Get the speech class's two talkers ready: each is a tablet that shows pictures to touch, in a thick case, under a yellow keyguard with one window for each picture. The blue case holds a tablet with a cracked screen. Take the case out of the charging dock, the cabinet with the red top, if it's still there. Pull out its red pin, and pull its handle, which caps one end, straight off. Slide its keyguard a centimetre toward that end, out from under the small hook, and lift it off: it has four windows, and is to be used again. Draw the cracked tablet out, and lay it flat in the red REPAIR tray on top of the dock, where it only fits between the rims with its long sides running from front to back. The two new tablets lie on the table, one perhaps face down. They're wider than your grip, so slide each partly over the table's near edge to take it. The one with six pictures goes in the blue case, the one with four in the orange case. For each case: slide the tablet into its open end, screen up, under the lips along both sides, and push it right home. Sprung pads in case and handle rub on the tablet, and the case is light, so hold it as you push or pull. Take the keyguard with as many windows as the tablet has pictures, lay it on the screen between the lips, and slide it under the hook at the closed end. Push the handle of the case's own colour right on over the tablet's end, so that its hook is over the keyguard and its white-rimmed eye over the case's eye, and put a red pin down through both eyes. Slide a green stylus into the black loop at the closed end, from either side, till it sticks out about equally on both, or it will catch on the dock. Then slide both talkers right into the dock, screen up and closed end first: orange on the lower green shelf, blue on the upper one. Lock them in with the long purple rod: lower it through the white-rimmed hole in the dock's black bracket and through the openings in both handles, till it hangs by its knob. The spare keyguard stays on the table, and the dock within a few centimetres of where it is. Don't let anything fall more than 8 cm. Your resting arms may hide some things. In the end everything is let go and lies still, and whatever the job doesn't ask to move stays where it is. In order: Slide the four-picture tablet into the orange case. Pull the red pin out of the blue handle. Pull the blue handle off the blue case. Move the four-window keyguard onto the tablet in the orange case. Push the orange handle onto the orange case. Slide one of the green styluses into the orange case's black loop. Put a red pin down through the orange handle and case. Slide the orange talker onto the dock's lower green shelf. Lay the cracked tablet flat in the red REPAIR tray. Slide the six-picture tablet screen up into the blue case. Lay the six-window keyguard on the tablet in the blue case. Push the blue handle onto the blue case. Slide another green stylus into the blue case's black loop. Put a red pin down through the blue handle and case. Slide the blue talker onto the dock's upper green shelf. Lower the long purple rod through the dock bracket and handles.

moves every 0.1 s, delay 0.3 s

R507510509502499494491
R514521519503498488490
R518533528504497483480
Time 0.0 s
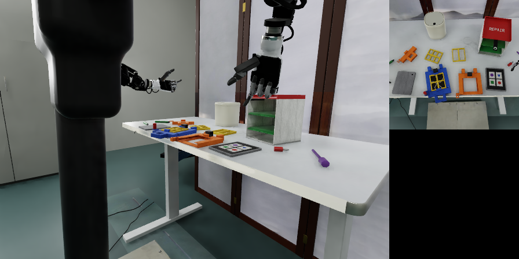C510 R531501392419554521555560559091e520420328 L472473570571431509537548580098e382462498

R521540534505496479484
R520543536505496479479
R519545537505496479485
R514538528504496484487
R507530521502497490493
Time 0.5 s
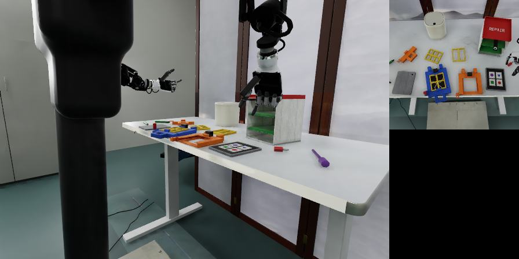C510 R543514405438575524568535565062e523424335 L472473570571431509537548580098e382462498

R503516510501499495500
R498507503
R499502499
hold
hold
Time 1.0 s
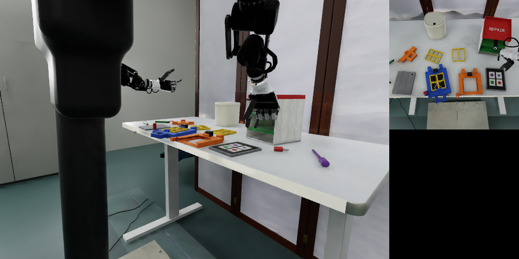C510 R549527417455585527570515569044e526434346 L472473570571431509537548580098e382462498

R498519501
R496538502
R494530500
R494512500
hold
hold
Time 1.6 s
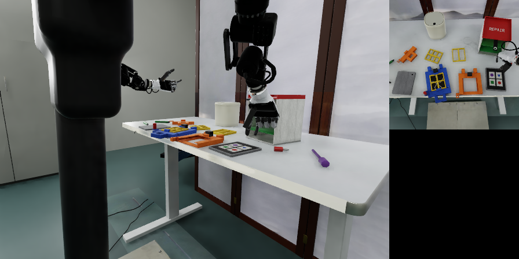C510 R549535417455585527571515569044e526438348 L472473570571431509537548580098e382462498

hold
R500508500
R500516500
R497515499
R496511499
R495506497
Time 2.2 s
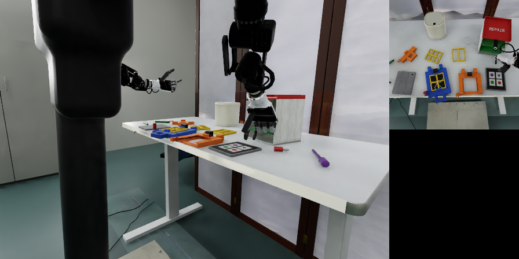C510 R548538417455585527571515569044e526441349 L472473570571431509537548580098e382462498

R493504495
R491501493
R490500491
R485500488
R482500485
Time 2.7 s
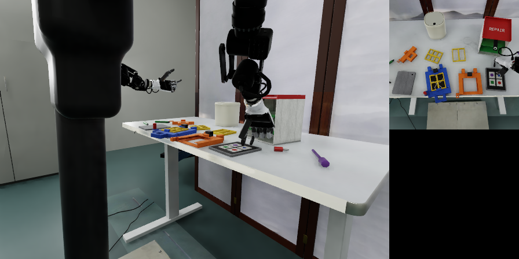C510 R545542416455585527570515570044e526444350 L472473570571431509537548580098e382462498

R480501484
R481500484
R480500484
R480500484
R485501487
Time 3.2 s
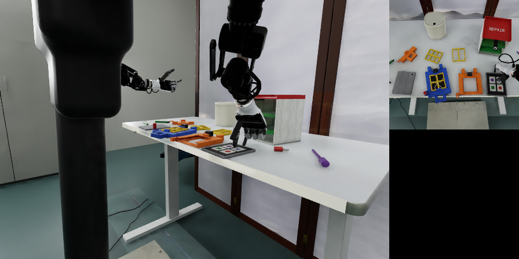C510 R537542410455585527570515570044e526442345 L472473570571431509537548580098e382462498

R490500491
R496500495
R499500497
R501500498
R501500498
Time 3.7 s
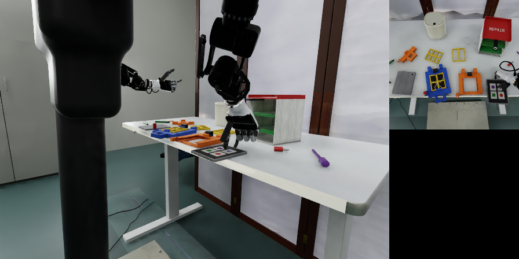C510 R529542405455585527570515570044e525441342 L472473570571431509537548580098e382462498

hold
hold
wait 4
R501492501 L504507487504505505489
R502483502 L509514474509510511489
R502477500498503504500 L513521461514516516489
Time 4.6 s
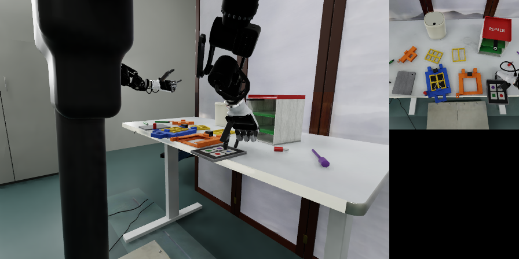C510 R529542404455585527570515569044e525441341 L472473570571431509537548580098e382462498

R500475497497506509500 L516525453517519519493
R492479490496512519500 L517525450519521518491
R485485483494517527500 L517524450521522517493
R480488477494520529493 L518524451523521516490
R477489476495522529493 L518523450524522514493
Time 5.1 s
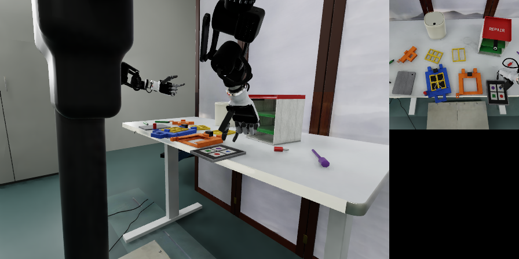C510 R527534402445580526572528563044e525435337 L479483552585453475545541579080e381459499

R474492474496524529495 L518524450525523512491
R472495473497525529500 L520524449526524511493
R471499474499527528500 L521524448528525508491
R472502474500529527500 L521523447529525506493
R474505476501530525495 L520524446529526505491
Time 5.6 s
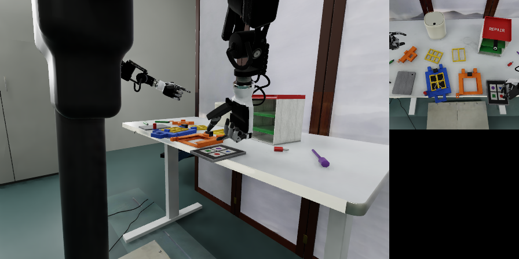C510 R513529391424545547562572531036e522431329 L488498526572499431567523570062e386454501

R476508479501532523495 L520523446530527504493
R480512484502533521500 L520524446531528501491
R484515487502534520500 L520524445531529500494
R491519492502536517500 L520525444531531498494
R493522498502536516500 L520524444532531497500
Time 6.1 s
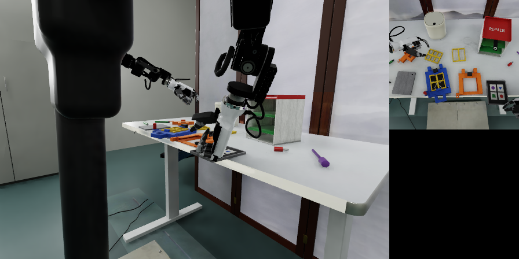C510 R501529382448510585531595508030e518434319 L498512500532550420592501538045e398451501

R499526505502536513500 L519525444532532496500
R504529510502537511500 L519524445531533494500
R504524511501529508500 L518524446530533493500
R499519510500520507500 L518524447530533492500
R499510507500510504500 L514519458524526494500
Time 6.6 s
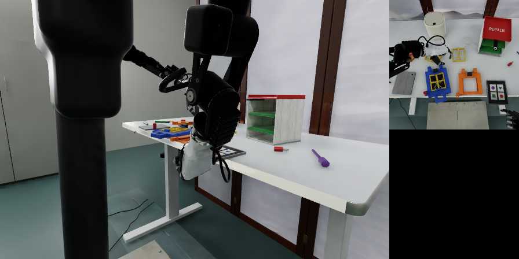C510 R502539382515498599508600501030e515445317 L508526474499590456597491479037e416450496

R495504503 L510514468517519496500
L506507485509509497500
L502502494502502499500
hold
hold
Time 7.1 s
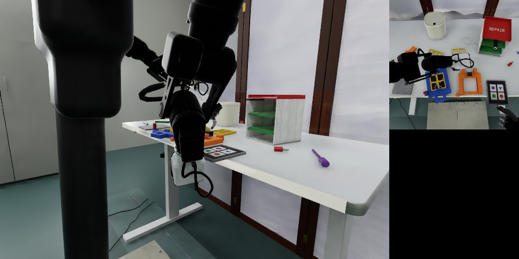C510 R503545385539500592500600500030e514454318 L515536453498600499577501436037e432450484

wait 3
R509500507 L500512500
R518500514 L500524499
R516498513 L498521498
R508498508 L499510498
R503499503501500499473 L500503500500501500466
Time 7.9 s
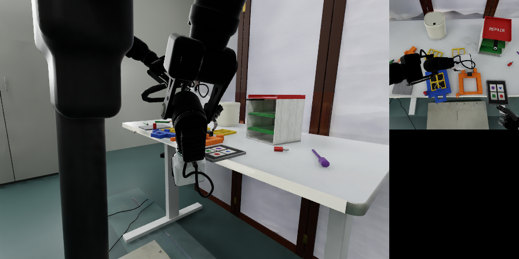C510 R505545386539501592499600500030e514455319 L516538453499600500577501436037e433452482

R502499502501500499473 L499502500500501500466
L500501500500500500485
L500501500500500500485
L499501500500500500485
hold
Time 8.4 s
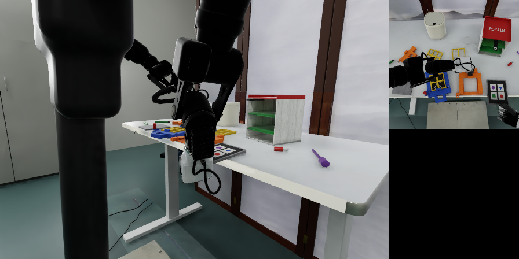C510 R508545389539499592501600500006e515454320 L515542452498600500576501436019e434454481

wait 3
R499492501 L501482500497501502490
R498484501 L502464499494501504490
R480484502 L509443498493500500490
R461488504500499499499 L509435496494501498490
R447495506500497501499 L507433492494501497490
R445501508500497502499 L505433488493501496490
R443507508500498502499 L501483486498501498490
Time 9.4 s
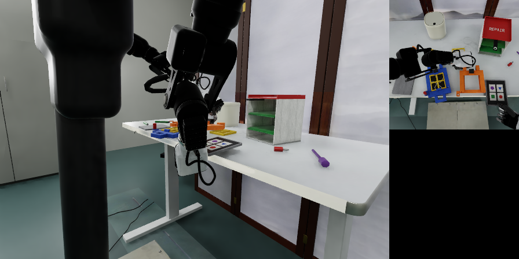C510 R502540390538498592502600501006e514453319 L516527451495600492576499435019e433447484

R443511508500497502499e478537498 L499533487504499500490
R453511507500497502499e476531494 L496562489506499503490
R463513500498499503499 L501563493506499503490
R480507499 L502556497506499502490
R493502501 L502548496505499500490
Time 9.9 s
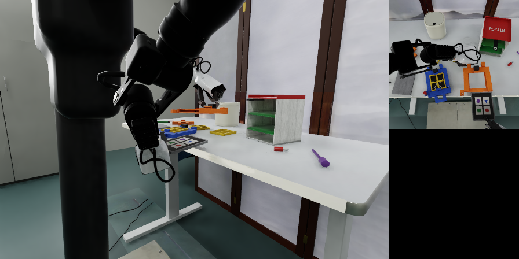C510 R477541394533497594503600502006e509465319 L517520446497599490576496435019e433442486

R499501500e489500487 L502528497503499498490
Re487500484 L500511496502500497490
R495504490 L501502499e496507501
R498502495 L499502498e497506501
L498502499
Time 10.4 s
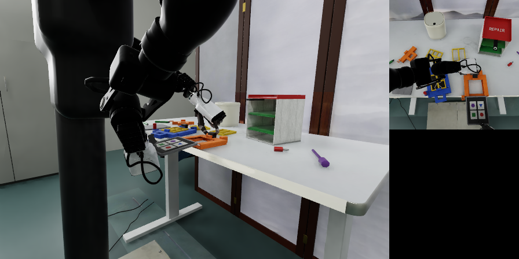C510 R471543396533497594501600503006e503470317 L517542445497600499577502436019e437455476

L498502499
R499501498 L498502499
R499501498 L498502499
L498502499
L498502499
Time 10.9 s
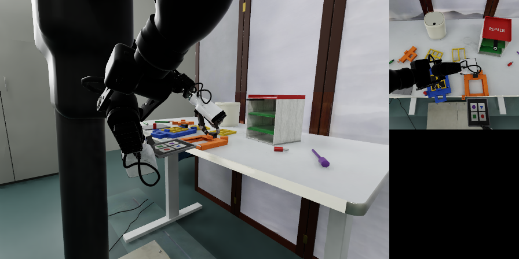C510 R470544394533499594500600501006e502470315 L518542445499600500577501436019e436457476

L498502499
L498502499
L498502499
L498502499
L498502499
R502499500498500500499 L498502499
R503498501497500501499 L498502499
R504497502497500502499 L498502499
R505497502497500502499e499494493 L498502499
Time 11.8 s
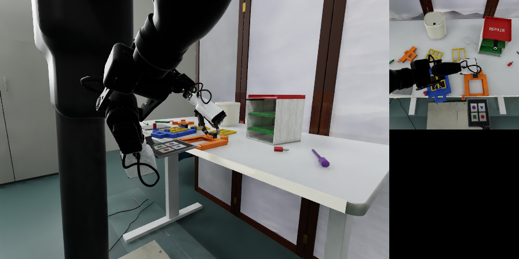C510 R470544394533500594500600500006e502469315 L518542445499600500577501436019e436457476

R505498502e496496492 L498502499
R499501498 L498502499
R502501502 L498502499
R506500506 L498502499
R508499507 L498502499
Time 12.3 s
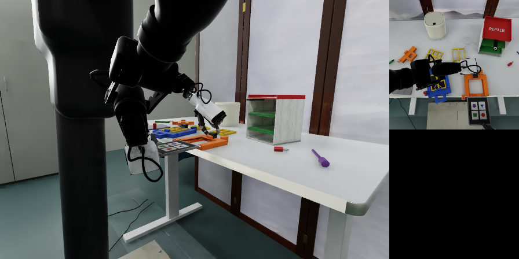C510 R472543395533505594498600496006e502467313 L518542445499600500577501436019e436457476

R508499508 L498502499
R509499508 L498502499
R509499508e499500499 L498502499
R506500505e498500498 L498502499
L498502499
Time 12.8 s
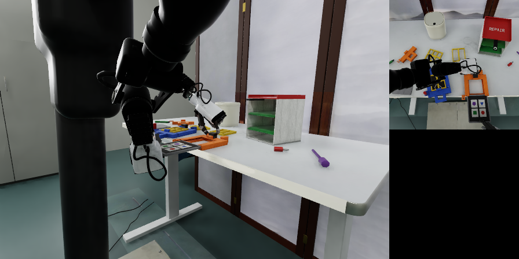C510 R475543397533506594497600495006e503467314 L518542445499600500577501436019e436457476

L498502499
L498502499
L498502499
L498501499
L498501499
L498502499
L498502499
L498501499
L498501499
L498501499
L499501499
R508500507 L499501499
R517500514 L499501499
R524499519 L499501499
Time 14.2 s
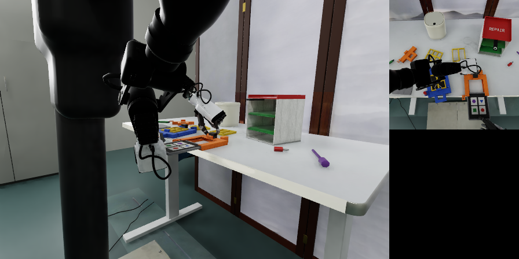C510 R477543399533505594498600495006e503467314 L518543445499600500577501436019e436457476

R524498520 L499501499
R524498520 L499501499
R524498520 L499501499
R524498517501500497499 L498502498
R500500500500500500499 L497501495
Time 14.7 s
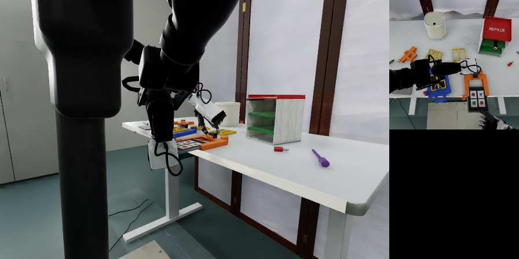C510 R484544405533506594496600495006e506467317 L518542445499600500577501436019e436457476

R500500500500500500499 L496502494
R504501503 L498501497
R503500502 L498501498
R499500499 L498501498
L498501498
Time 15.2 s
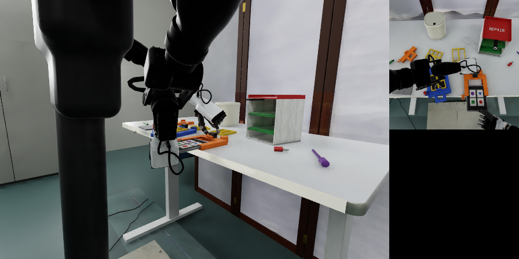C510 R484544406531508595493600494006e506467318 L518543446499600500577501436019e436457477

L498501498
L499501498
L499501498
R499499499 L499501499
R498497498 L499501499
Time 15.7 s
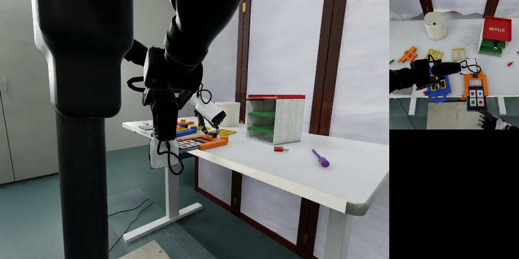C510 R483544406531507595493600494006e506467318 L518543445499600500577501436019e436457477

R498497498 L499501499
hold
hold
hold
hold
hold
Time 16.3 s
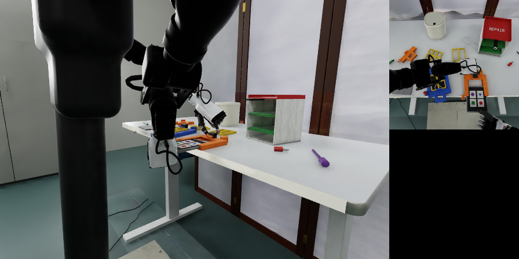C510 R483543406531508595493600494006e506467318 L518543445499600500577501436019e436457476

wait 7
R507500505
R513500510
R516500512
R516501512500499499499
R512501510
R508500508
R506500506
R507501506
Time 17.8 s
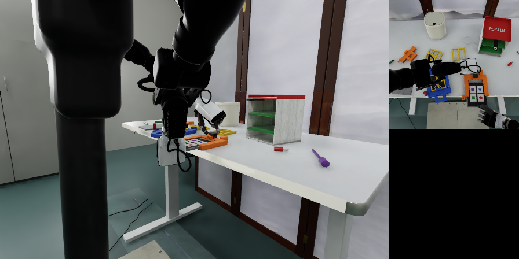C510 R489543410531507595494600494006e508467320 L518543445499600500577501436019e436457476

R507501506
R507500506499499500499
R507500506
R507500506
R507501506
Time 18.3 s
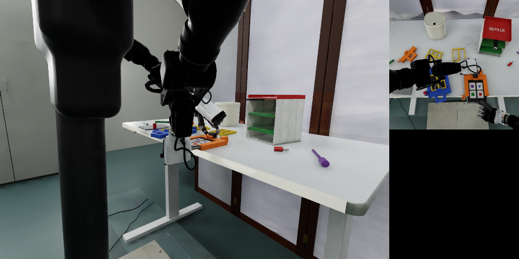C510 R492543413530507595494600494006e509467322 L518543445499600500577501436019e436457476

R507501506
R504501504
R504500503
R504500503
R504500503
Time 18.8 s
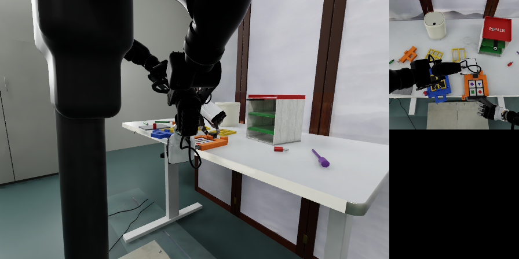C510 R495543415529508595494600493006e511466324 L518543445499600500577501436019e436457476

R504500503
R504500503
R504500502
R504500502 L499501499
R504500502 L499501499
R504500502 L499501499
R504500502 L499501499
R504500502 L499501499
R504500502 L499501499
R504500502500500499531 L499501499
R504500502500500499531 L499501499
R502500502500500500517 L499501499
R499502500500500501505
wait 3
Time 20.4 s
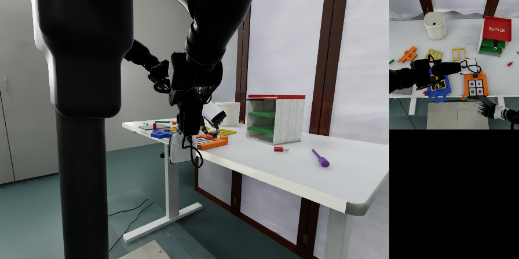C510 R496543416530507595495600494027e511466324 L518543445499600500577501436019e436457476

R492501493
R485500487
R481501484 L499499499498500503490
R482501484 L499497500496500506490
R489501489 L502497513498497504490
R497501495 L506497526500494500490
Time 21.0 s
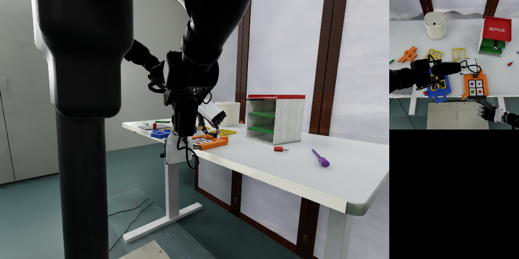C510 R492543413529507595494600494027e510466322 L518543445498600499577501436019e436457476

L508497538501491499490
L509497541500489499490
L508497537500490498490
L507498531501492498490
L505499519504495496490
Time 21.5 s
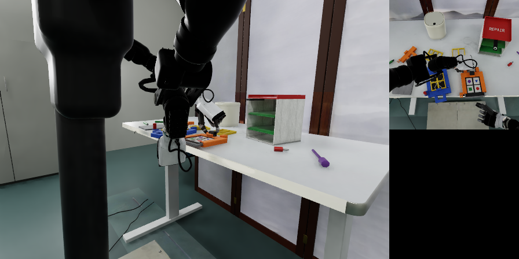C510 R488543410529508595494600494027e509466320 L518543453492600495581503442019e436457477

L503501510506498494490
L501501504504500497490
L500500504
L500500504e497504501
L500500504e497504501
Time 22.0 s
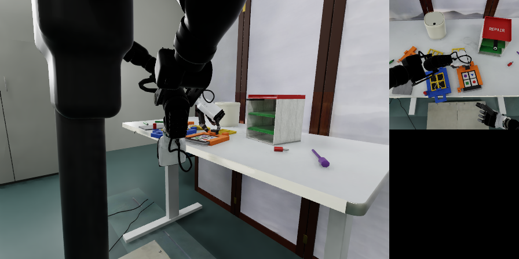C510 R488543410529508595494600494027e509466320 L519543461498600498586501448019e434457479

L500500504
L500500504
L500500504
L500500504
L501500504
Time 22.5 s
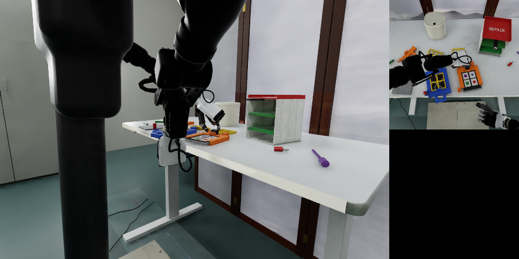C510 R488543409529508595494600494027e509466320 L519543462498600499586501448019e433458479

L501500503
L501500503
L501500503
L501500503
L501500503500499499525
L501500503500499499525
L501500503501499500515
L503497501501500499505
L504497500
L502498500
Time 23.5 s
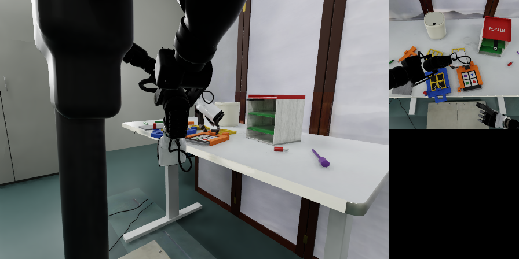C510 R488543409529508595494600494027e509466320 L518544462497600499586502449033e433459480

hold
L501489500
L501480500
L494474501494499500500
L486473501488498501500
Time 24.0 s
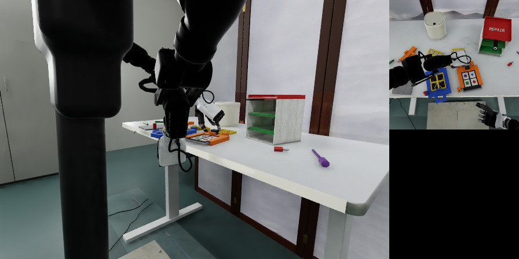C510 R488543409529508595494600494027e509466320 L519543462498600500586502449034e432458481

L469479503476495502500
L456484502466494502500
L450488508463490501496
L453485509463488501500
L455485510464485500500
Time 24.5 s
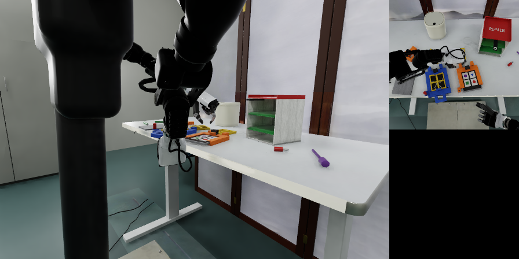C510 R488543409529508595494600494027e509466320 L511530460498596473588489453034e422454491

L458484511466482499500
L459487511467479499500
L461488512468477499500
L460492511471474499495
L461494511473472500495
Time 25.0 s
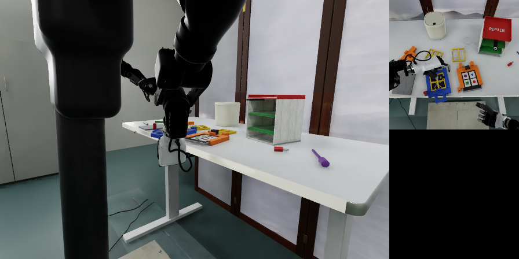C510 R488543409529508595494600494027e509466320 L489521464515558420594466493034e394461498

L461501510475470501500
L463506510478468501500
L462516507482466503500
L462523506484464505500e458522458
L470524502488471505500e460527446
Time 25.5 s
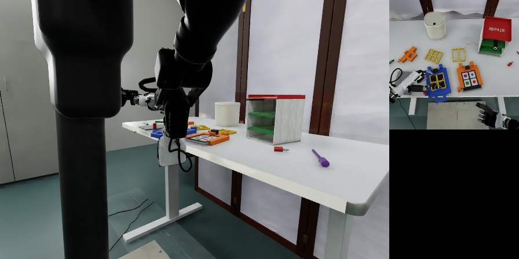C510 R488543409529508595494600494027e509466320 L470516470560514421579475556031e368466491

L477523500493478504500
L480522502495480504500
L480524502495480504500
L480525503495480504500
L481527502496481505500
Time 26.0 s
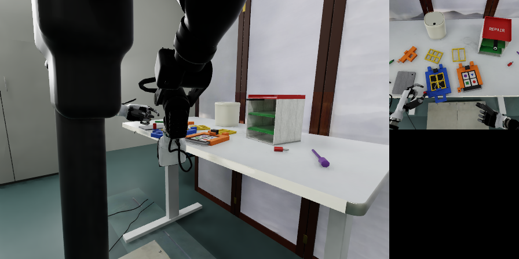C510 R488543409529508595494600494027e509466320 L455527473591507459542492591031e350476469

L488517501497489503500
L496506500498496501500
hold
hold
hold
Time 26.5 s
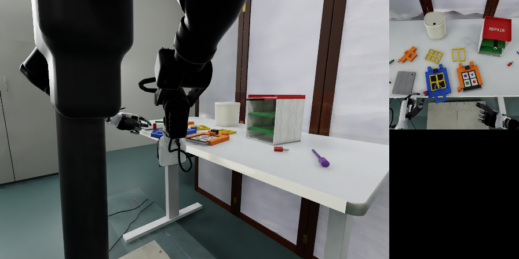C510 R488543409529508595494600494027e509466320 L448537474598511484516500599031e347482445

hold
L512500498
L525500496
L521499497e512510487
L510500499e506505483
L501502501499499500472
L499502500499499500472
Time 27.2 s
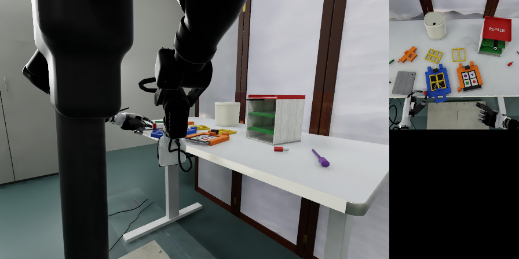C510 R488543409529508595494600494028e509466320 L454537473598511484517499599031e350485444

L499501500500500500490
L499501500500500500490
L499501500500500501490
hold
hold
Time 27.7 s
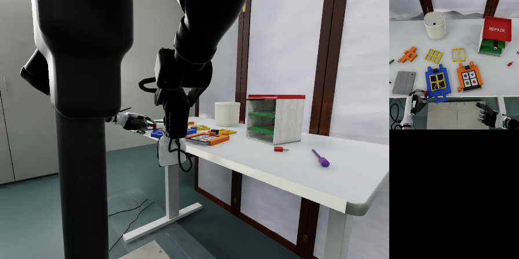C510 R488543409529508595494600494028e509466320 L455536473598511484516500599014e352486440

hold
hold
L499494500
L500488500
L499480502502501501490e491493492
L497476504503503502490e488490490
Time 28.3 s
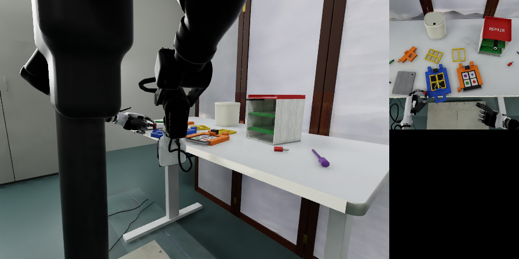C510 R488543409529508595494600494028e509466320 L455536474598512484516500599014e351485440

L489487517508506510490
L483499527514510517490
L481502532516512519490
L482501531517513519490e488484526
L482502531517513519490e491483525
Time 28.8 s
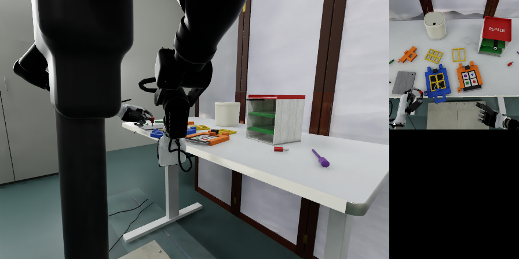C510 R488543409529508595494600494028e509466320 L451530477595524479523494597014e345481442

L481504532516512519490
L482503532516513519490
L483501532517513519490
L483502531517512519490
L483502531516512519490
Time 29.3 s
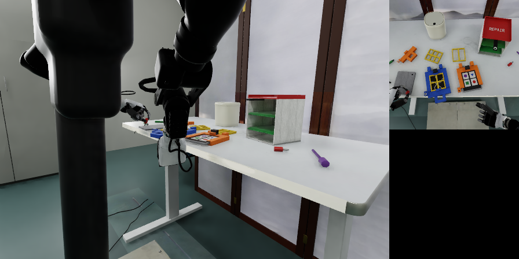C510 R488543409529508595494600494028e509466320 L440534493572563472549482585014e340471458

L482503531516513519490
L482503532517513519490
L482504531517512520490
L482504531516512520490
L482504531516512519490e511482524
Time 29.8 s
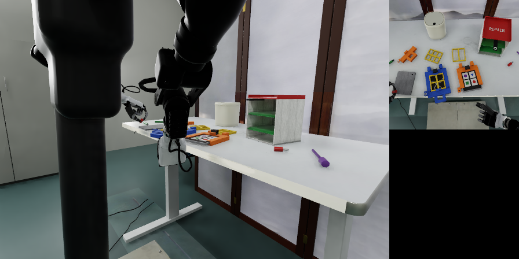C510 R488543409529508595494600494028e509466320 L430536508538590481573483566014e340461472

L482504531516513519490e512483523
L486511525513510516490
L491517518509507511490
L496514507503503505490e510502509
L500507502e508497510
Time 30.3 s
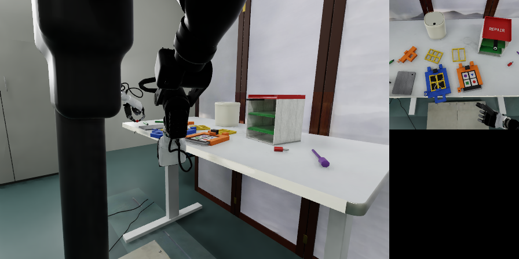C510 R488543409529508595494600494028e509466320 L419540523501600504589497544014e344454482

L502501502
L502500501
L502499501
L502499501
hold
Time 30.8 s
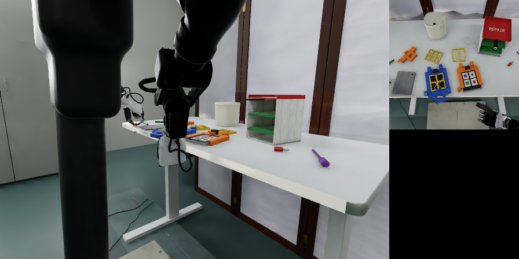C510 R488543409529508595494600494028e509466320 L417545526494599509591502541014e347454485

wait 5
R493495510499506508507 L500500499500500500523
R486490519499512516507 L500500499500500500523
R475484531500517524512 L500491499500501500513
R472484537498521529511 L500482499e501479509
R470483540499521531514 L512476496500505501500e504478512
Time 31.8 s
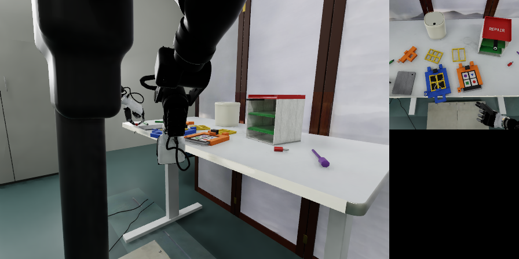C510 R488542412535512593486599493030e508468321 L418544526495599509591501541020e347454486

R472484539499521532511 L525475491500510501500
R476487536499521532515e487525526 L541484483499516499505
R478488536499521531512e489521529 L550494478498519499505
R488488536498522529515 L555499476497520500505
R486490535498522530512 L556499477497520500505e533512516
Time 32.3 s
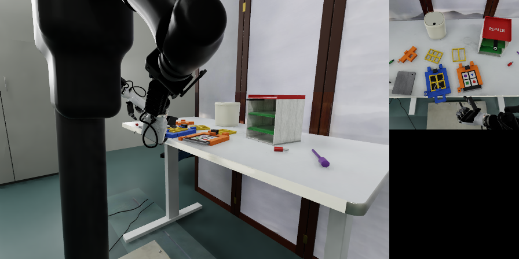C510 R477536428556542572436577505049e499481328 L425536523495600508595502531027e350448490

R483496530497522531513 L556498477498520499505e538508518
R482499527497523531510e485513525 L556498477498521499500
R480503523496523531508e487510523 L556498477498521499505
R484504522496523529505 L557498477498520499505
R484504517497518523500 L557498476497520499505e554501510
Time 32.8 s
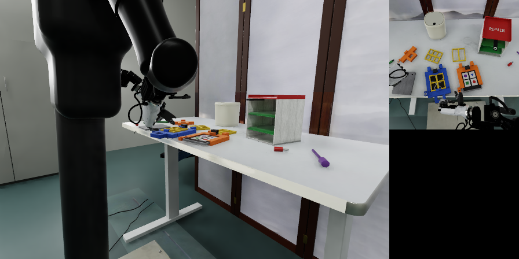C510 R470533444547577544412534535069e490491340 L452536510497600505600504494030e364455496

R482505511498513518500e491504510 L557498475497520500500e559496508
R490502506499507509500e505499506 L545498483499517500500
R501499503 L534498486499512499500
R502498502 L516500493500506500500
L506499497e508494502
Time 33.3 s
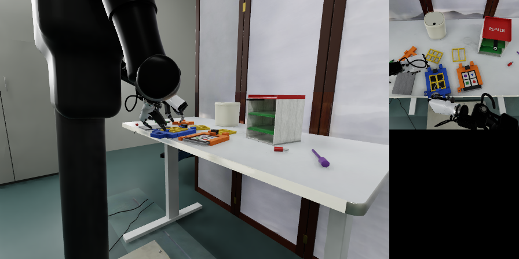C510 R462536451522594526421501561073e483495347 L480535498498600500591502459033e387458500

Le503493502
L500500503
L499500503
hold
hold
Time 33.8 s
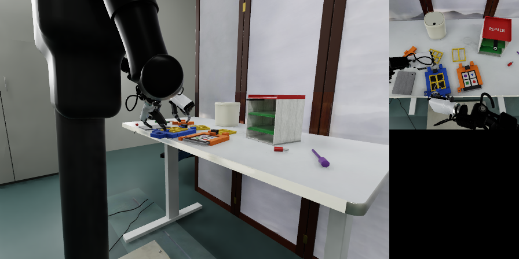C510 R462536451522594526422501562073e484495348 L486535495498600500587501451033e395457500

hold
hold
R500513501 L499514500
R500527503 L498527500
R499522502 L498522498
R497510501 L499510498e509494501
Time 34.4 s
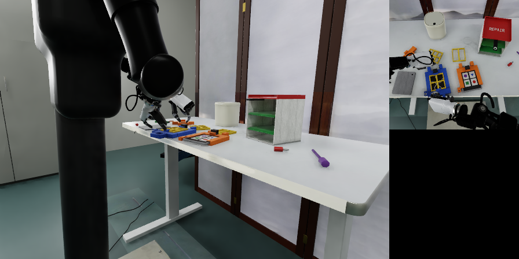C510 R463536452522594526422501562073e484495348 L486536496499600500588501452033e396457500

R497502501501500501460 L501503500500500500464e508491503
R498501500501500501460 L500501503501500500464
R498500500500500500460 L502499501500500500485
R499500500500500500460 L501499501500500500485
R498500500500500500460 L501499501500500500485
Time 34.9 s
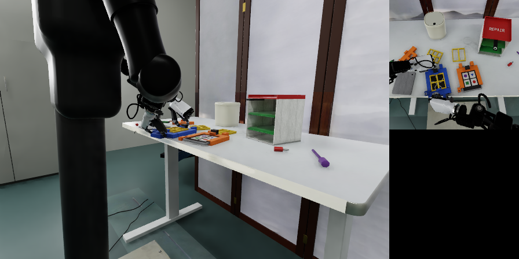C510 R463543452522594527422501562061e483495349 L485543495498600500587502451019e398459499

hold
hold
hold
hold
hold
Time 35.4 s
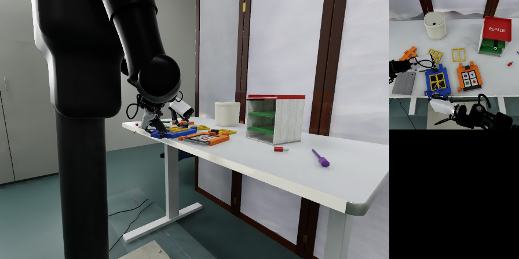C510 R462543452522594527422501562061e483495349 L485543496498600500587502452019e399459499

R497500496
R495500493
R491500488
R489499485
R489500483
R490501483
R494501489e503498492
R500501496e506498498
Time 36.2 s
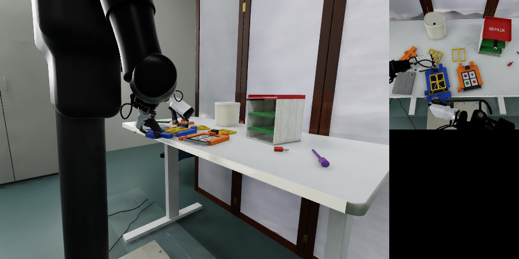C510 R458543448522594527422501562061e481496345 L485543496498600500587502452019e399458499

R505499501
R504499501
R503500500
R503500500
hold
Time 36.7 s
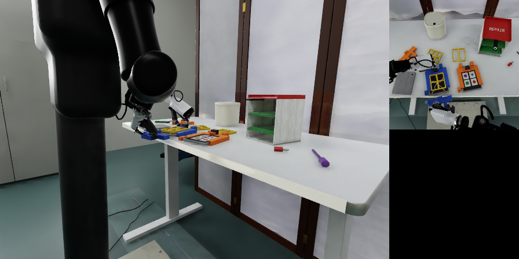C510 R455543444522594527422501562061e482495342 L486543496498600500587502452019e399458499

hold
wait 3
R506486499500501501490
R512471498500502501490
R533471495502506500490
R550477491502510500490
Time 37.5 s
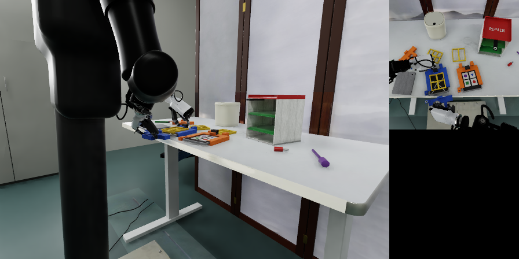C510 R456542444522594526422501563061e482495341 L486543496498600500587502452019e399458499

R558486483500513500490
R557490478500513501490
R555497470500513501490
R552502465499514500490
R548509458498514500490e486489466
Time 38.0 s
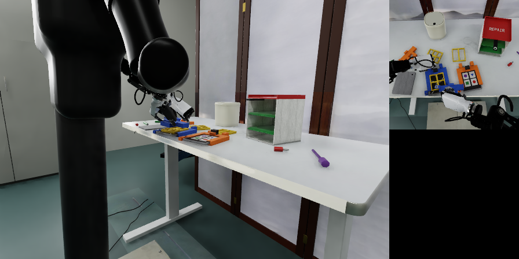C510 R478529441524594525434497575061e488491334 L486543496498600500587502452019e399458499

R545512455498514500490e480490467
R537518451497513502490
R537518450497513501490
R537519448496513500490e480488476
R536519448496513500490e477491480
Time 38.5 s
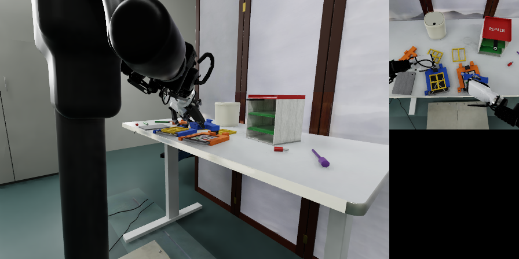C510 R506529424530593520455496589061e485484318 L486543496498600500587502452019e399458499

R531520448496512501490
R533517448497512500490
R526521459497509500490e485499495
R516527470497506501490e483509504
R502521487499503502490
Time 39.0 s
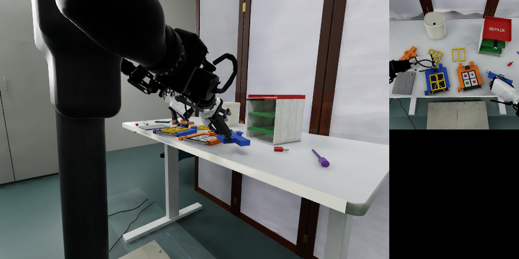C510 R527535399535593509477499597061e478479308 L486543496498600500587502452019e399458499

R498511496
R498505500e491507505
R498503500e492506505
R496503501
R497502500
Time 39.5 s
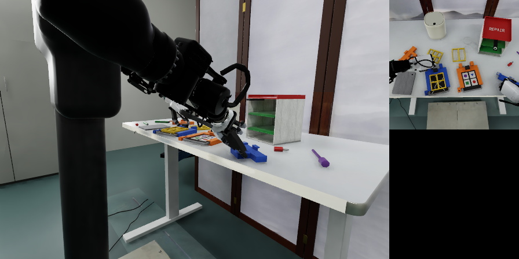C510 R534543389536593504485502599061e474480308 L486543496498600500587502452019e399458499

R497502500
R497502500
R498501500
hold
hold
hold
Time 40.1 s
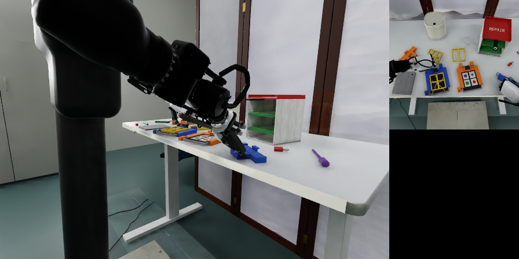C510 R533543389536593504485502599061e472481309 L486543496498600500587502452019e399458499

R500501500500500500523 L500500500500500500525
R500501500500500500523 L500500500500500500525
R500500500500500500515 L500500500500500500515
L500500500500500500505
hold
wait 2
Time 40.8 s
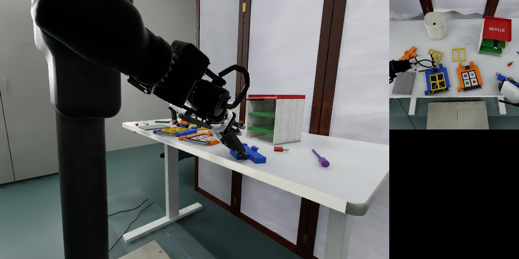C510 R533543390535593504485502599073e472481308 L486543496498600500587502452034e398458499

R500491500 L500492500
R500481500 L500483500
R500477499 L498473495501501499500
R500478498e488502500 L494469488501502500500e493470511
R500488498e485508506 L488477472500505500487e494471509
R495499503 L481488462502508500487
R498501501 L478500454501508501486
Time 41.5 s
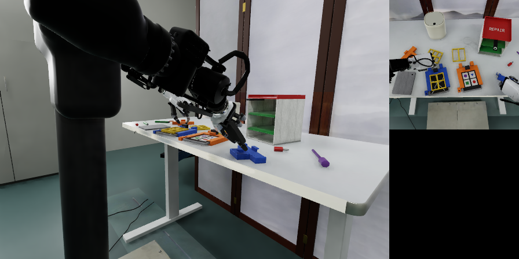C510 R534536389536593504485502599073e472479307 L485535493498600499587501451034e396455501

L479507454501508501491
Re492506506 L482511463500507501500e506497500
Re491507507 L486511472499505501500e510495500
R497500502 L494505487
L498501495
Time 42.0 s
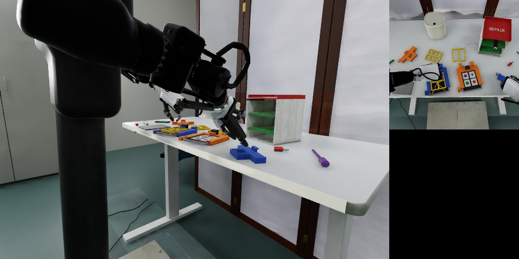C510 R534534389536593504485502599073e468481308 L477532472499600501580502440017e394448503

hold
hold
hold
hold
hold
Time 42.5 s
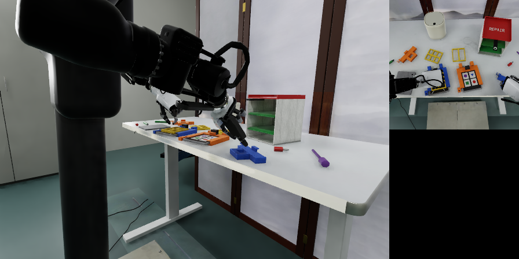C510 R533534390535593504485502599073e467483309 L475534467498600501578502437017e396447503

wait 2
L500507501
L500513501
L499516500
L499516499e513501498
L499512500e514496498
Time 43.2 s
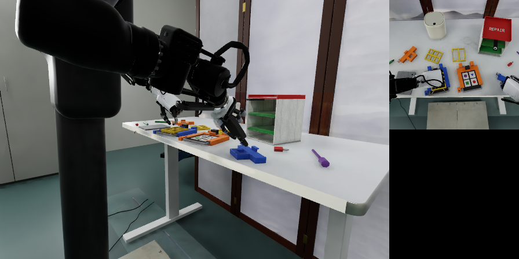C510 R533534389535593504485502599073e466483310 L475535467498600501578502437017e397447503

L500508501
L499503497
L495501493
L492501491e506494500
L492502493e508492500
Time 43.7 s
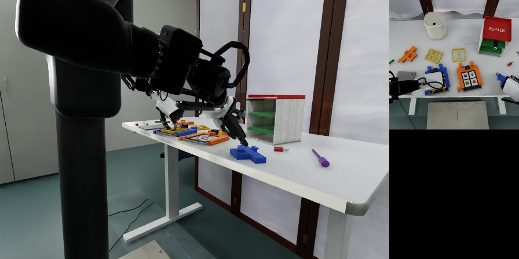C510 R533534389535593504485502599073e466483310 L475541467498600501578502438017e401448502

L494500492
L494499490
L496500494
L498501499
hold
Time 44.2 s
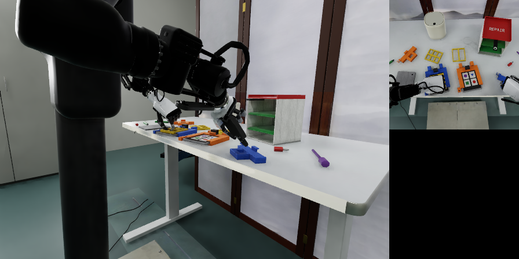C510 R533534389535593504485502599073e466483310 L472541463498600501578502438017e402447502

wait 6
L503500503
L506501507
L507500507
L506498505e509493499
L504498502501499500485e509494499
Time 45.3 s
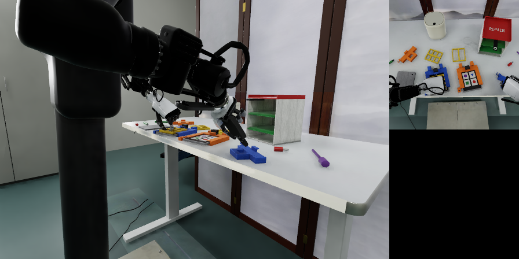C510 R533534389535593504485502599074e466483310 L471542463498600501578502437017e402447502

L503499500501500500485
L501499498
L502499499
L502499499
hold
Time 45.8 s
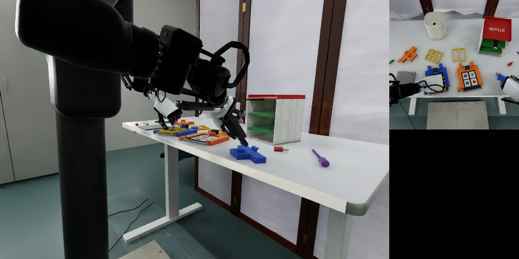C510 R533534389535593504485502599074e466483310 L473542465497600501578503438007e404445502

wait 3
L500493500
L500486500
L511480489499500499497
L521479477499501498497
L531484465498502497497
L535491460497502497497
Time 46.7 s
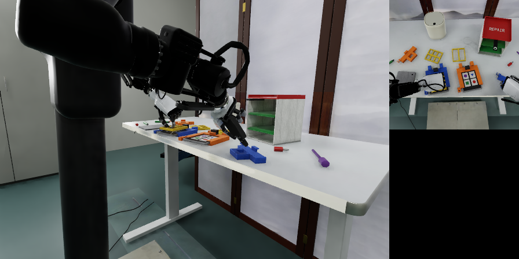C510 R533534389535593504485502599074e466483310 L474538464498600501578502438007e405444502

L537497459497502497497
L537501459498502498497e536514477
L536506458498502498497
L536507458497502497497
L527508467497501498497
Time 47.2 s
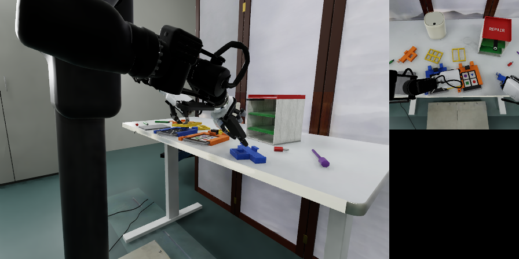C510 R533534389535593504485502599074e466483310 L491533447502600497577497437007e418447496

L519508474
L509505487
L502502495
hold
hold
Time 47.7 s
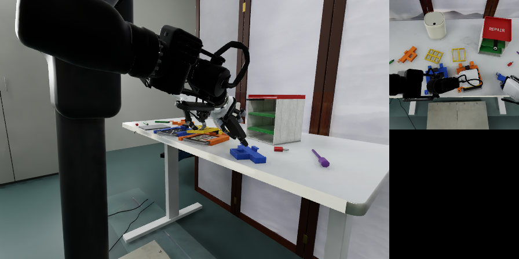C510 R533534389535593504485502599074e466483310 L505535431506600494576492435007e430454485

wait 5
L499504499
L499508499
L499509498501499500497
L499509498
L499508499
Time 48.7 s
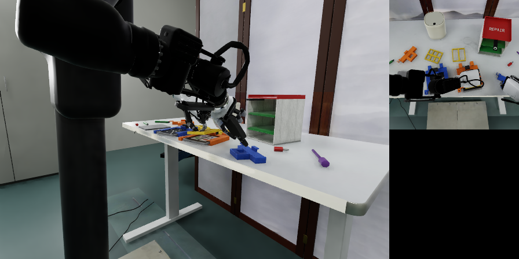C510 R533534389535593504485502599074e466483310 L505537431505600494576492435007e431455484

L500506500
L498503502
L496501503e493506504
L497502503503500502497e496505501
L499503501504500505497
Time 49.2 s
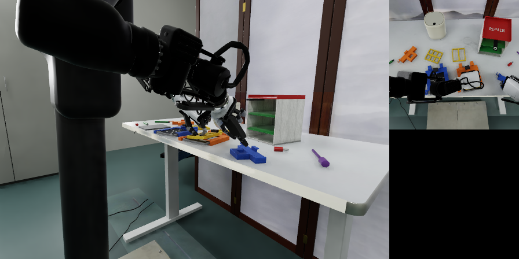C510 R533534389535593504485502599074e466483310 L505540430505600494577493436007e431457482

L500503498504501505497
L500503499505500505497
L500502499503500503520
L500501499501501501520
L500500500500501500511
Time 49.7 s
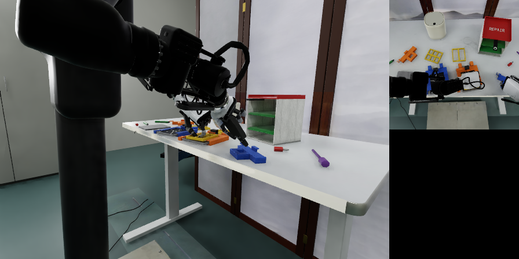C510 R533534389535593504485502599074e466483310 L504542431499600500577501436007e432458481

hold
hold
hold
hold
hold
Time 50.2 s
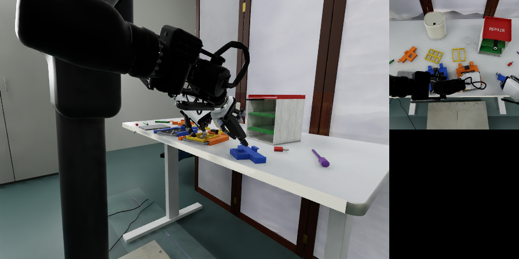C510 R533534389535593504485502599074e466483310 L504542431497600502576503436017e433457480

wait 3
L499499500
L499497500
L502498502
L505499505
L506499506
L506499505
L506499505
L506499505e497505500
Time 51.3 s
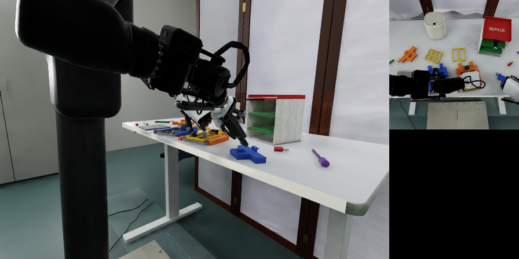C510 R533534389535593504485502599074e466483310 L505542432497600502576504435017e433457480

L505498503e497506500
L502500502
L501500502
L501501501
L502500501
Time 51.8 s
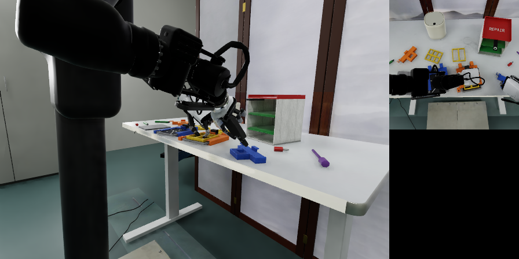C510 R533534389535593504485502599074e466483310 L507541435497600502576503435017e432458481

L502500501
L502500500
L502499500
L502499500
L503499501
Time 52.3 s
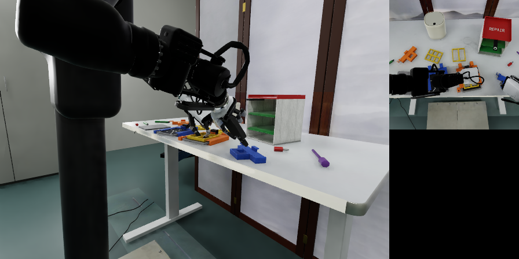C510 R533534389535593504485502599074e466483310 L508542436497600502576504436017e432458481

L504499502
L504499501
L503499500
L502498499
L501498499
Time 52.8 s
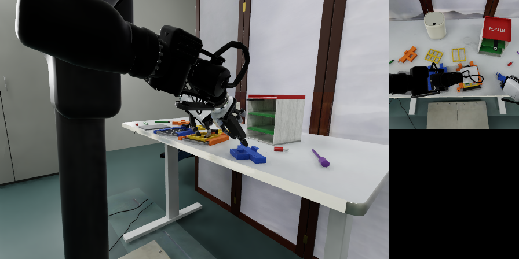C510 R533534389535593504485502599074e466483310 L509542437497600502576504436017e432458480

L501499499
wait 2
L500492498
L499486498
L504478508499498498507
L507474518498496497507
L514481534496494494512
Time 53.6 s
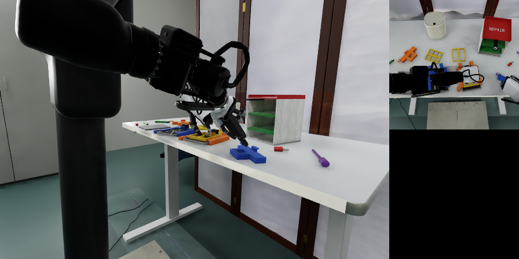C510 R533534389535593504485502599074e466483310 L509540437497600502576503435017e432457481

L519491544494493492511
L519504550494492492513
L519511548494492492510
L513515538495494495506
L509514527497496497500
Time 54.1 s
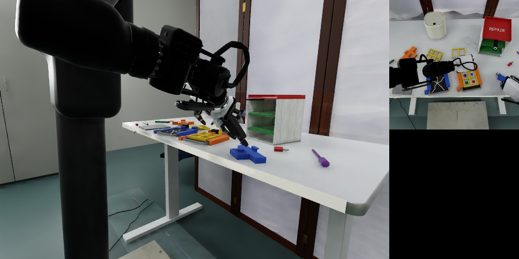C510 R533534389535593504485502599074e466483310 L516531450508600494581490442030e428454487

L505508511498498498500
L501503502
L499501498
hold
hold
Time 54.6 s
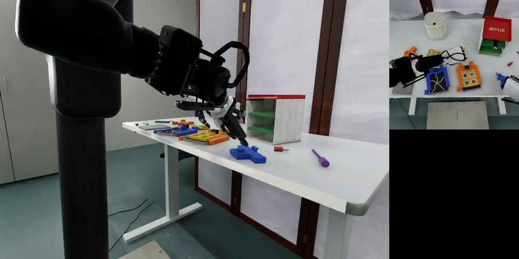C510 R533534389535593504485502599074e466483310 L521535465516598490584481449035e426460485

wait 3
L498512497
L496525494
L495522494
L497511496
L500503499501500500462
L499502500501500501462
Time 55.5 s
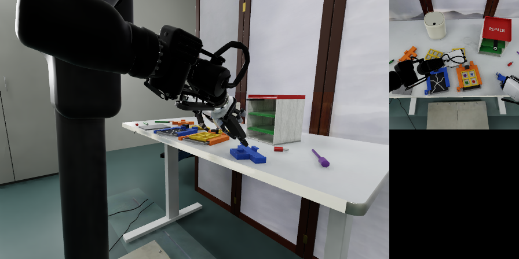C510 R533534389535593504485502599074e466483310 L520541463517598489584480449035e426463483

L499501500501500501484
L500501499500501500484
L500501500500501500484
hold
hold
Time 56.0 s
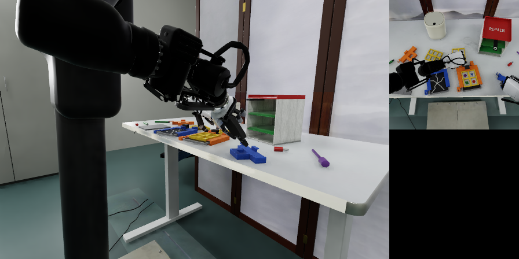C510 R533534389535593504485502599074e466483310 L520543462516598489584480449020e426464482

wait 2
L499499500
L499497500
L498497489
L497498478
L496498467
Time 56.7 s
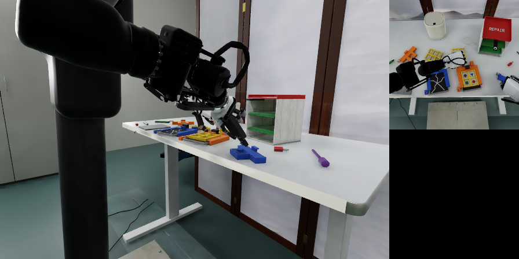C510 R533534389535593504485502599074e466483310 L520543462516598489584481449020e426464482

L495499463
L495500465
L495500471
L497501484
L499502493
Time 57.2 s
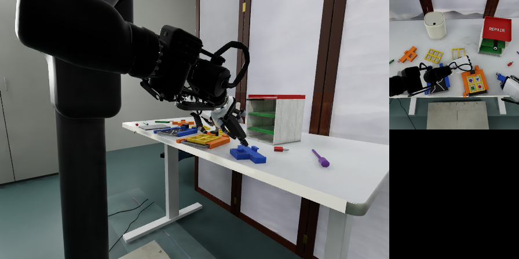C510 R533534389535593504485502599074e466483310 L518542450516598490584481449020e427464482

L500501498
hold
hold
hold
hold
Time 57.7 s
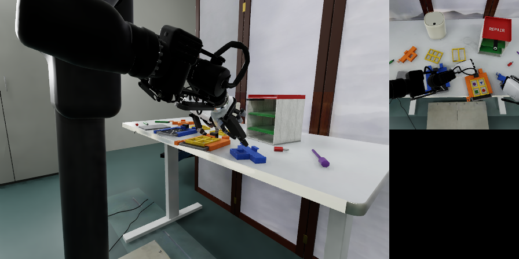C510 R533534389535593504485502599074e466483310 L517543444516598489584481449020e427466481

hold
hold
L500501499499500500525
L500501499499500500525
L499501499500500500515
L501499501500499499505
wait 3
L502492503
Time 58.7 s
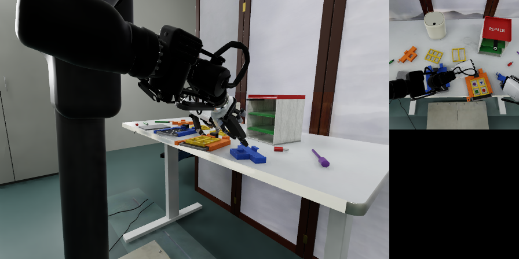C510 R533534389535593504485502599074e466483310 L517543444516598489584480449034e427466481

L503484505
L504478505500504500500
L503477504500508500500
L500486502501510500495
L497496498501512500495
L498501499501507500500
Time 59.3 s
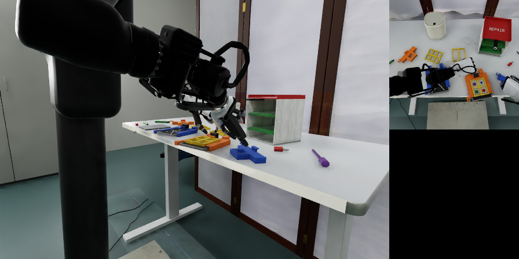C510 R533534389535593504485502599074e466483310 L517537445515598488582481446034e427463483

hold
hold
hold
L502512499
L504525498
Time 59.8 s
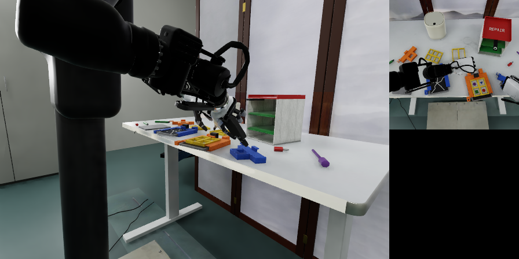C510 R533534389535593504485502599074e466483310 L516535445514598487575481436034e427460484

L500523497
L499511497
L500504499500500500467
L499502499500500500467
L499501499499500500485
L499501499499500500485
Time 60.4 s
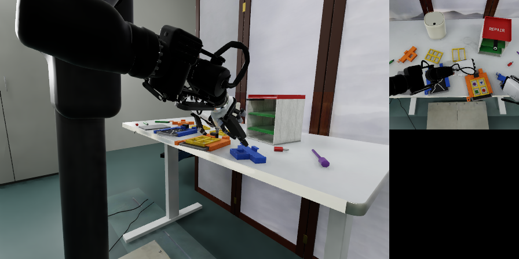C510 R533534389535593504485502599074e466483310 L518542444514598487575481436027e429464480

L499501500500500500485
hold
hold
hold
hold
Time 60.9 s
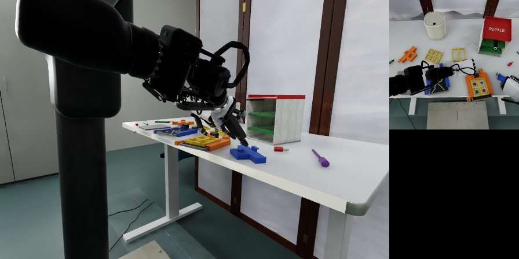C510 R533534389535593504485502599075e466483310 L518542444515598487574480436019e429464480

L499499500
L499497500
L501498493500495500490
L504498487500491500490
L504498480499490499490
L504498478499490499490
L502500484499495500490
L501501491
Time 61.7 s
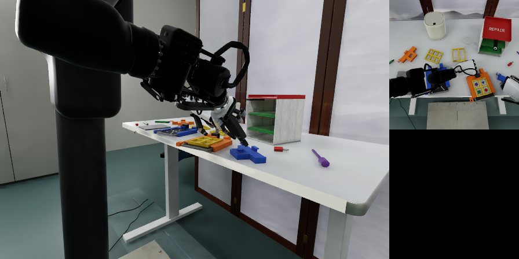C510 R533534389535593504485502599075e466483310 L518542442515598489580481443019e429465479

hold
hold
hold
hold
L499501499500500500525
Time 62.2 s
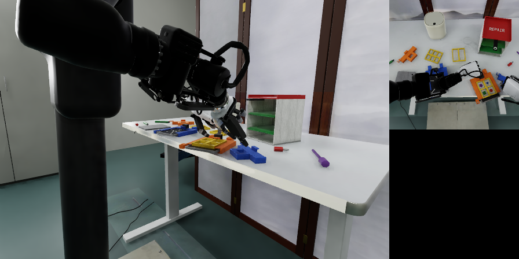C510 R533534389535593504485502599075e466483310 L519542437517598490584481449019e430467477

L499501499500500500525
L500501499500500500515
L501499500500500500505
hold
L501499501
L501499501
L501489501
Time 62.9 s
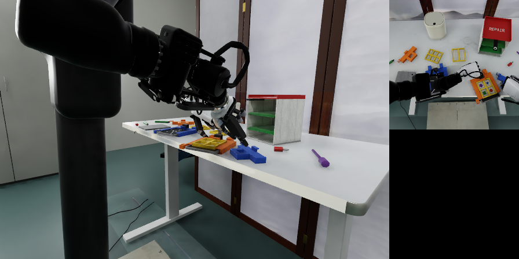C510 R533534389535593504485502599075e466483310 L519543437516598490584481449034e429466477

L501480501
L496472514500498500507
L490470528500496500507
L485477546500493501510
L480485555500492502509
L479491561501491503512
L480493561501491503509
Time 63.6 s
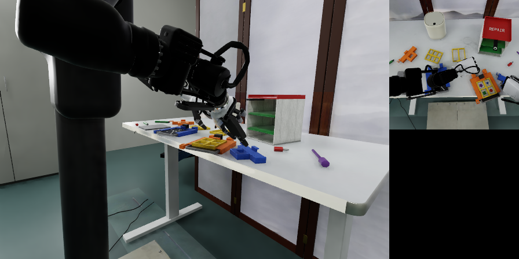C510 R533534389535593504485502599075e466483310 L516532444516598490586481452039e425460485

L480496561501490503512
L481497560501490503510
L482500560501490503513
L482502562501489503511
L482505562501488504513
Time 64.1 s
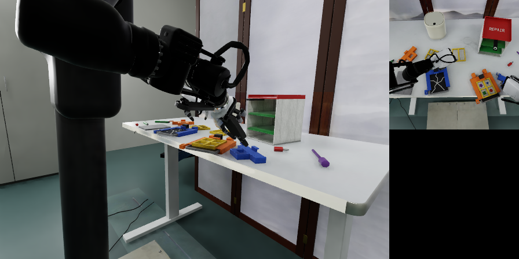C510 R533534389535593504485502599075e466483310 L505529474511599493593487466054e412453497

L481507560501488504510
L481509559501488504511
L480510560502488504508
L479510559502489504506
L478510558501489504500
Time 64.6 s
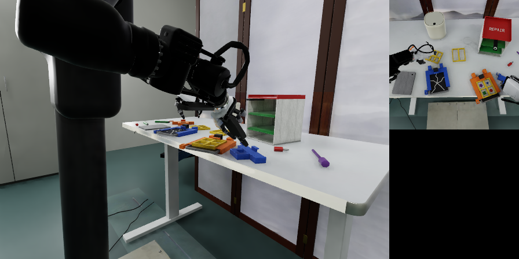C510 R533534389535593504485502599075e466483310 L495531505506600496599494485071e404449501

L482508546501490503500
L487506533501493503500
L494504514500497501500
L498502505
hold
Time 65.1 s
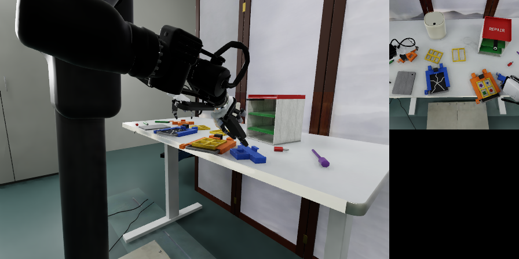C510 R533534389535593504485502599075e466483310 L485535532499600499600501504076e402450501

hold
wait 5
L500513500500502501500
L499526500500503501500
L498523499
L498512499500501501500
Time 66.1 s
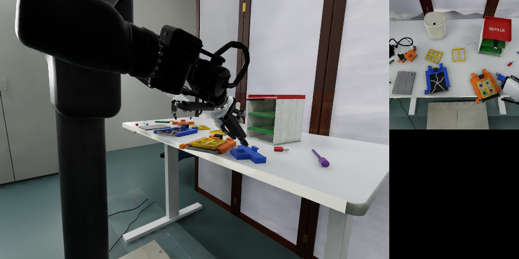C510 R533534389535593504485502599075e466483310 L484536535499600499600501505076e403451501

L500503500500501500460
L499502500500501500460
L499501500501501500460
L499501500501500501460
L499501500500500501460
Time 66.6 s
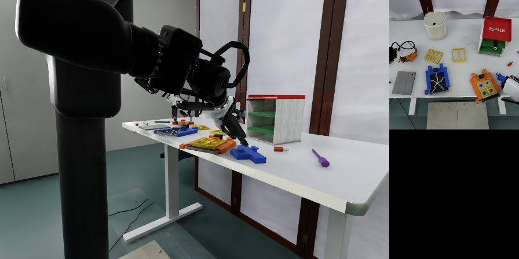C510 R533534389535593504485502599075e466483310 L484543534499600499600501503061e406456498

hold
hold
hold
hold
R495497500493495491500
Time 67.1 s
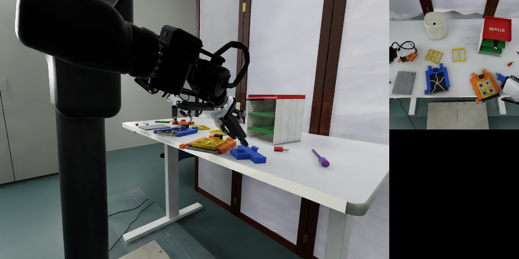C510 R533534389535593504485502599075e466483309 L484543534499600499600501502061e406456498

R491494500486490483500
R484489500479485475500
R482486499474482469500
R479485500474481468495
R481485499474481467495e505488489
R481487499474481466500e506490491
R484487499475481465500
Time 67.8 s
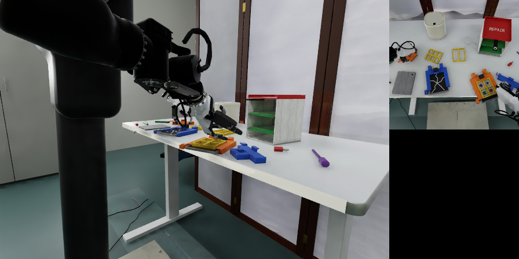C510 R527529389573567489471545584075e464480307 L484543534498600499600502502061e406456498

R482490501476481465495
R483492501477481464495
R484494501478480464500e491498498
R484495502479480464500e491497498
R480500503479480466495
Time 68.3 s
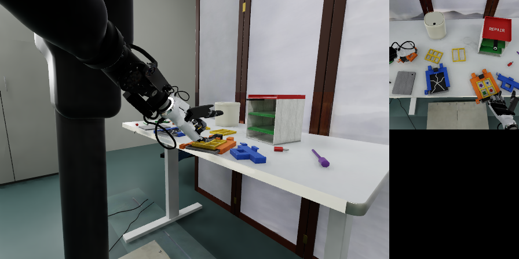C510 R516522391600502505496589545071e465477303 L484543534498600499600502502061e406456498

R482498505480478464495
R486497507482477463500
R487498507483476463500e510497498
R487498508483475462495e511496498
R486500508484475463495
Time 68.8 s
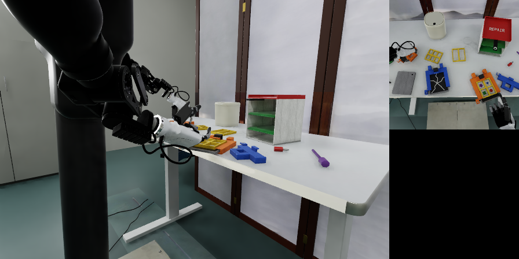C510 R507518393569449551548585520065e466475302 L484543534498600499600502502061e406456498

R488499510486473463495
R490498512486472463500
R492498513487471463500
R493498514489470463500e530490504
R495498515490469463494e530491507
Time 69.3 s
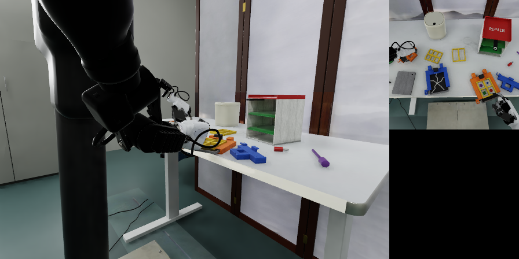C510 R497516399494444582582544536058e475473302 L484543534498600499600502502061e406456498

R492499516491469465494
R495497518493468465495
R497496519493467465500
R499496521495466464495
R500495523497466465500
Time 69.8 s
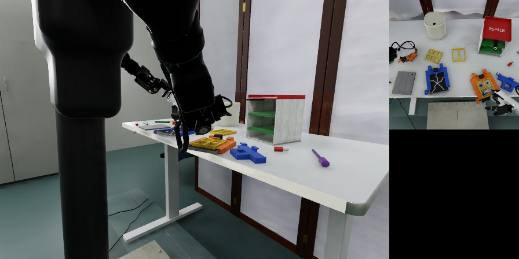C510 R490517406424487564564503577050e493468306 L484543534498600499600502502061e406456498

R503496525498466466495
R502495526499464466500
R505494527501464467500e536484554
R507494528502463467500e533478558
R517493529505463466495
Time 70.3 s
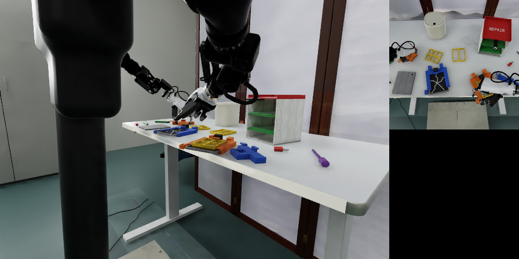C510 R487519414412547505501490600041e511463322 L484543534498600499600502502061e406456498

R517494527507463468495
R524496522510464468500e516455546
R535492521514465467500
R535490518513473473500
R525494509509480482500
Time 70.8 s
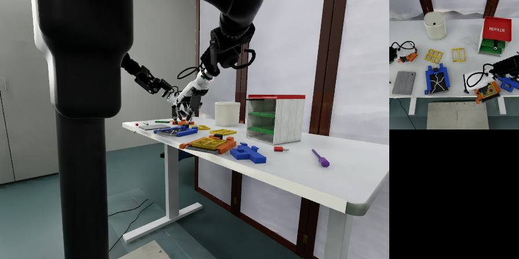C510 R492522422465586464436506577035e523453347 L484543534498600499600502502061e406456498

R513497505505490491500e501479508
R507494506503498496500
R503496503
hold
hold
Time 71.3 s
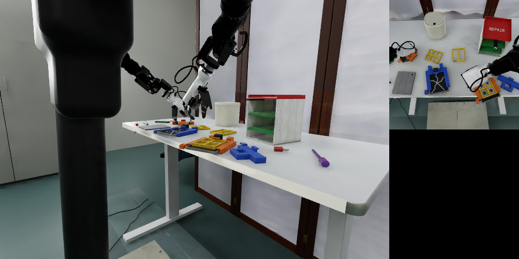C510 R504521427508596474417521551035e526439357 L484543534498600499600502502061e406456498

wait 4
R508508507
R515517513
R521528519
R525534523e491515540
R520530520e489511539
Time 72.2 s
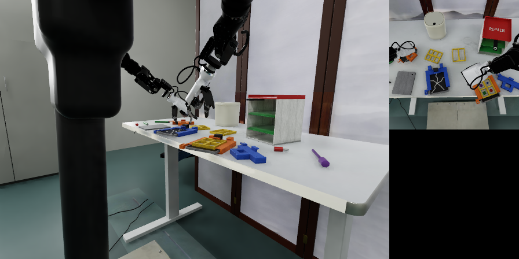C510 R508522429510596475417522552035e525439359 L484543534498600499600502502061e406456498

R515516523
R505509512
R497505503
R496502500
R497501500
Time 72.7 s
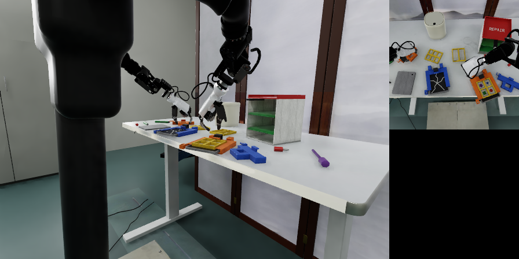C510 R519534438510596475417522552035e522446372 L484543534498600499600502502061e406456498

R497501500
R498501500
hold
hold
hold
hold
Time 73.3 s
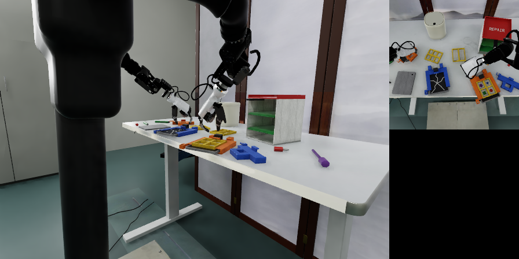C510 R518535439509596474417522551035e521447374 L484543534498600499600502502061e406456498

R500512497
R501525494
R500522493
R499511496e496499509
R500503500500500501468e498494509
R502497504500499499468
R501498502500499499486
R501499500500500499486
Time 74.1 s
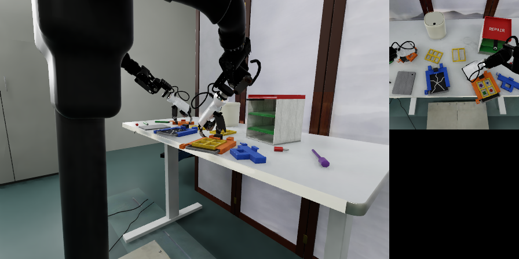C510 R518543436508596474417521551027e520450375 L484543534498600499600502502061e406456498

R501499501500500500486
R502499500
hold
hold
hold
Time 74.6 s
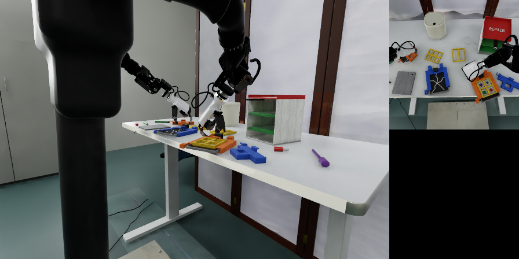C510 R519543437509596474417521551019e519449376 L484543534498600499600502502061e406456498

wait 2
L499498500
R500499500499500501490 L499496500
R500499500 L500494500
R501499501498500501490e496494511 L502493501
R500499500497500501490e495493513 L503491501
R501495506 L503490501
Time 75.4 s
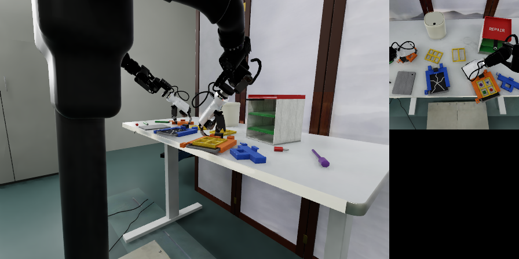C510 R519542437508596473416521551019e519449377 L483543534497600499600503502061e405455499

R500497502499499501490 L503490502
R501498499498500502490 L504490502
R506499508498507501490 L508482478500508499490
R511497520500513500490 L512474455500516500490
R512499522500515500490 L506474444500518500490
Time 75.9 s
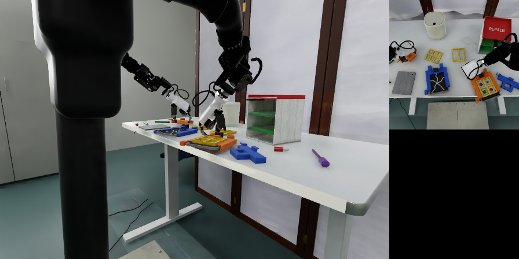C510 R519542436506595470416521550019e517448381 L483541534497600499600503502061e404453500

R512501519499516500490 L498477442500516499490
R513502521499518500490 L491481440499515499490
R515502523499521501490 L488483440500515499490
R512502521499518501490 L486486440500514500490
R508503517499514501490 L485487439499513499490
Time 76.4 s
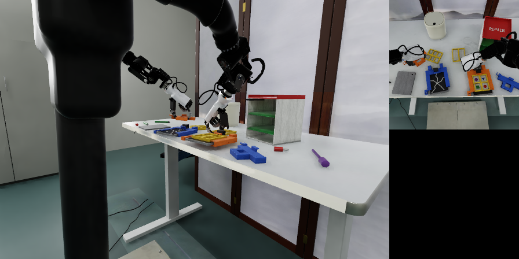C510 R525541446497595469432521570019e514449387 L483532509494600499597505476061e399445503

R502504509501507498490 L485489439500514498490
R498506502503501495490 L485491438500514499490
R498502498502500497490 L488494437499514499490
R502498498 L490496435499515498490
R503498499 L493500434499515498490
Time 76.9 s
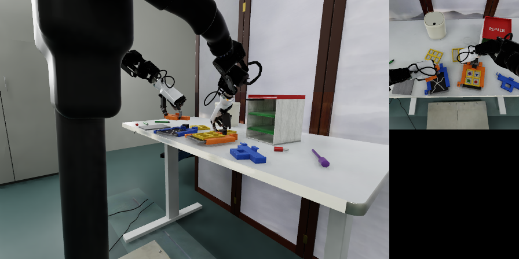C510 R529543454493596472452521585019e510453390 L475528477493600501588507453061e395441504

R502499499 L496504432498516499490
L504510433498517498490
L511514435498518498490e549515478
L524521443498517498490e553513470
L535524450498517497490
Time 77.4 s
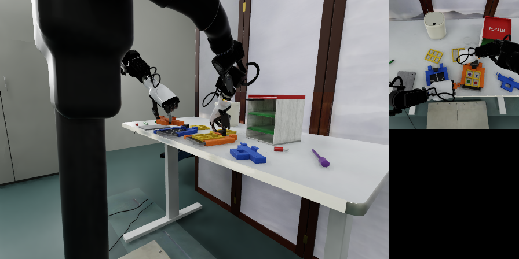C510 R529543454495596474452521585019e511450389 L471529444494600503572506431061e406446501

L532521463499513497490
L525515472498510498490
L514507485498505499490e517500485
L506500495e509495494
L504497499
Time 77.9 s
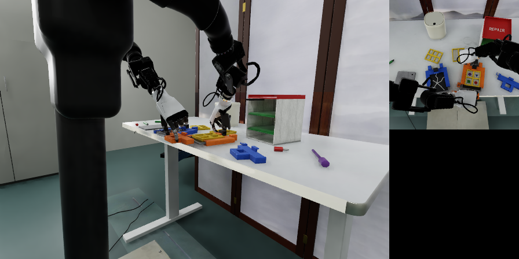C510 R529543453495596474453521586019e511450389 L482541421497600502550503414061e426454488

L504496498
L504496498
L504496499
L503497499
L502498500
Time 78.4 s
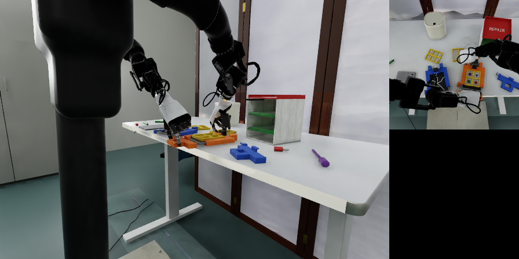C510 R529543453495596473453521586019e511450389 L484542418497600501548502412061e430454485

hold
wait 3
L501502502500502499490
L502505505500504498490
L501506506
L500504504
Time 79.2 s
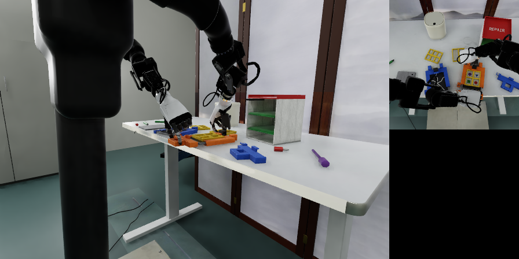C510 R529543453495596473453521586019e511450389 L485541418499600500548501412061e430454485

L502502503e507493496
L505502504e508492495
L509501505
L507501504
L504501502
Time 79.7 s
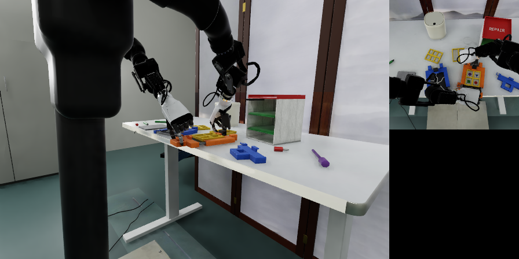C510 R529543453495596473453521586019e511450389 L487543420500600500545500411061e431453484

hold
hold
hold
hold
L504500502
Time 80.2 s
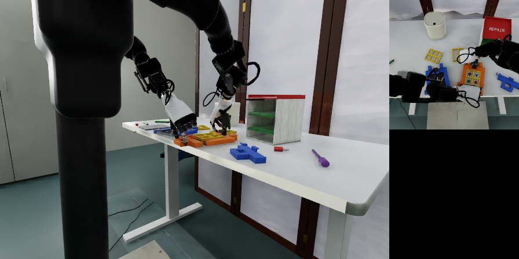C510 R529543454495596474453521586019e511450389 L489543422500600500545500411061e433452483

L508500505
L510500507499500499490
L510500507
L506501504
L503501502
L502500502
L502500503
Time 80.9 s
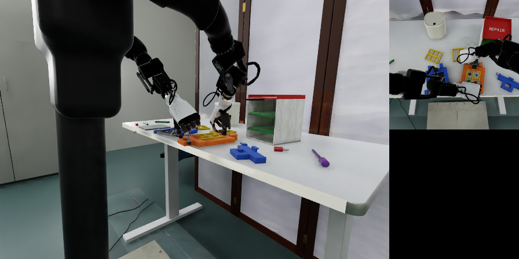C510 R529543454495596474453521586019e511450389 L493543424500600499544499410061e433452483

L502500503
L502500502
L502500502
L502500502
L502500502
L501500502
L501500502
L502500502
L502500502
R499501500500499501526 L501500502500500500525
R499501500500499501526 L501500502500500500525
R498501500499500500515 L500501502500500500517
L498500497499501500505
R502499501 L498500497
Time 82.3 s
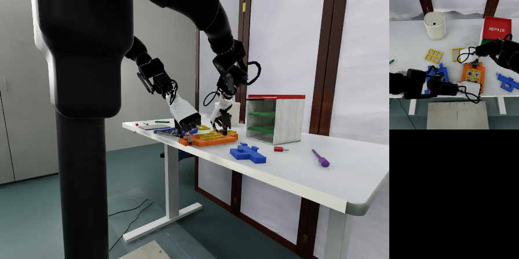C510 R529543453494596473452521585027e511451389 L494543424501600499545499411067e433452483

R502499501 L498501498
L498501498
R503493501 L498491499
R506487502 L499481499
R512479500502502501500 L497474514498494499500
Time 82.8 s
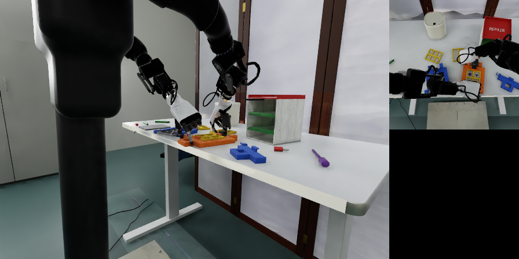C510 R529543453494596473452521585035e511450389 L494543425501600499545499411076e432452483

R515475496504504501500 L491474527496488499500
R515485481509509502496 L485484546493480499492
R512495468513513504500 L481492556490474499492
R511502462511512505500 L476498561489472500490
R510502469509510504500 L475499560489472500492
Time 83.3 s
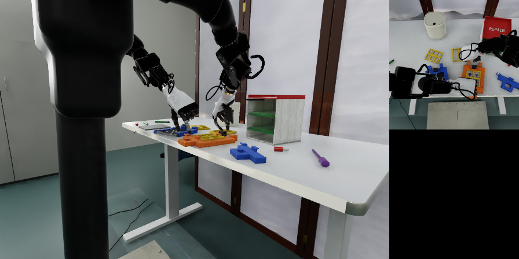C510 R532536453492597478455516588035e515445386 L490533431502600494555494417076e426446490

R506502482504506502500 L475500561489471500490
R503501492 L475501561490471500493
Re502505491 L476501561490471499490
Re502506491 L476500560489471499493
R502504494 L476501560489471499490
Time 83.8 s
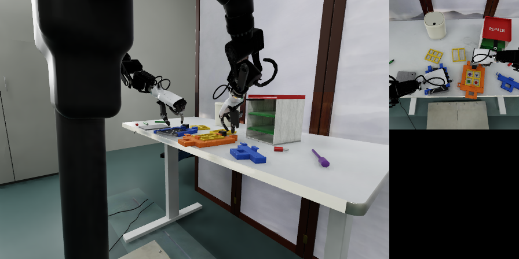C510 R535536441484599494468501595035e523441372 L479531461511597478587480456060e400446502

L477502561490470499493
R500498503 L476503561490470499491
R500498502 L476503561489470499493
L476503560489470499490e474503495
L477503559490471499493e477505495
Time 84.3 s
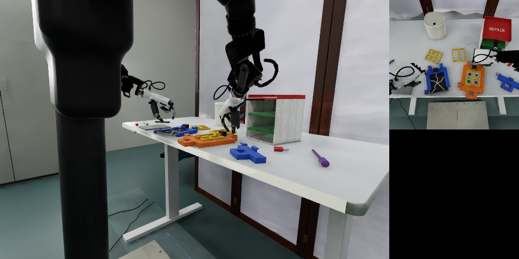C510 R535536440484598494468501595035e523442370 L467532491528591468596474511042e382445504

Re501505494 L475505559489470499493
Re501505494 L476505559489470499500
R501502497 L477505559489470499500
L478504559489470499500
R500498503 L478505558489470499500
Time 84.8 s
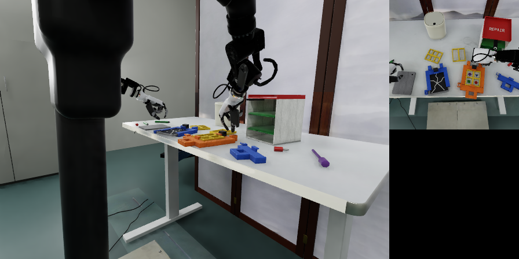C510 R535536441484599494468500595035e523442369 L454534522548583471574481565026e372446502

R500498503 L479505557489469499500
R500500500 L483504545491476499500
L489502534494483499500
L496501518497491499500
Re501504496 L500499505
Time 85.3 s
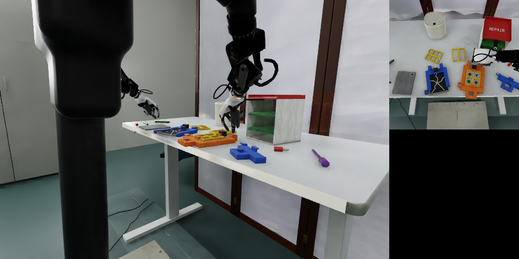C510 R535536441484599494468500595035e523443368 L442537551562577484528497596025e372448501

Re501504496
R500502497
hold
R500499502
R501499502
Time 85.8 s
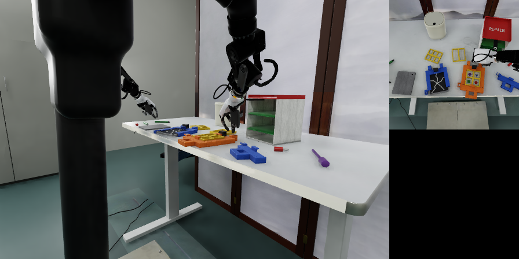C510 R535536440484599494468501595035e524443367 L439537558564576488517501599025e373449501

hold
hold
hold
L501513501
L501526501
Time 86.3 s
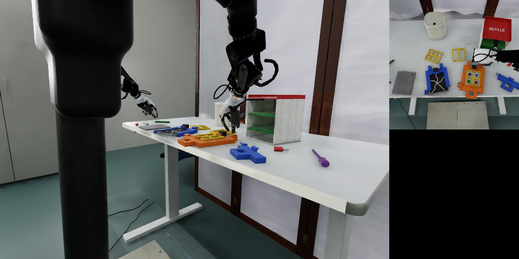C510 R535536441484599494468500595035e524444367 L439537558564576488517501599025e373449501

R505511497500499500500 L499523499
R510522494500498501500 L499512499
R506520495 L499505500501501501478
R501511498 L500504499500501501478
R498503501500499500467 L499503500500500501494
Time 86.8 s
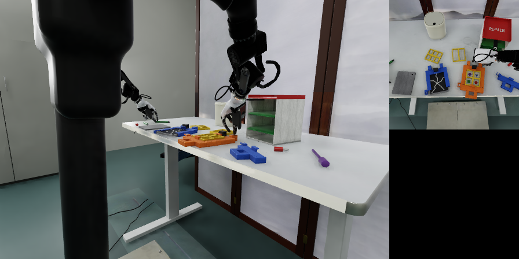C510 R537538440484599494467500594035e523446368 L440544558564576488517501599025e376454500

R499500501500499500467 L499502499500500501494
R499500501500499500486 L499502499500500501494
R499500501500500500486 L499502499
R499500501501500500486 L499502499
L499502499
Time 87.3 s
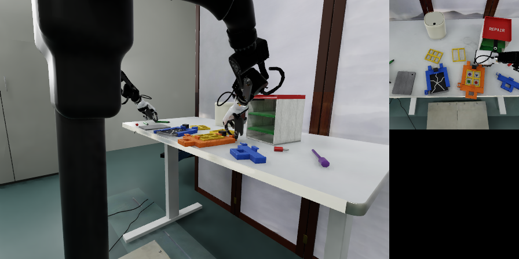C510 R539543439484598493466501594019e522450369 L440544558564576488517500599010e376455500

L499502499
L499502499
L499502499
L499502499
L499502499
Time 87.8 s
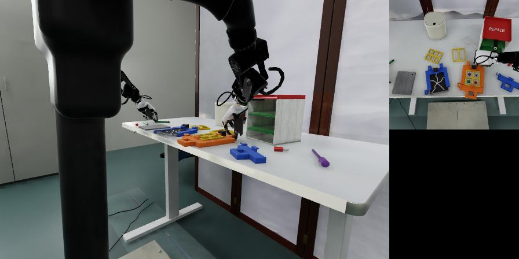C510 R538543439484598494466500594019e522450369 L440544558564576489517500599010e376454500

L499502499
L499502499
L499502499
L499502499
L499502499
L499502499
L499502499
L499494499
L499485498
L513473485501504499494
L527467471502508498494
L536469460502511498494
L537472458502512498494
L539476456502513497494
Re500504494 L539479455502512497494
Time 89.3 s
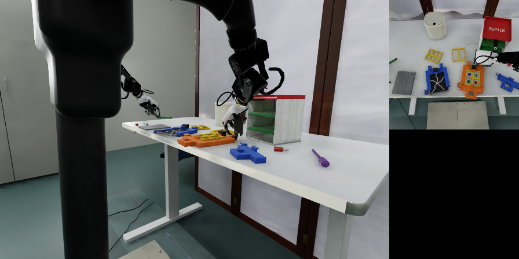C510 R538543439484598494466500594019e522451369 L446535549563576484525500597010e374448502

Re500505494 L540485453502513498494
R500502497 L543488451502514498495
L543493451502513497495
L543496450502514497495
L542501450501514498495
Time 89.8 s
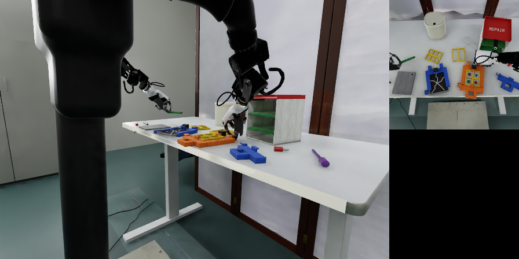C510 R538543439483598494466500594019e522452367 L466526526559576473546496589010e379446503

L542503450501514498495
L541507451502514498495
L541510451502514498495
L540514452502514498495
Re500504495 L540516452502514498495
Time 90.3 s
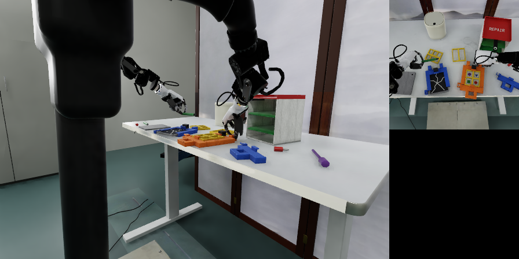C510 R538543439484598494466500594019e522452367 L487526501554575462566491575009e393452502

Re500505495 L539519452502514498495
R500503497 L540520452502514498495
L531517462501511498495
L522513471501508498495
L511507487501504500495
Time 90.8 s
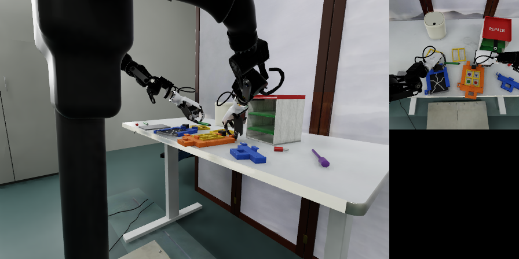C510 R538543439483598494466500594019e522453366 L508535477545576452582486556009e411461494

L504501495
L502498501
L501498501
L501499501
L501499501
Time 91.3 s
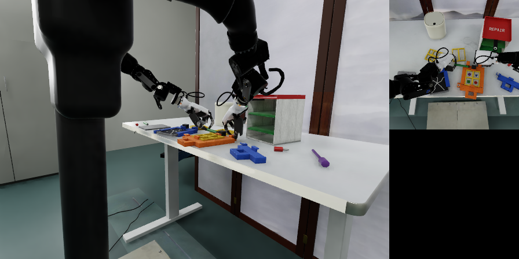C510 R538543439484598494466500594019e522453366 L515540468541576449587485547009e419466487

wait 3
L500499499499499499495
L499500498499498499495
L501502493
L504501488
L506501485
L507500487
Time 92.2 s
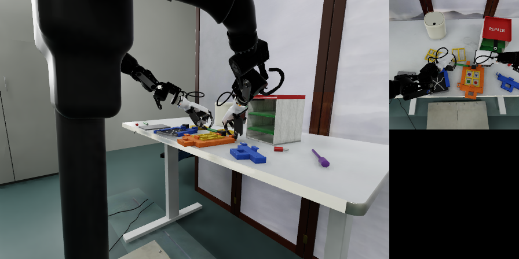C510 R538543439484598494466500594019e522453366 L516539468542575449586484549009e420466486

L504500492
L502500497
hold
hold
hold
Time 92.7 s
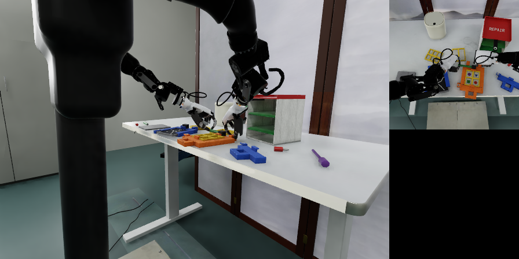C510 R538543439484598494466500594019e522453366 L518540463542575449586485549009e422467484

L503500493
L507500486
L509499482
L509499480
R497500502 L508500478
R494500503 L506500477
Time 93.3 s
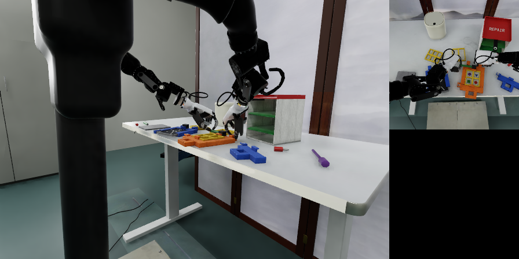C510 R539543439484599494467500594019e522453366 L520540461543576450585485550008e424468482

R492500504 L504500475498503500496
R491500505 L504500473498504500496
R490500506 L503500474497505500496
R489500506 L502500475497505500496
R488500506501498502490 L501500475497505500496
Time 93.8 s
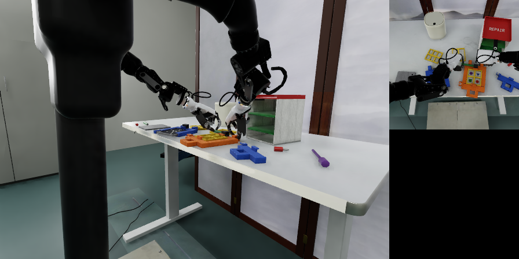C510 R541543437485599493468502595019e522453365 L523540460544576453584484553008e427468478

R488500507501498502490 L500500475497505500496
R487499507501498502490 L500500476497505500496
R487499507501498502490 L500500476497505500496
R487500507501497502490 L499500476497505500496
R487500507502497502490 L499500476497505500496
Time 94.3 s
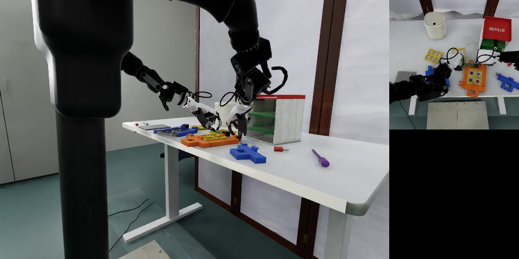C510 R542543437486599493469502595019e522453365 L524540459545577454583483553008e428469478

R487500507502497502490 L499500476497505500496
R487500507502497502490 L499500476497505500496
R487499507501497502490 L499500476497505500496
R487499507501497503490 L499500476497505500496
R487500507501497503490 L499500476497505500496
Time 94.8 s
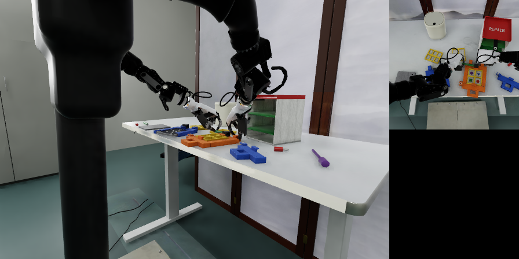C510 R542543437486599493469502595019e522452365 L524540459545577454583483553008e428469477

R487500508502497502490 L499500477497505500496
R487499509502498502490 L499500478497505500496
R487499509502498502490 L499500478497505500496
R487499509502498502490 L499500478497505500497
R487499509502498502490 L499500478497505500497
R487499509502498502490 L499500478497505500497
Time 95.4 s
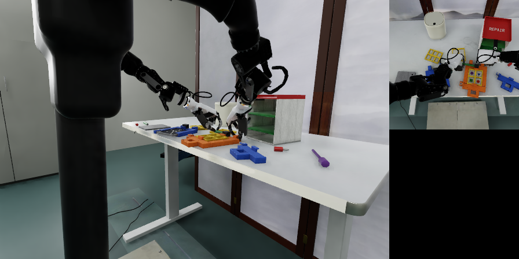C510 R542543437486599492468503595019e522452365 L524540459545576453583484553008e428469477

R487499509502498502490 L499500478497505500497
R487499509502498502490 L499500478497505500497
R487499509502498502490 L499500478497505500497
R487499509502497502490 L499500478497505500497
R487499509502497502490 L500500500500500500497
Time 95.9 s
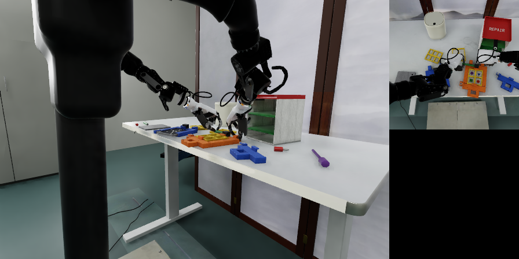C510 R542543437486599492469503595019e522452365 L524540459545576453583484553008e428469477

R487499509502498502490
R486499509502498502490 L500500498
R487500508502497503490 L500500497
R487500507502497503490 L500500496
R487500507501497502490 L500500495
R487499507501497502490 L500500495
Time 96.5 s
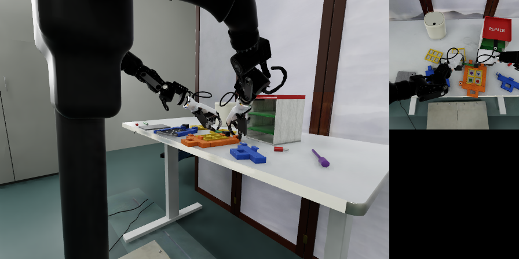C510 R542543437486599493469502595019e522452365 L524540459545577454583483553007e428468477

R487499507501497502490 L500499497
R487500507501497502490 L500497498
R488500506502498502490 L500497498
R489499506501498502490 L501498497
R489499505501498502490 L501498496
R490500505501497502490 L501498495
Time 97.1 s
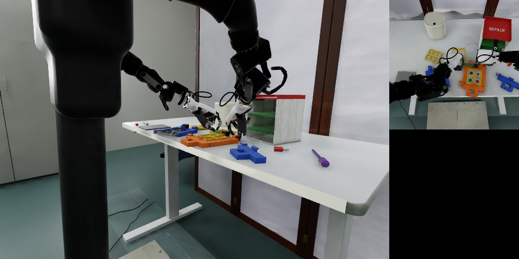C510 R541543437485599493468502595019e522453366 L524540460544577454583484553007e428468478

R490500505501497501490 L501498495
R490500505 L501498495
R490499505 L501498495
R490499504 L501498495
R490500504 L501498495
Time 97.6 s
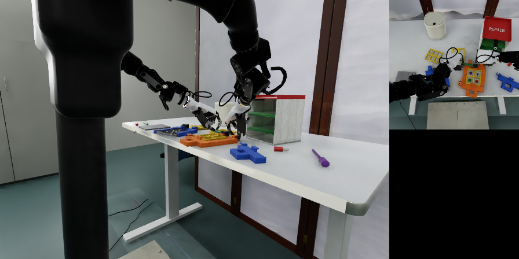C510 R541543438485599493468502595019e522453366 L524539460544577454583484553007e427468478

R491500505 L501498494
R491499505 L501498494
R491499505 L501498495
R491500505 L501498495
R491500505 L501498494
R491499505 L501498494
R491499505 L501498495
R491499505 L501498494499503499497
R491499505 L501498493498505499497
R491499505 L500499493498506500497
R491500505 L498501495498505500500
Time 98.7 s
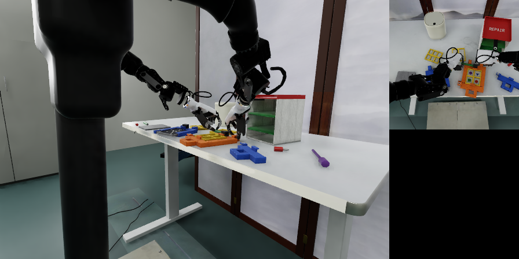C510 R541543438485599493468502595019e522453366 L524539460544577454583484553007e427468478

R495500503 L498501501499504500500
R497499502 L497502500498504501500
R498500501 L499502499
L501502497
L502502494
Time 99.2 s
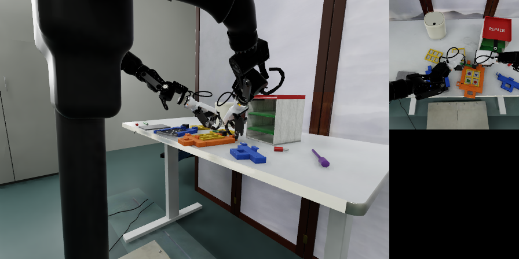C510 R539543439484599493466501594019e522453366 L524538457540575447588484545001e427468479

L502501491
L501501491
R498500501 L500502493
L499502499
L498502501
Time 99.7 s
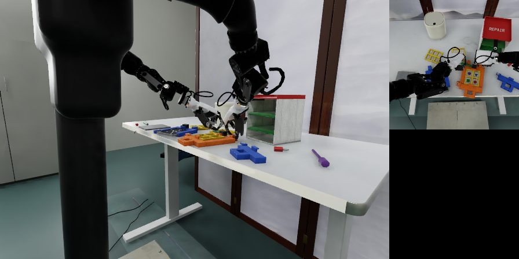C510 R539543439484599493466501594019e522453366 L525539455540574447588485545001e427468479

L498502501
L499502501
L499502501
L499502501
L499502500
L499502500
L499502500
L499502500
L499502501
L499502500501500500528
L499502500501500500528
L498502500500500501517
R503500499 L500499501500500500505
R504500499
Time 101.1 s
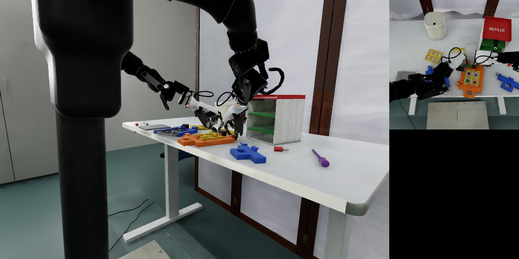C510 R538543439484598494466501594019e522453366 L525539454540575447588484544014e428468478

R503500499
R503500499
R502500499 L499490502
L497481505
L486485514495502503514
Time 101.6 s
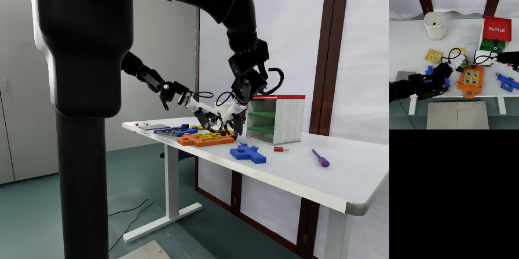C510 R538543439484598494466500594019e522453366 L524539454539575447588485544022e427468479

L476493521491504506514
L476504524491504507518
L479511520491504507514
L487509512495501504508
L496503507
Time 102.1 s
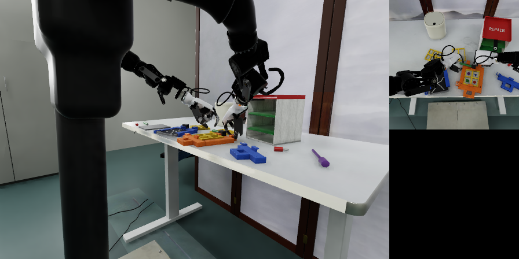C510 R538543439484598494466500594019e522453366 L517535459532572439591494541035e422463487

hold
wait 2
L501503503
L502507506
L503508503
L503506498
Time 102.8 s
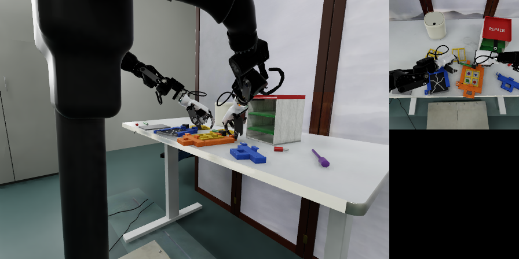C510 R538543439484598494466501594019e522453366 L513537463528569434592500539043e418463490

L502503494
L501502494
L499501492
L498500489
L499500486
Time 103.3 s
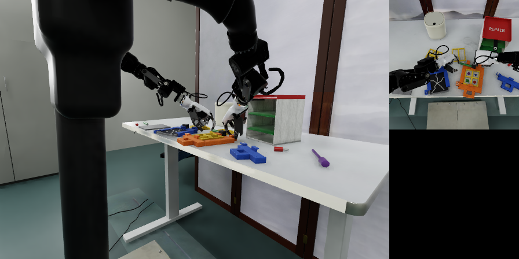C510 R538543439484598494466501594019e522453366 L515539464528569434592500540043e419464488

L500500486
L500500490
L500500491
L500500492
L499500493
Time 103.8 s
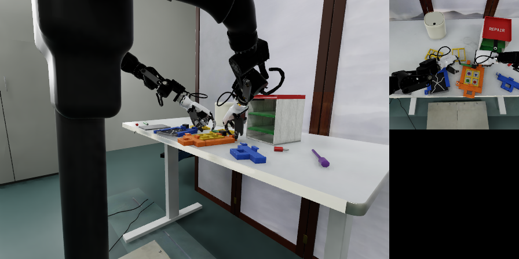C510 R539543439484599494466501594019e522453366 L514539461529570435591500541043e420464488

L499500494
L500501496
L500501498
L499501498
L499501498
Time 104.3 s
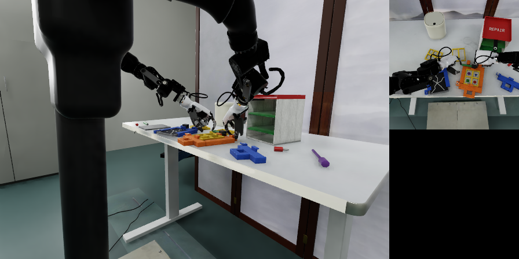C510 R539543439484599493466501594019e522453366 L515539460529569434592500540043e420464487

L499500498
hold
hold
L500501503
L500501503
L501500503
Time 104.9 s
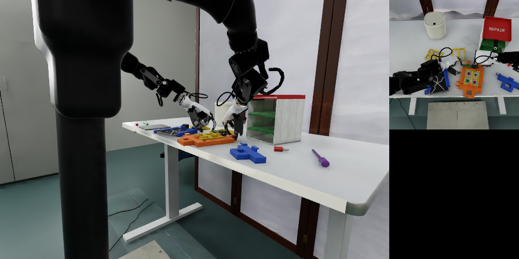C510 R538543439484598494466501594019e522453366 L514539458528569433592500539043e420465487

L501500502
hold
hold
hold
L502499498
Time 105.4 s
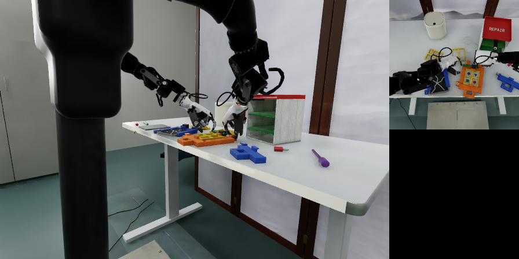C510 R538543439484598494466501594019e522453366 L514540459528569434592501539043e420465487

L504499495
L505499493
L505498492
L505498491
L506498493
L504498496
L502498498
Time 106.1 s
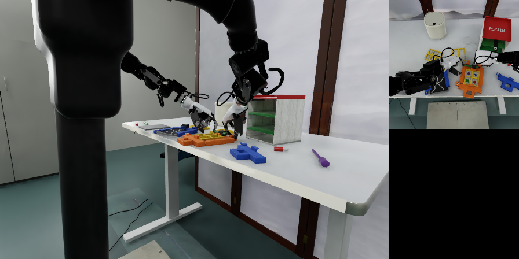C510 R538543439484598494466501594019e522453366 L516540456528570434592501539043e422465486

hold
hold
hold
R500500500500500500526
R500500500500500500526
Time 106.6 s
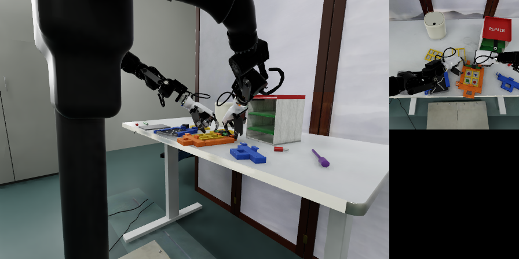C510 R538543439484598494466501594019e522453366 L517539455528570434592500539043e423465485

R500500500500500500515
hold
hold
hold
hold
R497492504
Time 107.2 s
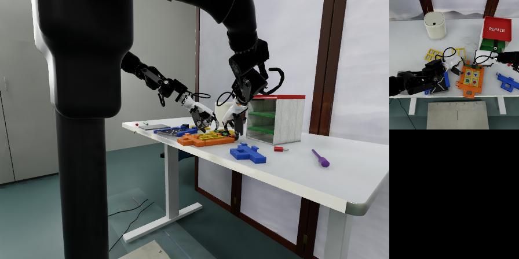C510 R538543439484598494466501594034e522452366 L517539455528569434592500539043e423465485

R493484509
R492480512
R493479512
R496487507
R500494503
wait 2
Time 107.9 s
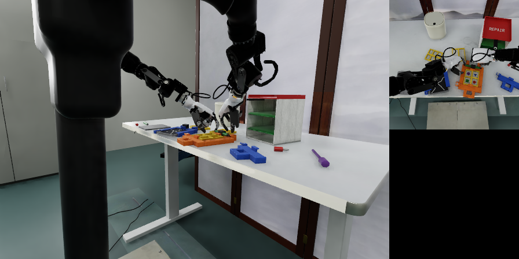C510 R535536443484598493466501594034e523448366 L517539454528569434592500539043e423465485

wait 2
Re500512490
Re498524482
R499509491e496526482
R499511489497501501500
R500511488496501501500
R502509490497501500500
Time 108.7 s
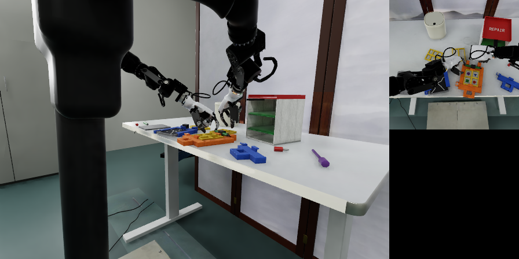C510 R535532446485599496465498594034e523451363 L517539454528569434592500539044e423465485

R503505493
R502504494
R500502497
hold
hold
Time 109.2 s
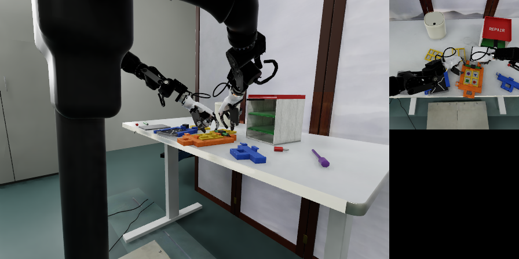C510 R535534444484598495466500594034e523454361 L517539454528569434592500539044e423465485

hold
hold
R495486494497506506500
R490472488495511512500
R488454483494517517500
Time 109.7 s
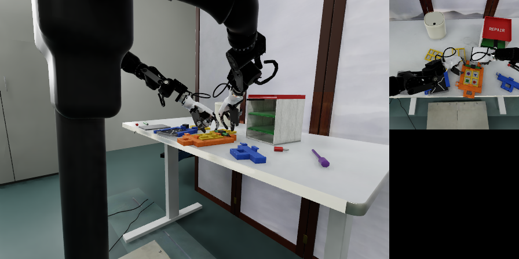C510 R535535443483598494467500594034e523454359 L517539454528569434592500539044e423465485

R487444478492522521500
R490440476493526526500e504468469
R493441475494529530500e500473468
R501445478496530533496
R503453479499531536500
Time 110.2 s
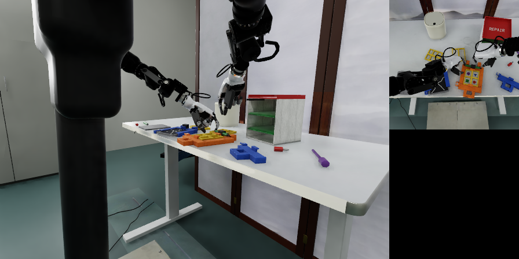C510 R526516436450586493495506600034e525446349 L517539454528569434592500539044e423465485

R508466481502531538500
R511474481504529539500
R514482483507527540500
R515486485510526540500
R516493487513524541500
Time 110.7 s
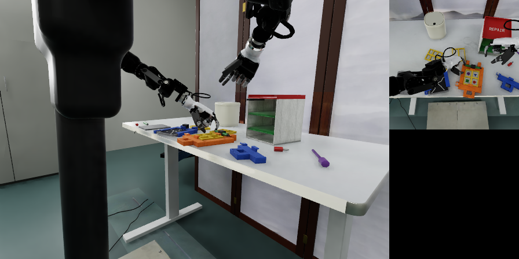C510 R525488427411534531539521590034e523440334 L517539454528569434592500539044e423465485

R517497488516522541500
R516503489518520541500
R513505491519519541500
R512508493521517542495
R511510494523516541495
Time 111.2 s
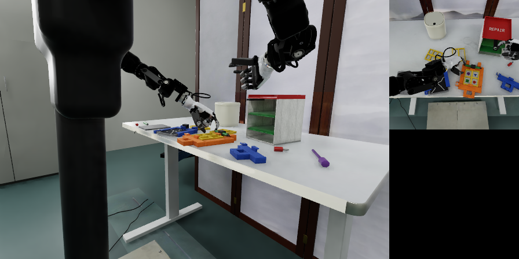C510 R534479422437457564553537577034e519447324 L517539454528569434592500539044e423465485

R511513496525516541500
R511513496526515541500
R511514496527514540500e470548512
R510513497528514540500e466546513
R506521497528513542500
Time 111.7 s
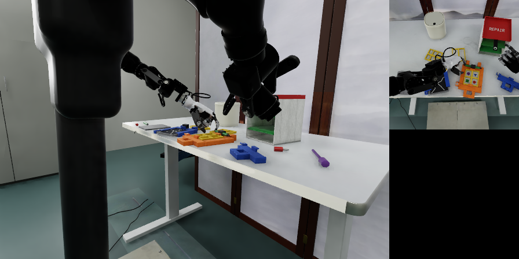C510 R543480418510410543547542577031e512466326 L517539454528569434592500539044e423465485

R507517498529512540500
R509514497529513539500
R509514497529513540500e467527517
R509516496529512540500e464525515
R505522496528510542500
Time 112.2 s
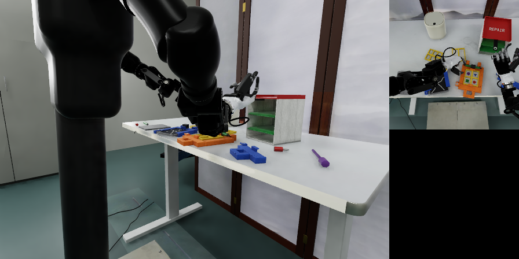C510 R552487414576436488541533585031e499484333 L517539454528569434592500539044e423465485

R507520496528510541500
R509516496528509540500
R509515496527509540500e495505516
R510513496527508539500e503501516
R506511500522506531500
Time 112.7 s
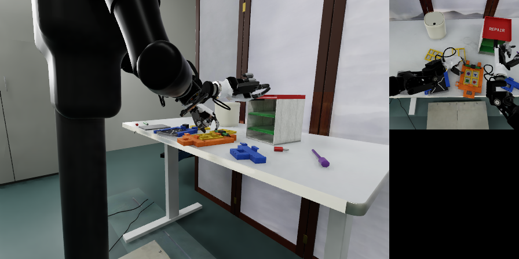C510 R559498409587520454542521588031e488492339 L517539454528569434592500539044e423465485

R506504500516504521500
R508497498507503509500
R506493498e512493497
R502497501
hold
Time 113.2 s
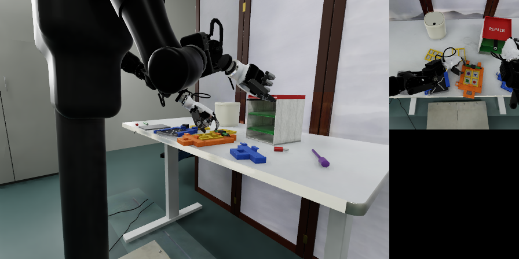C510 R562505407551578464544513589031e493491343 L517539454528569434592500539044e423465485

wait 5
R502513499 L499493503
R503526498 L498485505
R502544495 L497482507
R503553495 L497482507
R502558494e484507499 L498490505
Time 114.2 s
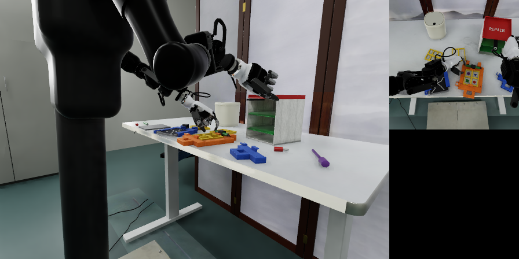C510 R564506407552578464544511589031e494490342 L517537455528569433592500539044e422464486

R502557494e488506502 L500496503
R503544494
R500534496
R499517499
R498507499
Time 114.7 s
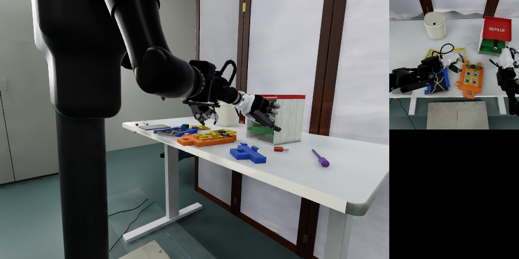C510 R567531405552578464544512589031e487493343 L516532457528569434592500539044e421461489

hold
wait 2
R499514500501501501500
R499527500501503501500
R498522501
R499509503
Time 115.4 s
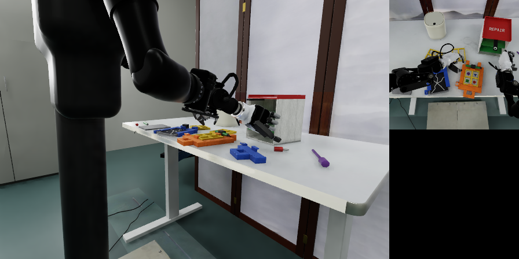C510 R567538404551578464545512589031e485494344 L516532457528569434592500539044e421461489

R501501503500501499472e506498501
R501500501500501500472e506498499
R503498499500500499491
R502498499500500499491
R501500499500500500491
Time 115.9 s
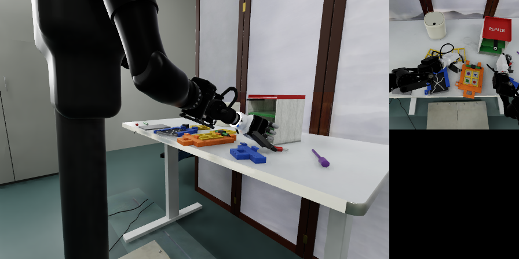C510 R566545404549579463547512587014e484495348 L516532457528569434592500539044e421461489

R500500499
hold
hold
hold
hold
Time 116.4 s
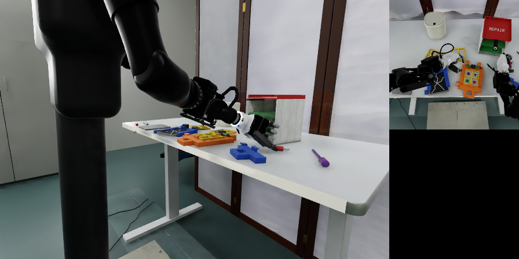C510 R567545404549579463547512587014e485495347 L516532457528569434592500539044e420460490

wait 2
R500492500 L491493507
R500483500 L482485513
R491472506497492490491 L473476523
R481467510493485480491 L467471526
R472470509492482476491 L464469530
R470469509491480473491 L464469530
R470472509490478473491e501491470 L472475524
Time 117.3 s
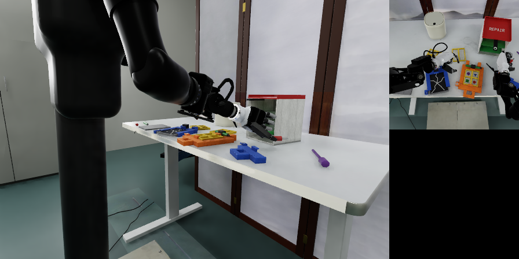C510 R565535407561571465541510591014e485494343 L507524462528569433592501539044e412455496

R472475509490478473491e506489473 L479481518
R475476509490477473491 L489490508
R475479511489477474491 L497497503
R477482511489477473491
R478484512489476473491
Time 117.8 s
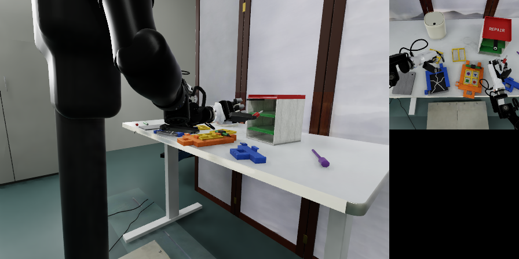C510 R549519414596526490507511599014e484491329 L493512473528569434592501539044e396445504

R480485512489476473491
R481486513489476473491
R481488514488477473491
R482489514488477473491
R483491514489477473491
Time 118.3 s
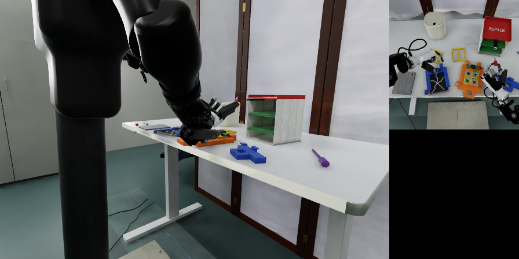C510 R535510420592480534474535590014e493483323 L493512473528569434592500539044e395444504

R484492514489477472491
R485493514489477472491
R486494515490478471491
R486496515490478470491
R486497515491479470491
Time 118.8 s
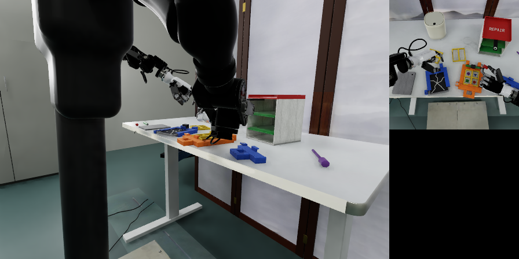C510 R523507427550454574465567565014e505474325 L493512473528569434592500539044e395444504

R487498516492480470491e525472521
R486499516492480470491e524471523
R490495518494480467491
R488498517495480468491
R486503516496481468491
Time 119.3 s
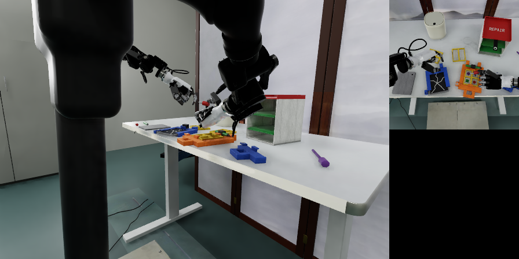C510 R512509433491459591487591539014e517463333 L493512473528569434592500539044e395444504

R484505517497481468491
R483506516498481468491e510478526
R484507516499481468491e509478528
R486505518502481467491
R484509516503482467491
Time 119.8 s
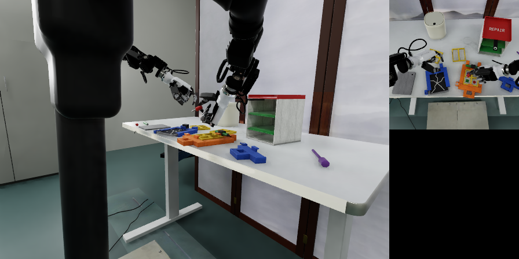C510 R505514439443490581531589533014e523454343 L493512473528569434592500539044e395444504

R482514513504482468491
R482515512505481469491
R482517511507481469491
R483519511508481469491e496497533
R484515509506485477491e496496531
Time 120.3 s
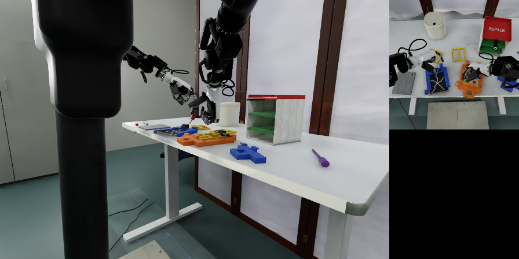C510 R499522445426531559565557551014e525448355 L493512473528569434592500539044e395444504

R487506512505488483491
R493503506502494491491
R495500503
R499499502
hold
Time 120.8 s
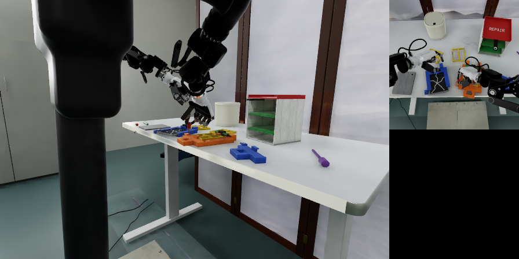C510 R493530447432558545566521572014e523447367 L493512473528569434592500539044e395444504

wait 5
R498502500500499500491
R497503499500498500491
R497503499
R498504499
R498506499
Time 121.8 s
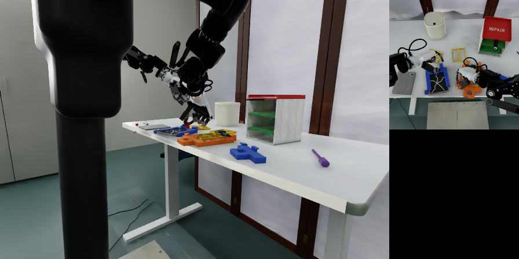C510 R492530448432558544565520574014e523447369 L493512473528569434592500539044e395444504

R498507499
R499508498
R499508499
R499506499e499500504
R499503499e499498503
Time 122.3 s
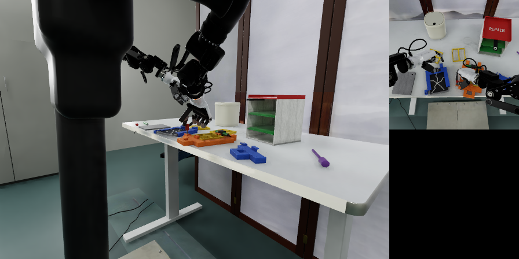C510 R492532448431558544564520574014e522449369 L493512473528569434592500539044e395444504

R499499501
hold
hold
hold
R499503501
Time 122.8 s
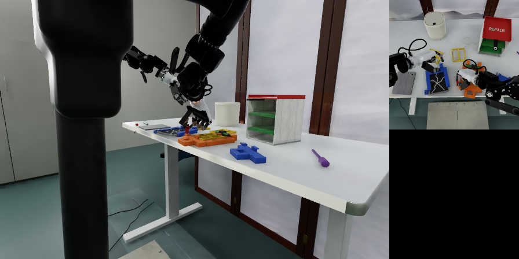C510 R492534448431558543564520574014e522449370 L493512473528569434592500539045e395444504

R500507501
R500506499
R499504498
R499502499
R499502499
R499502498
R499502498
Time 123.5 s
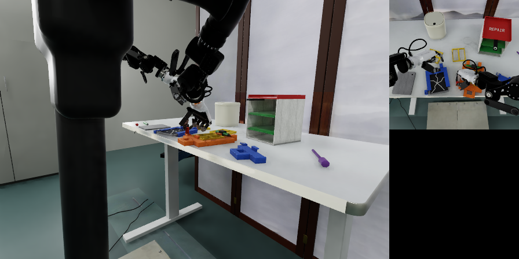C510 R492536448431558544564520574013e521450371 L493512473528569434592500539045e395444504

R499502498
R499502498
R500502498
R500501498
R499501498
R499502498
R500502498
R500501498499499500526
R500501498499499500526
R500501499500500500515
R502497503501501500505
R501498502
R501499502
R501498502
R506494498
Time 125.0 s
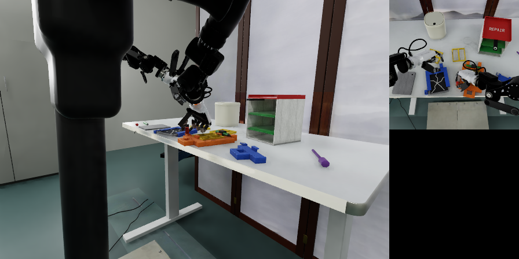C510 R491536447431558543564521574029e521450370 L493512473528569434592500539045e395444504

R511490493
R516486488504501499506
R517484484508502498506
R507491480516506496515
R496498480523509494514
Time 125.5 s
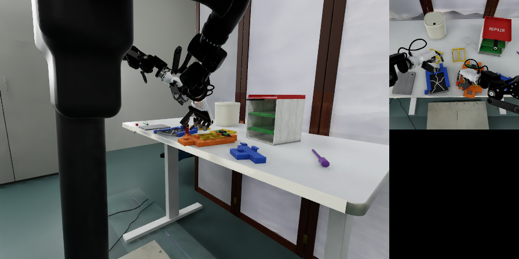C510 R494533446431558543563520575030e522450367 L493512473528569434592500539045e395444504

R483503481524512494531e471577434
R481509478522518495527e441593423
R486518473507518496521e441572438
R491525470493517498512e426561441
R490525474485512500515
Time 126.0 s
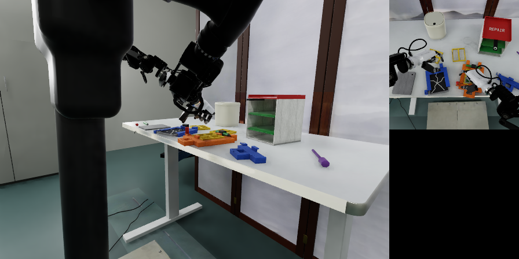C510 R495525443443544569570483569061e518463349 L493512473528569434592500539045e395444504

R486525477484509501512
R489520481485507502506
R493518482484505503500
R495509490491503502500e469509500
R492503498499501502500
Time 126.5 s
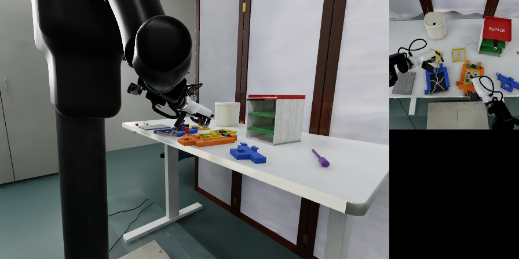C510 R496531433465558574581480554086e488488327 L493512473528569434592500539045e395444504

R497501500
hold
hold
R499514500
R499527500
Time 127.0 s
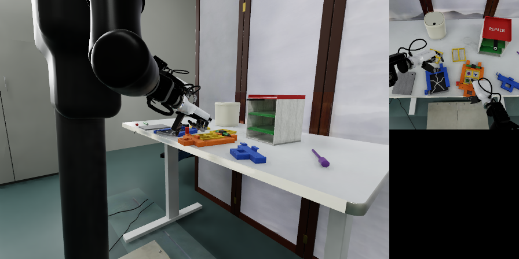C510 R495534430467565568583487553086e476492326 L493512473528569434592500539045e395444504

R498522499
R498510499499500501500
R498503501500500501460
R499501501500500501460
R499500501500500500460
R499500500500500500460
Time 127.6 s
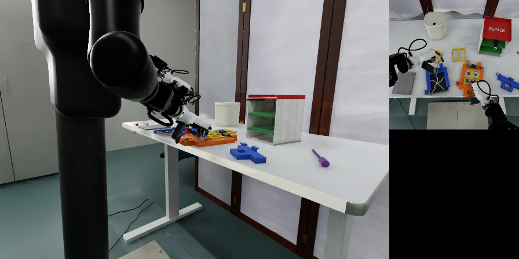C510 R495542430466565568584487553079e475492327 L493512473528569434592500539045e395444504

R499500500500500500460
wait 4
R500492500
R500483500
R514477491
R527476482
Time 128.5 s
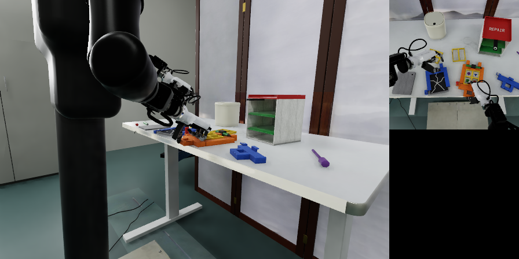C510 R494541430466565568584488553072e475492326 L493512473528569434592500539045e395444504

R538482472e509484475
R542487467e508481473
R532494471
R524496478498500498490
R513497488
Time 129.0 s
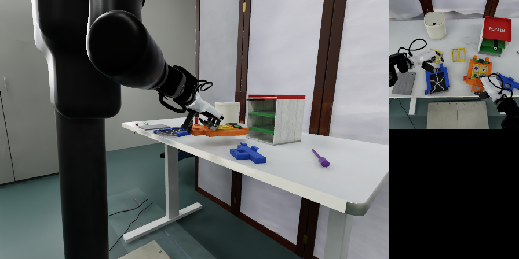C510 R506531423466564569584488552072e478488320 L493512473528569434592500539045e395444504

R505498496
R502498500
R502499500
R502499500
R502498500
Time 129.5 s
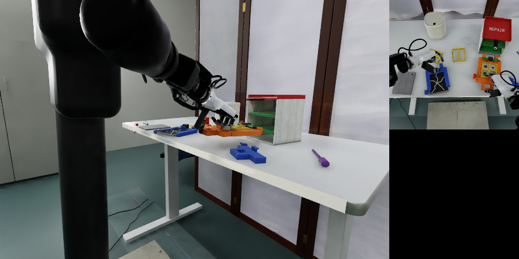C510 R514530416467565568584488553072e481483314 L493512473528569434592500539045e395444504

R502498500
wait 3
R501500501502500498490
R502500502504500495490
R499503500502500497490
R499502500
hold
hold
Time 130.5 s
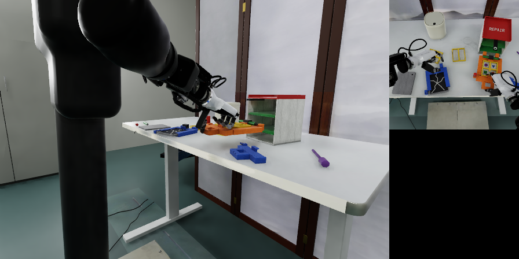C510 R515529416470565570583482552072e481483313 L493512473528569434592500539045e395444504

hold
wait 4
R505501503
R511501506
R516499508
R516498508
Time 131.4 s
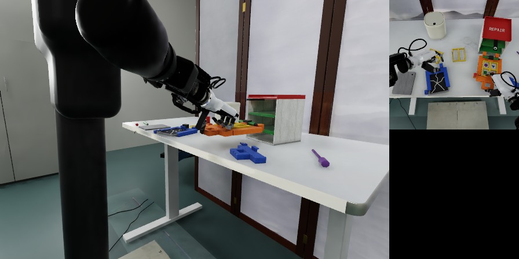C510 R515530416470564570583482552072e480483314 L493512473528569434592500539045e395444504

R519499510
R522499512
R524497512
R524497512
R515498508
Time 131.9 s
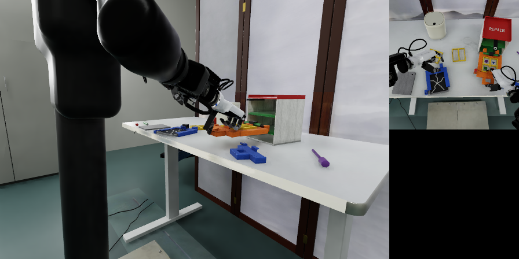C510 R522531420470564570584482552072e484484318 L493512473528569434592500539045e395444504

R506498504
R501499502
hold
hold
hold
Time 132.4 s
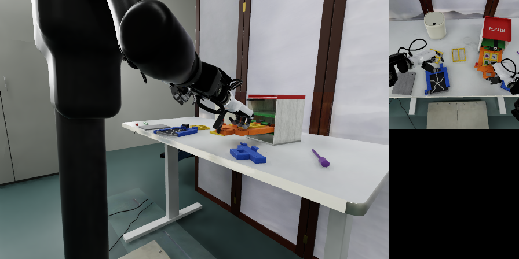C510 R529530423470564570583482552072e489485322 L493512473528569434592500539045e395444504

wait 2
R516500507
R531500514
R539497519
R538497521
R526498515
R514498509
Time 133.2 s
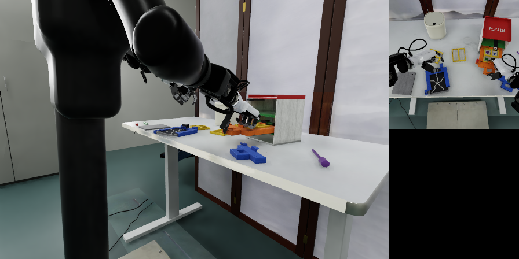C510 R537531427470565570584482552072e492486327 L493512473528569434592500539045e395444504

R508500505
R508500504
R505500503
hold
hold
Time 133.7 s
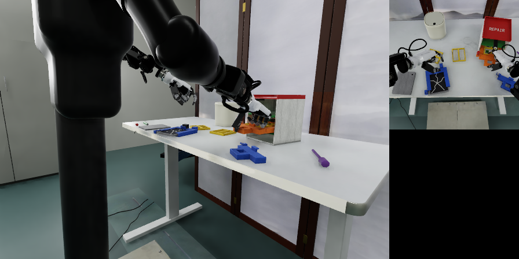C510 R547531432470565570583482552072e498485334 L493512473528569434592500539045e395444504

hold
hold
R499500500499500500523
R500500500499500500523
R500500500500500500515
hold
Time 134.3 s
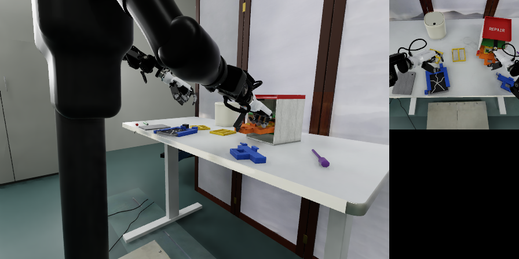C510 R548531433470565570583482552072e498485335 L493512473528569434592500539045e395444504

hold
R499501499
hold
R502495492
R506488485
R503484476501495498494
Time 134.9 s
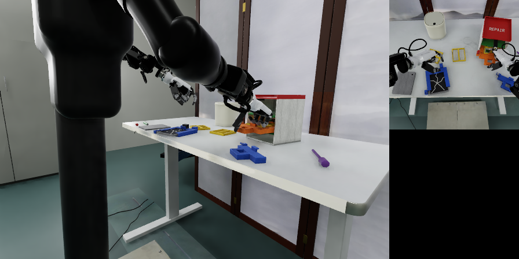C510 R548530433470565570583482552086e499485334 L493512473528569434592500539045e395444504

R495483471502490496494
R482494470500480488475
R470504474498472481476
R471511481491473477474
R479510487486477474484
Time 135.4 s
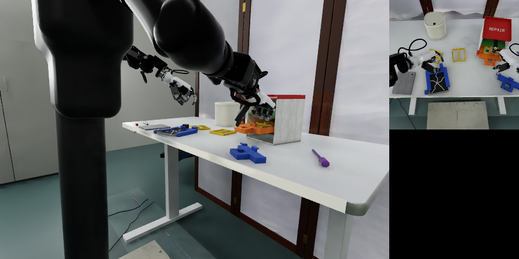C510 R546523425465564568575476561077e499480326 L493512473528569434592500539045e395444504

R486506497484479473481e521476498
R492505502482481472486e532469507
R505495506485486476492
R510491508489491482500
R509493509490492484500
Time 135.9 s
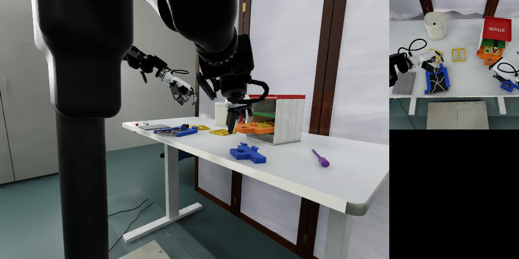C510 R531531417473590535526472592031e504470319 L493512473528569434592500539045e395444504

R510492510491492484500
R514491516486489478495
R515494520480486473495
R516484530486487476500
R510486527490490483500
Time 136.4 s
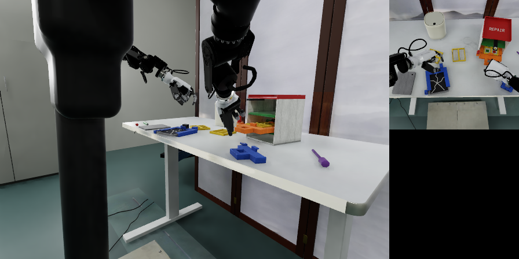C510 R531535417498600506502494600025e518457329 L493512473528569434592500539045e395444504

R504493515495495491500
R500495509500498497500
R501498502
hold
hold
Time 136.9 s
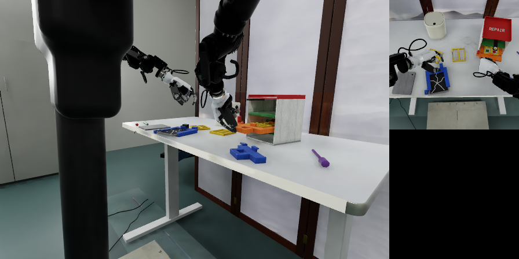C510 R535534424527595486489517598021e525449348 L493512473528569434592500539045e395444504

R505499502500499500500
R509499503500498500500
R511498504
R511498505e503488513
R509499505e503486515
R510492512
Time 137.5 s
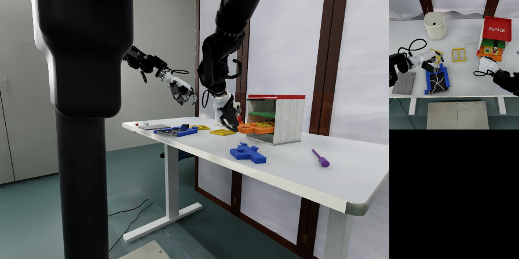C510 R537533425527595487487517598021e525447349 L493512473528569434592500539045e395444504

R509495509
R508499505
R505499504e501492510
R502499502e501492509
R501494506
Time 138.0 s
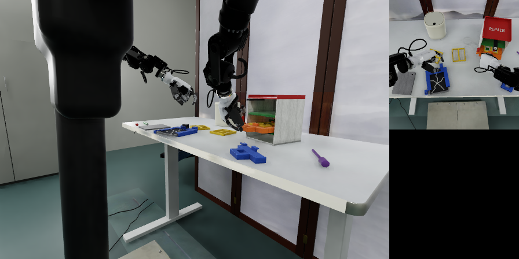C510 R542533427528595487487517598021e526444353 L493512473528569434592500539045e395444504

R500497503
hold
hold
hold
R495497498 L499507507505508500500
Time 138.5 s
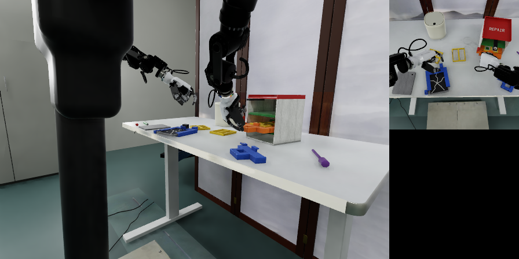C510 R542533428528595487487517598021e526442355 L493512473528569434592500539045e395444504

R489494495 L497514514511515500500
R489487493 L496521523516522499495
R492480494e501475501 L495525526520528499495
R498485497e501478506 L494528530521528500494
R502488506 L495528529521528499495
R501497501 L496527529521528499494
R499501499 L496527527521529499500
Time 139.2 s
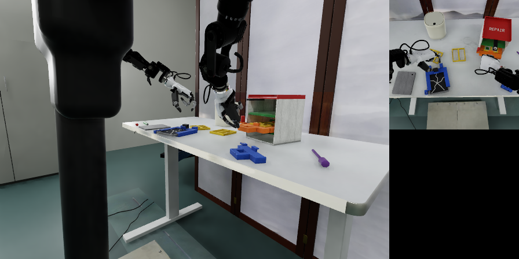C510 R538529425527595486487518598021e526437355 L490521482506585448600494501044e399443503

R499501499e499495506 L498521521517523499500
R499501498e499494508 L498516516512516500500
R499497504 L500507508506508499500
L500502503
R500502498
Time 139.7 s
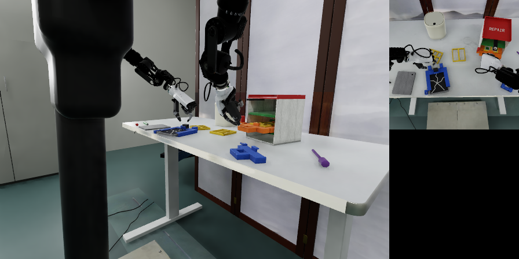C510 R538527425528595487487517598021e526434356 L487534495490598481588501453037e408445501

R500502498
hold
hold
hold
hold
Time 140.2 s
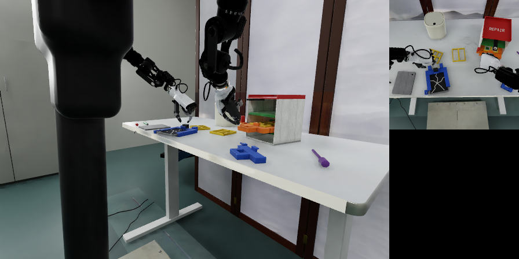C510 R538527425528595487487517598021e526433357 L487535496490598485586501450037e410446500

hold
L500513500
L500526500
L499522499
L500510498
L501503499500500500466
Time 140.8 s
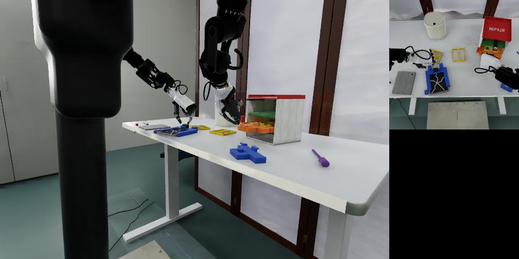C510 R538527425528595487487517598021e526433357 L487538497490598485586501450037e410448499

L501501499500500501466
L501500500500500500485
L501500500500500500485
L500500500500500500485
hold
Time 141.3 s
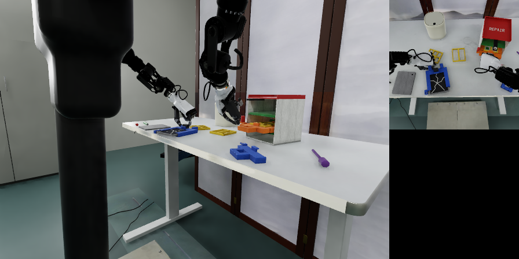C510 R538527425528595487487517598021e526433357 L487543496489598485586502450019e412452498

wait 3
R493496498500506509500 L500498500
R485493496501512518500 L500496500
R479488495502518525500 L502497489500498500490
R474488491501523531500 L503498478500496500490
R472489489501524532500 L503499466499496500490
R471492487501525532500 L503498462500495500490
R468498486501526532506 L503498460500495500490
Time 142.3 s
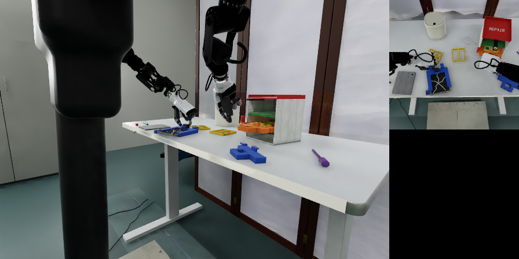C510 R529524424494599486503515599021e526431353 L488542493489598485588502452019e411451498

R467501485500527531506 L503499461499495500490
R465504485500527531500 L504499467499496499490
R464506486500528531500 L503499471499497499490
R464509486499529531505 L501501484
R464511486498529530505 L501502493
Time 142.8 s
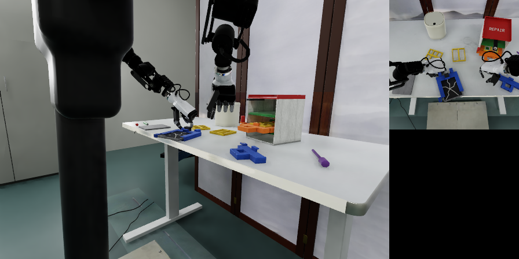C510 R512520420436576505538526589021e526432343 L489543476491598485592503461019e411450498

R464513488497529530505 L501501498
R464515489497529530500
R466517492497529529505
R467518494496530529505
R469519498496530530505
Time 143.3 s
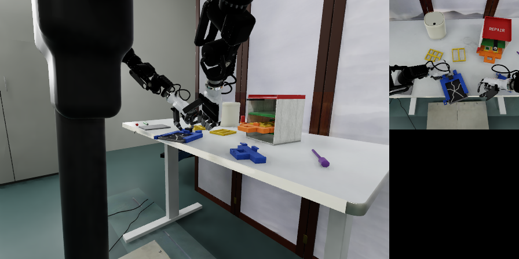C510 R494524415418533546557555561023e524441335 L490543471492598484593502463019e413451498

R471520500495530530500
R478523505494530529500
R480523509494530529500
R487523515494530529500
R492524519494529529500
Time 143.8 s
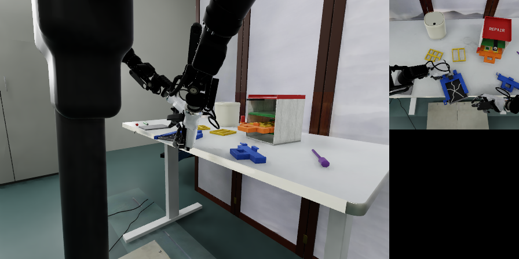C510 R482532416448501586543587525026e519455330 L490543470492598484593502463019e413451498

R496519518495523522500
R496515514496517517500
R498507508498508509500
R497503501
hold
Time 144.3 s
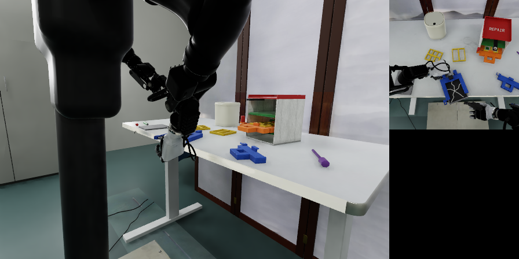C510 R479542424497498600505600502026e511471331 L490543470492598484593502463019e413451498

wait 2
R507500511
R514500522501501500500
R512497521
R504497511
R501499504500500500471
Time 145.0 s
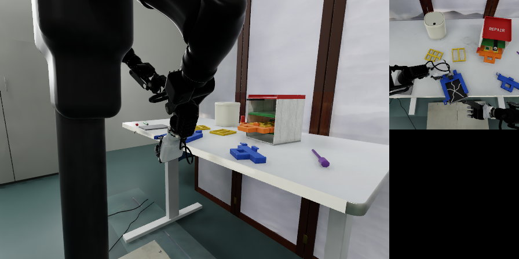C510 R481544428502500600500600500026e509474332 L490543470492598484593502463019e413451498

R501499502500500500471
R501499501500500500495
hold
hold
hold
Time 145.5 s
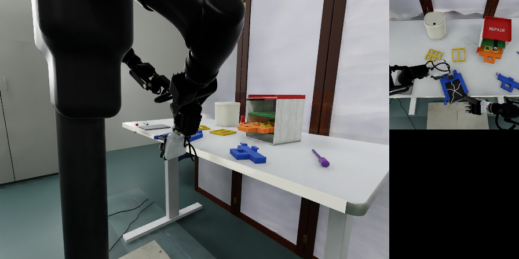C510 R482543432502499600500600501006e510475335 L490543471492598484593502463019e413451498

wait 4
R498500497
R496500494
R489500482
R481500472
R478501467
R478501466
R479501467
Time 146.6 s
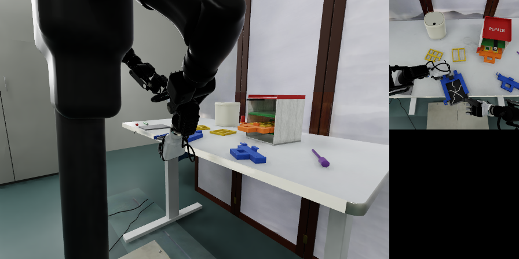C510 R480543428502499600501600501006e509474332 L490543470492598483593501463019e413451497

R479501467
R479501467
R479501467
R487500480
R495500492
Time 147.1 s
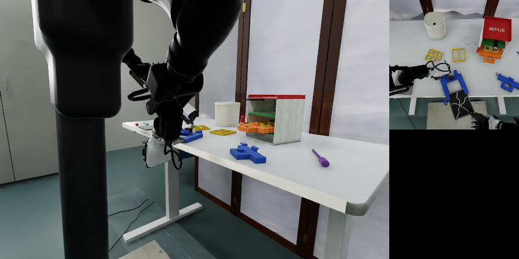C510 R471543412502499600501600501006e506472322 L490543470492598483593501463019e413451497

hold
hold
R498499500
R498499500
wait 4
R505484502 L500500501500500501525
R510467504500501500499 L500500501500500501525
R530461510500504499499 L500491501500500500515
R545462514500505499499 L503478499500500498505
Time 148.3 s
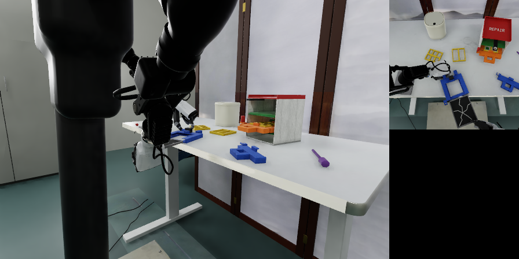C510 R467542406502499600500600501006e505469318 L490543470492598483593502463020e412451498

R552463516500505498499 L504473500
R552463516500506498499 L505472500
R552463515500507498499 L505482500
R552463514500507498499 L505491500
R554464512499507498499 L503496499
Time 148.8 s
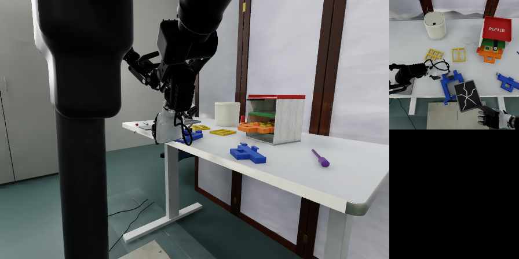C510 R484523413511499599499600501006e510456315 L489537470490598484593503463034e411447499

R555464511499508497499 L503496499
R558466510500509497499 L502498500
R559469510500510498499
R562475509500511498499
R562478509500511498499
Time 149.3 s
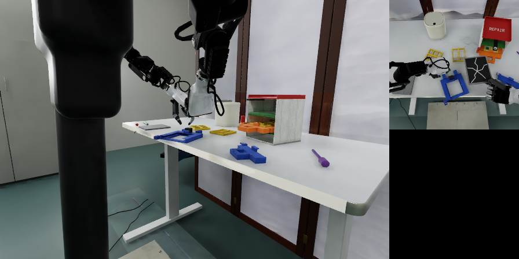C510 R511504420525499597500600501006e514445316 L490534470491598484593502463034e411445500

R564487510500512499499
R564492513501512499499
R562501515500511499499
R560506518500510499499e514508533
R541515516501505500499e512507531
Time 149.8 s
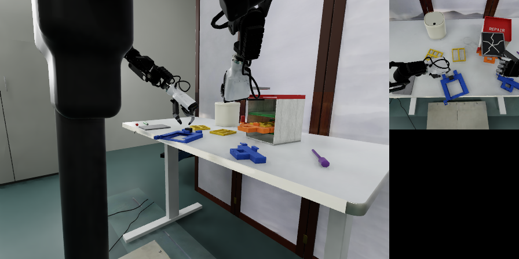C510 R543495424544499590502600500006e518442321 L490534470492598484593502463034e411445500

R526513517502501499499
R511512510
R501507506
R499503503
hold
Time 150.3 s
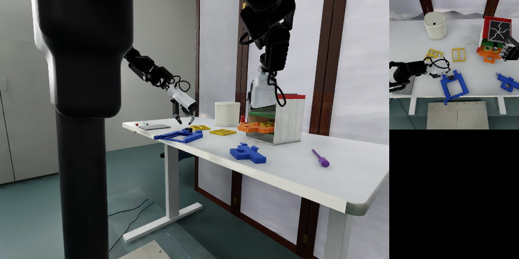C510 R565501430554499584503600500006e522446333 L490534470492598484593502463034e411445500

hold
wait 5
R500500500500500501525
R499500500500500501525
R500499500500500500514
R500499500500500500505
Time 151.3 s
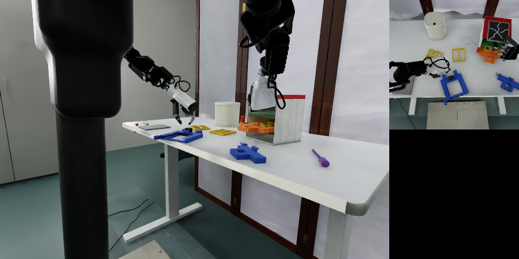C510 R565502431554499584503600500008e523448334 L490534470492598484593502463034e411445500

hold
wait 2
R491500495
R481500490
R487501492497506504500
R497500497494513507500
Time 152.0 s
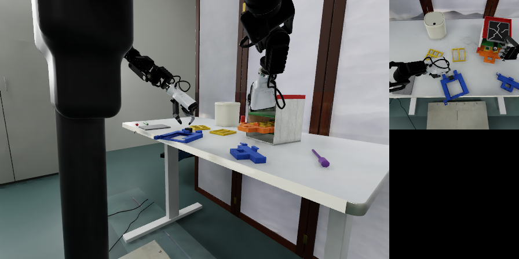C510 R564502431554499584502600500021e523448334 L490534470492598484593502463034e411445500

R499497503495511505500
R496497505497506504500e505491509
R498497504497506504500e506485510
R503489505498507502500
R502491505498505502500
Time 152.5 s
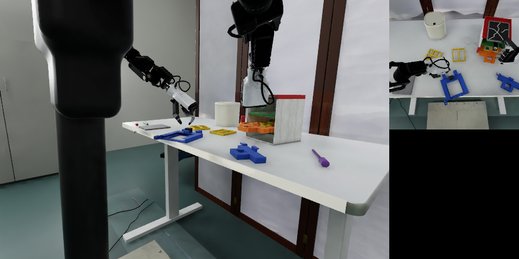C510 R560502429565509575493600493021e522446332 L490534470492598484593502463034e411445500

R502493504498504501500
R504491505499504501500
R501493505499504501500
R501493505499504501500
R500494505499504502500
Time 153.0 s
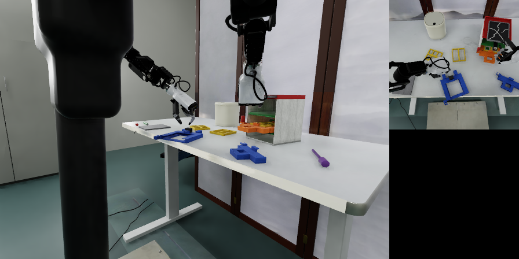C510 R560502429572518567485598489021e524439337 L490534470492598484593502463034e411445500

R500494506498505502500
R501494506497506502500
R501491508498506502500
R501491508498506502500
R500493506497506503500
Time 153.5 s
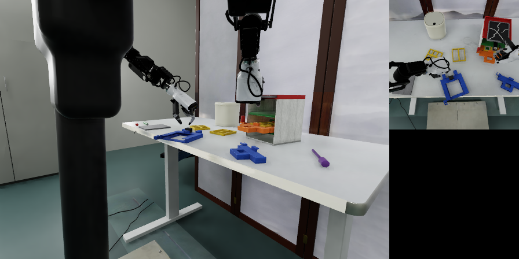C510 R560502429577526558479597486021e525432342 L490534470492598484593502463034e411445500

R500492507498506503500
R501491509498506502500
R500494506497506503500e496481521
R503493508
R507491512
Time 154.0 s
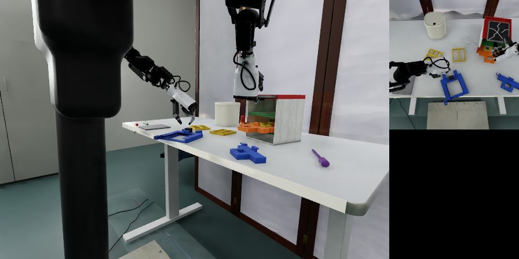C510 R560500431582535545469594484021e525424350 L490534470492598484593502463034e411445500

R507498507
R506500506e497492513
R506499506e496491513
R506495510
R507497508
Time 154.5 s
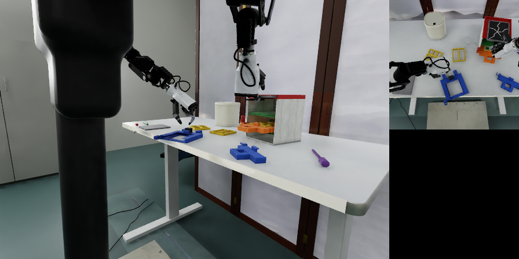C510 R562499432583538541466593483022e524420357 L490534470492598484593502463034e411445500

R507500505
R503501503e497495509
R500502501e497494507
R499499503
R499499503
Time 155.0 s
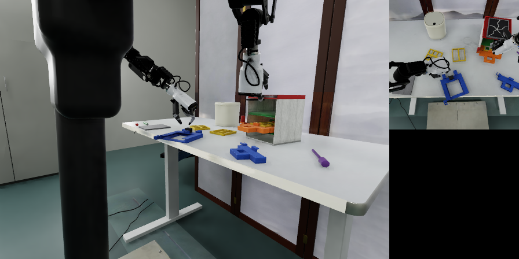C510 R566498435583537541467593483022e523418361 L490534470492598484593502463034e411445500

hold
hold
hold
hold
R493497496 L493500513501500501500
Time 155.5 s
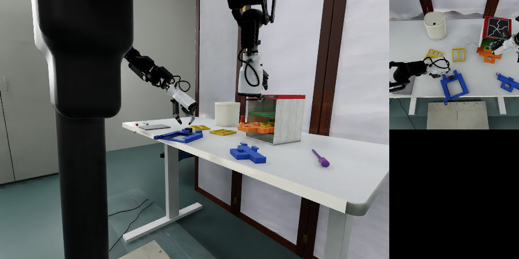C510 R565499435583537541467593483022e522416362 L490534470492598484593502463034e410445500

R485494492 L486501526503500502500
R481492490 L478503543505499502506
R482491490 L473504550506500503506
R490494494e495487496 L470504556507499503506
R498497497e496490502 L471503555506499503505
R499496503 L470504555506499503506
R499499502 L470503555507500502505
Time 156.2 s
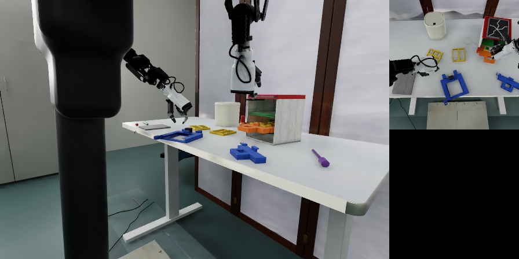C510 R558496431583537541467593483022e522413358 L480535487488599491592508463037e403441503

L469504554506500503505
L469505554506499504505
L475504543505499503505
Re497494505 L481504531503499502500
Re497494505 L490503515
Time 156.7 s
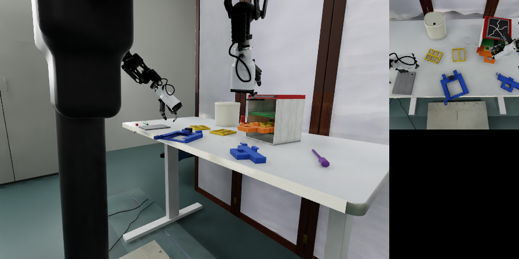C510 R558495432583537542467593483022e521410359 L465536515484599502592516463041e394438504

R499496504 L495503505
L498502499
R501501498 L498502499
R501501498 L498502499
L498502499
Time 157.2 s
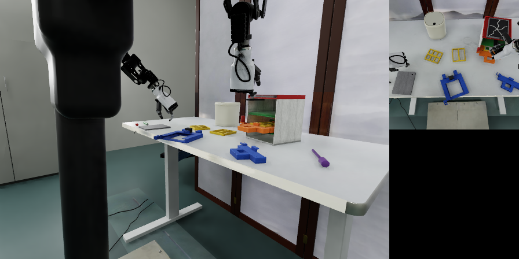C510 R557495432583537542467593483022e520409360 L459536526482598506592519465043e393438505

L499502499
L499501499
hold
hold
hold
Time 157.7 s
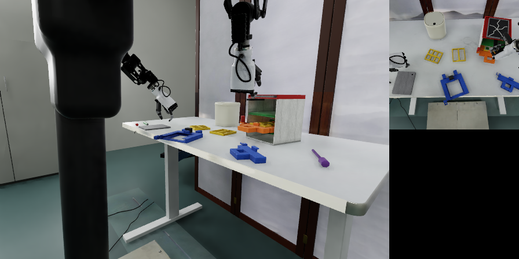C510 R558496431583537542467593483022e520409360 L459537526481598505592519465043e393438505

L501508498
L501517497500501500500
L500516497
L499510498
L497504498
L494502497
L491501494
L489500493
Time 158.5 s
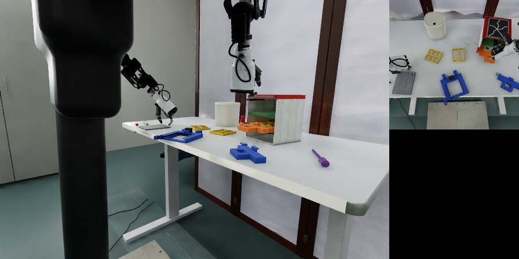C510 R558496431583537542467593483022e520409360 L459542524481598505591519464043e394442504

L483500490
L478500488
L476501486
L476501486
L482500489
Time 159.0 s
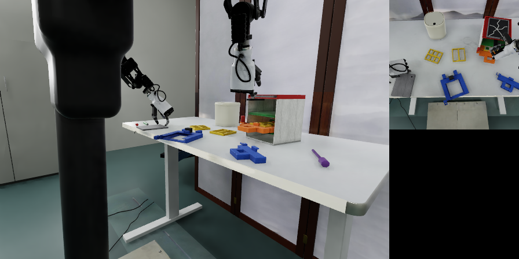C510 R558496431583537542467593483022e520409360 L453543520482598506591519464043e389440505

L488500494
L494500498
L497500499
hold
hold
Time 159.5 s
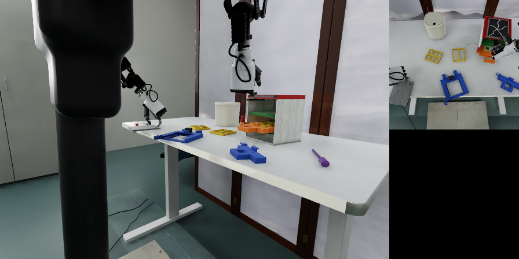C510 R558496431583537542467593483022e520409360 L445543514482598506591519464043e383437505

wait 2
L502491502
L503482503
L503478487494494500500
L501479469487489502500
L498487451480485503500
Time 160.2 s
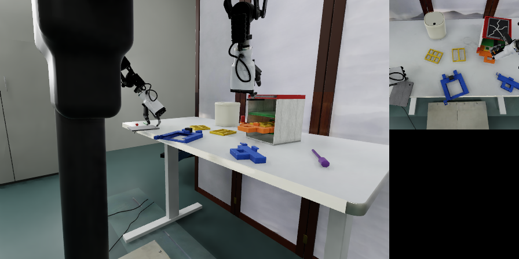C510 R558496431583537542467593483022e520409360 L444541514481598506591520464043e381435504

L496493443476481502500
L492495440471476501495
L491494440467473500495
L491494447466471498500
L491494453467470497500
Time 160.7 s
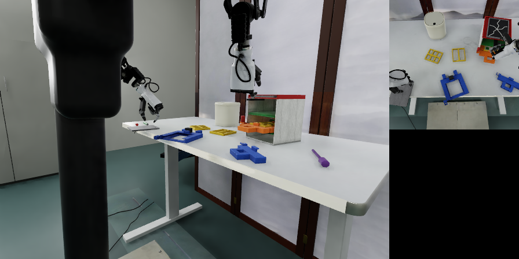C510 R558496431583537542467593483022e520409360 L443534493481593468598514485043e376432504

L490495462467469495495
L490495466467469493495
L488498473468468493495
L489499475467468492500
L489501482468468492500
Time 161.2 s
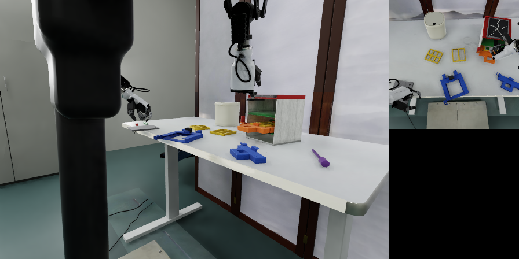C510 R558496431583537542467593483022e520409360 L440530468521555419594511533040e367438501

L489502485469469491500
L491503490476475493500e458536461
L492504496481480495500
L494503500484482496495
L494503499485482496495
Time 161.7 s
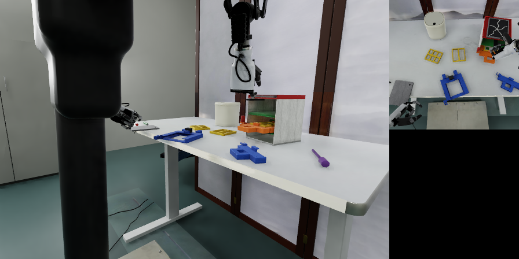C510 R558496431583537542467593483022e520409360 L436528458571500430567528569036e356455491

L492504502478475493500e467523432
L490506505471468491500e472524415
L487510510469464492500
L489511513469464492500
L490512516469465492500
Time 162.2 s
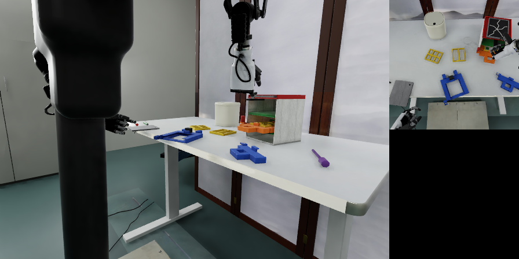C510 R558496431583537542467593483022e520409360 L433529458590471467544548576031e340467465

L489512519469465492500e505506446
L489514523470465493500e507503447
L488516528469464494500
L489518532469466495500
L489518534470466495500
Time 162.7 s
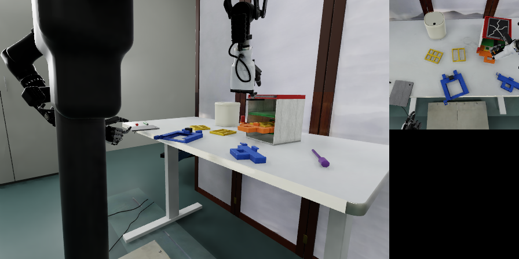C510 R558496431583537542467593483022e520409360 L427536467580462546510584553031e339473435

L491513529477473496500e514508482
L495509521483480497500
L498504512491490499500
L501499505498497499500
hold
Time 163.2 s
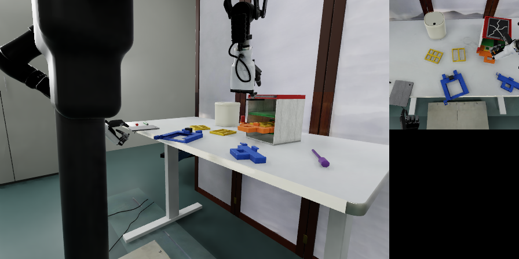C510 R558496431583537542467593483022e520409360 L420545481537494593499600506031e345476422

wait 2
L510500509
L521500517
L517499514
L508500507e503507511
L501502502500500500471e499503509
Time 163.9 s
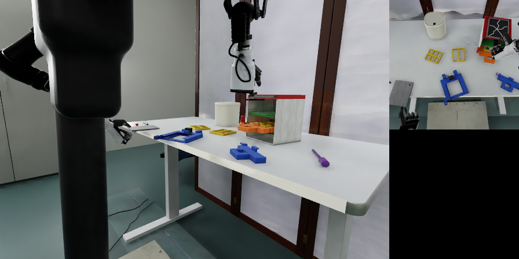C510 R558496431583537542467593483022e520409360 L423546485532499595500600501031e347478421

L501501500500501500471
hold
hold
hold
hold
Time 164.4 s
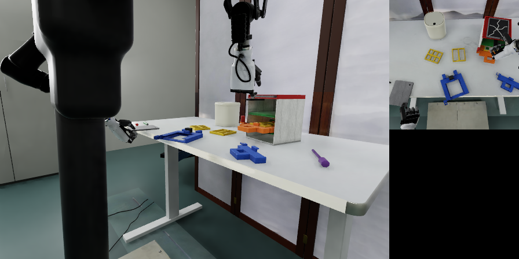C510 R558496431583537542467593483022e520409360 L426546488531498595501600502006e349481425

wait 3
L500492499
L500483499
L504476496509505497498
L508475492517510494498
L508479487520514493498
L509480486522516492498
L510480485522517492498
Re497496504 L511479486522517492498
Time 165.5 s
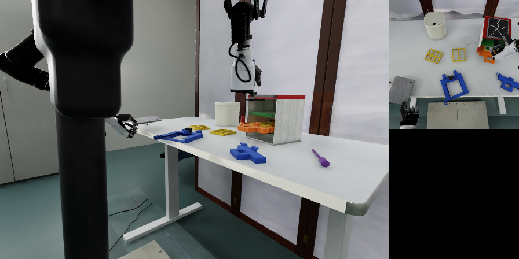C510 R558496431583537542467593483022e520409360 L429536486541481589508598517006e346479426

Re497495505 L511478488523517492498e503505506
R499498503 L512478489523517492498e506507504
L512479491522517492498
L512477492522517493498
L512477494522518494498
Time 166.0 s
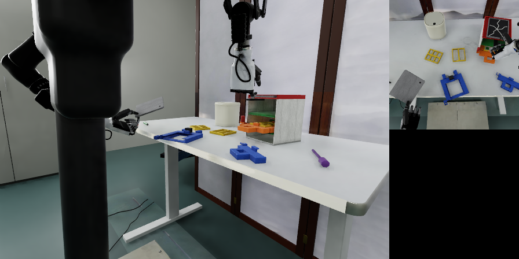C510 R558495432583537542467593483022e519408361 L436524478559443556532581549006e344479432

L513476494522519494498e508508512
L513476494523518494498e510508510
L512477496522517494498
L513476496522518495498
L514475497523518495498e510504526
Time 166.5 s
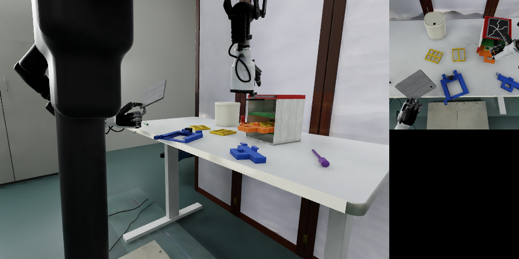C510 R558496431583537542467593483022e519408361 L443512472563423507559553561006e347483441

L514475496523519495498e511503526
L514476498523518496498
L514476498524518497498
L514474497524518497498
L515475497525518497498
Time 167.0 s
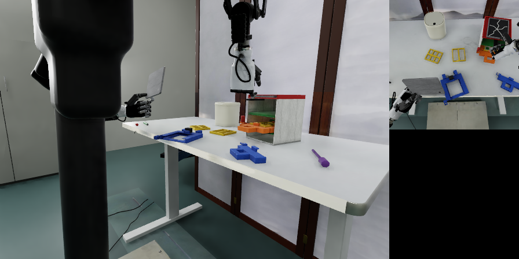C510 R558496432583537542467593483022e519408361 L450501469551426455582524553006e352485454

L515476497525517497498
L515476498525516497498
L515476498525516497498e522478543
L515477499526516497498e524473543
Re498496503 L515479499527515498498
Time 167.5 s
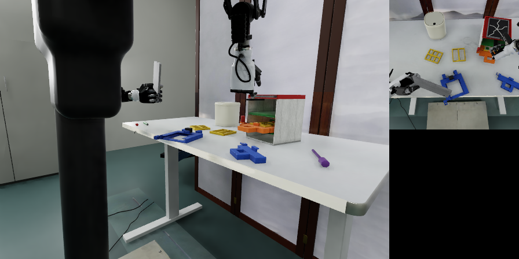C510 R558496431583537542467593483022e519408361 L458490467528455415595503530006e360481474

Re498496503 L515479499527514497498
R499498502 L515480499527514497498
L516481499527512496498e526463529
R501500498 L516482500528511496498e524459526
R489495501503498505500 L514485501529510496498
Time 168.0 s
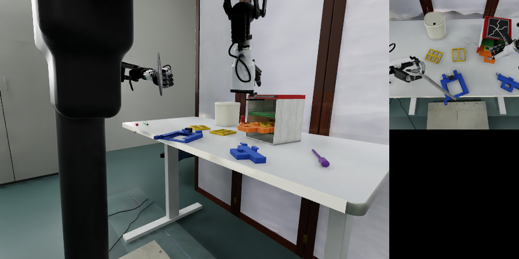C510 R557496432583537542467593483022e519407362 L466480466502500400600492502006e372469492

R475491504507495511500 L516485500529509495498
R462484505511493517500 L516487500528507494498e518467511
R454481504512493521500 L516488499528506493498e515465509
R452478503513494521500 L514492502529504493498
R453478503514494521500 L515494501529503492498
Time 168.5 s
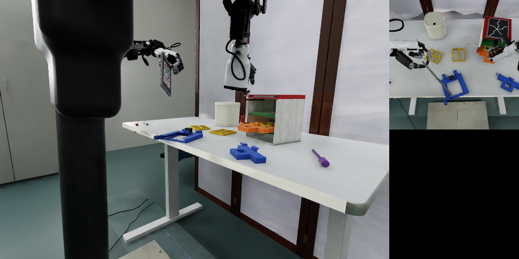C510 R549493433576543549457590487022e519406358 L474473467488549414598491481006e385454502

R452479503515495521505e498499480 L515497500528501491498
R452481503514497521505e499502483 L515499499527500490498e504478502
R450478507515498519505 L514502499527498488498e501479502
R451481506515499520500 L513505502528497488498
R450486508515501520505 L509505499521498491498
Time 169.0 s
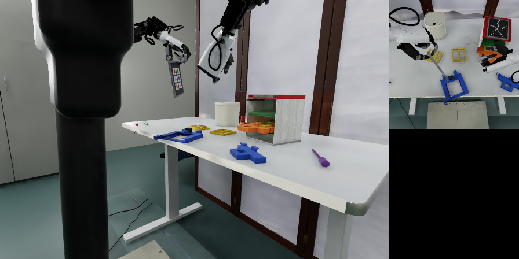C510 R523483436549553569427568500023e519407346 L483470469495587451596490472006e391443504

R450489512515503520500 L507504496514499493498
R451499519514505519500e515536508 L504502498508500497498e503491500
R453508526512506518500e518548520 L500502497e500487501
R465523519505507516500 L500498502
R473522517503505511500
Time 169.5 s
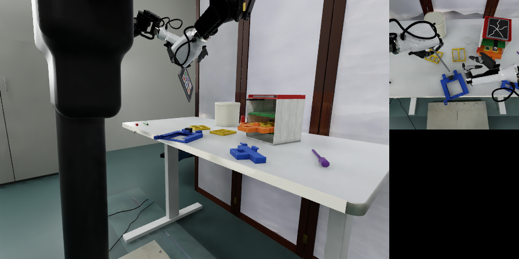C510 R498472443533543584409537517027e521413343 L489472470512598486595485473006e393438505

R485512510502502506500
R492507503e502514501
R498502501e501508496
R501506498
R501503498
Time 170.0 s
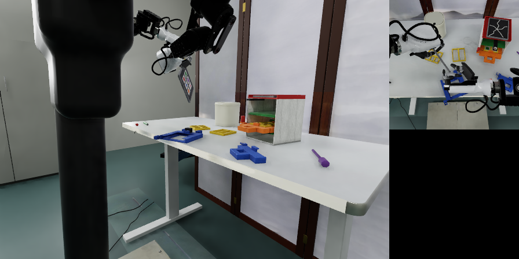C510 R485477452533539586406518528027e526428352 L489472469512599488595485472006e393435505

R501502499
hold
hold
hold
hold
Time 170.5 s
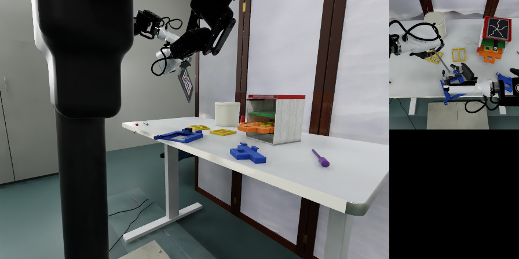C510 R485478451533540585406517528027e526431352 L489472469511599488595486472006e393435505

R504506511
R507512523
R503510518
R498505508500500500500e500520498
R498502503500500500471e501518492
R501510497498501501471
R501503499499501500494
R501502499
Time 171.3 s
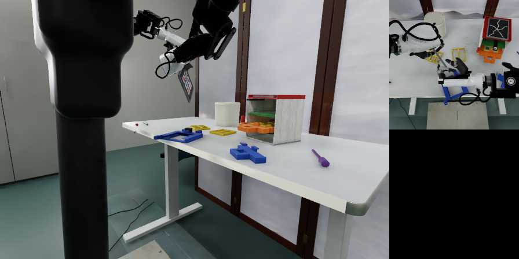C510 R487479459533539586406518529018e526435355 L489472469511599488595486472006e393435505

hold
R501502499
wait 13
L500500500500499500532
L500500500500499500532
L499501498499501500519
R499497501 L498503497499501501505
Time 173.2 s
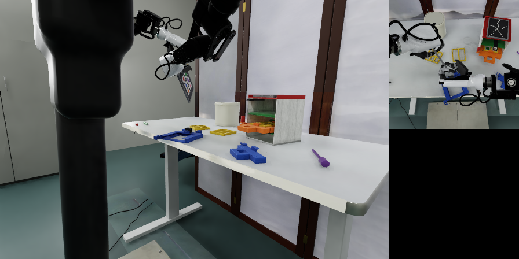C510 R487481458534540585406518529006e526437354 L489472470512599488595485472010e393435505

R499497501 L499502499
R499498501 L499502498
hold
L498490500
L497479502
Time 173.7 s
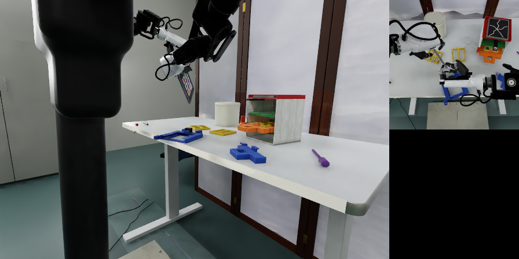C510 R487481458534540585406518530006e526437354 L489472470512599488595485473029e393435505

L498470505
L497470505e493476499
L499482504e494481499
L501493504
hold
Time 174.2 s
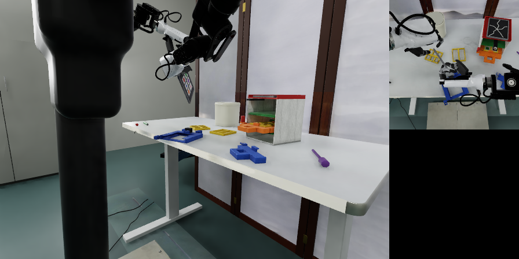C510 R487481458534540585406518530006e526437354 L487464470511599487595486472029e392432505

hold
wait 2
R498508491501497494499 L512507504501501500500
R495516482501495487499 L524514507501502501500
R494525471500495480499 L533528506501502503505
R492527464500493476499e499502479 L537538507502502503505
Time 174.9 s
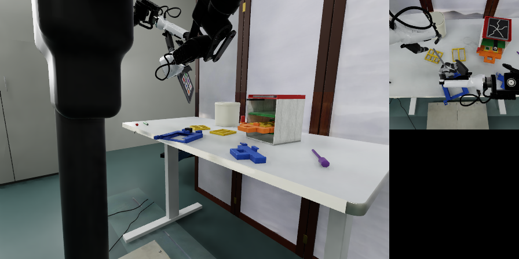C510 R486481457534539586406520528006e526437354 L488462471512599488595485472029e393428504

R491527460499492476499e499501476 L529549504502503504505e528510494
R493528458499493476499 L521554502503503504505e523513494
R491525458500493476499 L511557501503502504505
R490524458500493476499 L503559498502502504500
R488526459499492476499 L495560497502502503500
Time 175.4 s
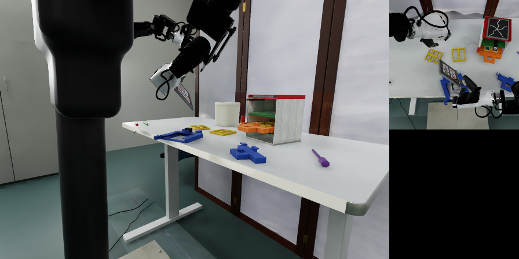C510 R482494441533523591419556516006e526437347 L504479476508599492594490468031e405433503

R488528460499491476499 L490559495502502503500
R486533463499491477499 L485558494501501503500
R485538465499491477499 L482557493501501503500
R482545469499490478499 L478556493502501503500
R482550473498490479499 L476555492502501503500
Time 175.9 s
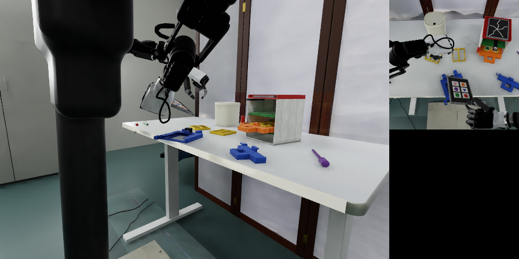C510 R476508420524507597452588505006e525438341 L504508475502600497593496465032e409444500

R481555479498491482499e489548503 L479543492
R480557485499491484499e483551499 L484532493
R483549486498494488499 L492516497
R485536490498495492499 L497506498e503497500
R491517496499497497499e491515494 Le504495501
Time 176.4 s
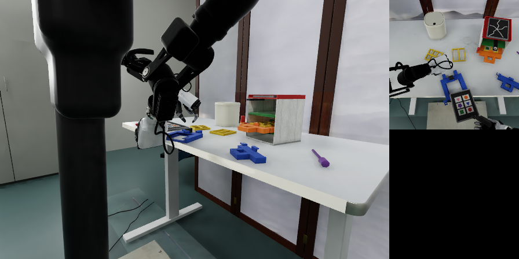C510 R469531408508499600492600501006e523454343 L494533472499600499593501463033e407455499

R495505497e495506491
R500503494
R500502496
R500501498
R500501498
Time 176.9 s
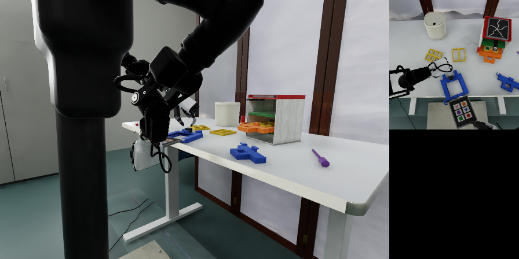C510 R465543405501500600502600500006e518465343 L492536471498600499593501463033e407456498

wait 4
L497512498
L493525496
L492522496
L495511497
L499503499501500501464
L498502499501500501464e504497500
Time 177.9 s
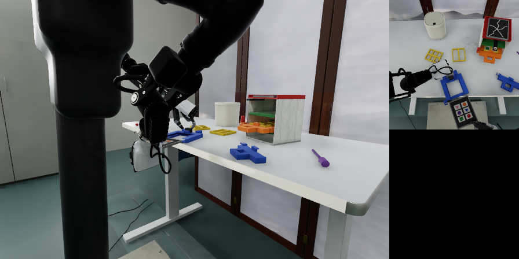C510 R465543405502501600502600499006e518465342 L491541471499600499593501463033e407458497

L499501500500500500485
L499501500500500500485
L499501500500500501485
hold
hold
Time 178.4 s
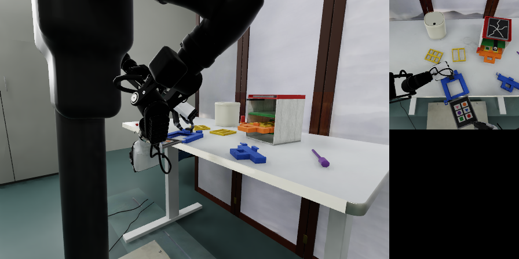C510 R465543405502501600502600499006e518465342 L491543470499600500593501463019e408459497

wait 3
L499502500
R501500499
R503500499e497500485
R502500500e497500486
R501504494
R500501498
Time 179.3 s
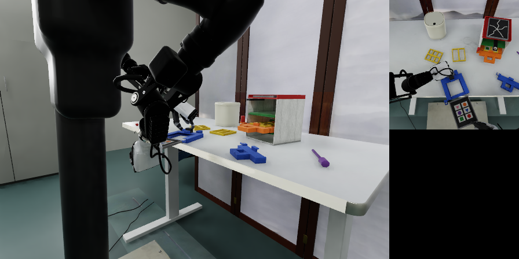C510 R465543405501500600502600500006e518465342 L491543470498600500593502464019e408458497

hold
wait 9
R503499501
R505499502
R505499503
R503500503e497501492
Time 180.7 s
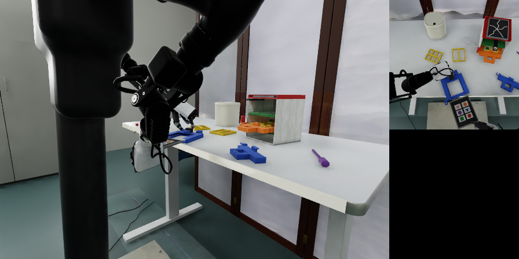C510 R466543404502501600502600499006e517465338 L491543470498600500593502464019e408458497

R504500505e497501492
R504503502
R505502506
R505500508
R504500509
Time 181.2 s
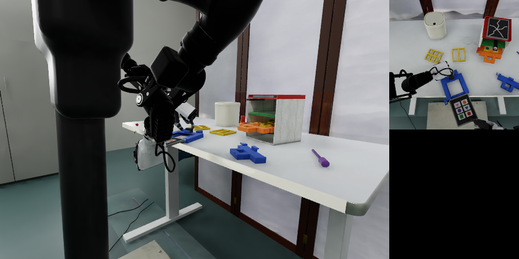C510 R468543406501501600501600499006e517465337 L491543470498600500593502464019e408458497

R505500510
R503500507
R501500503e498501497
Re498501496
hold
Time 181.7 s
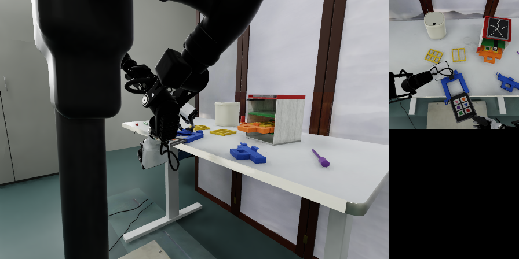C510 R470543410502501600501600499006e518464338 L491543470498600500593502464019e408458497

hold
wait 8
R505500507
R510500514
R512499519501499499499
R511499520
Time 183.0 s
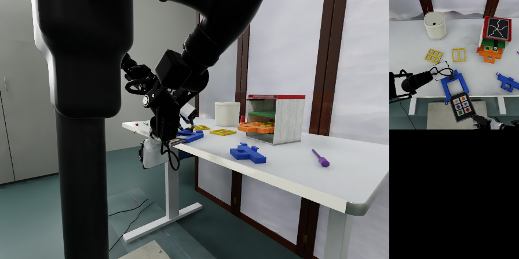C510 R470543411502501600501600499006e517465338 L491543470498600500593502464019e408458497

R511499520
R511499520
R511499520
R511499520
R509499517
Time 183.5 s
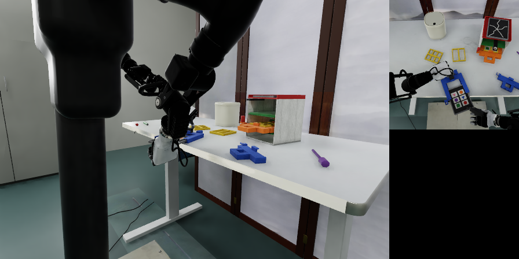C510 R476543419502501600502600499006e519464342 L491543470498600500593502464019e408458497

R511498517 L498501497
R500500500500500500499 L498501496
R500500500 L498501496
R499502499 L499501497
R502501503 L499501497
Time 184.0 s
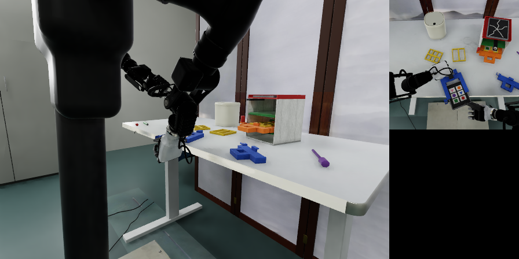C510 R479543424501501600501600499006e519464346 L491543471498600501593502464019e408458497

L499501497
L499501497
R500499500 L499501497
R499497498 L499501497
R499497498 L499501497
L499501498
L499501498
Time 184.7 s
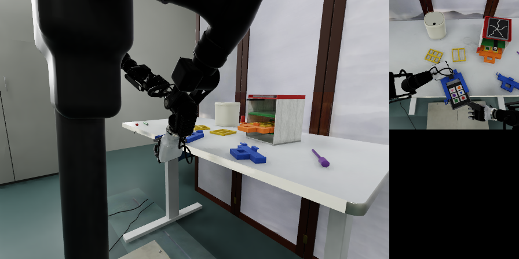C510 R479543424501501600501600499006e519464346 L491543471498600500593502464019e408458497

L499501498
L499501498
L499501498
L499501498
L499501498
L499501498
L499501498
L499501498
L499501498
L499501498
R501500504 L499501498
R503500507 L499501498
R505501508 L499501498
R505501508 L499501498
R505500509 L499501498
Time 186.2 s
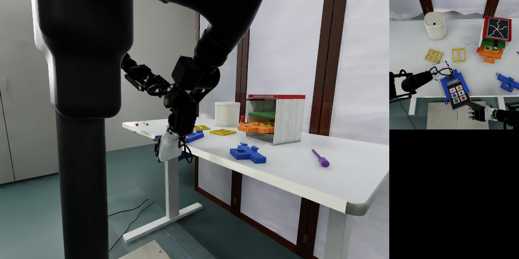C510 R479543424501501600501600499006e519463346 L491543471498600500593502464019e408458497

R504500509 L499501498
R504500509 L499501498
R504501508 L499501498
R504501508500499499498 L499501498
R504500508 L499501498
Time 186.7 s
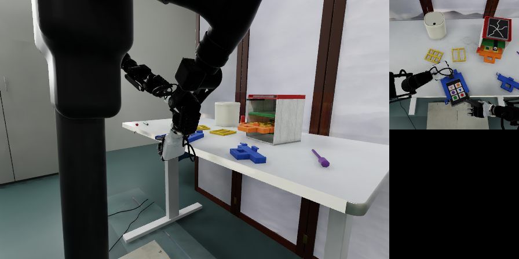C510 R481543428501501600501600499006e520463348 L491543471498600500593502464019e408458497

R505500509 L499501498
R505501509 L499501498
R502501506 L499501498
R502500504 L499501498
R502499504 L499501498
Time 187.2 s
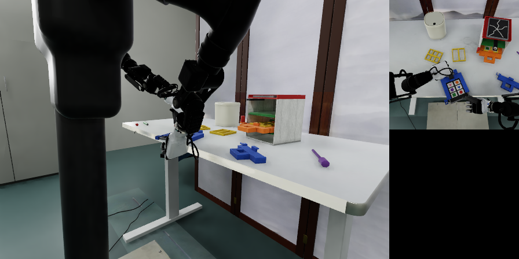C510 R483543431500501600501600499006e520463350 L491543471498600500593502464019e408458497

R502499504 L499501498
R502500504 L499501498
R502500504 L499501498
R502499504 L499501498
R502499504 L499501498
R502500504 L499501498
R502499504 L499501498
R502499504 L499501498
R502500504 L499501498
R502499504 L499501498
R502499504501501499531 L499501498
R502499504501501499531 L499501498
R503500504501501499517 L499501498
R500500500500500500505 L500500500
R500500500
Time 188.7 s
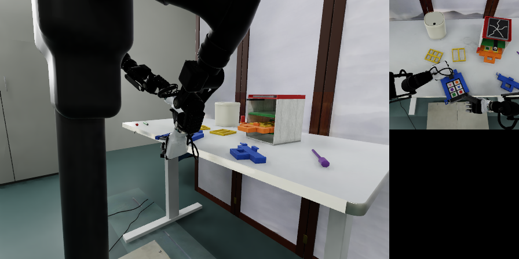C510 R483543432499501600501600499018e520463351 L491543471498600500593502464019e408458497

hold
hold
hold
R502500501
R503498502
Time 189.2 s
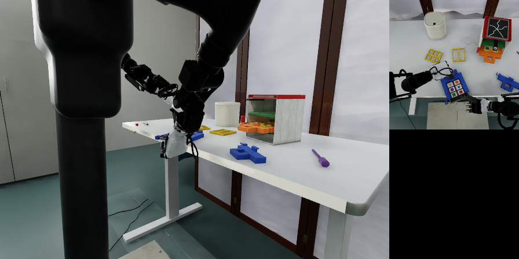C510 R483542432499500600501600500027e520463351 L491543471498600500593502464019e408458497

R503498501
R503498501
R503499501
R502499501
R502499501
R502499501
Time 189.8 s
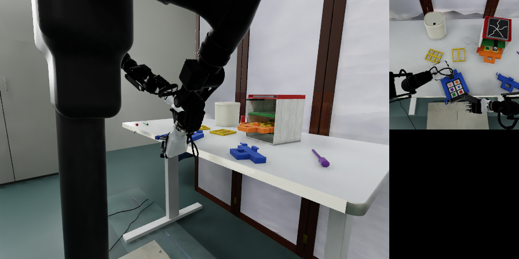C510 R483542432499501600500600499027e520463350 L491543471498600500593502464019e408458497

R502500501
R502500501
R502500501
R502500501
R502500501
R502500501
R502500501
R496500496
R489500490
R481501482
R474504474
R482504482 L500498500497500502490
R491503491 L500496501494500503490
R495502496 L501496511496497502490
R495503496 L503497523500493500490
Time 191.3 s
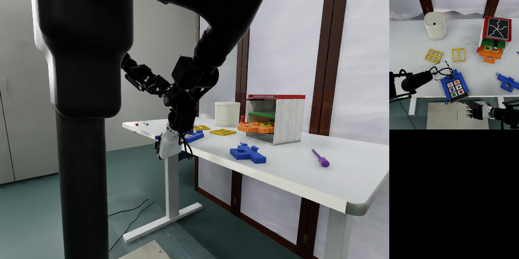C510 R478541427500499600502600501028e520463347 L491543471497600499593502463019e408458497

R495503496 L504497533502491499490
R495503497 L503497536501490499490
R496502497 L503498532501491499490
R497501498 L503498527501492499490
R498500499 L502499516504495497490
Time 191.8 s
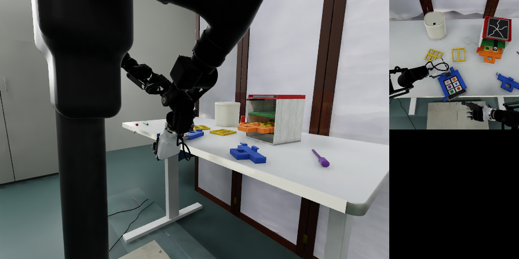C510 R477542426500500600502600500028e519464347 L490543478494600494596504471019e407457498

L501501509507498496490
L501501502505500498490
hold
hold
hold
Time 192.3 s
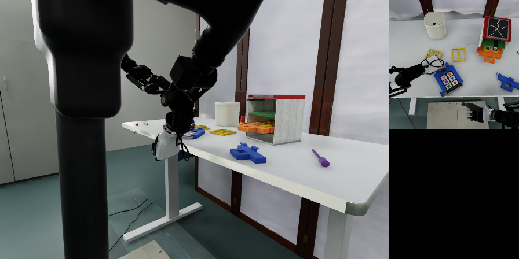C510 R476542425499501600501600499028e519464347 L491543486498600499598502479019e405457498

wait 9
L500500501500500500525
L500500501500500500525
L500500502500499500515
L504496503501499498505
L504497502
L502498500
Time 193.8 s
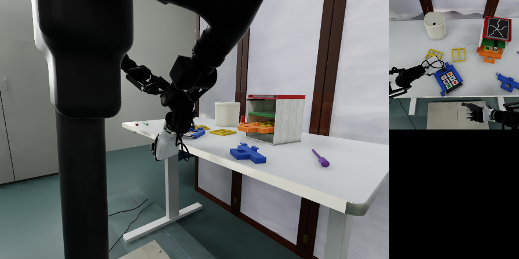C510 R476542425499501600501600499028e519464347 L490544486497600500598503478033e405458498

L501498500
L501489500
L500481500
L509477507500494500496
L517478513500488500500
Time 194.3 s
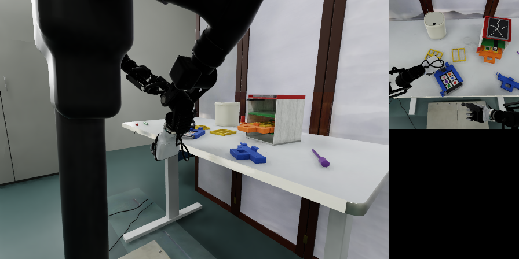C510 R476542425499501600501600499028e519464347 L490543486498600500598502479034e406458498

L534490522500477499488
L545503530500467499488
L539507522500472499489
L530506512499480499494
L516503506499490500500
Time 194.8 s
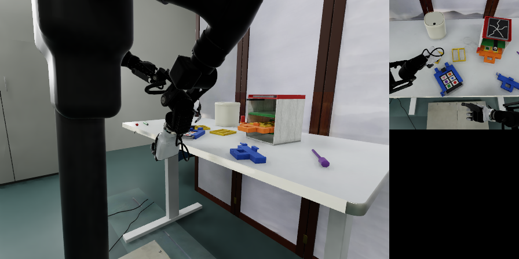C510 R476542425499501600501600499028e519464347 L500535495498600500600502506026e411457496

L506499500
hold
hold
hold
L501512501
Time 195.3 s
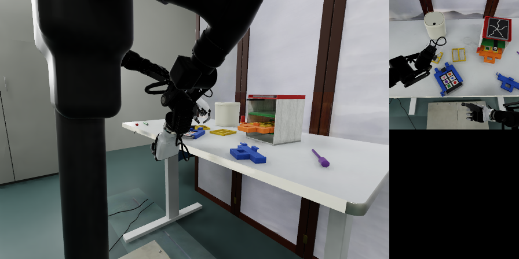C510 R476542425499501600501600499028e519464347 L509537500499600498596502530017e423463486

L501525501501500500500
L498522499
L499512498
L500504500500501500485
L499502500500501500485
hold
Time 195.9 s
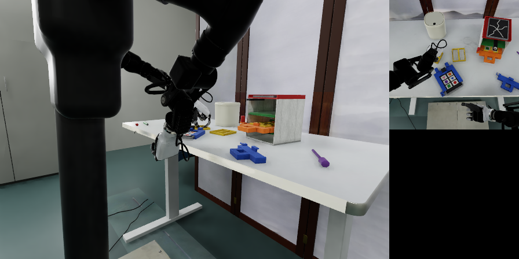C510 R476542425499501600501600499028e519464346 L510544500499600499595501530017e424465484

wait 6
R509492493 L499493500
R518484487 L499486500
R531474480 L494475488500504499497
R537467475 L487468474500509498497
R542465473 L482467464500513497497
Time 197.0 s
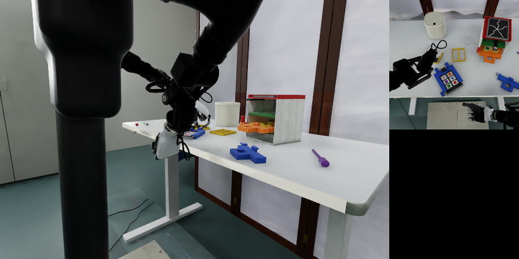C510 R478540423499501600500600499028e520460344 L509543500498600499596502529007e423465485

R543465473 L481468461500515497497
R543465473 L480472457500518497497
R543464473 L480475456500519497497
R543464473 L480488453500519497497e483502506
R543465473501502498500 L480499451500519496497e486509501
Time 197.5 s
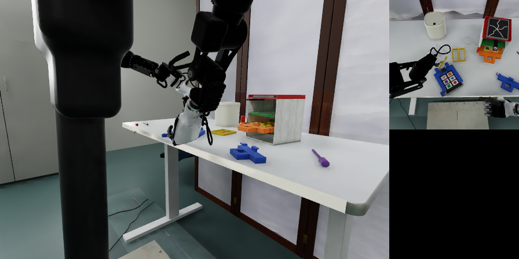C510 R494524410498501600499600499028e522441329 L502528483502600498600498508007e413460494

R543465473501502497500 L478517452499517497497
R543464473 L480528456500516498497
R542464473 L483528466500512499497
R542464473 L489522475499508499497
R533471479 L495512489500504500497
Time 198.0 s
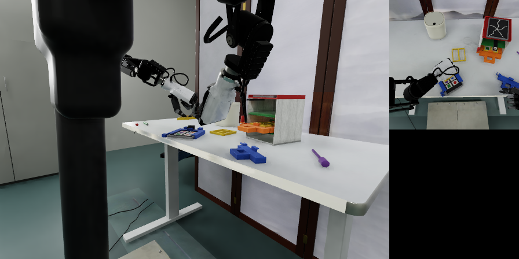C510 R513507397498501600500600499028e514425315 L492528459508600498596491474007e406461496

R525479484 L499504496
R513489492 L502499501
R511485507502498497500 Le498503499
R507486512503497496500 L502499501e498503499
R505489511503498496500e499503497
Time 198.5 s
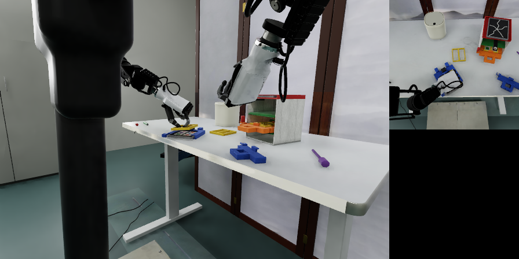C510 R527496384501503600498600497028e507419309 L488535450508600496593491464007e406465494

R501497503e498505495
R497507494498501502500
R502498502
R502496503
R500499501e498504497
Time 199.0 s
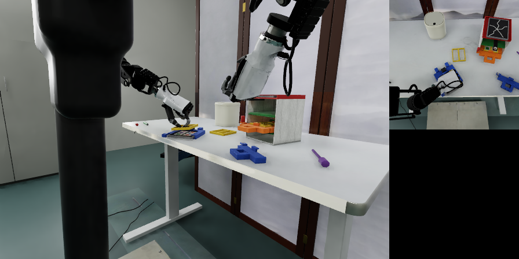C510 R529493385500502600500600498028e508417310 L488535450508600496593491464007e406465494

Re498504497
R498504496
hold
R502495504
hold
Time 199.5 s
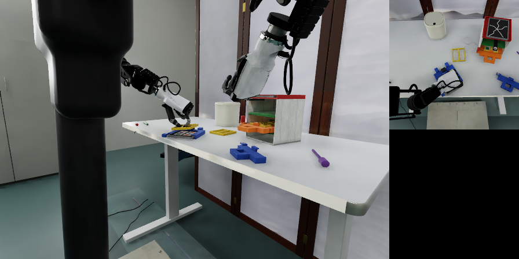C510 R529493386500501600501600499028e508418310 L488535450509600497593491464007e406465494

hold
hold
L499504500
L499507500499500500497
L498510500
L498510501
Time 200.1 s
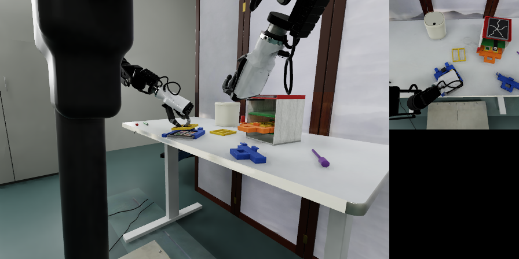C510 R529492386500501600501600499028e508417310 L488535450509600497593491464007e406465494

L499508500
L500506499
L497504500
L494502501
L495502501500500503497
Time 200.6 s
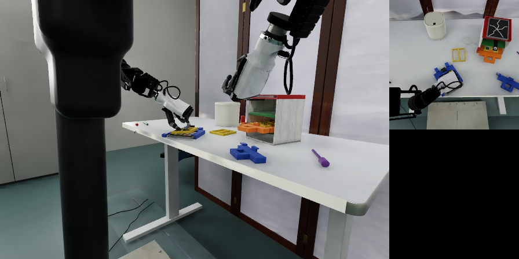C510 R529492386500501600501600499028e508417310 L488539451509600496593490465007e405467493

L498503500501500506497
L501503499502500506497e514494498
L501503499503500506497
L501502499502501504520
L500501500500500501520
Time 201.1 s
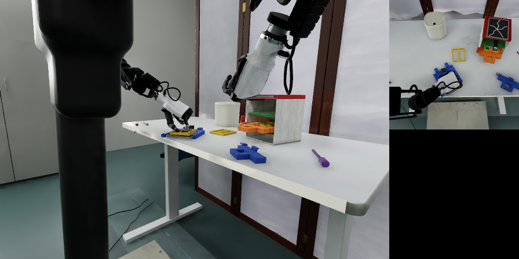C510 R529492386500501600501600499028e508417310 L487541451503600497593496465007e406467493

L500500500500500500511
hold
hold
hold
hold
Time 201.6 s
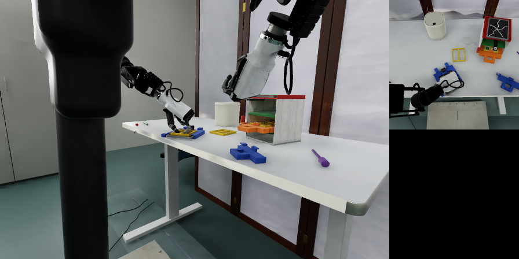C510 R529492386500501600501600499028e508417310 L487541451499600499593500464017e410465493

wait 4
L501500504
L502500507
L502500508
L502500505
L502500504
L502500504
L502500504
L501500504
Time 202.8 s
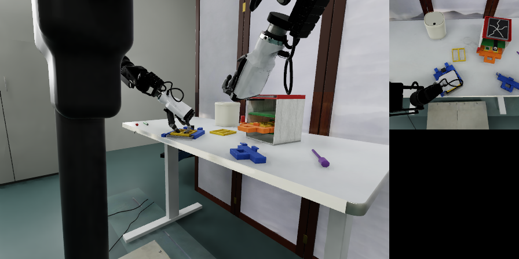C510 R529492386500501600501600499028e508417310 L488541452499600499593501464017e409464493

L501500504
L502500504
L502499504
L502499505
L503499505
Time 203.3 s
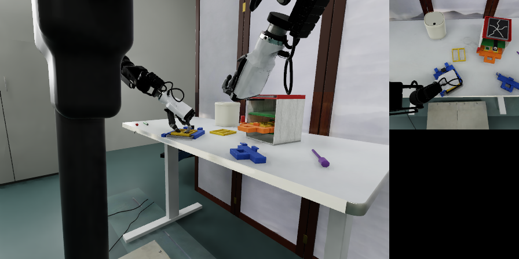C510 R529492386500501600501600499028e508417310 L488541454499600499593501464017e409464493

L503500505
L502500504
L501499503
L501499502
hold
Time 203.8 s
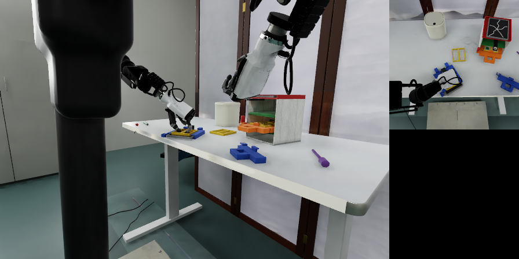C510 R529492386500501600501600499028e507417310 L488541455499600499593501464017e409463494

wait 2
R501505503502510502506 L501492500
R502510505503521503506 L500485499
R500519503505531507512 L508479508498500500508
R501522504508538509510 L514477518496500501508
R499528501511538513513 L526481533495499501512
R497532502514535515511 L533487541494499502510
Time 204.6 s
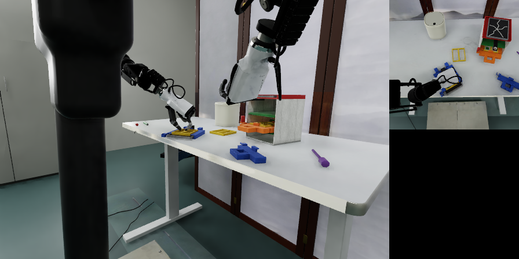C510 R531495388521496598499600504033e507418310 L489538455498600498593501464018e409461495

R494537502516531519514 L535496546494499502511
R490541501518528523511 L534503543495500502509
R490542500520525525513 L524510533497500503506
R490542499521523526510 L517512523498500502500
R491538498521521528512e488552492 L508509510
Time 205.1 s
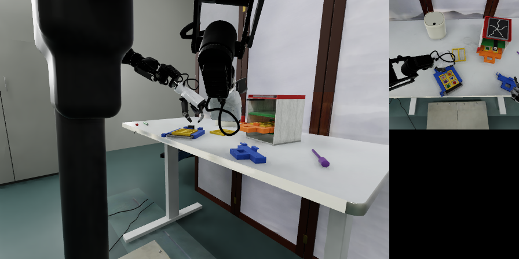C510 R535506390580487559488592538051e516428319 L502532473494599487593500463032e413454496

R491536497521520530510e478544478 L502504502
R491539487518519533510 L500501498
R490535490518517534507
R493527494517516535506
R494524495516515536505e479509478
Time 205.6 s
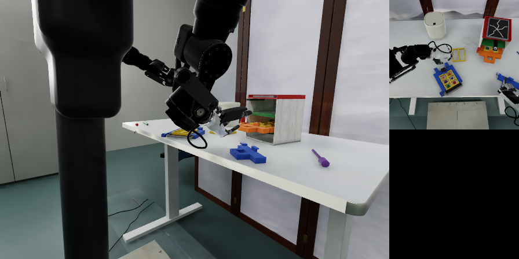C510 R536521391597516519475557578068e516453322 L508535481492598484593501464034e420455492

R495516496512511528500e481504478
R491519488505507523500
R496512494505506520500
R495512493504507520500
R490517491503507522500
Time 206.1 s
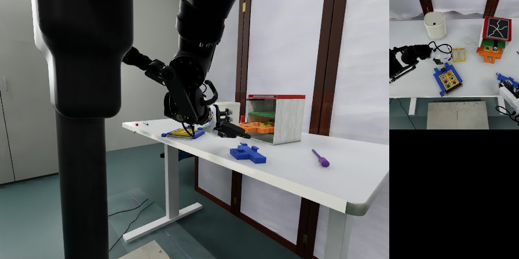C510 R535532391576564508476517596073e506460313 L508535481492598484593502463034e420455492

R487518492504506523500
R486516492502503515500
R485514493500501507500
R496504497
hold
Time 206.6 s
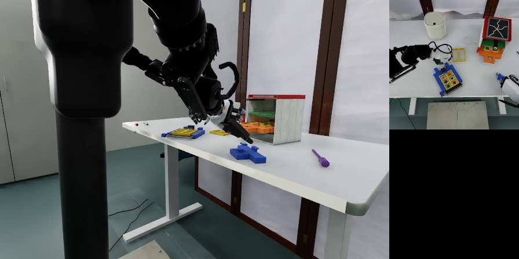C510 R536534391552585508484501599073e492465304 L508535481492598484593502463034e420455492

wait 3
R500513500 L499513498
R500526500 L498526496
R500520501e484520507 L496523497
R501507502e482516503 L498511498
R494507500500501502460 L500503500500499500463
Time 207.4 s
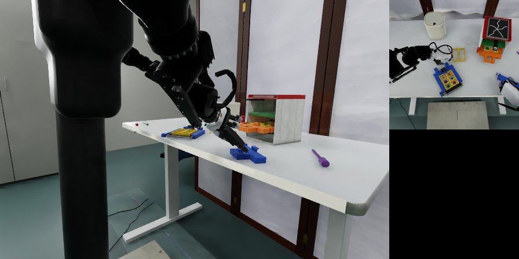C510 R533540389549587507484501599073e488468303 L508538481493598484593501463034e420457491

R496504500500500501460 L500502501500500500463
R500500500500500500460 L500501501500500500486
R500500500500500500460 L500500501500500500486
R500500500500500500460 L499500501500499500486
hold
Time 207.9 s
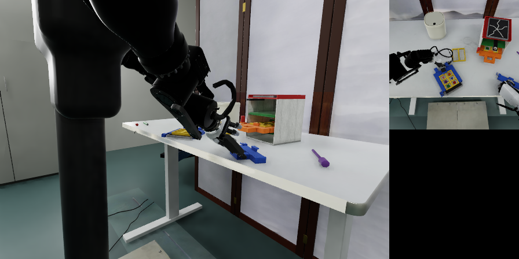C510 R533544390549587507484500599061e484473305 L507543480492598484593501463018e421460489

hold
hold
hold
R499492500
R499483500
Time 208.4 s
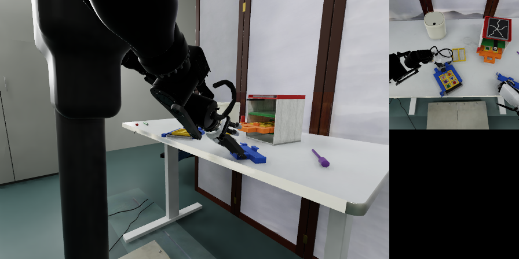C510 R533544390549587507484500599061e484473305 L507543480492598484593501463019e421460490

R481479510503490500490
R463479521506480500490e490495492
R453486527507475501490e490502497
R446495530507474503490
R450498534505473501490
R455500538504473498490
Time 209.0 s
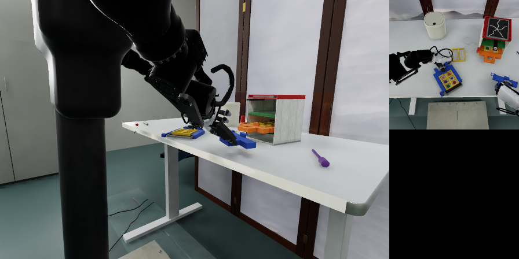C510 R523535396547586522465495594061e483471303 L507543480492598484593501464019e421460490

R457504541501473497490
R458507543499473497490e529516533
R460507546498474496490e533516540
R466507548497476493490
R472504541497482494490
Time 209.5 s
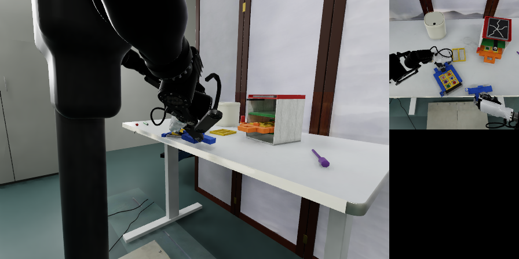C510 R495538412527585544425490565061e488476310 L507543480492598484593501464019e421460490

R478501532498487496490e520506536
R489499518500493498490e516499521
R505496510501498497490
R502499502
hold
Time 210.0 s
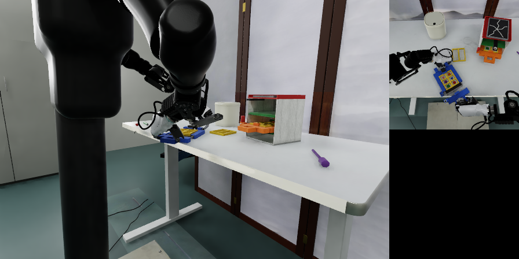C510 R478542429517587546407499537061e498482328 L507543480492598484593501464019e421460490

hold
hold
R502502503
R503506505501500500490
R503505507
R502502507e512495511
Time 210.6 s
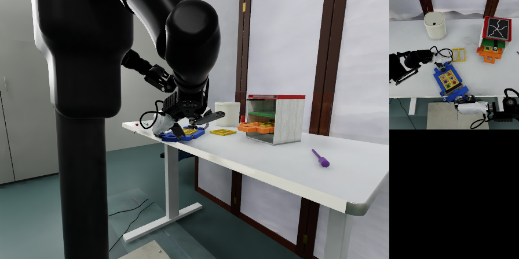C510 R479542430518587546407501536061e500482330 L507543480492598484593501464019e421460490

R503500508e515493512
R509500508
R507500505
R502500502
hold
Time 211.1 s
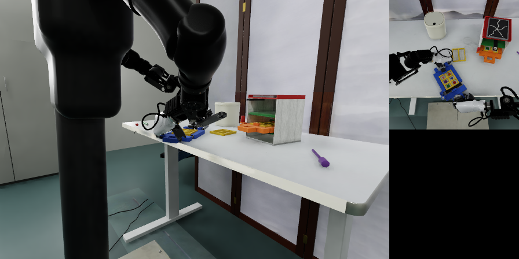C510 R480543434518587547406500535061e503481334 L507543480492598484593501464019e421460490

hold
R502500505
R504500509
R505500511
R505500511500499500490e508497514
R504500507e508496510
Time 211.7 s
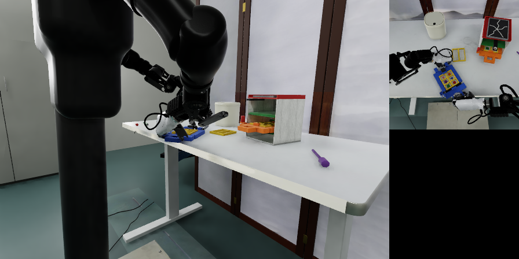C510 R481543436518586547407500536061e504481336 L507543480492598484593501464019e421460490

R504500503
R502500501 L500500498
R502500501 L500500498
R502500501 L500500498
R502500501 L500500498
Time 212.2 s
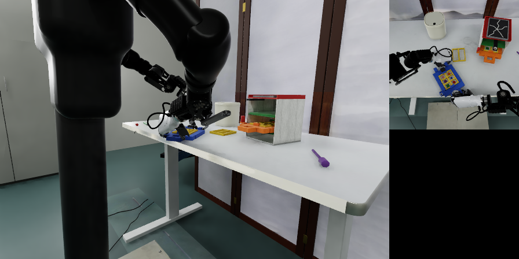C510 R482544439517587547406500535061e506481340 L507543481493598484593501464019e421460490

R502500501 L500500498
R502500501 L500500498
L500500498
L500500498
L500500498
L500500498
L500500498
L500500498500501500525
L500500498500501500525
L501500498500501500515
L501500505501499500505
L501500504
L501500503
L501499503
L501490504
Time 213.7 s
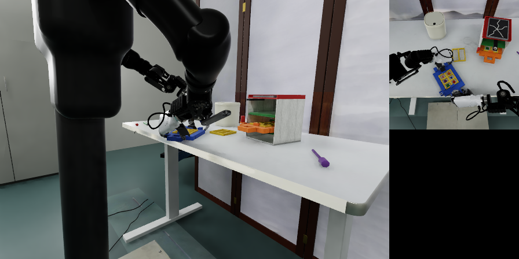C510 R482544439518587547406500535061e506481340 L507543479492598483593501463033e421460490

L501480505
R500498499 L496471512
R500497499 L489468519
R494498498500510501490 L479473528
R488499498500519501490e481511483 L473478531
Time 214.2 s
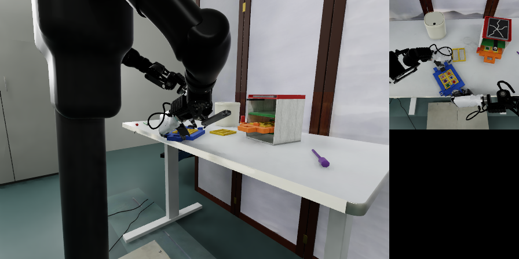C510 R482543439518586547406500535061e505481340 L507538481491598484593502463033e419457492

R481501495499521502490 L470481534
R481501497499521502490 L470480533
R484501502500523503490 L477484527
R486501505501524503490e455523499 L483488520
R488500507501522502490e456521505 L492493509
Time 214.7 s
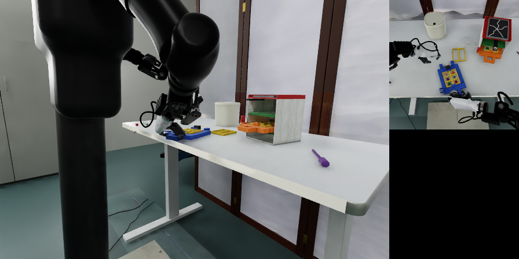C510 R481543439531586540419502559061e498485335 L494526495491598484593502463034e407448500

R488501508500520503490 L498496503
R491501506500511503490 L501498499
R492502503501502503490 L501498499
R497502500
R498501499
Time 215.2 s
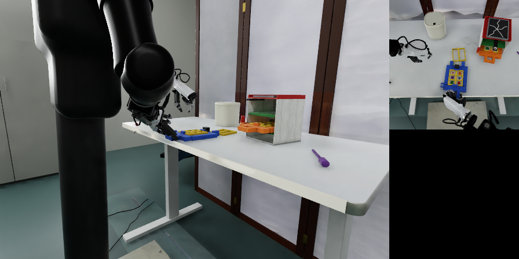C510 R478543442544586526447501585061e481494336 L488523501492598484593502464034e401444503

R498501499
R498501499
hold
hold
hold
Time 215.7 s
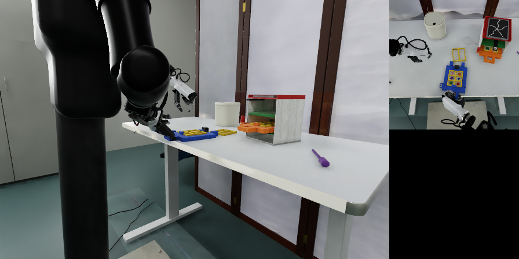C510 R476543442543587526448499586061e479495337 L488522501492598484593502463034e400444503

hold
R500500500500500500523 L487503509497494499500
R500500500500500500523 L475506518495489499500
R500490500500500500515 L458513531494483501496
R500480500 L451513535492479500500
R502471504501498494500 L446514539492478500500
R505466508502496488500 L446514539492478500500
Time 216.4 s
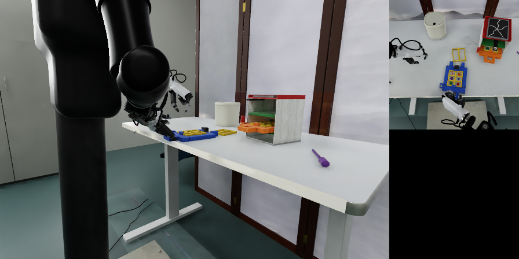C510 R476543442542587526448499585073e480495337 L482523506495597478596499474034e394444504

R509459518504491474495 L446515538491478500495
R514455526506486461495 L445515539492478500495
R517457529507484457492 L445515539492478501495
R518461527507484456493 L445515538491478501500
R518468523506483455492 L445514538492478500500
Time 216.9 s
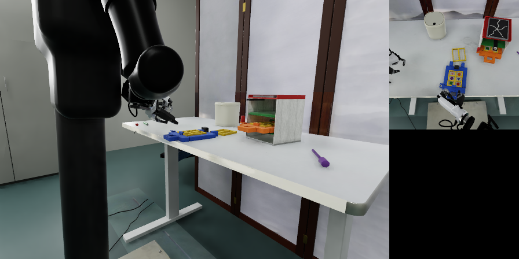C510 R477527446561571535441512580073e486493339 L456529524509592463599495513032e375444503

R519473521506483455495 L445515538492478500500
R520477518506484454492 L456512530493483501495
R520479517506484454494 L467511521495487501495
R520482516505484455492 L484506509498494500500
R521483515505485455494 L493504502
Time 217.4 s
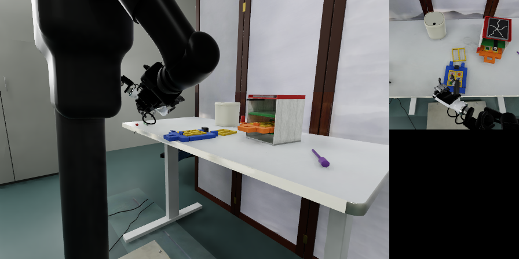C510 R484510458577504564444552564060e502485350 L430535543527586456587499550026e367446500

R521485514506485454492 L499502499
R520487513506485454494 L499502500
R521488511507485455494 L499502499
R520489511507485455500e511479515 L499502499
R520493510507485454495e508481516
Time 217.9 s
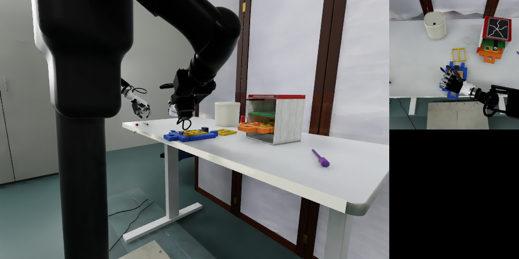C510 R491503465531447579481578560045e514473357 L424537547530584456582500557023e366448499

R519495508507485455500
R518497508508485456500
R516496508509484456500
R515499507508484456500
R514500507508483457500
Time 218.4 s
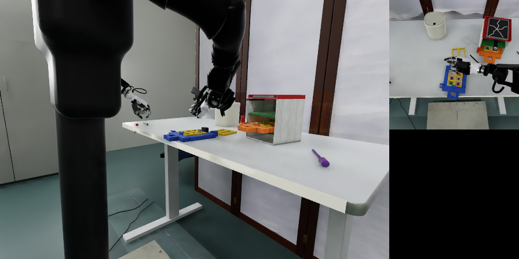C510 R500502468458442570526566571036e519462365 L424537546530584456582500557023e366448499

R514503506509482457500
R514505505509482457500
R513508503508481457500
R513510502508480457500e497490512
R513512501507480458500e498492509
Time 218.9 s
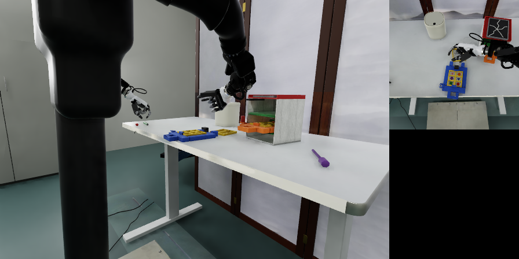C510 R508506469409491542538525589036e518453376 L424537546530584456582500557023e366448499

R513517497506480459500
R512521495505478459500
R511524494504477459500
R511531491502477459500
R510535489501477459500
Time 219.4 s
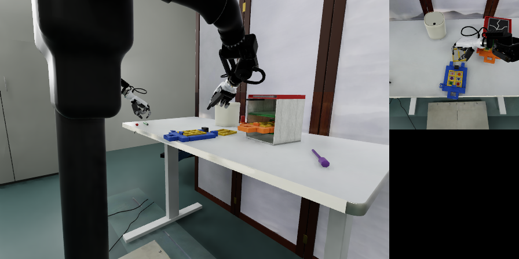C510 R516516466421561511508493599036e517448382 L424537546530584456582500557023e366448499

R506528492501482469500
R501520496501486479500e498502503
R500510499500493489500e500503500
R497504499
hold
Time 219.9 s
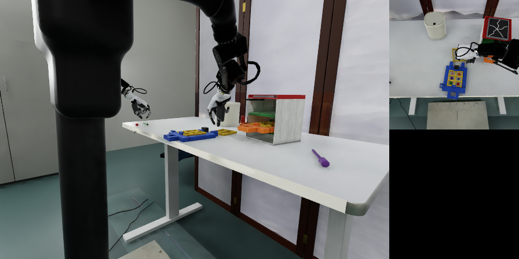C510 R524533460478597494466499594036e515443386 L424537546530584456582500557023e366448499

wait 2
L500513501
L500526501499501500500
R497513500 L500521499
R495525499 L500511499
R493524497 L499504500501500501480
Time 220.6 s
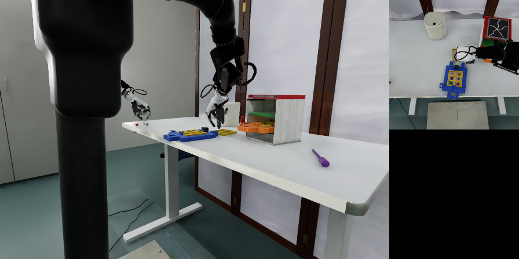C510 R523535460484598493463501593036e515444386 L424540547530584455583500556022e367450499

R494513498 L499502500500500501480
R498505499500499500467e501507495 L498501500500500500493
R499502499500499500467e502505495 L498501500500500500493
R502503495499501500486 L499501500500500500493
R502502497500501500486
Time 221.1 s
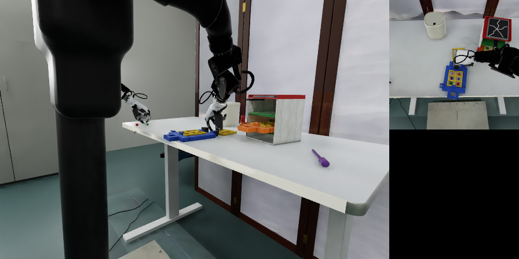C510 R522542461484598493463500593027e513450387 L424545546529584455583501556011e371455499

R501502497500500500486
R501502497
R501502498
R501502498
R500502498
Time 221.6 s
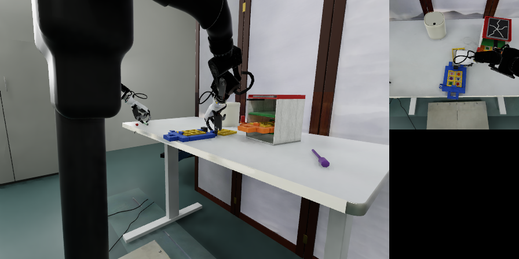C510 R522542460484598494463500593019e514451386 L424545546530584455583500556011e371456499

R500502498
R500502498
R500502498
R500502498
R500502498
R500502498
R500502498
R500502498
R500502498
R500502498 L499492500
R500503498 L499484500
R500503498 L518484487
R500503498 L537488473500499500493
R499503498 L548492461
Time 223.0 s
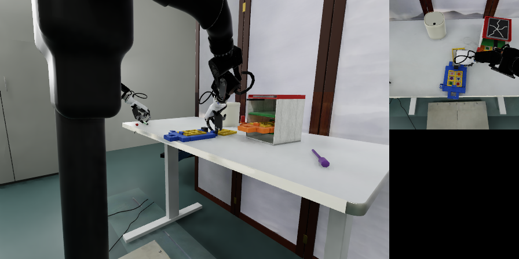C510 R522542460484598494462500593019e514451386 L424543546529584455583501556011e370454499

R499503498 L548495462500500499493
R499503498 L550496461500499498493
R499503498 L551496460
R499503498e502505494 L552496459
R499503498e502505494 L552497459500500499493
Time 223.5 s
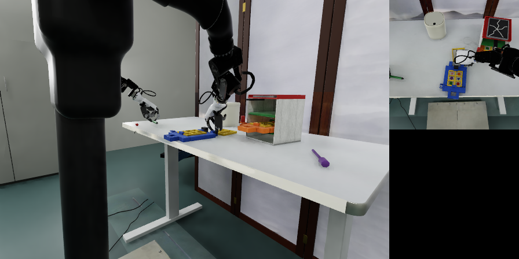C510 R522542460484598494462499593019e514451386 L442541532529585456581502558011e369449500

R500503497 L552497458
R500503497 L552496458499500498493
R500503497 L552496459
R500503497 L552497458500500498493
R500503497 L552497457500499498493
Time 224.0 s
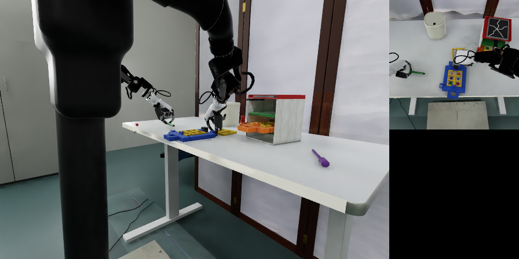C510 R522542461484599494463499593019e514452385 L467541512530585457580502560011e379455500

R500503497 L552497458
R500503497 L543496467
R500503497 L532496475
R500503497 L516498489
R500502497 L507498497e507497500
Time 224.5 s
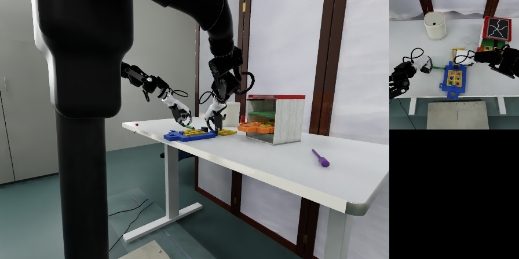C510 R522542461484599494463499593019e514452385 L491541493532585457579501561011e398464496

R500503497 L502498502e504495502
R500503497 L502497501
R499502498 L501498501
R499502498 L501498501
R500503498e502504495 L501498501
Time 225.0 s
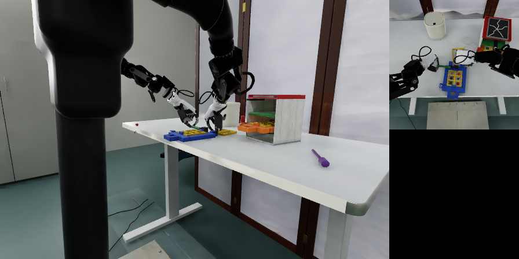C510 R522542461484599494463499593019e514452385 L497540488532584457579501561011e405465494

R500503498e502504495
R500503497
R499502497
R499502497
R499503497
R499503498
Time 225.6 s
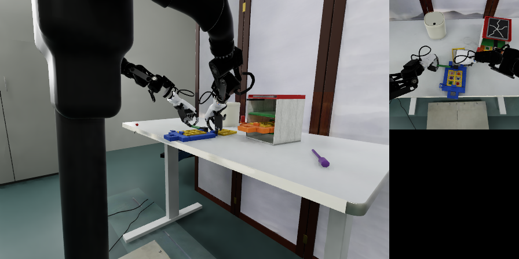C510 R522542461484599494463499593019e514453384 L498540488533584457579500561011e405465494

R499502498
R499502498 L500500498500498501493
R499503498 L501500495500496502493
R499503498 L505500490
R499502498 L507499488
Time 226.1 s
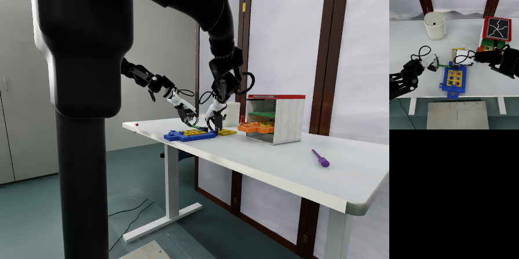C510 R522542460484598494463499593019e515453384 L497540488533584457579501562011e405465494

R499502498 L507500489
R499503498 L507500490
R499502498 L505500493
R499502498 L503501495e512489501
R499502498 L502501497e511489501
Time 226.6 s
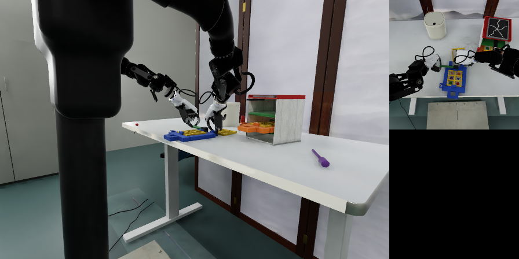C510 R522542460484598494463499593019e515453384 L500540484533585458577502564011e408466493

R499502498 L502500497
R499502498 L502500497
R499502498 L502501497
R499502498 L502501496
R499502498 L502501496e511490499
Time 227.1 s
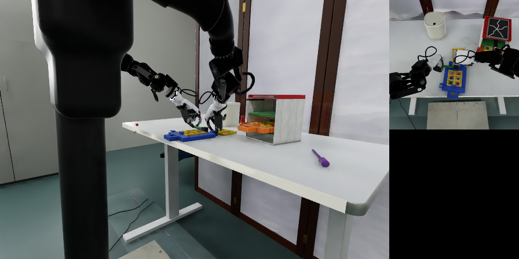C510 R522542460484598494463499593019e515453384 L501540482533585458577502564010e413462493

R499502498 L503500496
R499502498 L503500495
R499502498 L502501497
R499502498
R499502498
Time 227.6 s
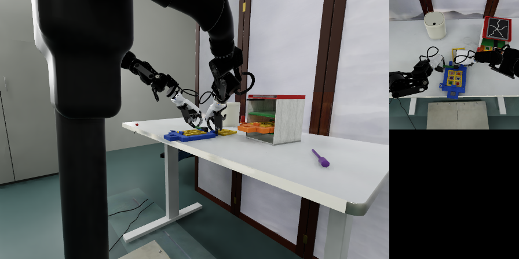C510 R522542460484598494463499593019e515453384 L502540480533585458577502564010e416460492

R499502498
R499502498
R499502498
R499502498
R499502498
R499502498
R499502498
R499502498
R499502498
R499502498
R499502498 L500500498
R499502498 L502500497
R499502498 L503500495
R499502498 L503500495e511491497
R499502498 L503500495e511491497
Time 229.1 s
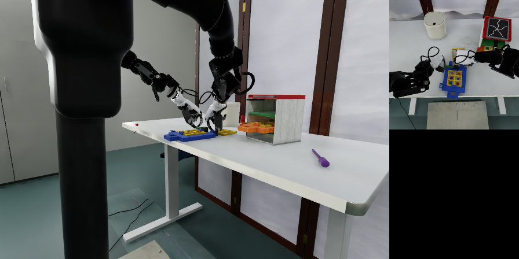C510 R522542460484598494463499593019e515453384 L503540479533585458577502564010e418459492

R499502498 L503500494
R499502498 L503500494
R499502498 L503500495
R499502498 L503500494e511492496
R499502498 L503500494e513490495
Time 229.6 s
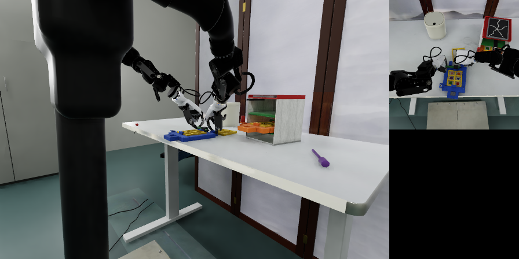C510 R522542460484598494463499593019e515453384 L504540477533585458577502564010e422456491

R499502498 L503500494
R499502498 L503500494
R499502498 L502500496
R499502498 L500500498e505496498
R499502498 Le504496499
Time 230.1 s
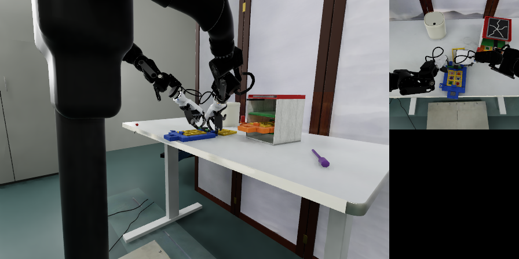C510 R522542460484598494463499593019e515453384 L506540474533585459577502564010e425454489

R499502498
R499502498
R499502498
R499502498
R499502498
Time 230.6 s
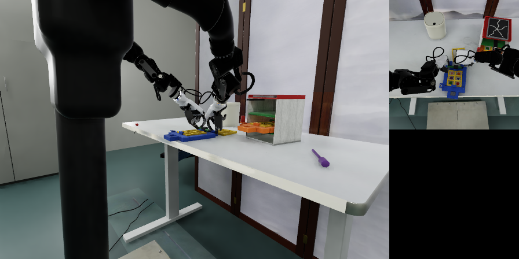C510 R522542460484598494463499593019e515453384 L506540474533585459577502564010e426453488

R499502498
R499502498
R499502498
R499502498
R499502498
R499502498 L500500499500500500522
R499502498 L500500500500499500522
R499502498 L500500500500499500512
R499502498 L501500501500500500506
R499502498 L501500501500500500506
R499502498 L500500501500500500506
R499502498 L500490501501499500505
R499502498 L500480501501499500505
R498502498 L498475503496496503500
R499502498 L494476504492492506500
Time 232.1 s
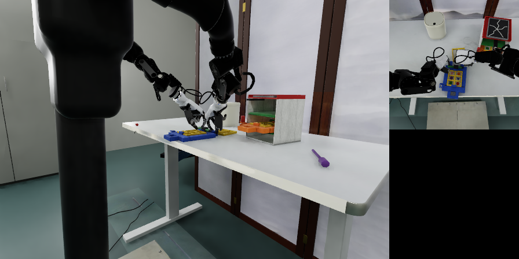C510 R522542460484599494463499593019e515452384 L506539473533585458577502564020e427452489

R499501498 L489483503487487510500
R499499498 L485491502483484514500
R505498487499494499490 L480494502476478518500
R512498477500489499490 L476493502471473521500
R518498475501489499490 L474493506470471518500e496480503
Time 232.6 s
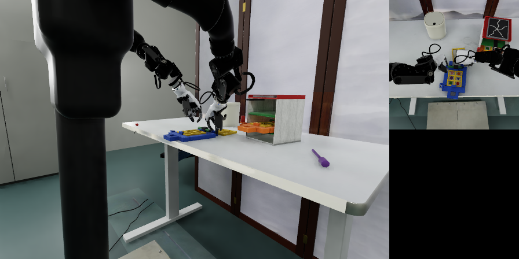C510 R522542460484598494463499593019e515453383 L500531472528581448565524572022e428440491

R519498477501490500490 L474494509470469515500
R512499488501494500490e502510489 L471496511470466512505
R506501498e500509493 L469498511469464508505e465506522
R501502499 L466500512469463504500
L465500513470462501500
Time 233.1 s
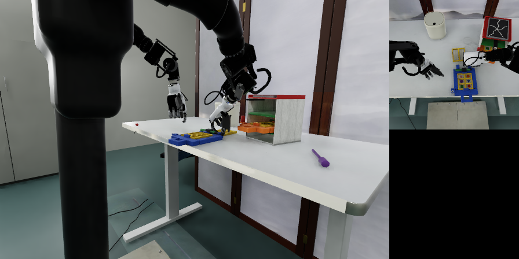C510 R527542450485598491447500585019e517453379 L486529469540552424512579561022e423433494

L465499513471461496500
L465499514473460493500
L464500516474459491500e439515504
L464501517475459489500e447518497
L463503517477459487505
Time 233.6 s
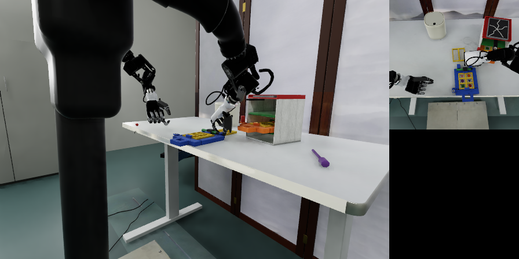C510 R528542449485599492447499585019e517455378 L470528473585512449489599505024e398440503

L464504517478459485505
L466504517479460483500
L467506517480460482500
L469506518480460481500
L471507518480461480500e454553442
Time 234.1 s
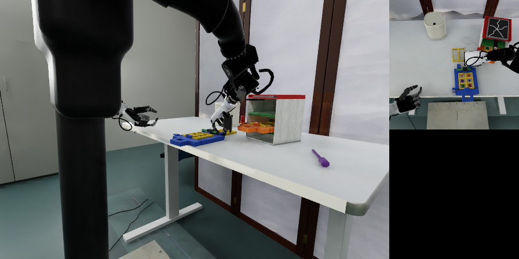C510 R528542449485599492447499585019e517455377 L454526482594478525530590468025e373453499

Re501504496 L472507521480461479500
Re501504495 L468507529478457477500e466546419
R499502499 L468508529476458477500e484537426
L473508527476461478500
L478507528475464478505
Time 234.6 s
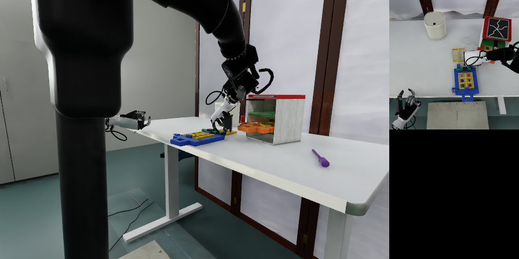C510 R528542450486599492447499585019e517456377 L440527493542472586580557480026e358476477

L481506529473466477505
L483506532470468477500e506509465
L484508533468470478500e506507472
L483508536466473479500
L487508537464476478500
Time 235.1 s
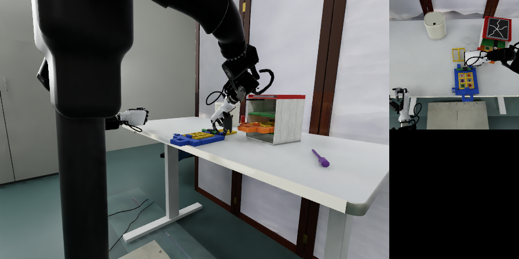C510 R528542449485599492447499585019e517456376 L427532509472517595595521524027e357489451

L492501532473482483500
L495498526482487488500e514507502
L497499515491493494500e511506495
L499498506498497497500
hold
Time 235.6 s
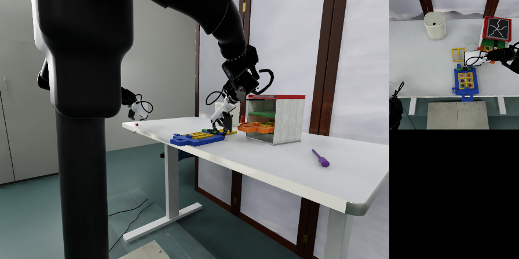C510 R528542450485599492447499585019e517456376 L419537525456575550583514554027e360491449

hold
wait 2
L498513500
L497526499501501500500
L495522497
L496511498e505503489
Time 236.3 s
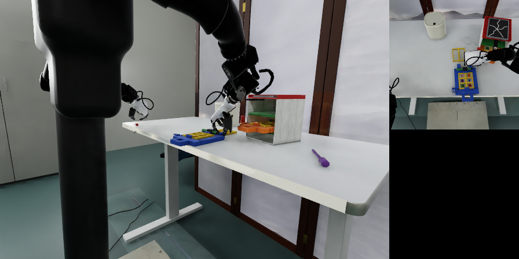C510 R528542450485599492447499585019e517456376 L419538528457579544581512557027e363492447

L498504500500500500469e505503491
L498503499499499500469
L498502500499499501490
L498502499499500501490
L498501499500500501490
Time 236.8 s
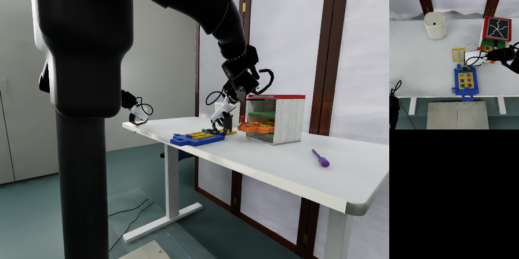C510 R528542450485599492447499585019e517456376 L418544527458579545582512556014e365493443

L498501499
L499501499
hold
hold
L500493499
L500484499
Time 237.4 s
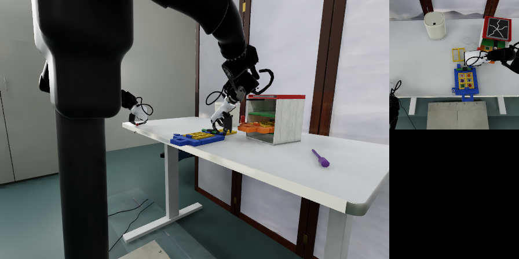C510 R528542450485599492447499585019e517456376 L418544527457578545582513556014e364493443

L509474493510508504490
L516470484519514509490
L522473473523518512490
L524472472526521513490
L523475470527522514490
L522475471527521514490
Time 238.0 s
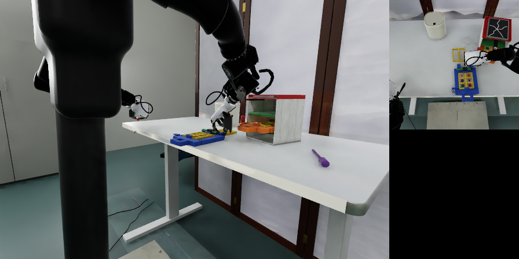C510 R528542450485599492447499585019e517456376 L422534522457564563587512547014e361491442

L522475471527522513490
L521474472528522512490
L519475472528523511490e488492504
L519475473527524510490e488491504
L515477474527523509490
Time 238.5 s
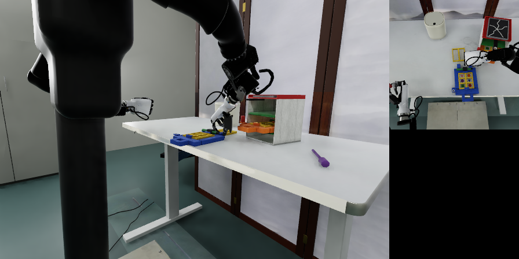C510 R528542450485599492447499585019e517456376 L435519507479514597596519518014e355488444

L516476475528524507490
L516476475528525506490
L516476476528525506490
L516477475529525505490e497488528
L515478475529525503490e500487531
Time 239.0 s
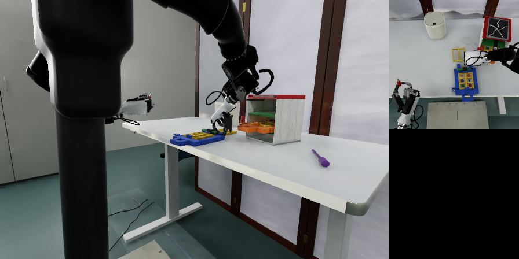C510 R528542450485599492447499585019e517456376 L445506492524464590593534489014e349483451

L514479479528524502490
L514479478529525501490
L514482478530525500490
L514484479530524499490
L513486480530524498490e523481542
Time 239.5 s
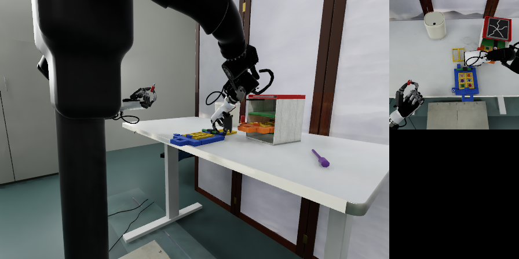C510 R528542450485599492447499585019e517456376 L452495478559431542581551471014e349477467

L513487480530524497490e528478542
L513491480531523495490
L513493480530523493490
L513496482530522492490e534487525
L513499482531521491490e535485523
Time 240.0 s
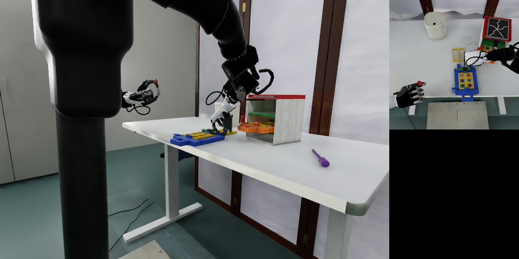C510 R528542450485599492447499585019e517456376 L459489466561426474568567470014e359469486

L513504484531519490490
L515506484531519488490
L516511484531518487490
L516515485530517485490e531492508
L516521485530516484490e527493505
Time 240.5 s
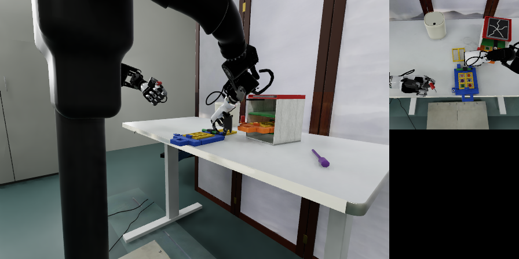C510 R528542450485599492447499585019e517456376 L465492456531451418568571484014e376464496

L515526486531515484490
L517532487530513483490
L519537488529511481490
L519545488529510481490e511510493
L519550488529509481490e510509493
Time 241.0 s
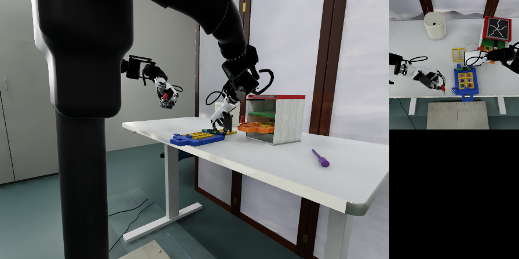C510 R528542450485599492447499585019e517456376 L472506450498504400583556501014e389465497

L514541491523508485490
L510529491515506489490
L506515495508502494490
L501503497
hold
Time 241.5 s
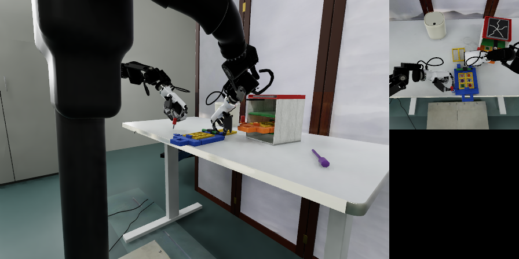C510 R528542450485599492447499585019e517456376 L481529447492554416596526508014e394471493

hold
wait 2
L501501501500500498490
L502503501500501496490
L500506501
L499508501
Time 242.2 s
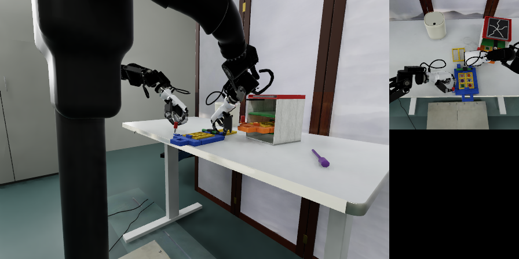C510 R528542450485599492447499585019e517456376 L482531446494557418597522508014e395473492

L499509500
L500509499
L499506499
L499502499
hold
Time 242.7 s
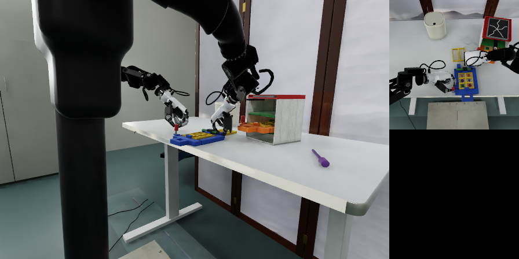C510 R528542450485599492447499585019e517456376 L483534446495558419598519507014e394473491

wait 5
L499505499
L499510499
L499508499
L499504499
L499502499
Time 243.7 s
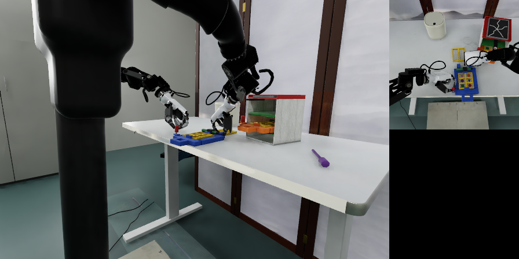C510 R528542450485599492447499585019e517456376 L483536446495558419598519507014e394474491

L499502499
L499502499
L499502499
L498502499
L498502499
L499502499
L499502499
L498502499
L498502499
L498502499
R500500500500500500526 L498502499500500501526
R500500500500500500526 L499502499500500501526
R500500500500500500515 L499502500500500501515
R501498501 L503498502
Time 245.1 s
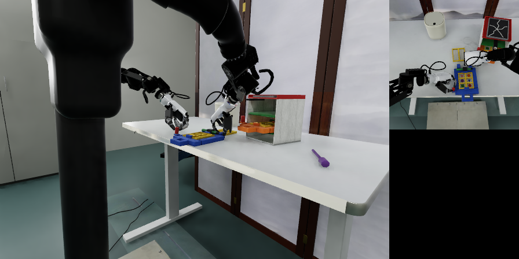C510 R528542450485599492447499585020e517456376 L483537446495558418598519507015e395474490

R501498501 L503497502
R501498501 L503497501
R502498501 L502498501
R502489500 L501490501
R501480500 L500481500
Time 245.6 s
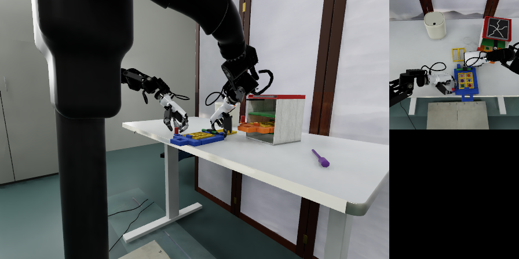C510 R528543449485598491447499585034e517456376 L482537446494558418598520507029e395474490

R499474496504505500508 L500476500
R496473490507509500508 L500476501
R485480477512519505519 L500486501
R477488470517528509517 L500496501
R468498463515530515521
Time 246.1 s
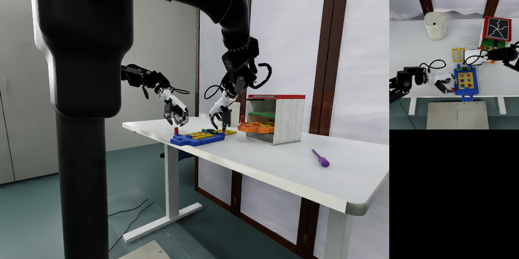C510 R526535449484599496450495587038e521451370 L482530446494557418598520507029e394473492

R464501465512529519516
R464503470509528521519
R463505473507528524514
R465509476504528525513e481537468
R466511477502528526509e468548458
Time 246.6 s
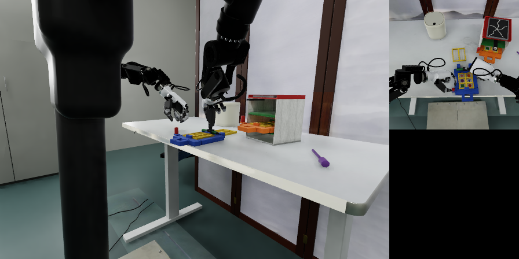C510 R513529437471590533501466594069e523452347 L483528446495558418598519507029e394472492

R466520472498528527507
R464525471496527528500
R466525475496521524500
R469522480496516520500
R482511491498508511500
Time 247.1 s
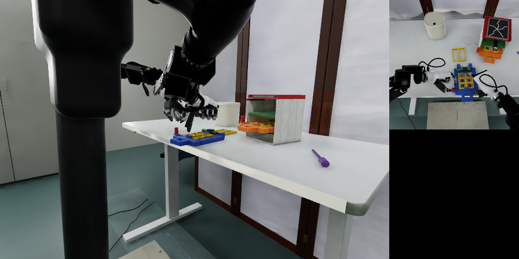C510 R501529429462571559560470574086e510471330 L483528446495558418598520507029e394472493

R487506496499502505500
R497501500
hold
hold
hold
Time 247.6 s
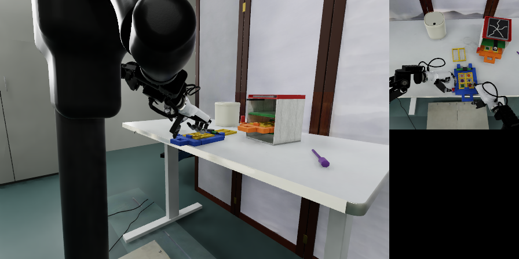C510 R493535423459565564577488562086e490483320 L483528446495558418598520507029e394472493

hold
R497512504
R494524509
R494518509
R498506507e482509502
R499501504501499500460e484506498
R492504498500500502460
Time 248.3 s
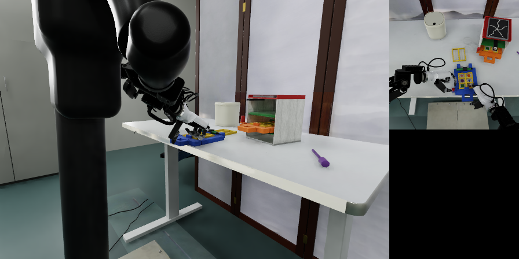C510 R491541424459566563578489562086e488486322 L483528446494558418598520507029e394472493

R497502499500500501460
R498501498500500501460
R498501498500500500460
R499501499
hold
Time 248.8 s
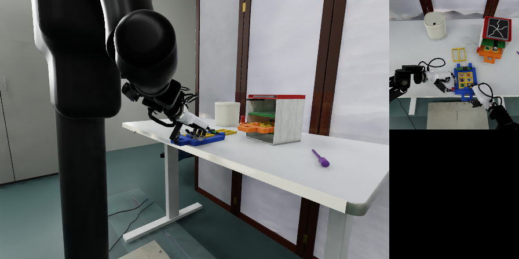C510 R491541426459565564577487562072e484488323 L483528446494558418598520507029e394472493

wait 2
R499493499
R499486499
R502477490500496500490
R506472480501493499490e505480473
R513471470501491498490e508469464
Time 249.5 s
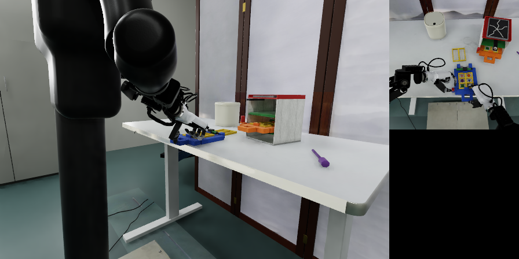C510 R491540426459565564577488562072e484486321 L483528446494558418598520507029e394472493

R513474464499490499490
R525472474499500498490
R533468487499509498490
R536471494500517500490
R539474497500523500490e478523508
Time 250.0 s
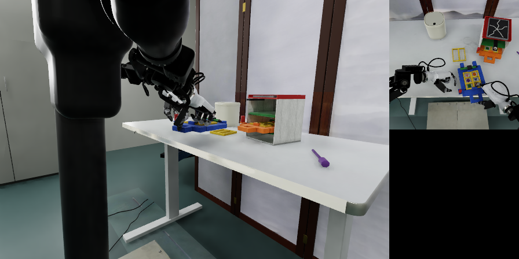C510 R497526415453564560571487570072e488476310 L483528446494558418598520507029e394472493

R531482499500520500490e456539515
R514490500502514503490
R503497501502507503490
R498498503502502502490e486509506
R499498502e493504502
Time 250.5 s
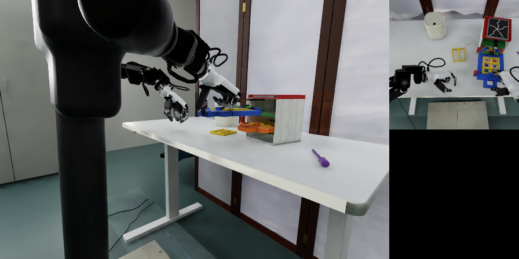C510 R516514411475567570588486544072e482480311 L483528446494558418598520507030e394472493

R499498501
R500498501
R500497501
R500498501
hold
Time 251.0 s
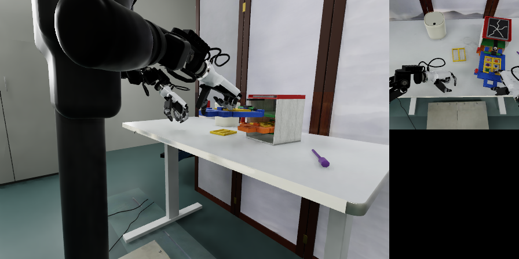C510 R516514411477566572591488541072e475485314 L483528446494558418598520507030e394472493

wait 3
R506501502501500498490
R512502504502500497490
R515501506e495510512
R517500508e495513518
R516501512
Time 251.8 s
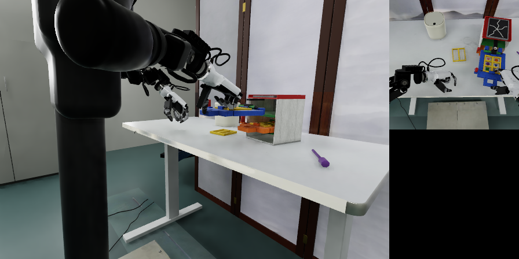C510 R518513412478565573590486540072e475485314 L483528446494558418598520507030e394472493

R520500513
R522499513
R522499513e507510522
R513498508e501508516
R502499505
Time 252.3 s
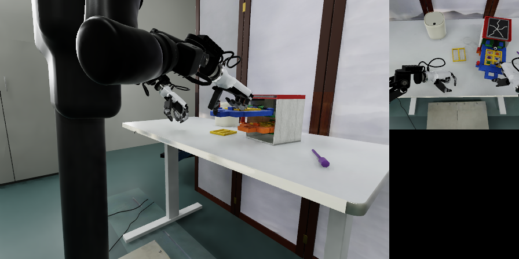C510 R527514416478565573590485540072e476489321 L483528446494558418598520507030e394472493

hold
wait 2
R511500506
R523500511
R530498514
R530498515499499500490
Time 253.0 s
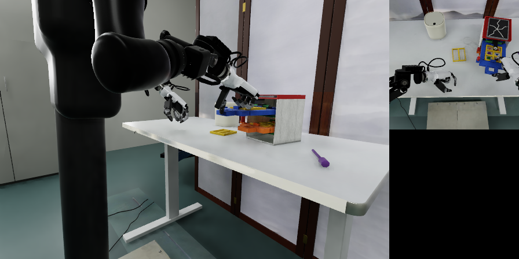C510 R532514419478565573590485540072e479491326 L483528446494558418598520507030e394472493

R530498515
R531497515e520498522
R522498510e512499516
R511499507
R507500505
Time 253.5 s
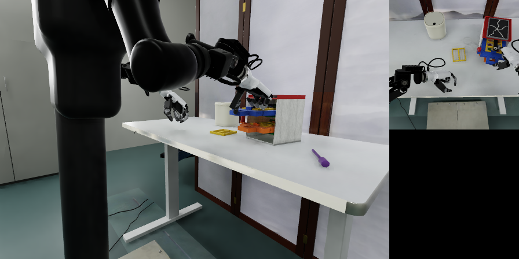C510 R546514426477565572590486541072e489491335 L483528446494558418598520507030e394472493

R508500504
R505500503
R502500501
hold
hold
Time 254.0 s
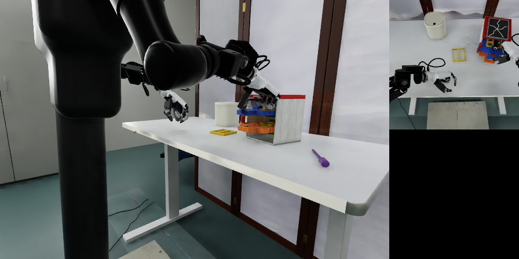C510 R552514429477565572590486541072e492490339 L483528446494558418598520507030e394472493

R499500500500500500523
R498500499500500500523
R498495492500500500516
R498492484
R496488475497498497500
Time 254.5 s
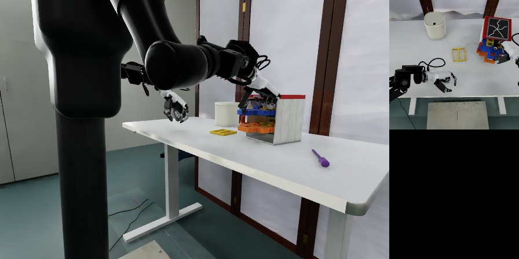C510 R552514429478565573590485541078e493490339 L483528446494558418598520507030e394472493

R491487470495495495500
R484491474491487489487
R477497479487481483487
R479497485485478480480
R484496490484477479486
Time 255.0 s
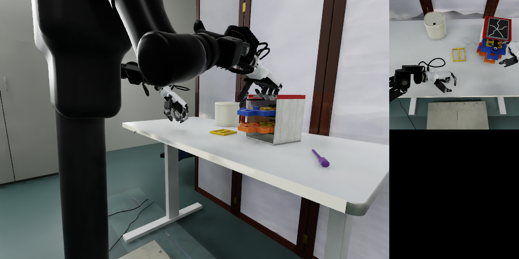C510 R549507421477569569586481548085e492487331 L483528446494558418598520507030e394472493

R490498496484477479483e530459479
R494500500484477479487e534457488
R504508502485477477489
R504519506486476478494
R504517504491485487500e528466508
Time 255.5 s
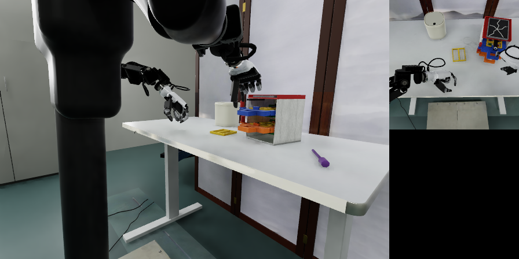C510 R538508417482590539548473583053e501473318 L483528446494558418598520507030e394472493

R517497502497495491500
R509500502498497494500
R502507500497496496500
R504504501498496496500
R505504502498497496500
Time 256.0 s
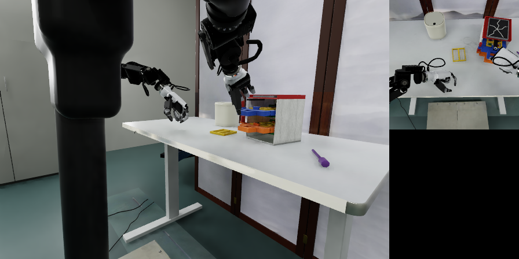C510 R538515419497598520516481597044e512459320 L483528446494558418598520507030e394472493

R505501501499499497500
R504497501
R502500499
hold
hold
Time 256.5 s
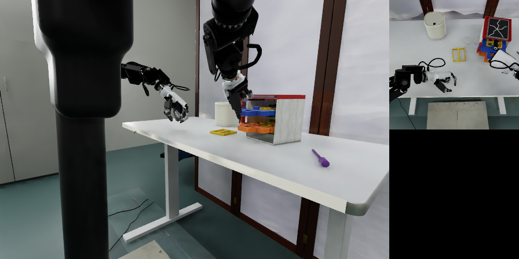C510 R538518420501599517509483598044e516455322 L483528446494558418598520507030e394472493

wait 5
R504500502
R509500504500499500500
R508499506
R507499506e509489509
R506499506e510486510
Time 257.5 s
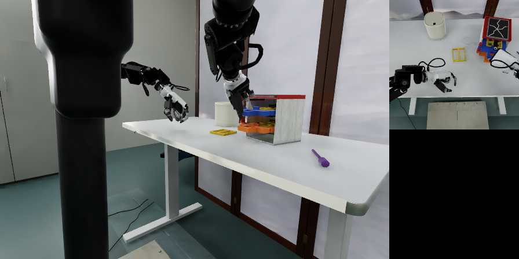C510 R540519419502599516510484598044e516455323 L483528446494558418598520507030e394472493

R513490508502500497500
R507494505
R501499502
R500499502
R500499502
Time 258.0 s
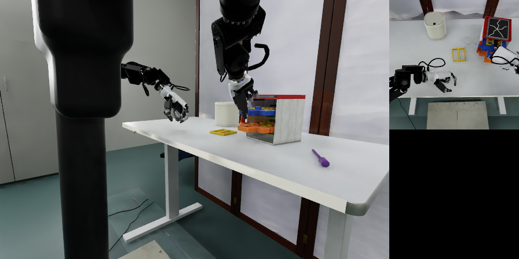C510 R543519421502599517509483598044e519452326 L483528446494558418598520507030e394472493

R500499502
R500499502
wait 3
R496497498
R490495495
R492488488502504502500
R497484482503508505500e498478486
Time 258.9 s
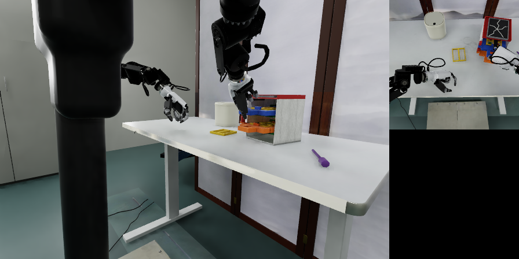C510 R543518422502599517509483598044e518451326 L483528446494558418598520507030e394472493

R515495469509519509500e494482482
R533501462516528511500
R536518452516532514493
R534524451516532515493
R532526453516531516495
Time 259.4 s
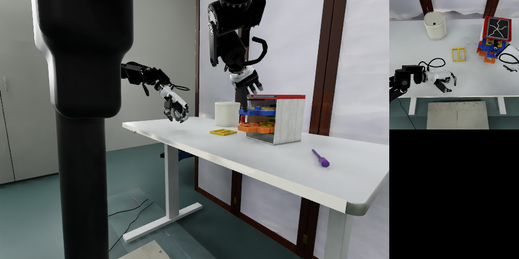C510 R545512415498595531530472591044e517447320 L483528446494558418598520507030e394472493

R532527454516531516500
R533529456517531515500
R533530458517531515500
R531533459517531516500
R531533460518530515500e487531503
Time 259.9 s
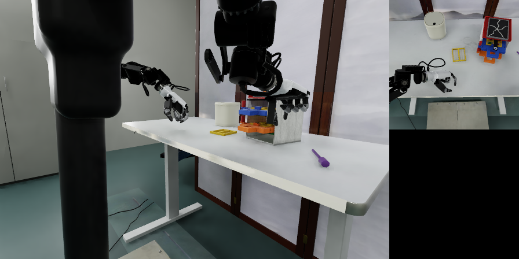C510 R566521393501579561582464545035e511451314 L483528446494558418598520507030e394472493

R523529468514524512500e488529504
R511531474509517511500
R504517489505508506500
R499506498
R497502501
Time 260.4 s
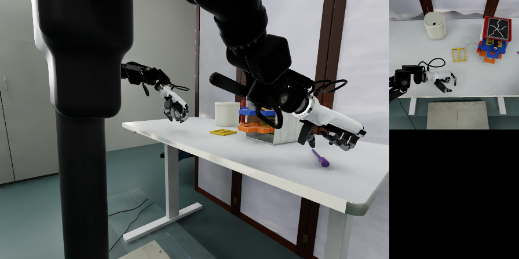C510 R584533374521560577598481488035e507463315 L483528446494558418598520507030e394472493

R498502500
R498502500
R498502500
R498501500
hold
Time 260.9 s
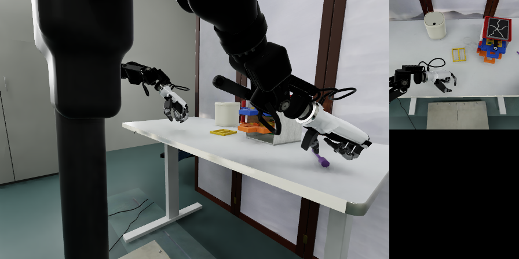C510 R585536373523559578597485483035e507465316 L483528446494558418598520507030e394472493

hold
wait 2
R500513500
R500526500
R499522502
R499510504
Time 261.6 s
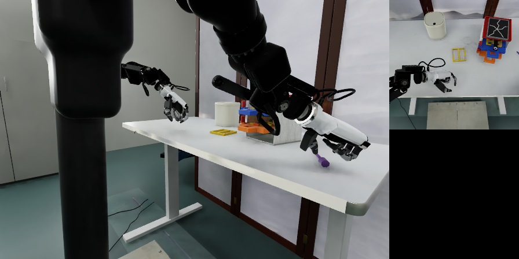C510 R584537373522559578598485484035e506465316 L483528446494558418598520507030e394472493

R501502503500499499468
R500501502500499500468
R500500502500500500488
R500500502500500500488e497504500
R500500502500500500488
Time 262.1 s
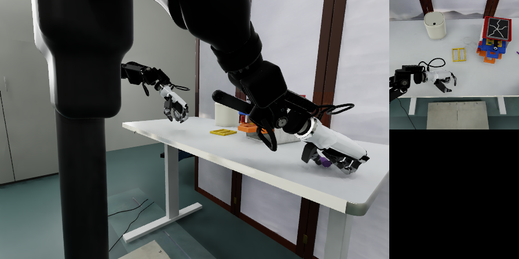C510 R584544372522559578598485484017e505470320 L483528446494558418598520507030e394472493

R497503500
hold
hold
hold
R501491500
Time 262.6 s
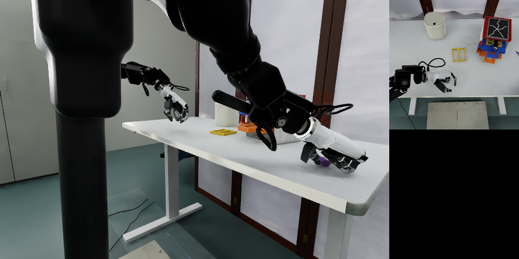C510 R584544373522559578598485484017e505471320 L483528446494558418598520507030e394472493

R500483500
R501466498499489498490
R500454496498479498490
R499446496494475496490
R496445501492472494490
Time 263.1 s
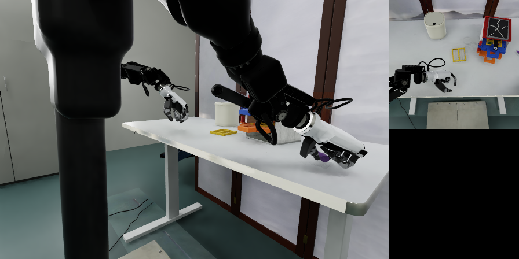C510 R583539374519559579598486487017e505467317 L483528446494558418598520507030e394472493

R492444512491472493490
R491444519489473492490
R488444528488474490490
R487444531487475489490
R483446537485476488490
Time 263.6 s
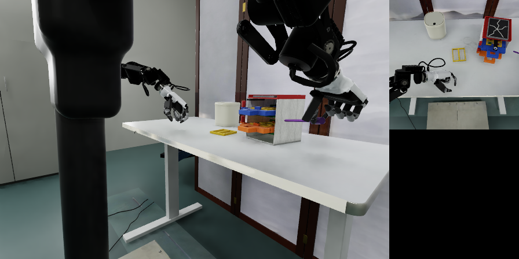C510 R578515378485567572591482536017e508447308 L483528446494558418598520507030e394472493

R484447540485477486490
R483449543486478485490
R482451544485479484490
R480455547485480483490
R479457549485482482490
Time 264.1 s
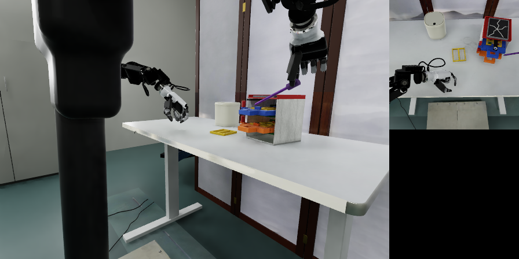C510 R568492393474588539562484577017e511435311 L483528446494558418598520507030e394472493

R479463548485483481490
R479465548485484479490
R480471544485487478490
R480473543486487477490
R484482533489491481490e508478538
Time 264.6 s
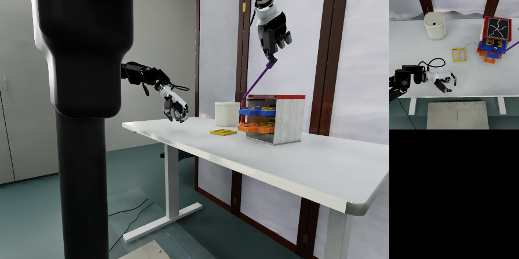C510 R559475412498600502533499594017e520434325 L483528446494558418598520507030e394472493

R488487525493494485490e504479529
R495485520495496485490
R494490518494496486490
R493495514495496490490
R495489514498497491490
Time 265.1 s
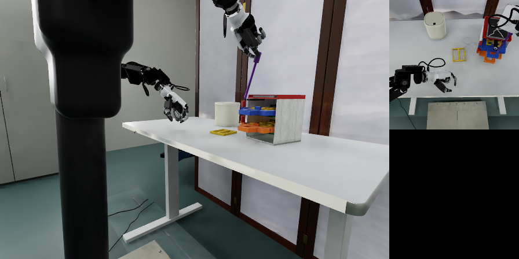C510 R553469425532593480522513597017e525427343 L483528446494558418598520507031e394472493

R497493510498498492490
R496492511498498492490
R497494507499498495490
R498494505
R500496503
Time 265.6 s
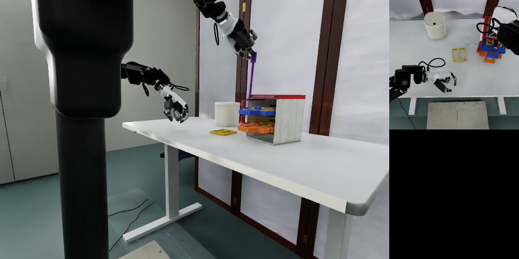C510 R551469430547584474521518596017e524420352 L483528446494558418598520507031e394472493

R500498501
R500498501
R500498501
R500498501
hold
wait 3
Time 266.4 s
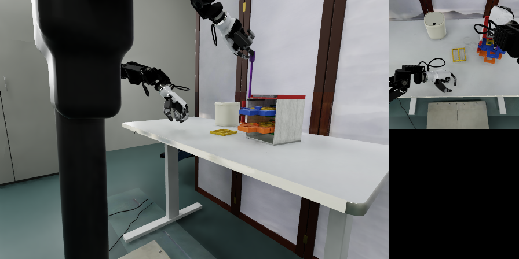C510 R550468431550583474520518596017e523417354 L483528446494558418598520507031e394472493

R501501500500501499490
R501503500501503499490
R499508500
R499508501
R499511500e498493504
R499512499e497490505
R498509500
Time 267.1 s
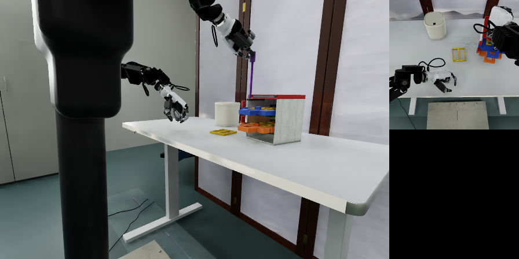C510 R551468431550582474523516596017e523417356 L483528446494558418598520507031e394472493

R498510500
R498509500
R498506500e498495503
R499503500e498494503
hold
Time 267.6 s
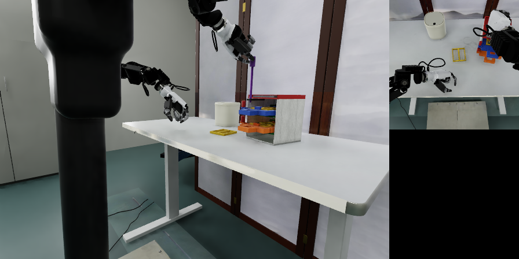C510 R551473431550582474523516596017e523416357 L483528446494558418598520507031e394472493

hold
R499502500
R499502500
R499502499
hold
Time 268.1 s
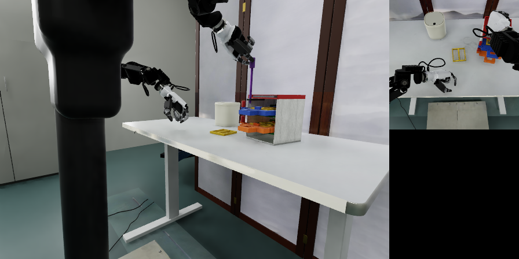C510 R551473431550582474522517596017e522415358 L483528446494558418598520507031e394472493

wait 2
R500507499
R500513499
R500515499
R500515499e499498505
R500521500e499501508
R500523502
R500528502
R500530501
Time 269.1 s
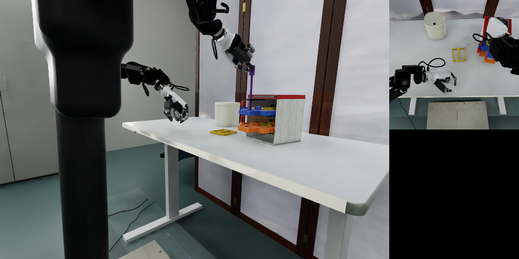C510 R551481431549583474522517596017e523417359 L483528446494558418598520507031e394472493

R499530501
R499530501
R500520501
R500511501
R500506501
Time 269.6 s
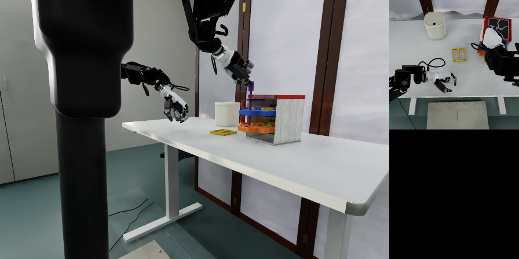C510 R551495431550583474523517596017e524424363 L483528446494558418598520507031e394472493

R500506501
R500504501
hold
hold
hold
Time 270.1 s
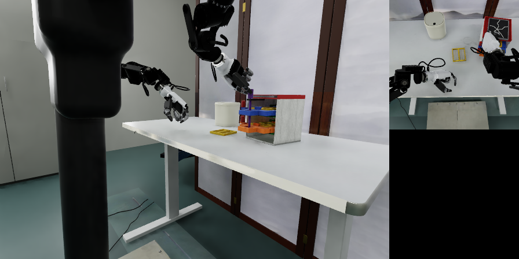C510 R551500431550583474523517596017e524428365 L483528446494558418598520507031e394472493

R500501501500500501529
R500501501500500501529
R499500501500500500518
R501498501501500499505
hold
R501498500
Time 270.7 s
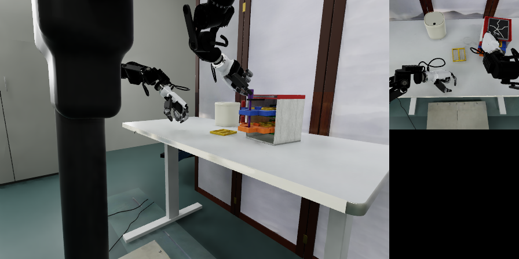C510 R550501431549583473522517596035e524429365 L483528446494558418598520507031e394472493

R501498500
R499491501
R497485503
R496476499500500500505
R494470494500500500505
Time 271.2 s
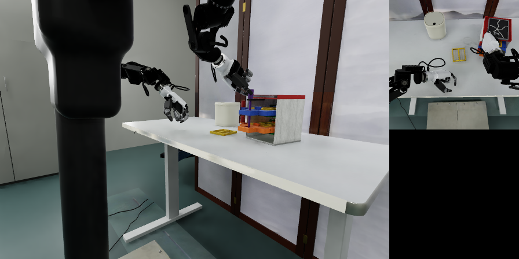C510 R550500431549583474522517596036e524428364 L483528446494558418598520507031e394472493

R498473478501500499511
R501480462501500499510
R504486462500501499510
R504488472500501499507
R502494485
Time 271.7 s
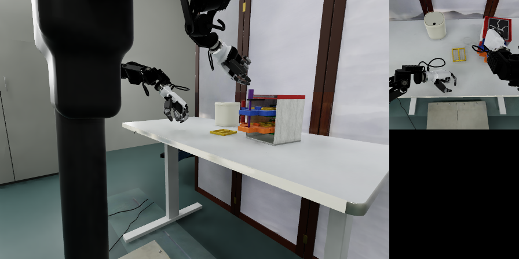C510 R547490426549583475521517596044e524422359 L483528446494558418598520507031e394472493

R502497495
hold
hold
hold
hold
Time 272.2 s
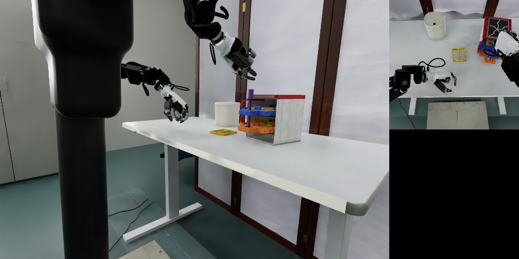C510 R548487416549583474522517596049e524418348 L483528446494558418598520507031e394472493

hold
hold
hold
hold
hold
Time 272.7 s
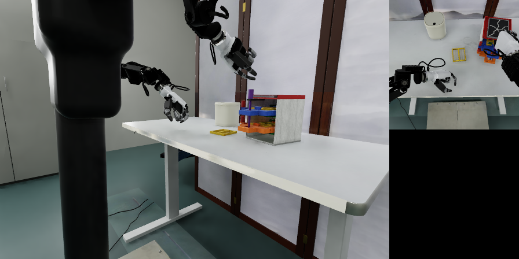C510 R548486416550583474522517596049e524418348 L483528446494558418598520507031e394472493

hold
hold
hold
hold
hold
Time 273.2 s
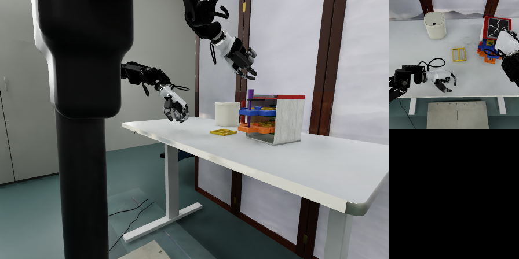C510 R548486416550583474522517596049e524418348 L483528446494558418598520507031e394472493

done
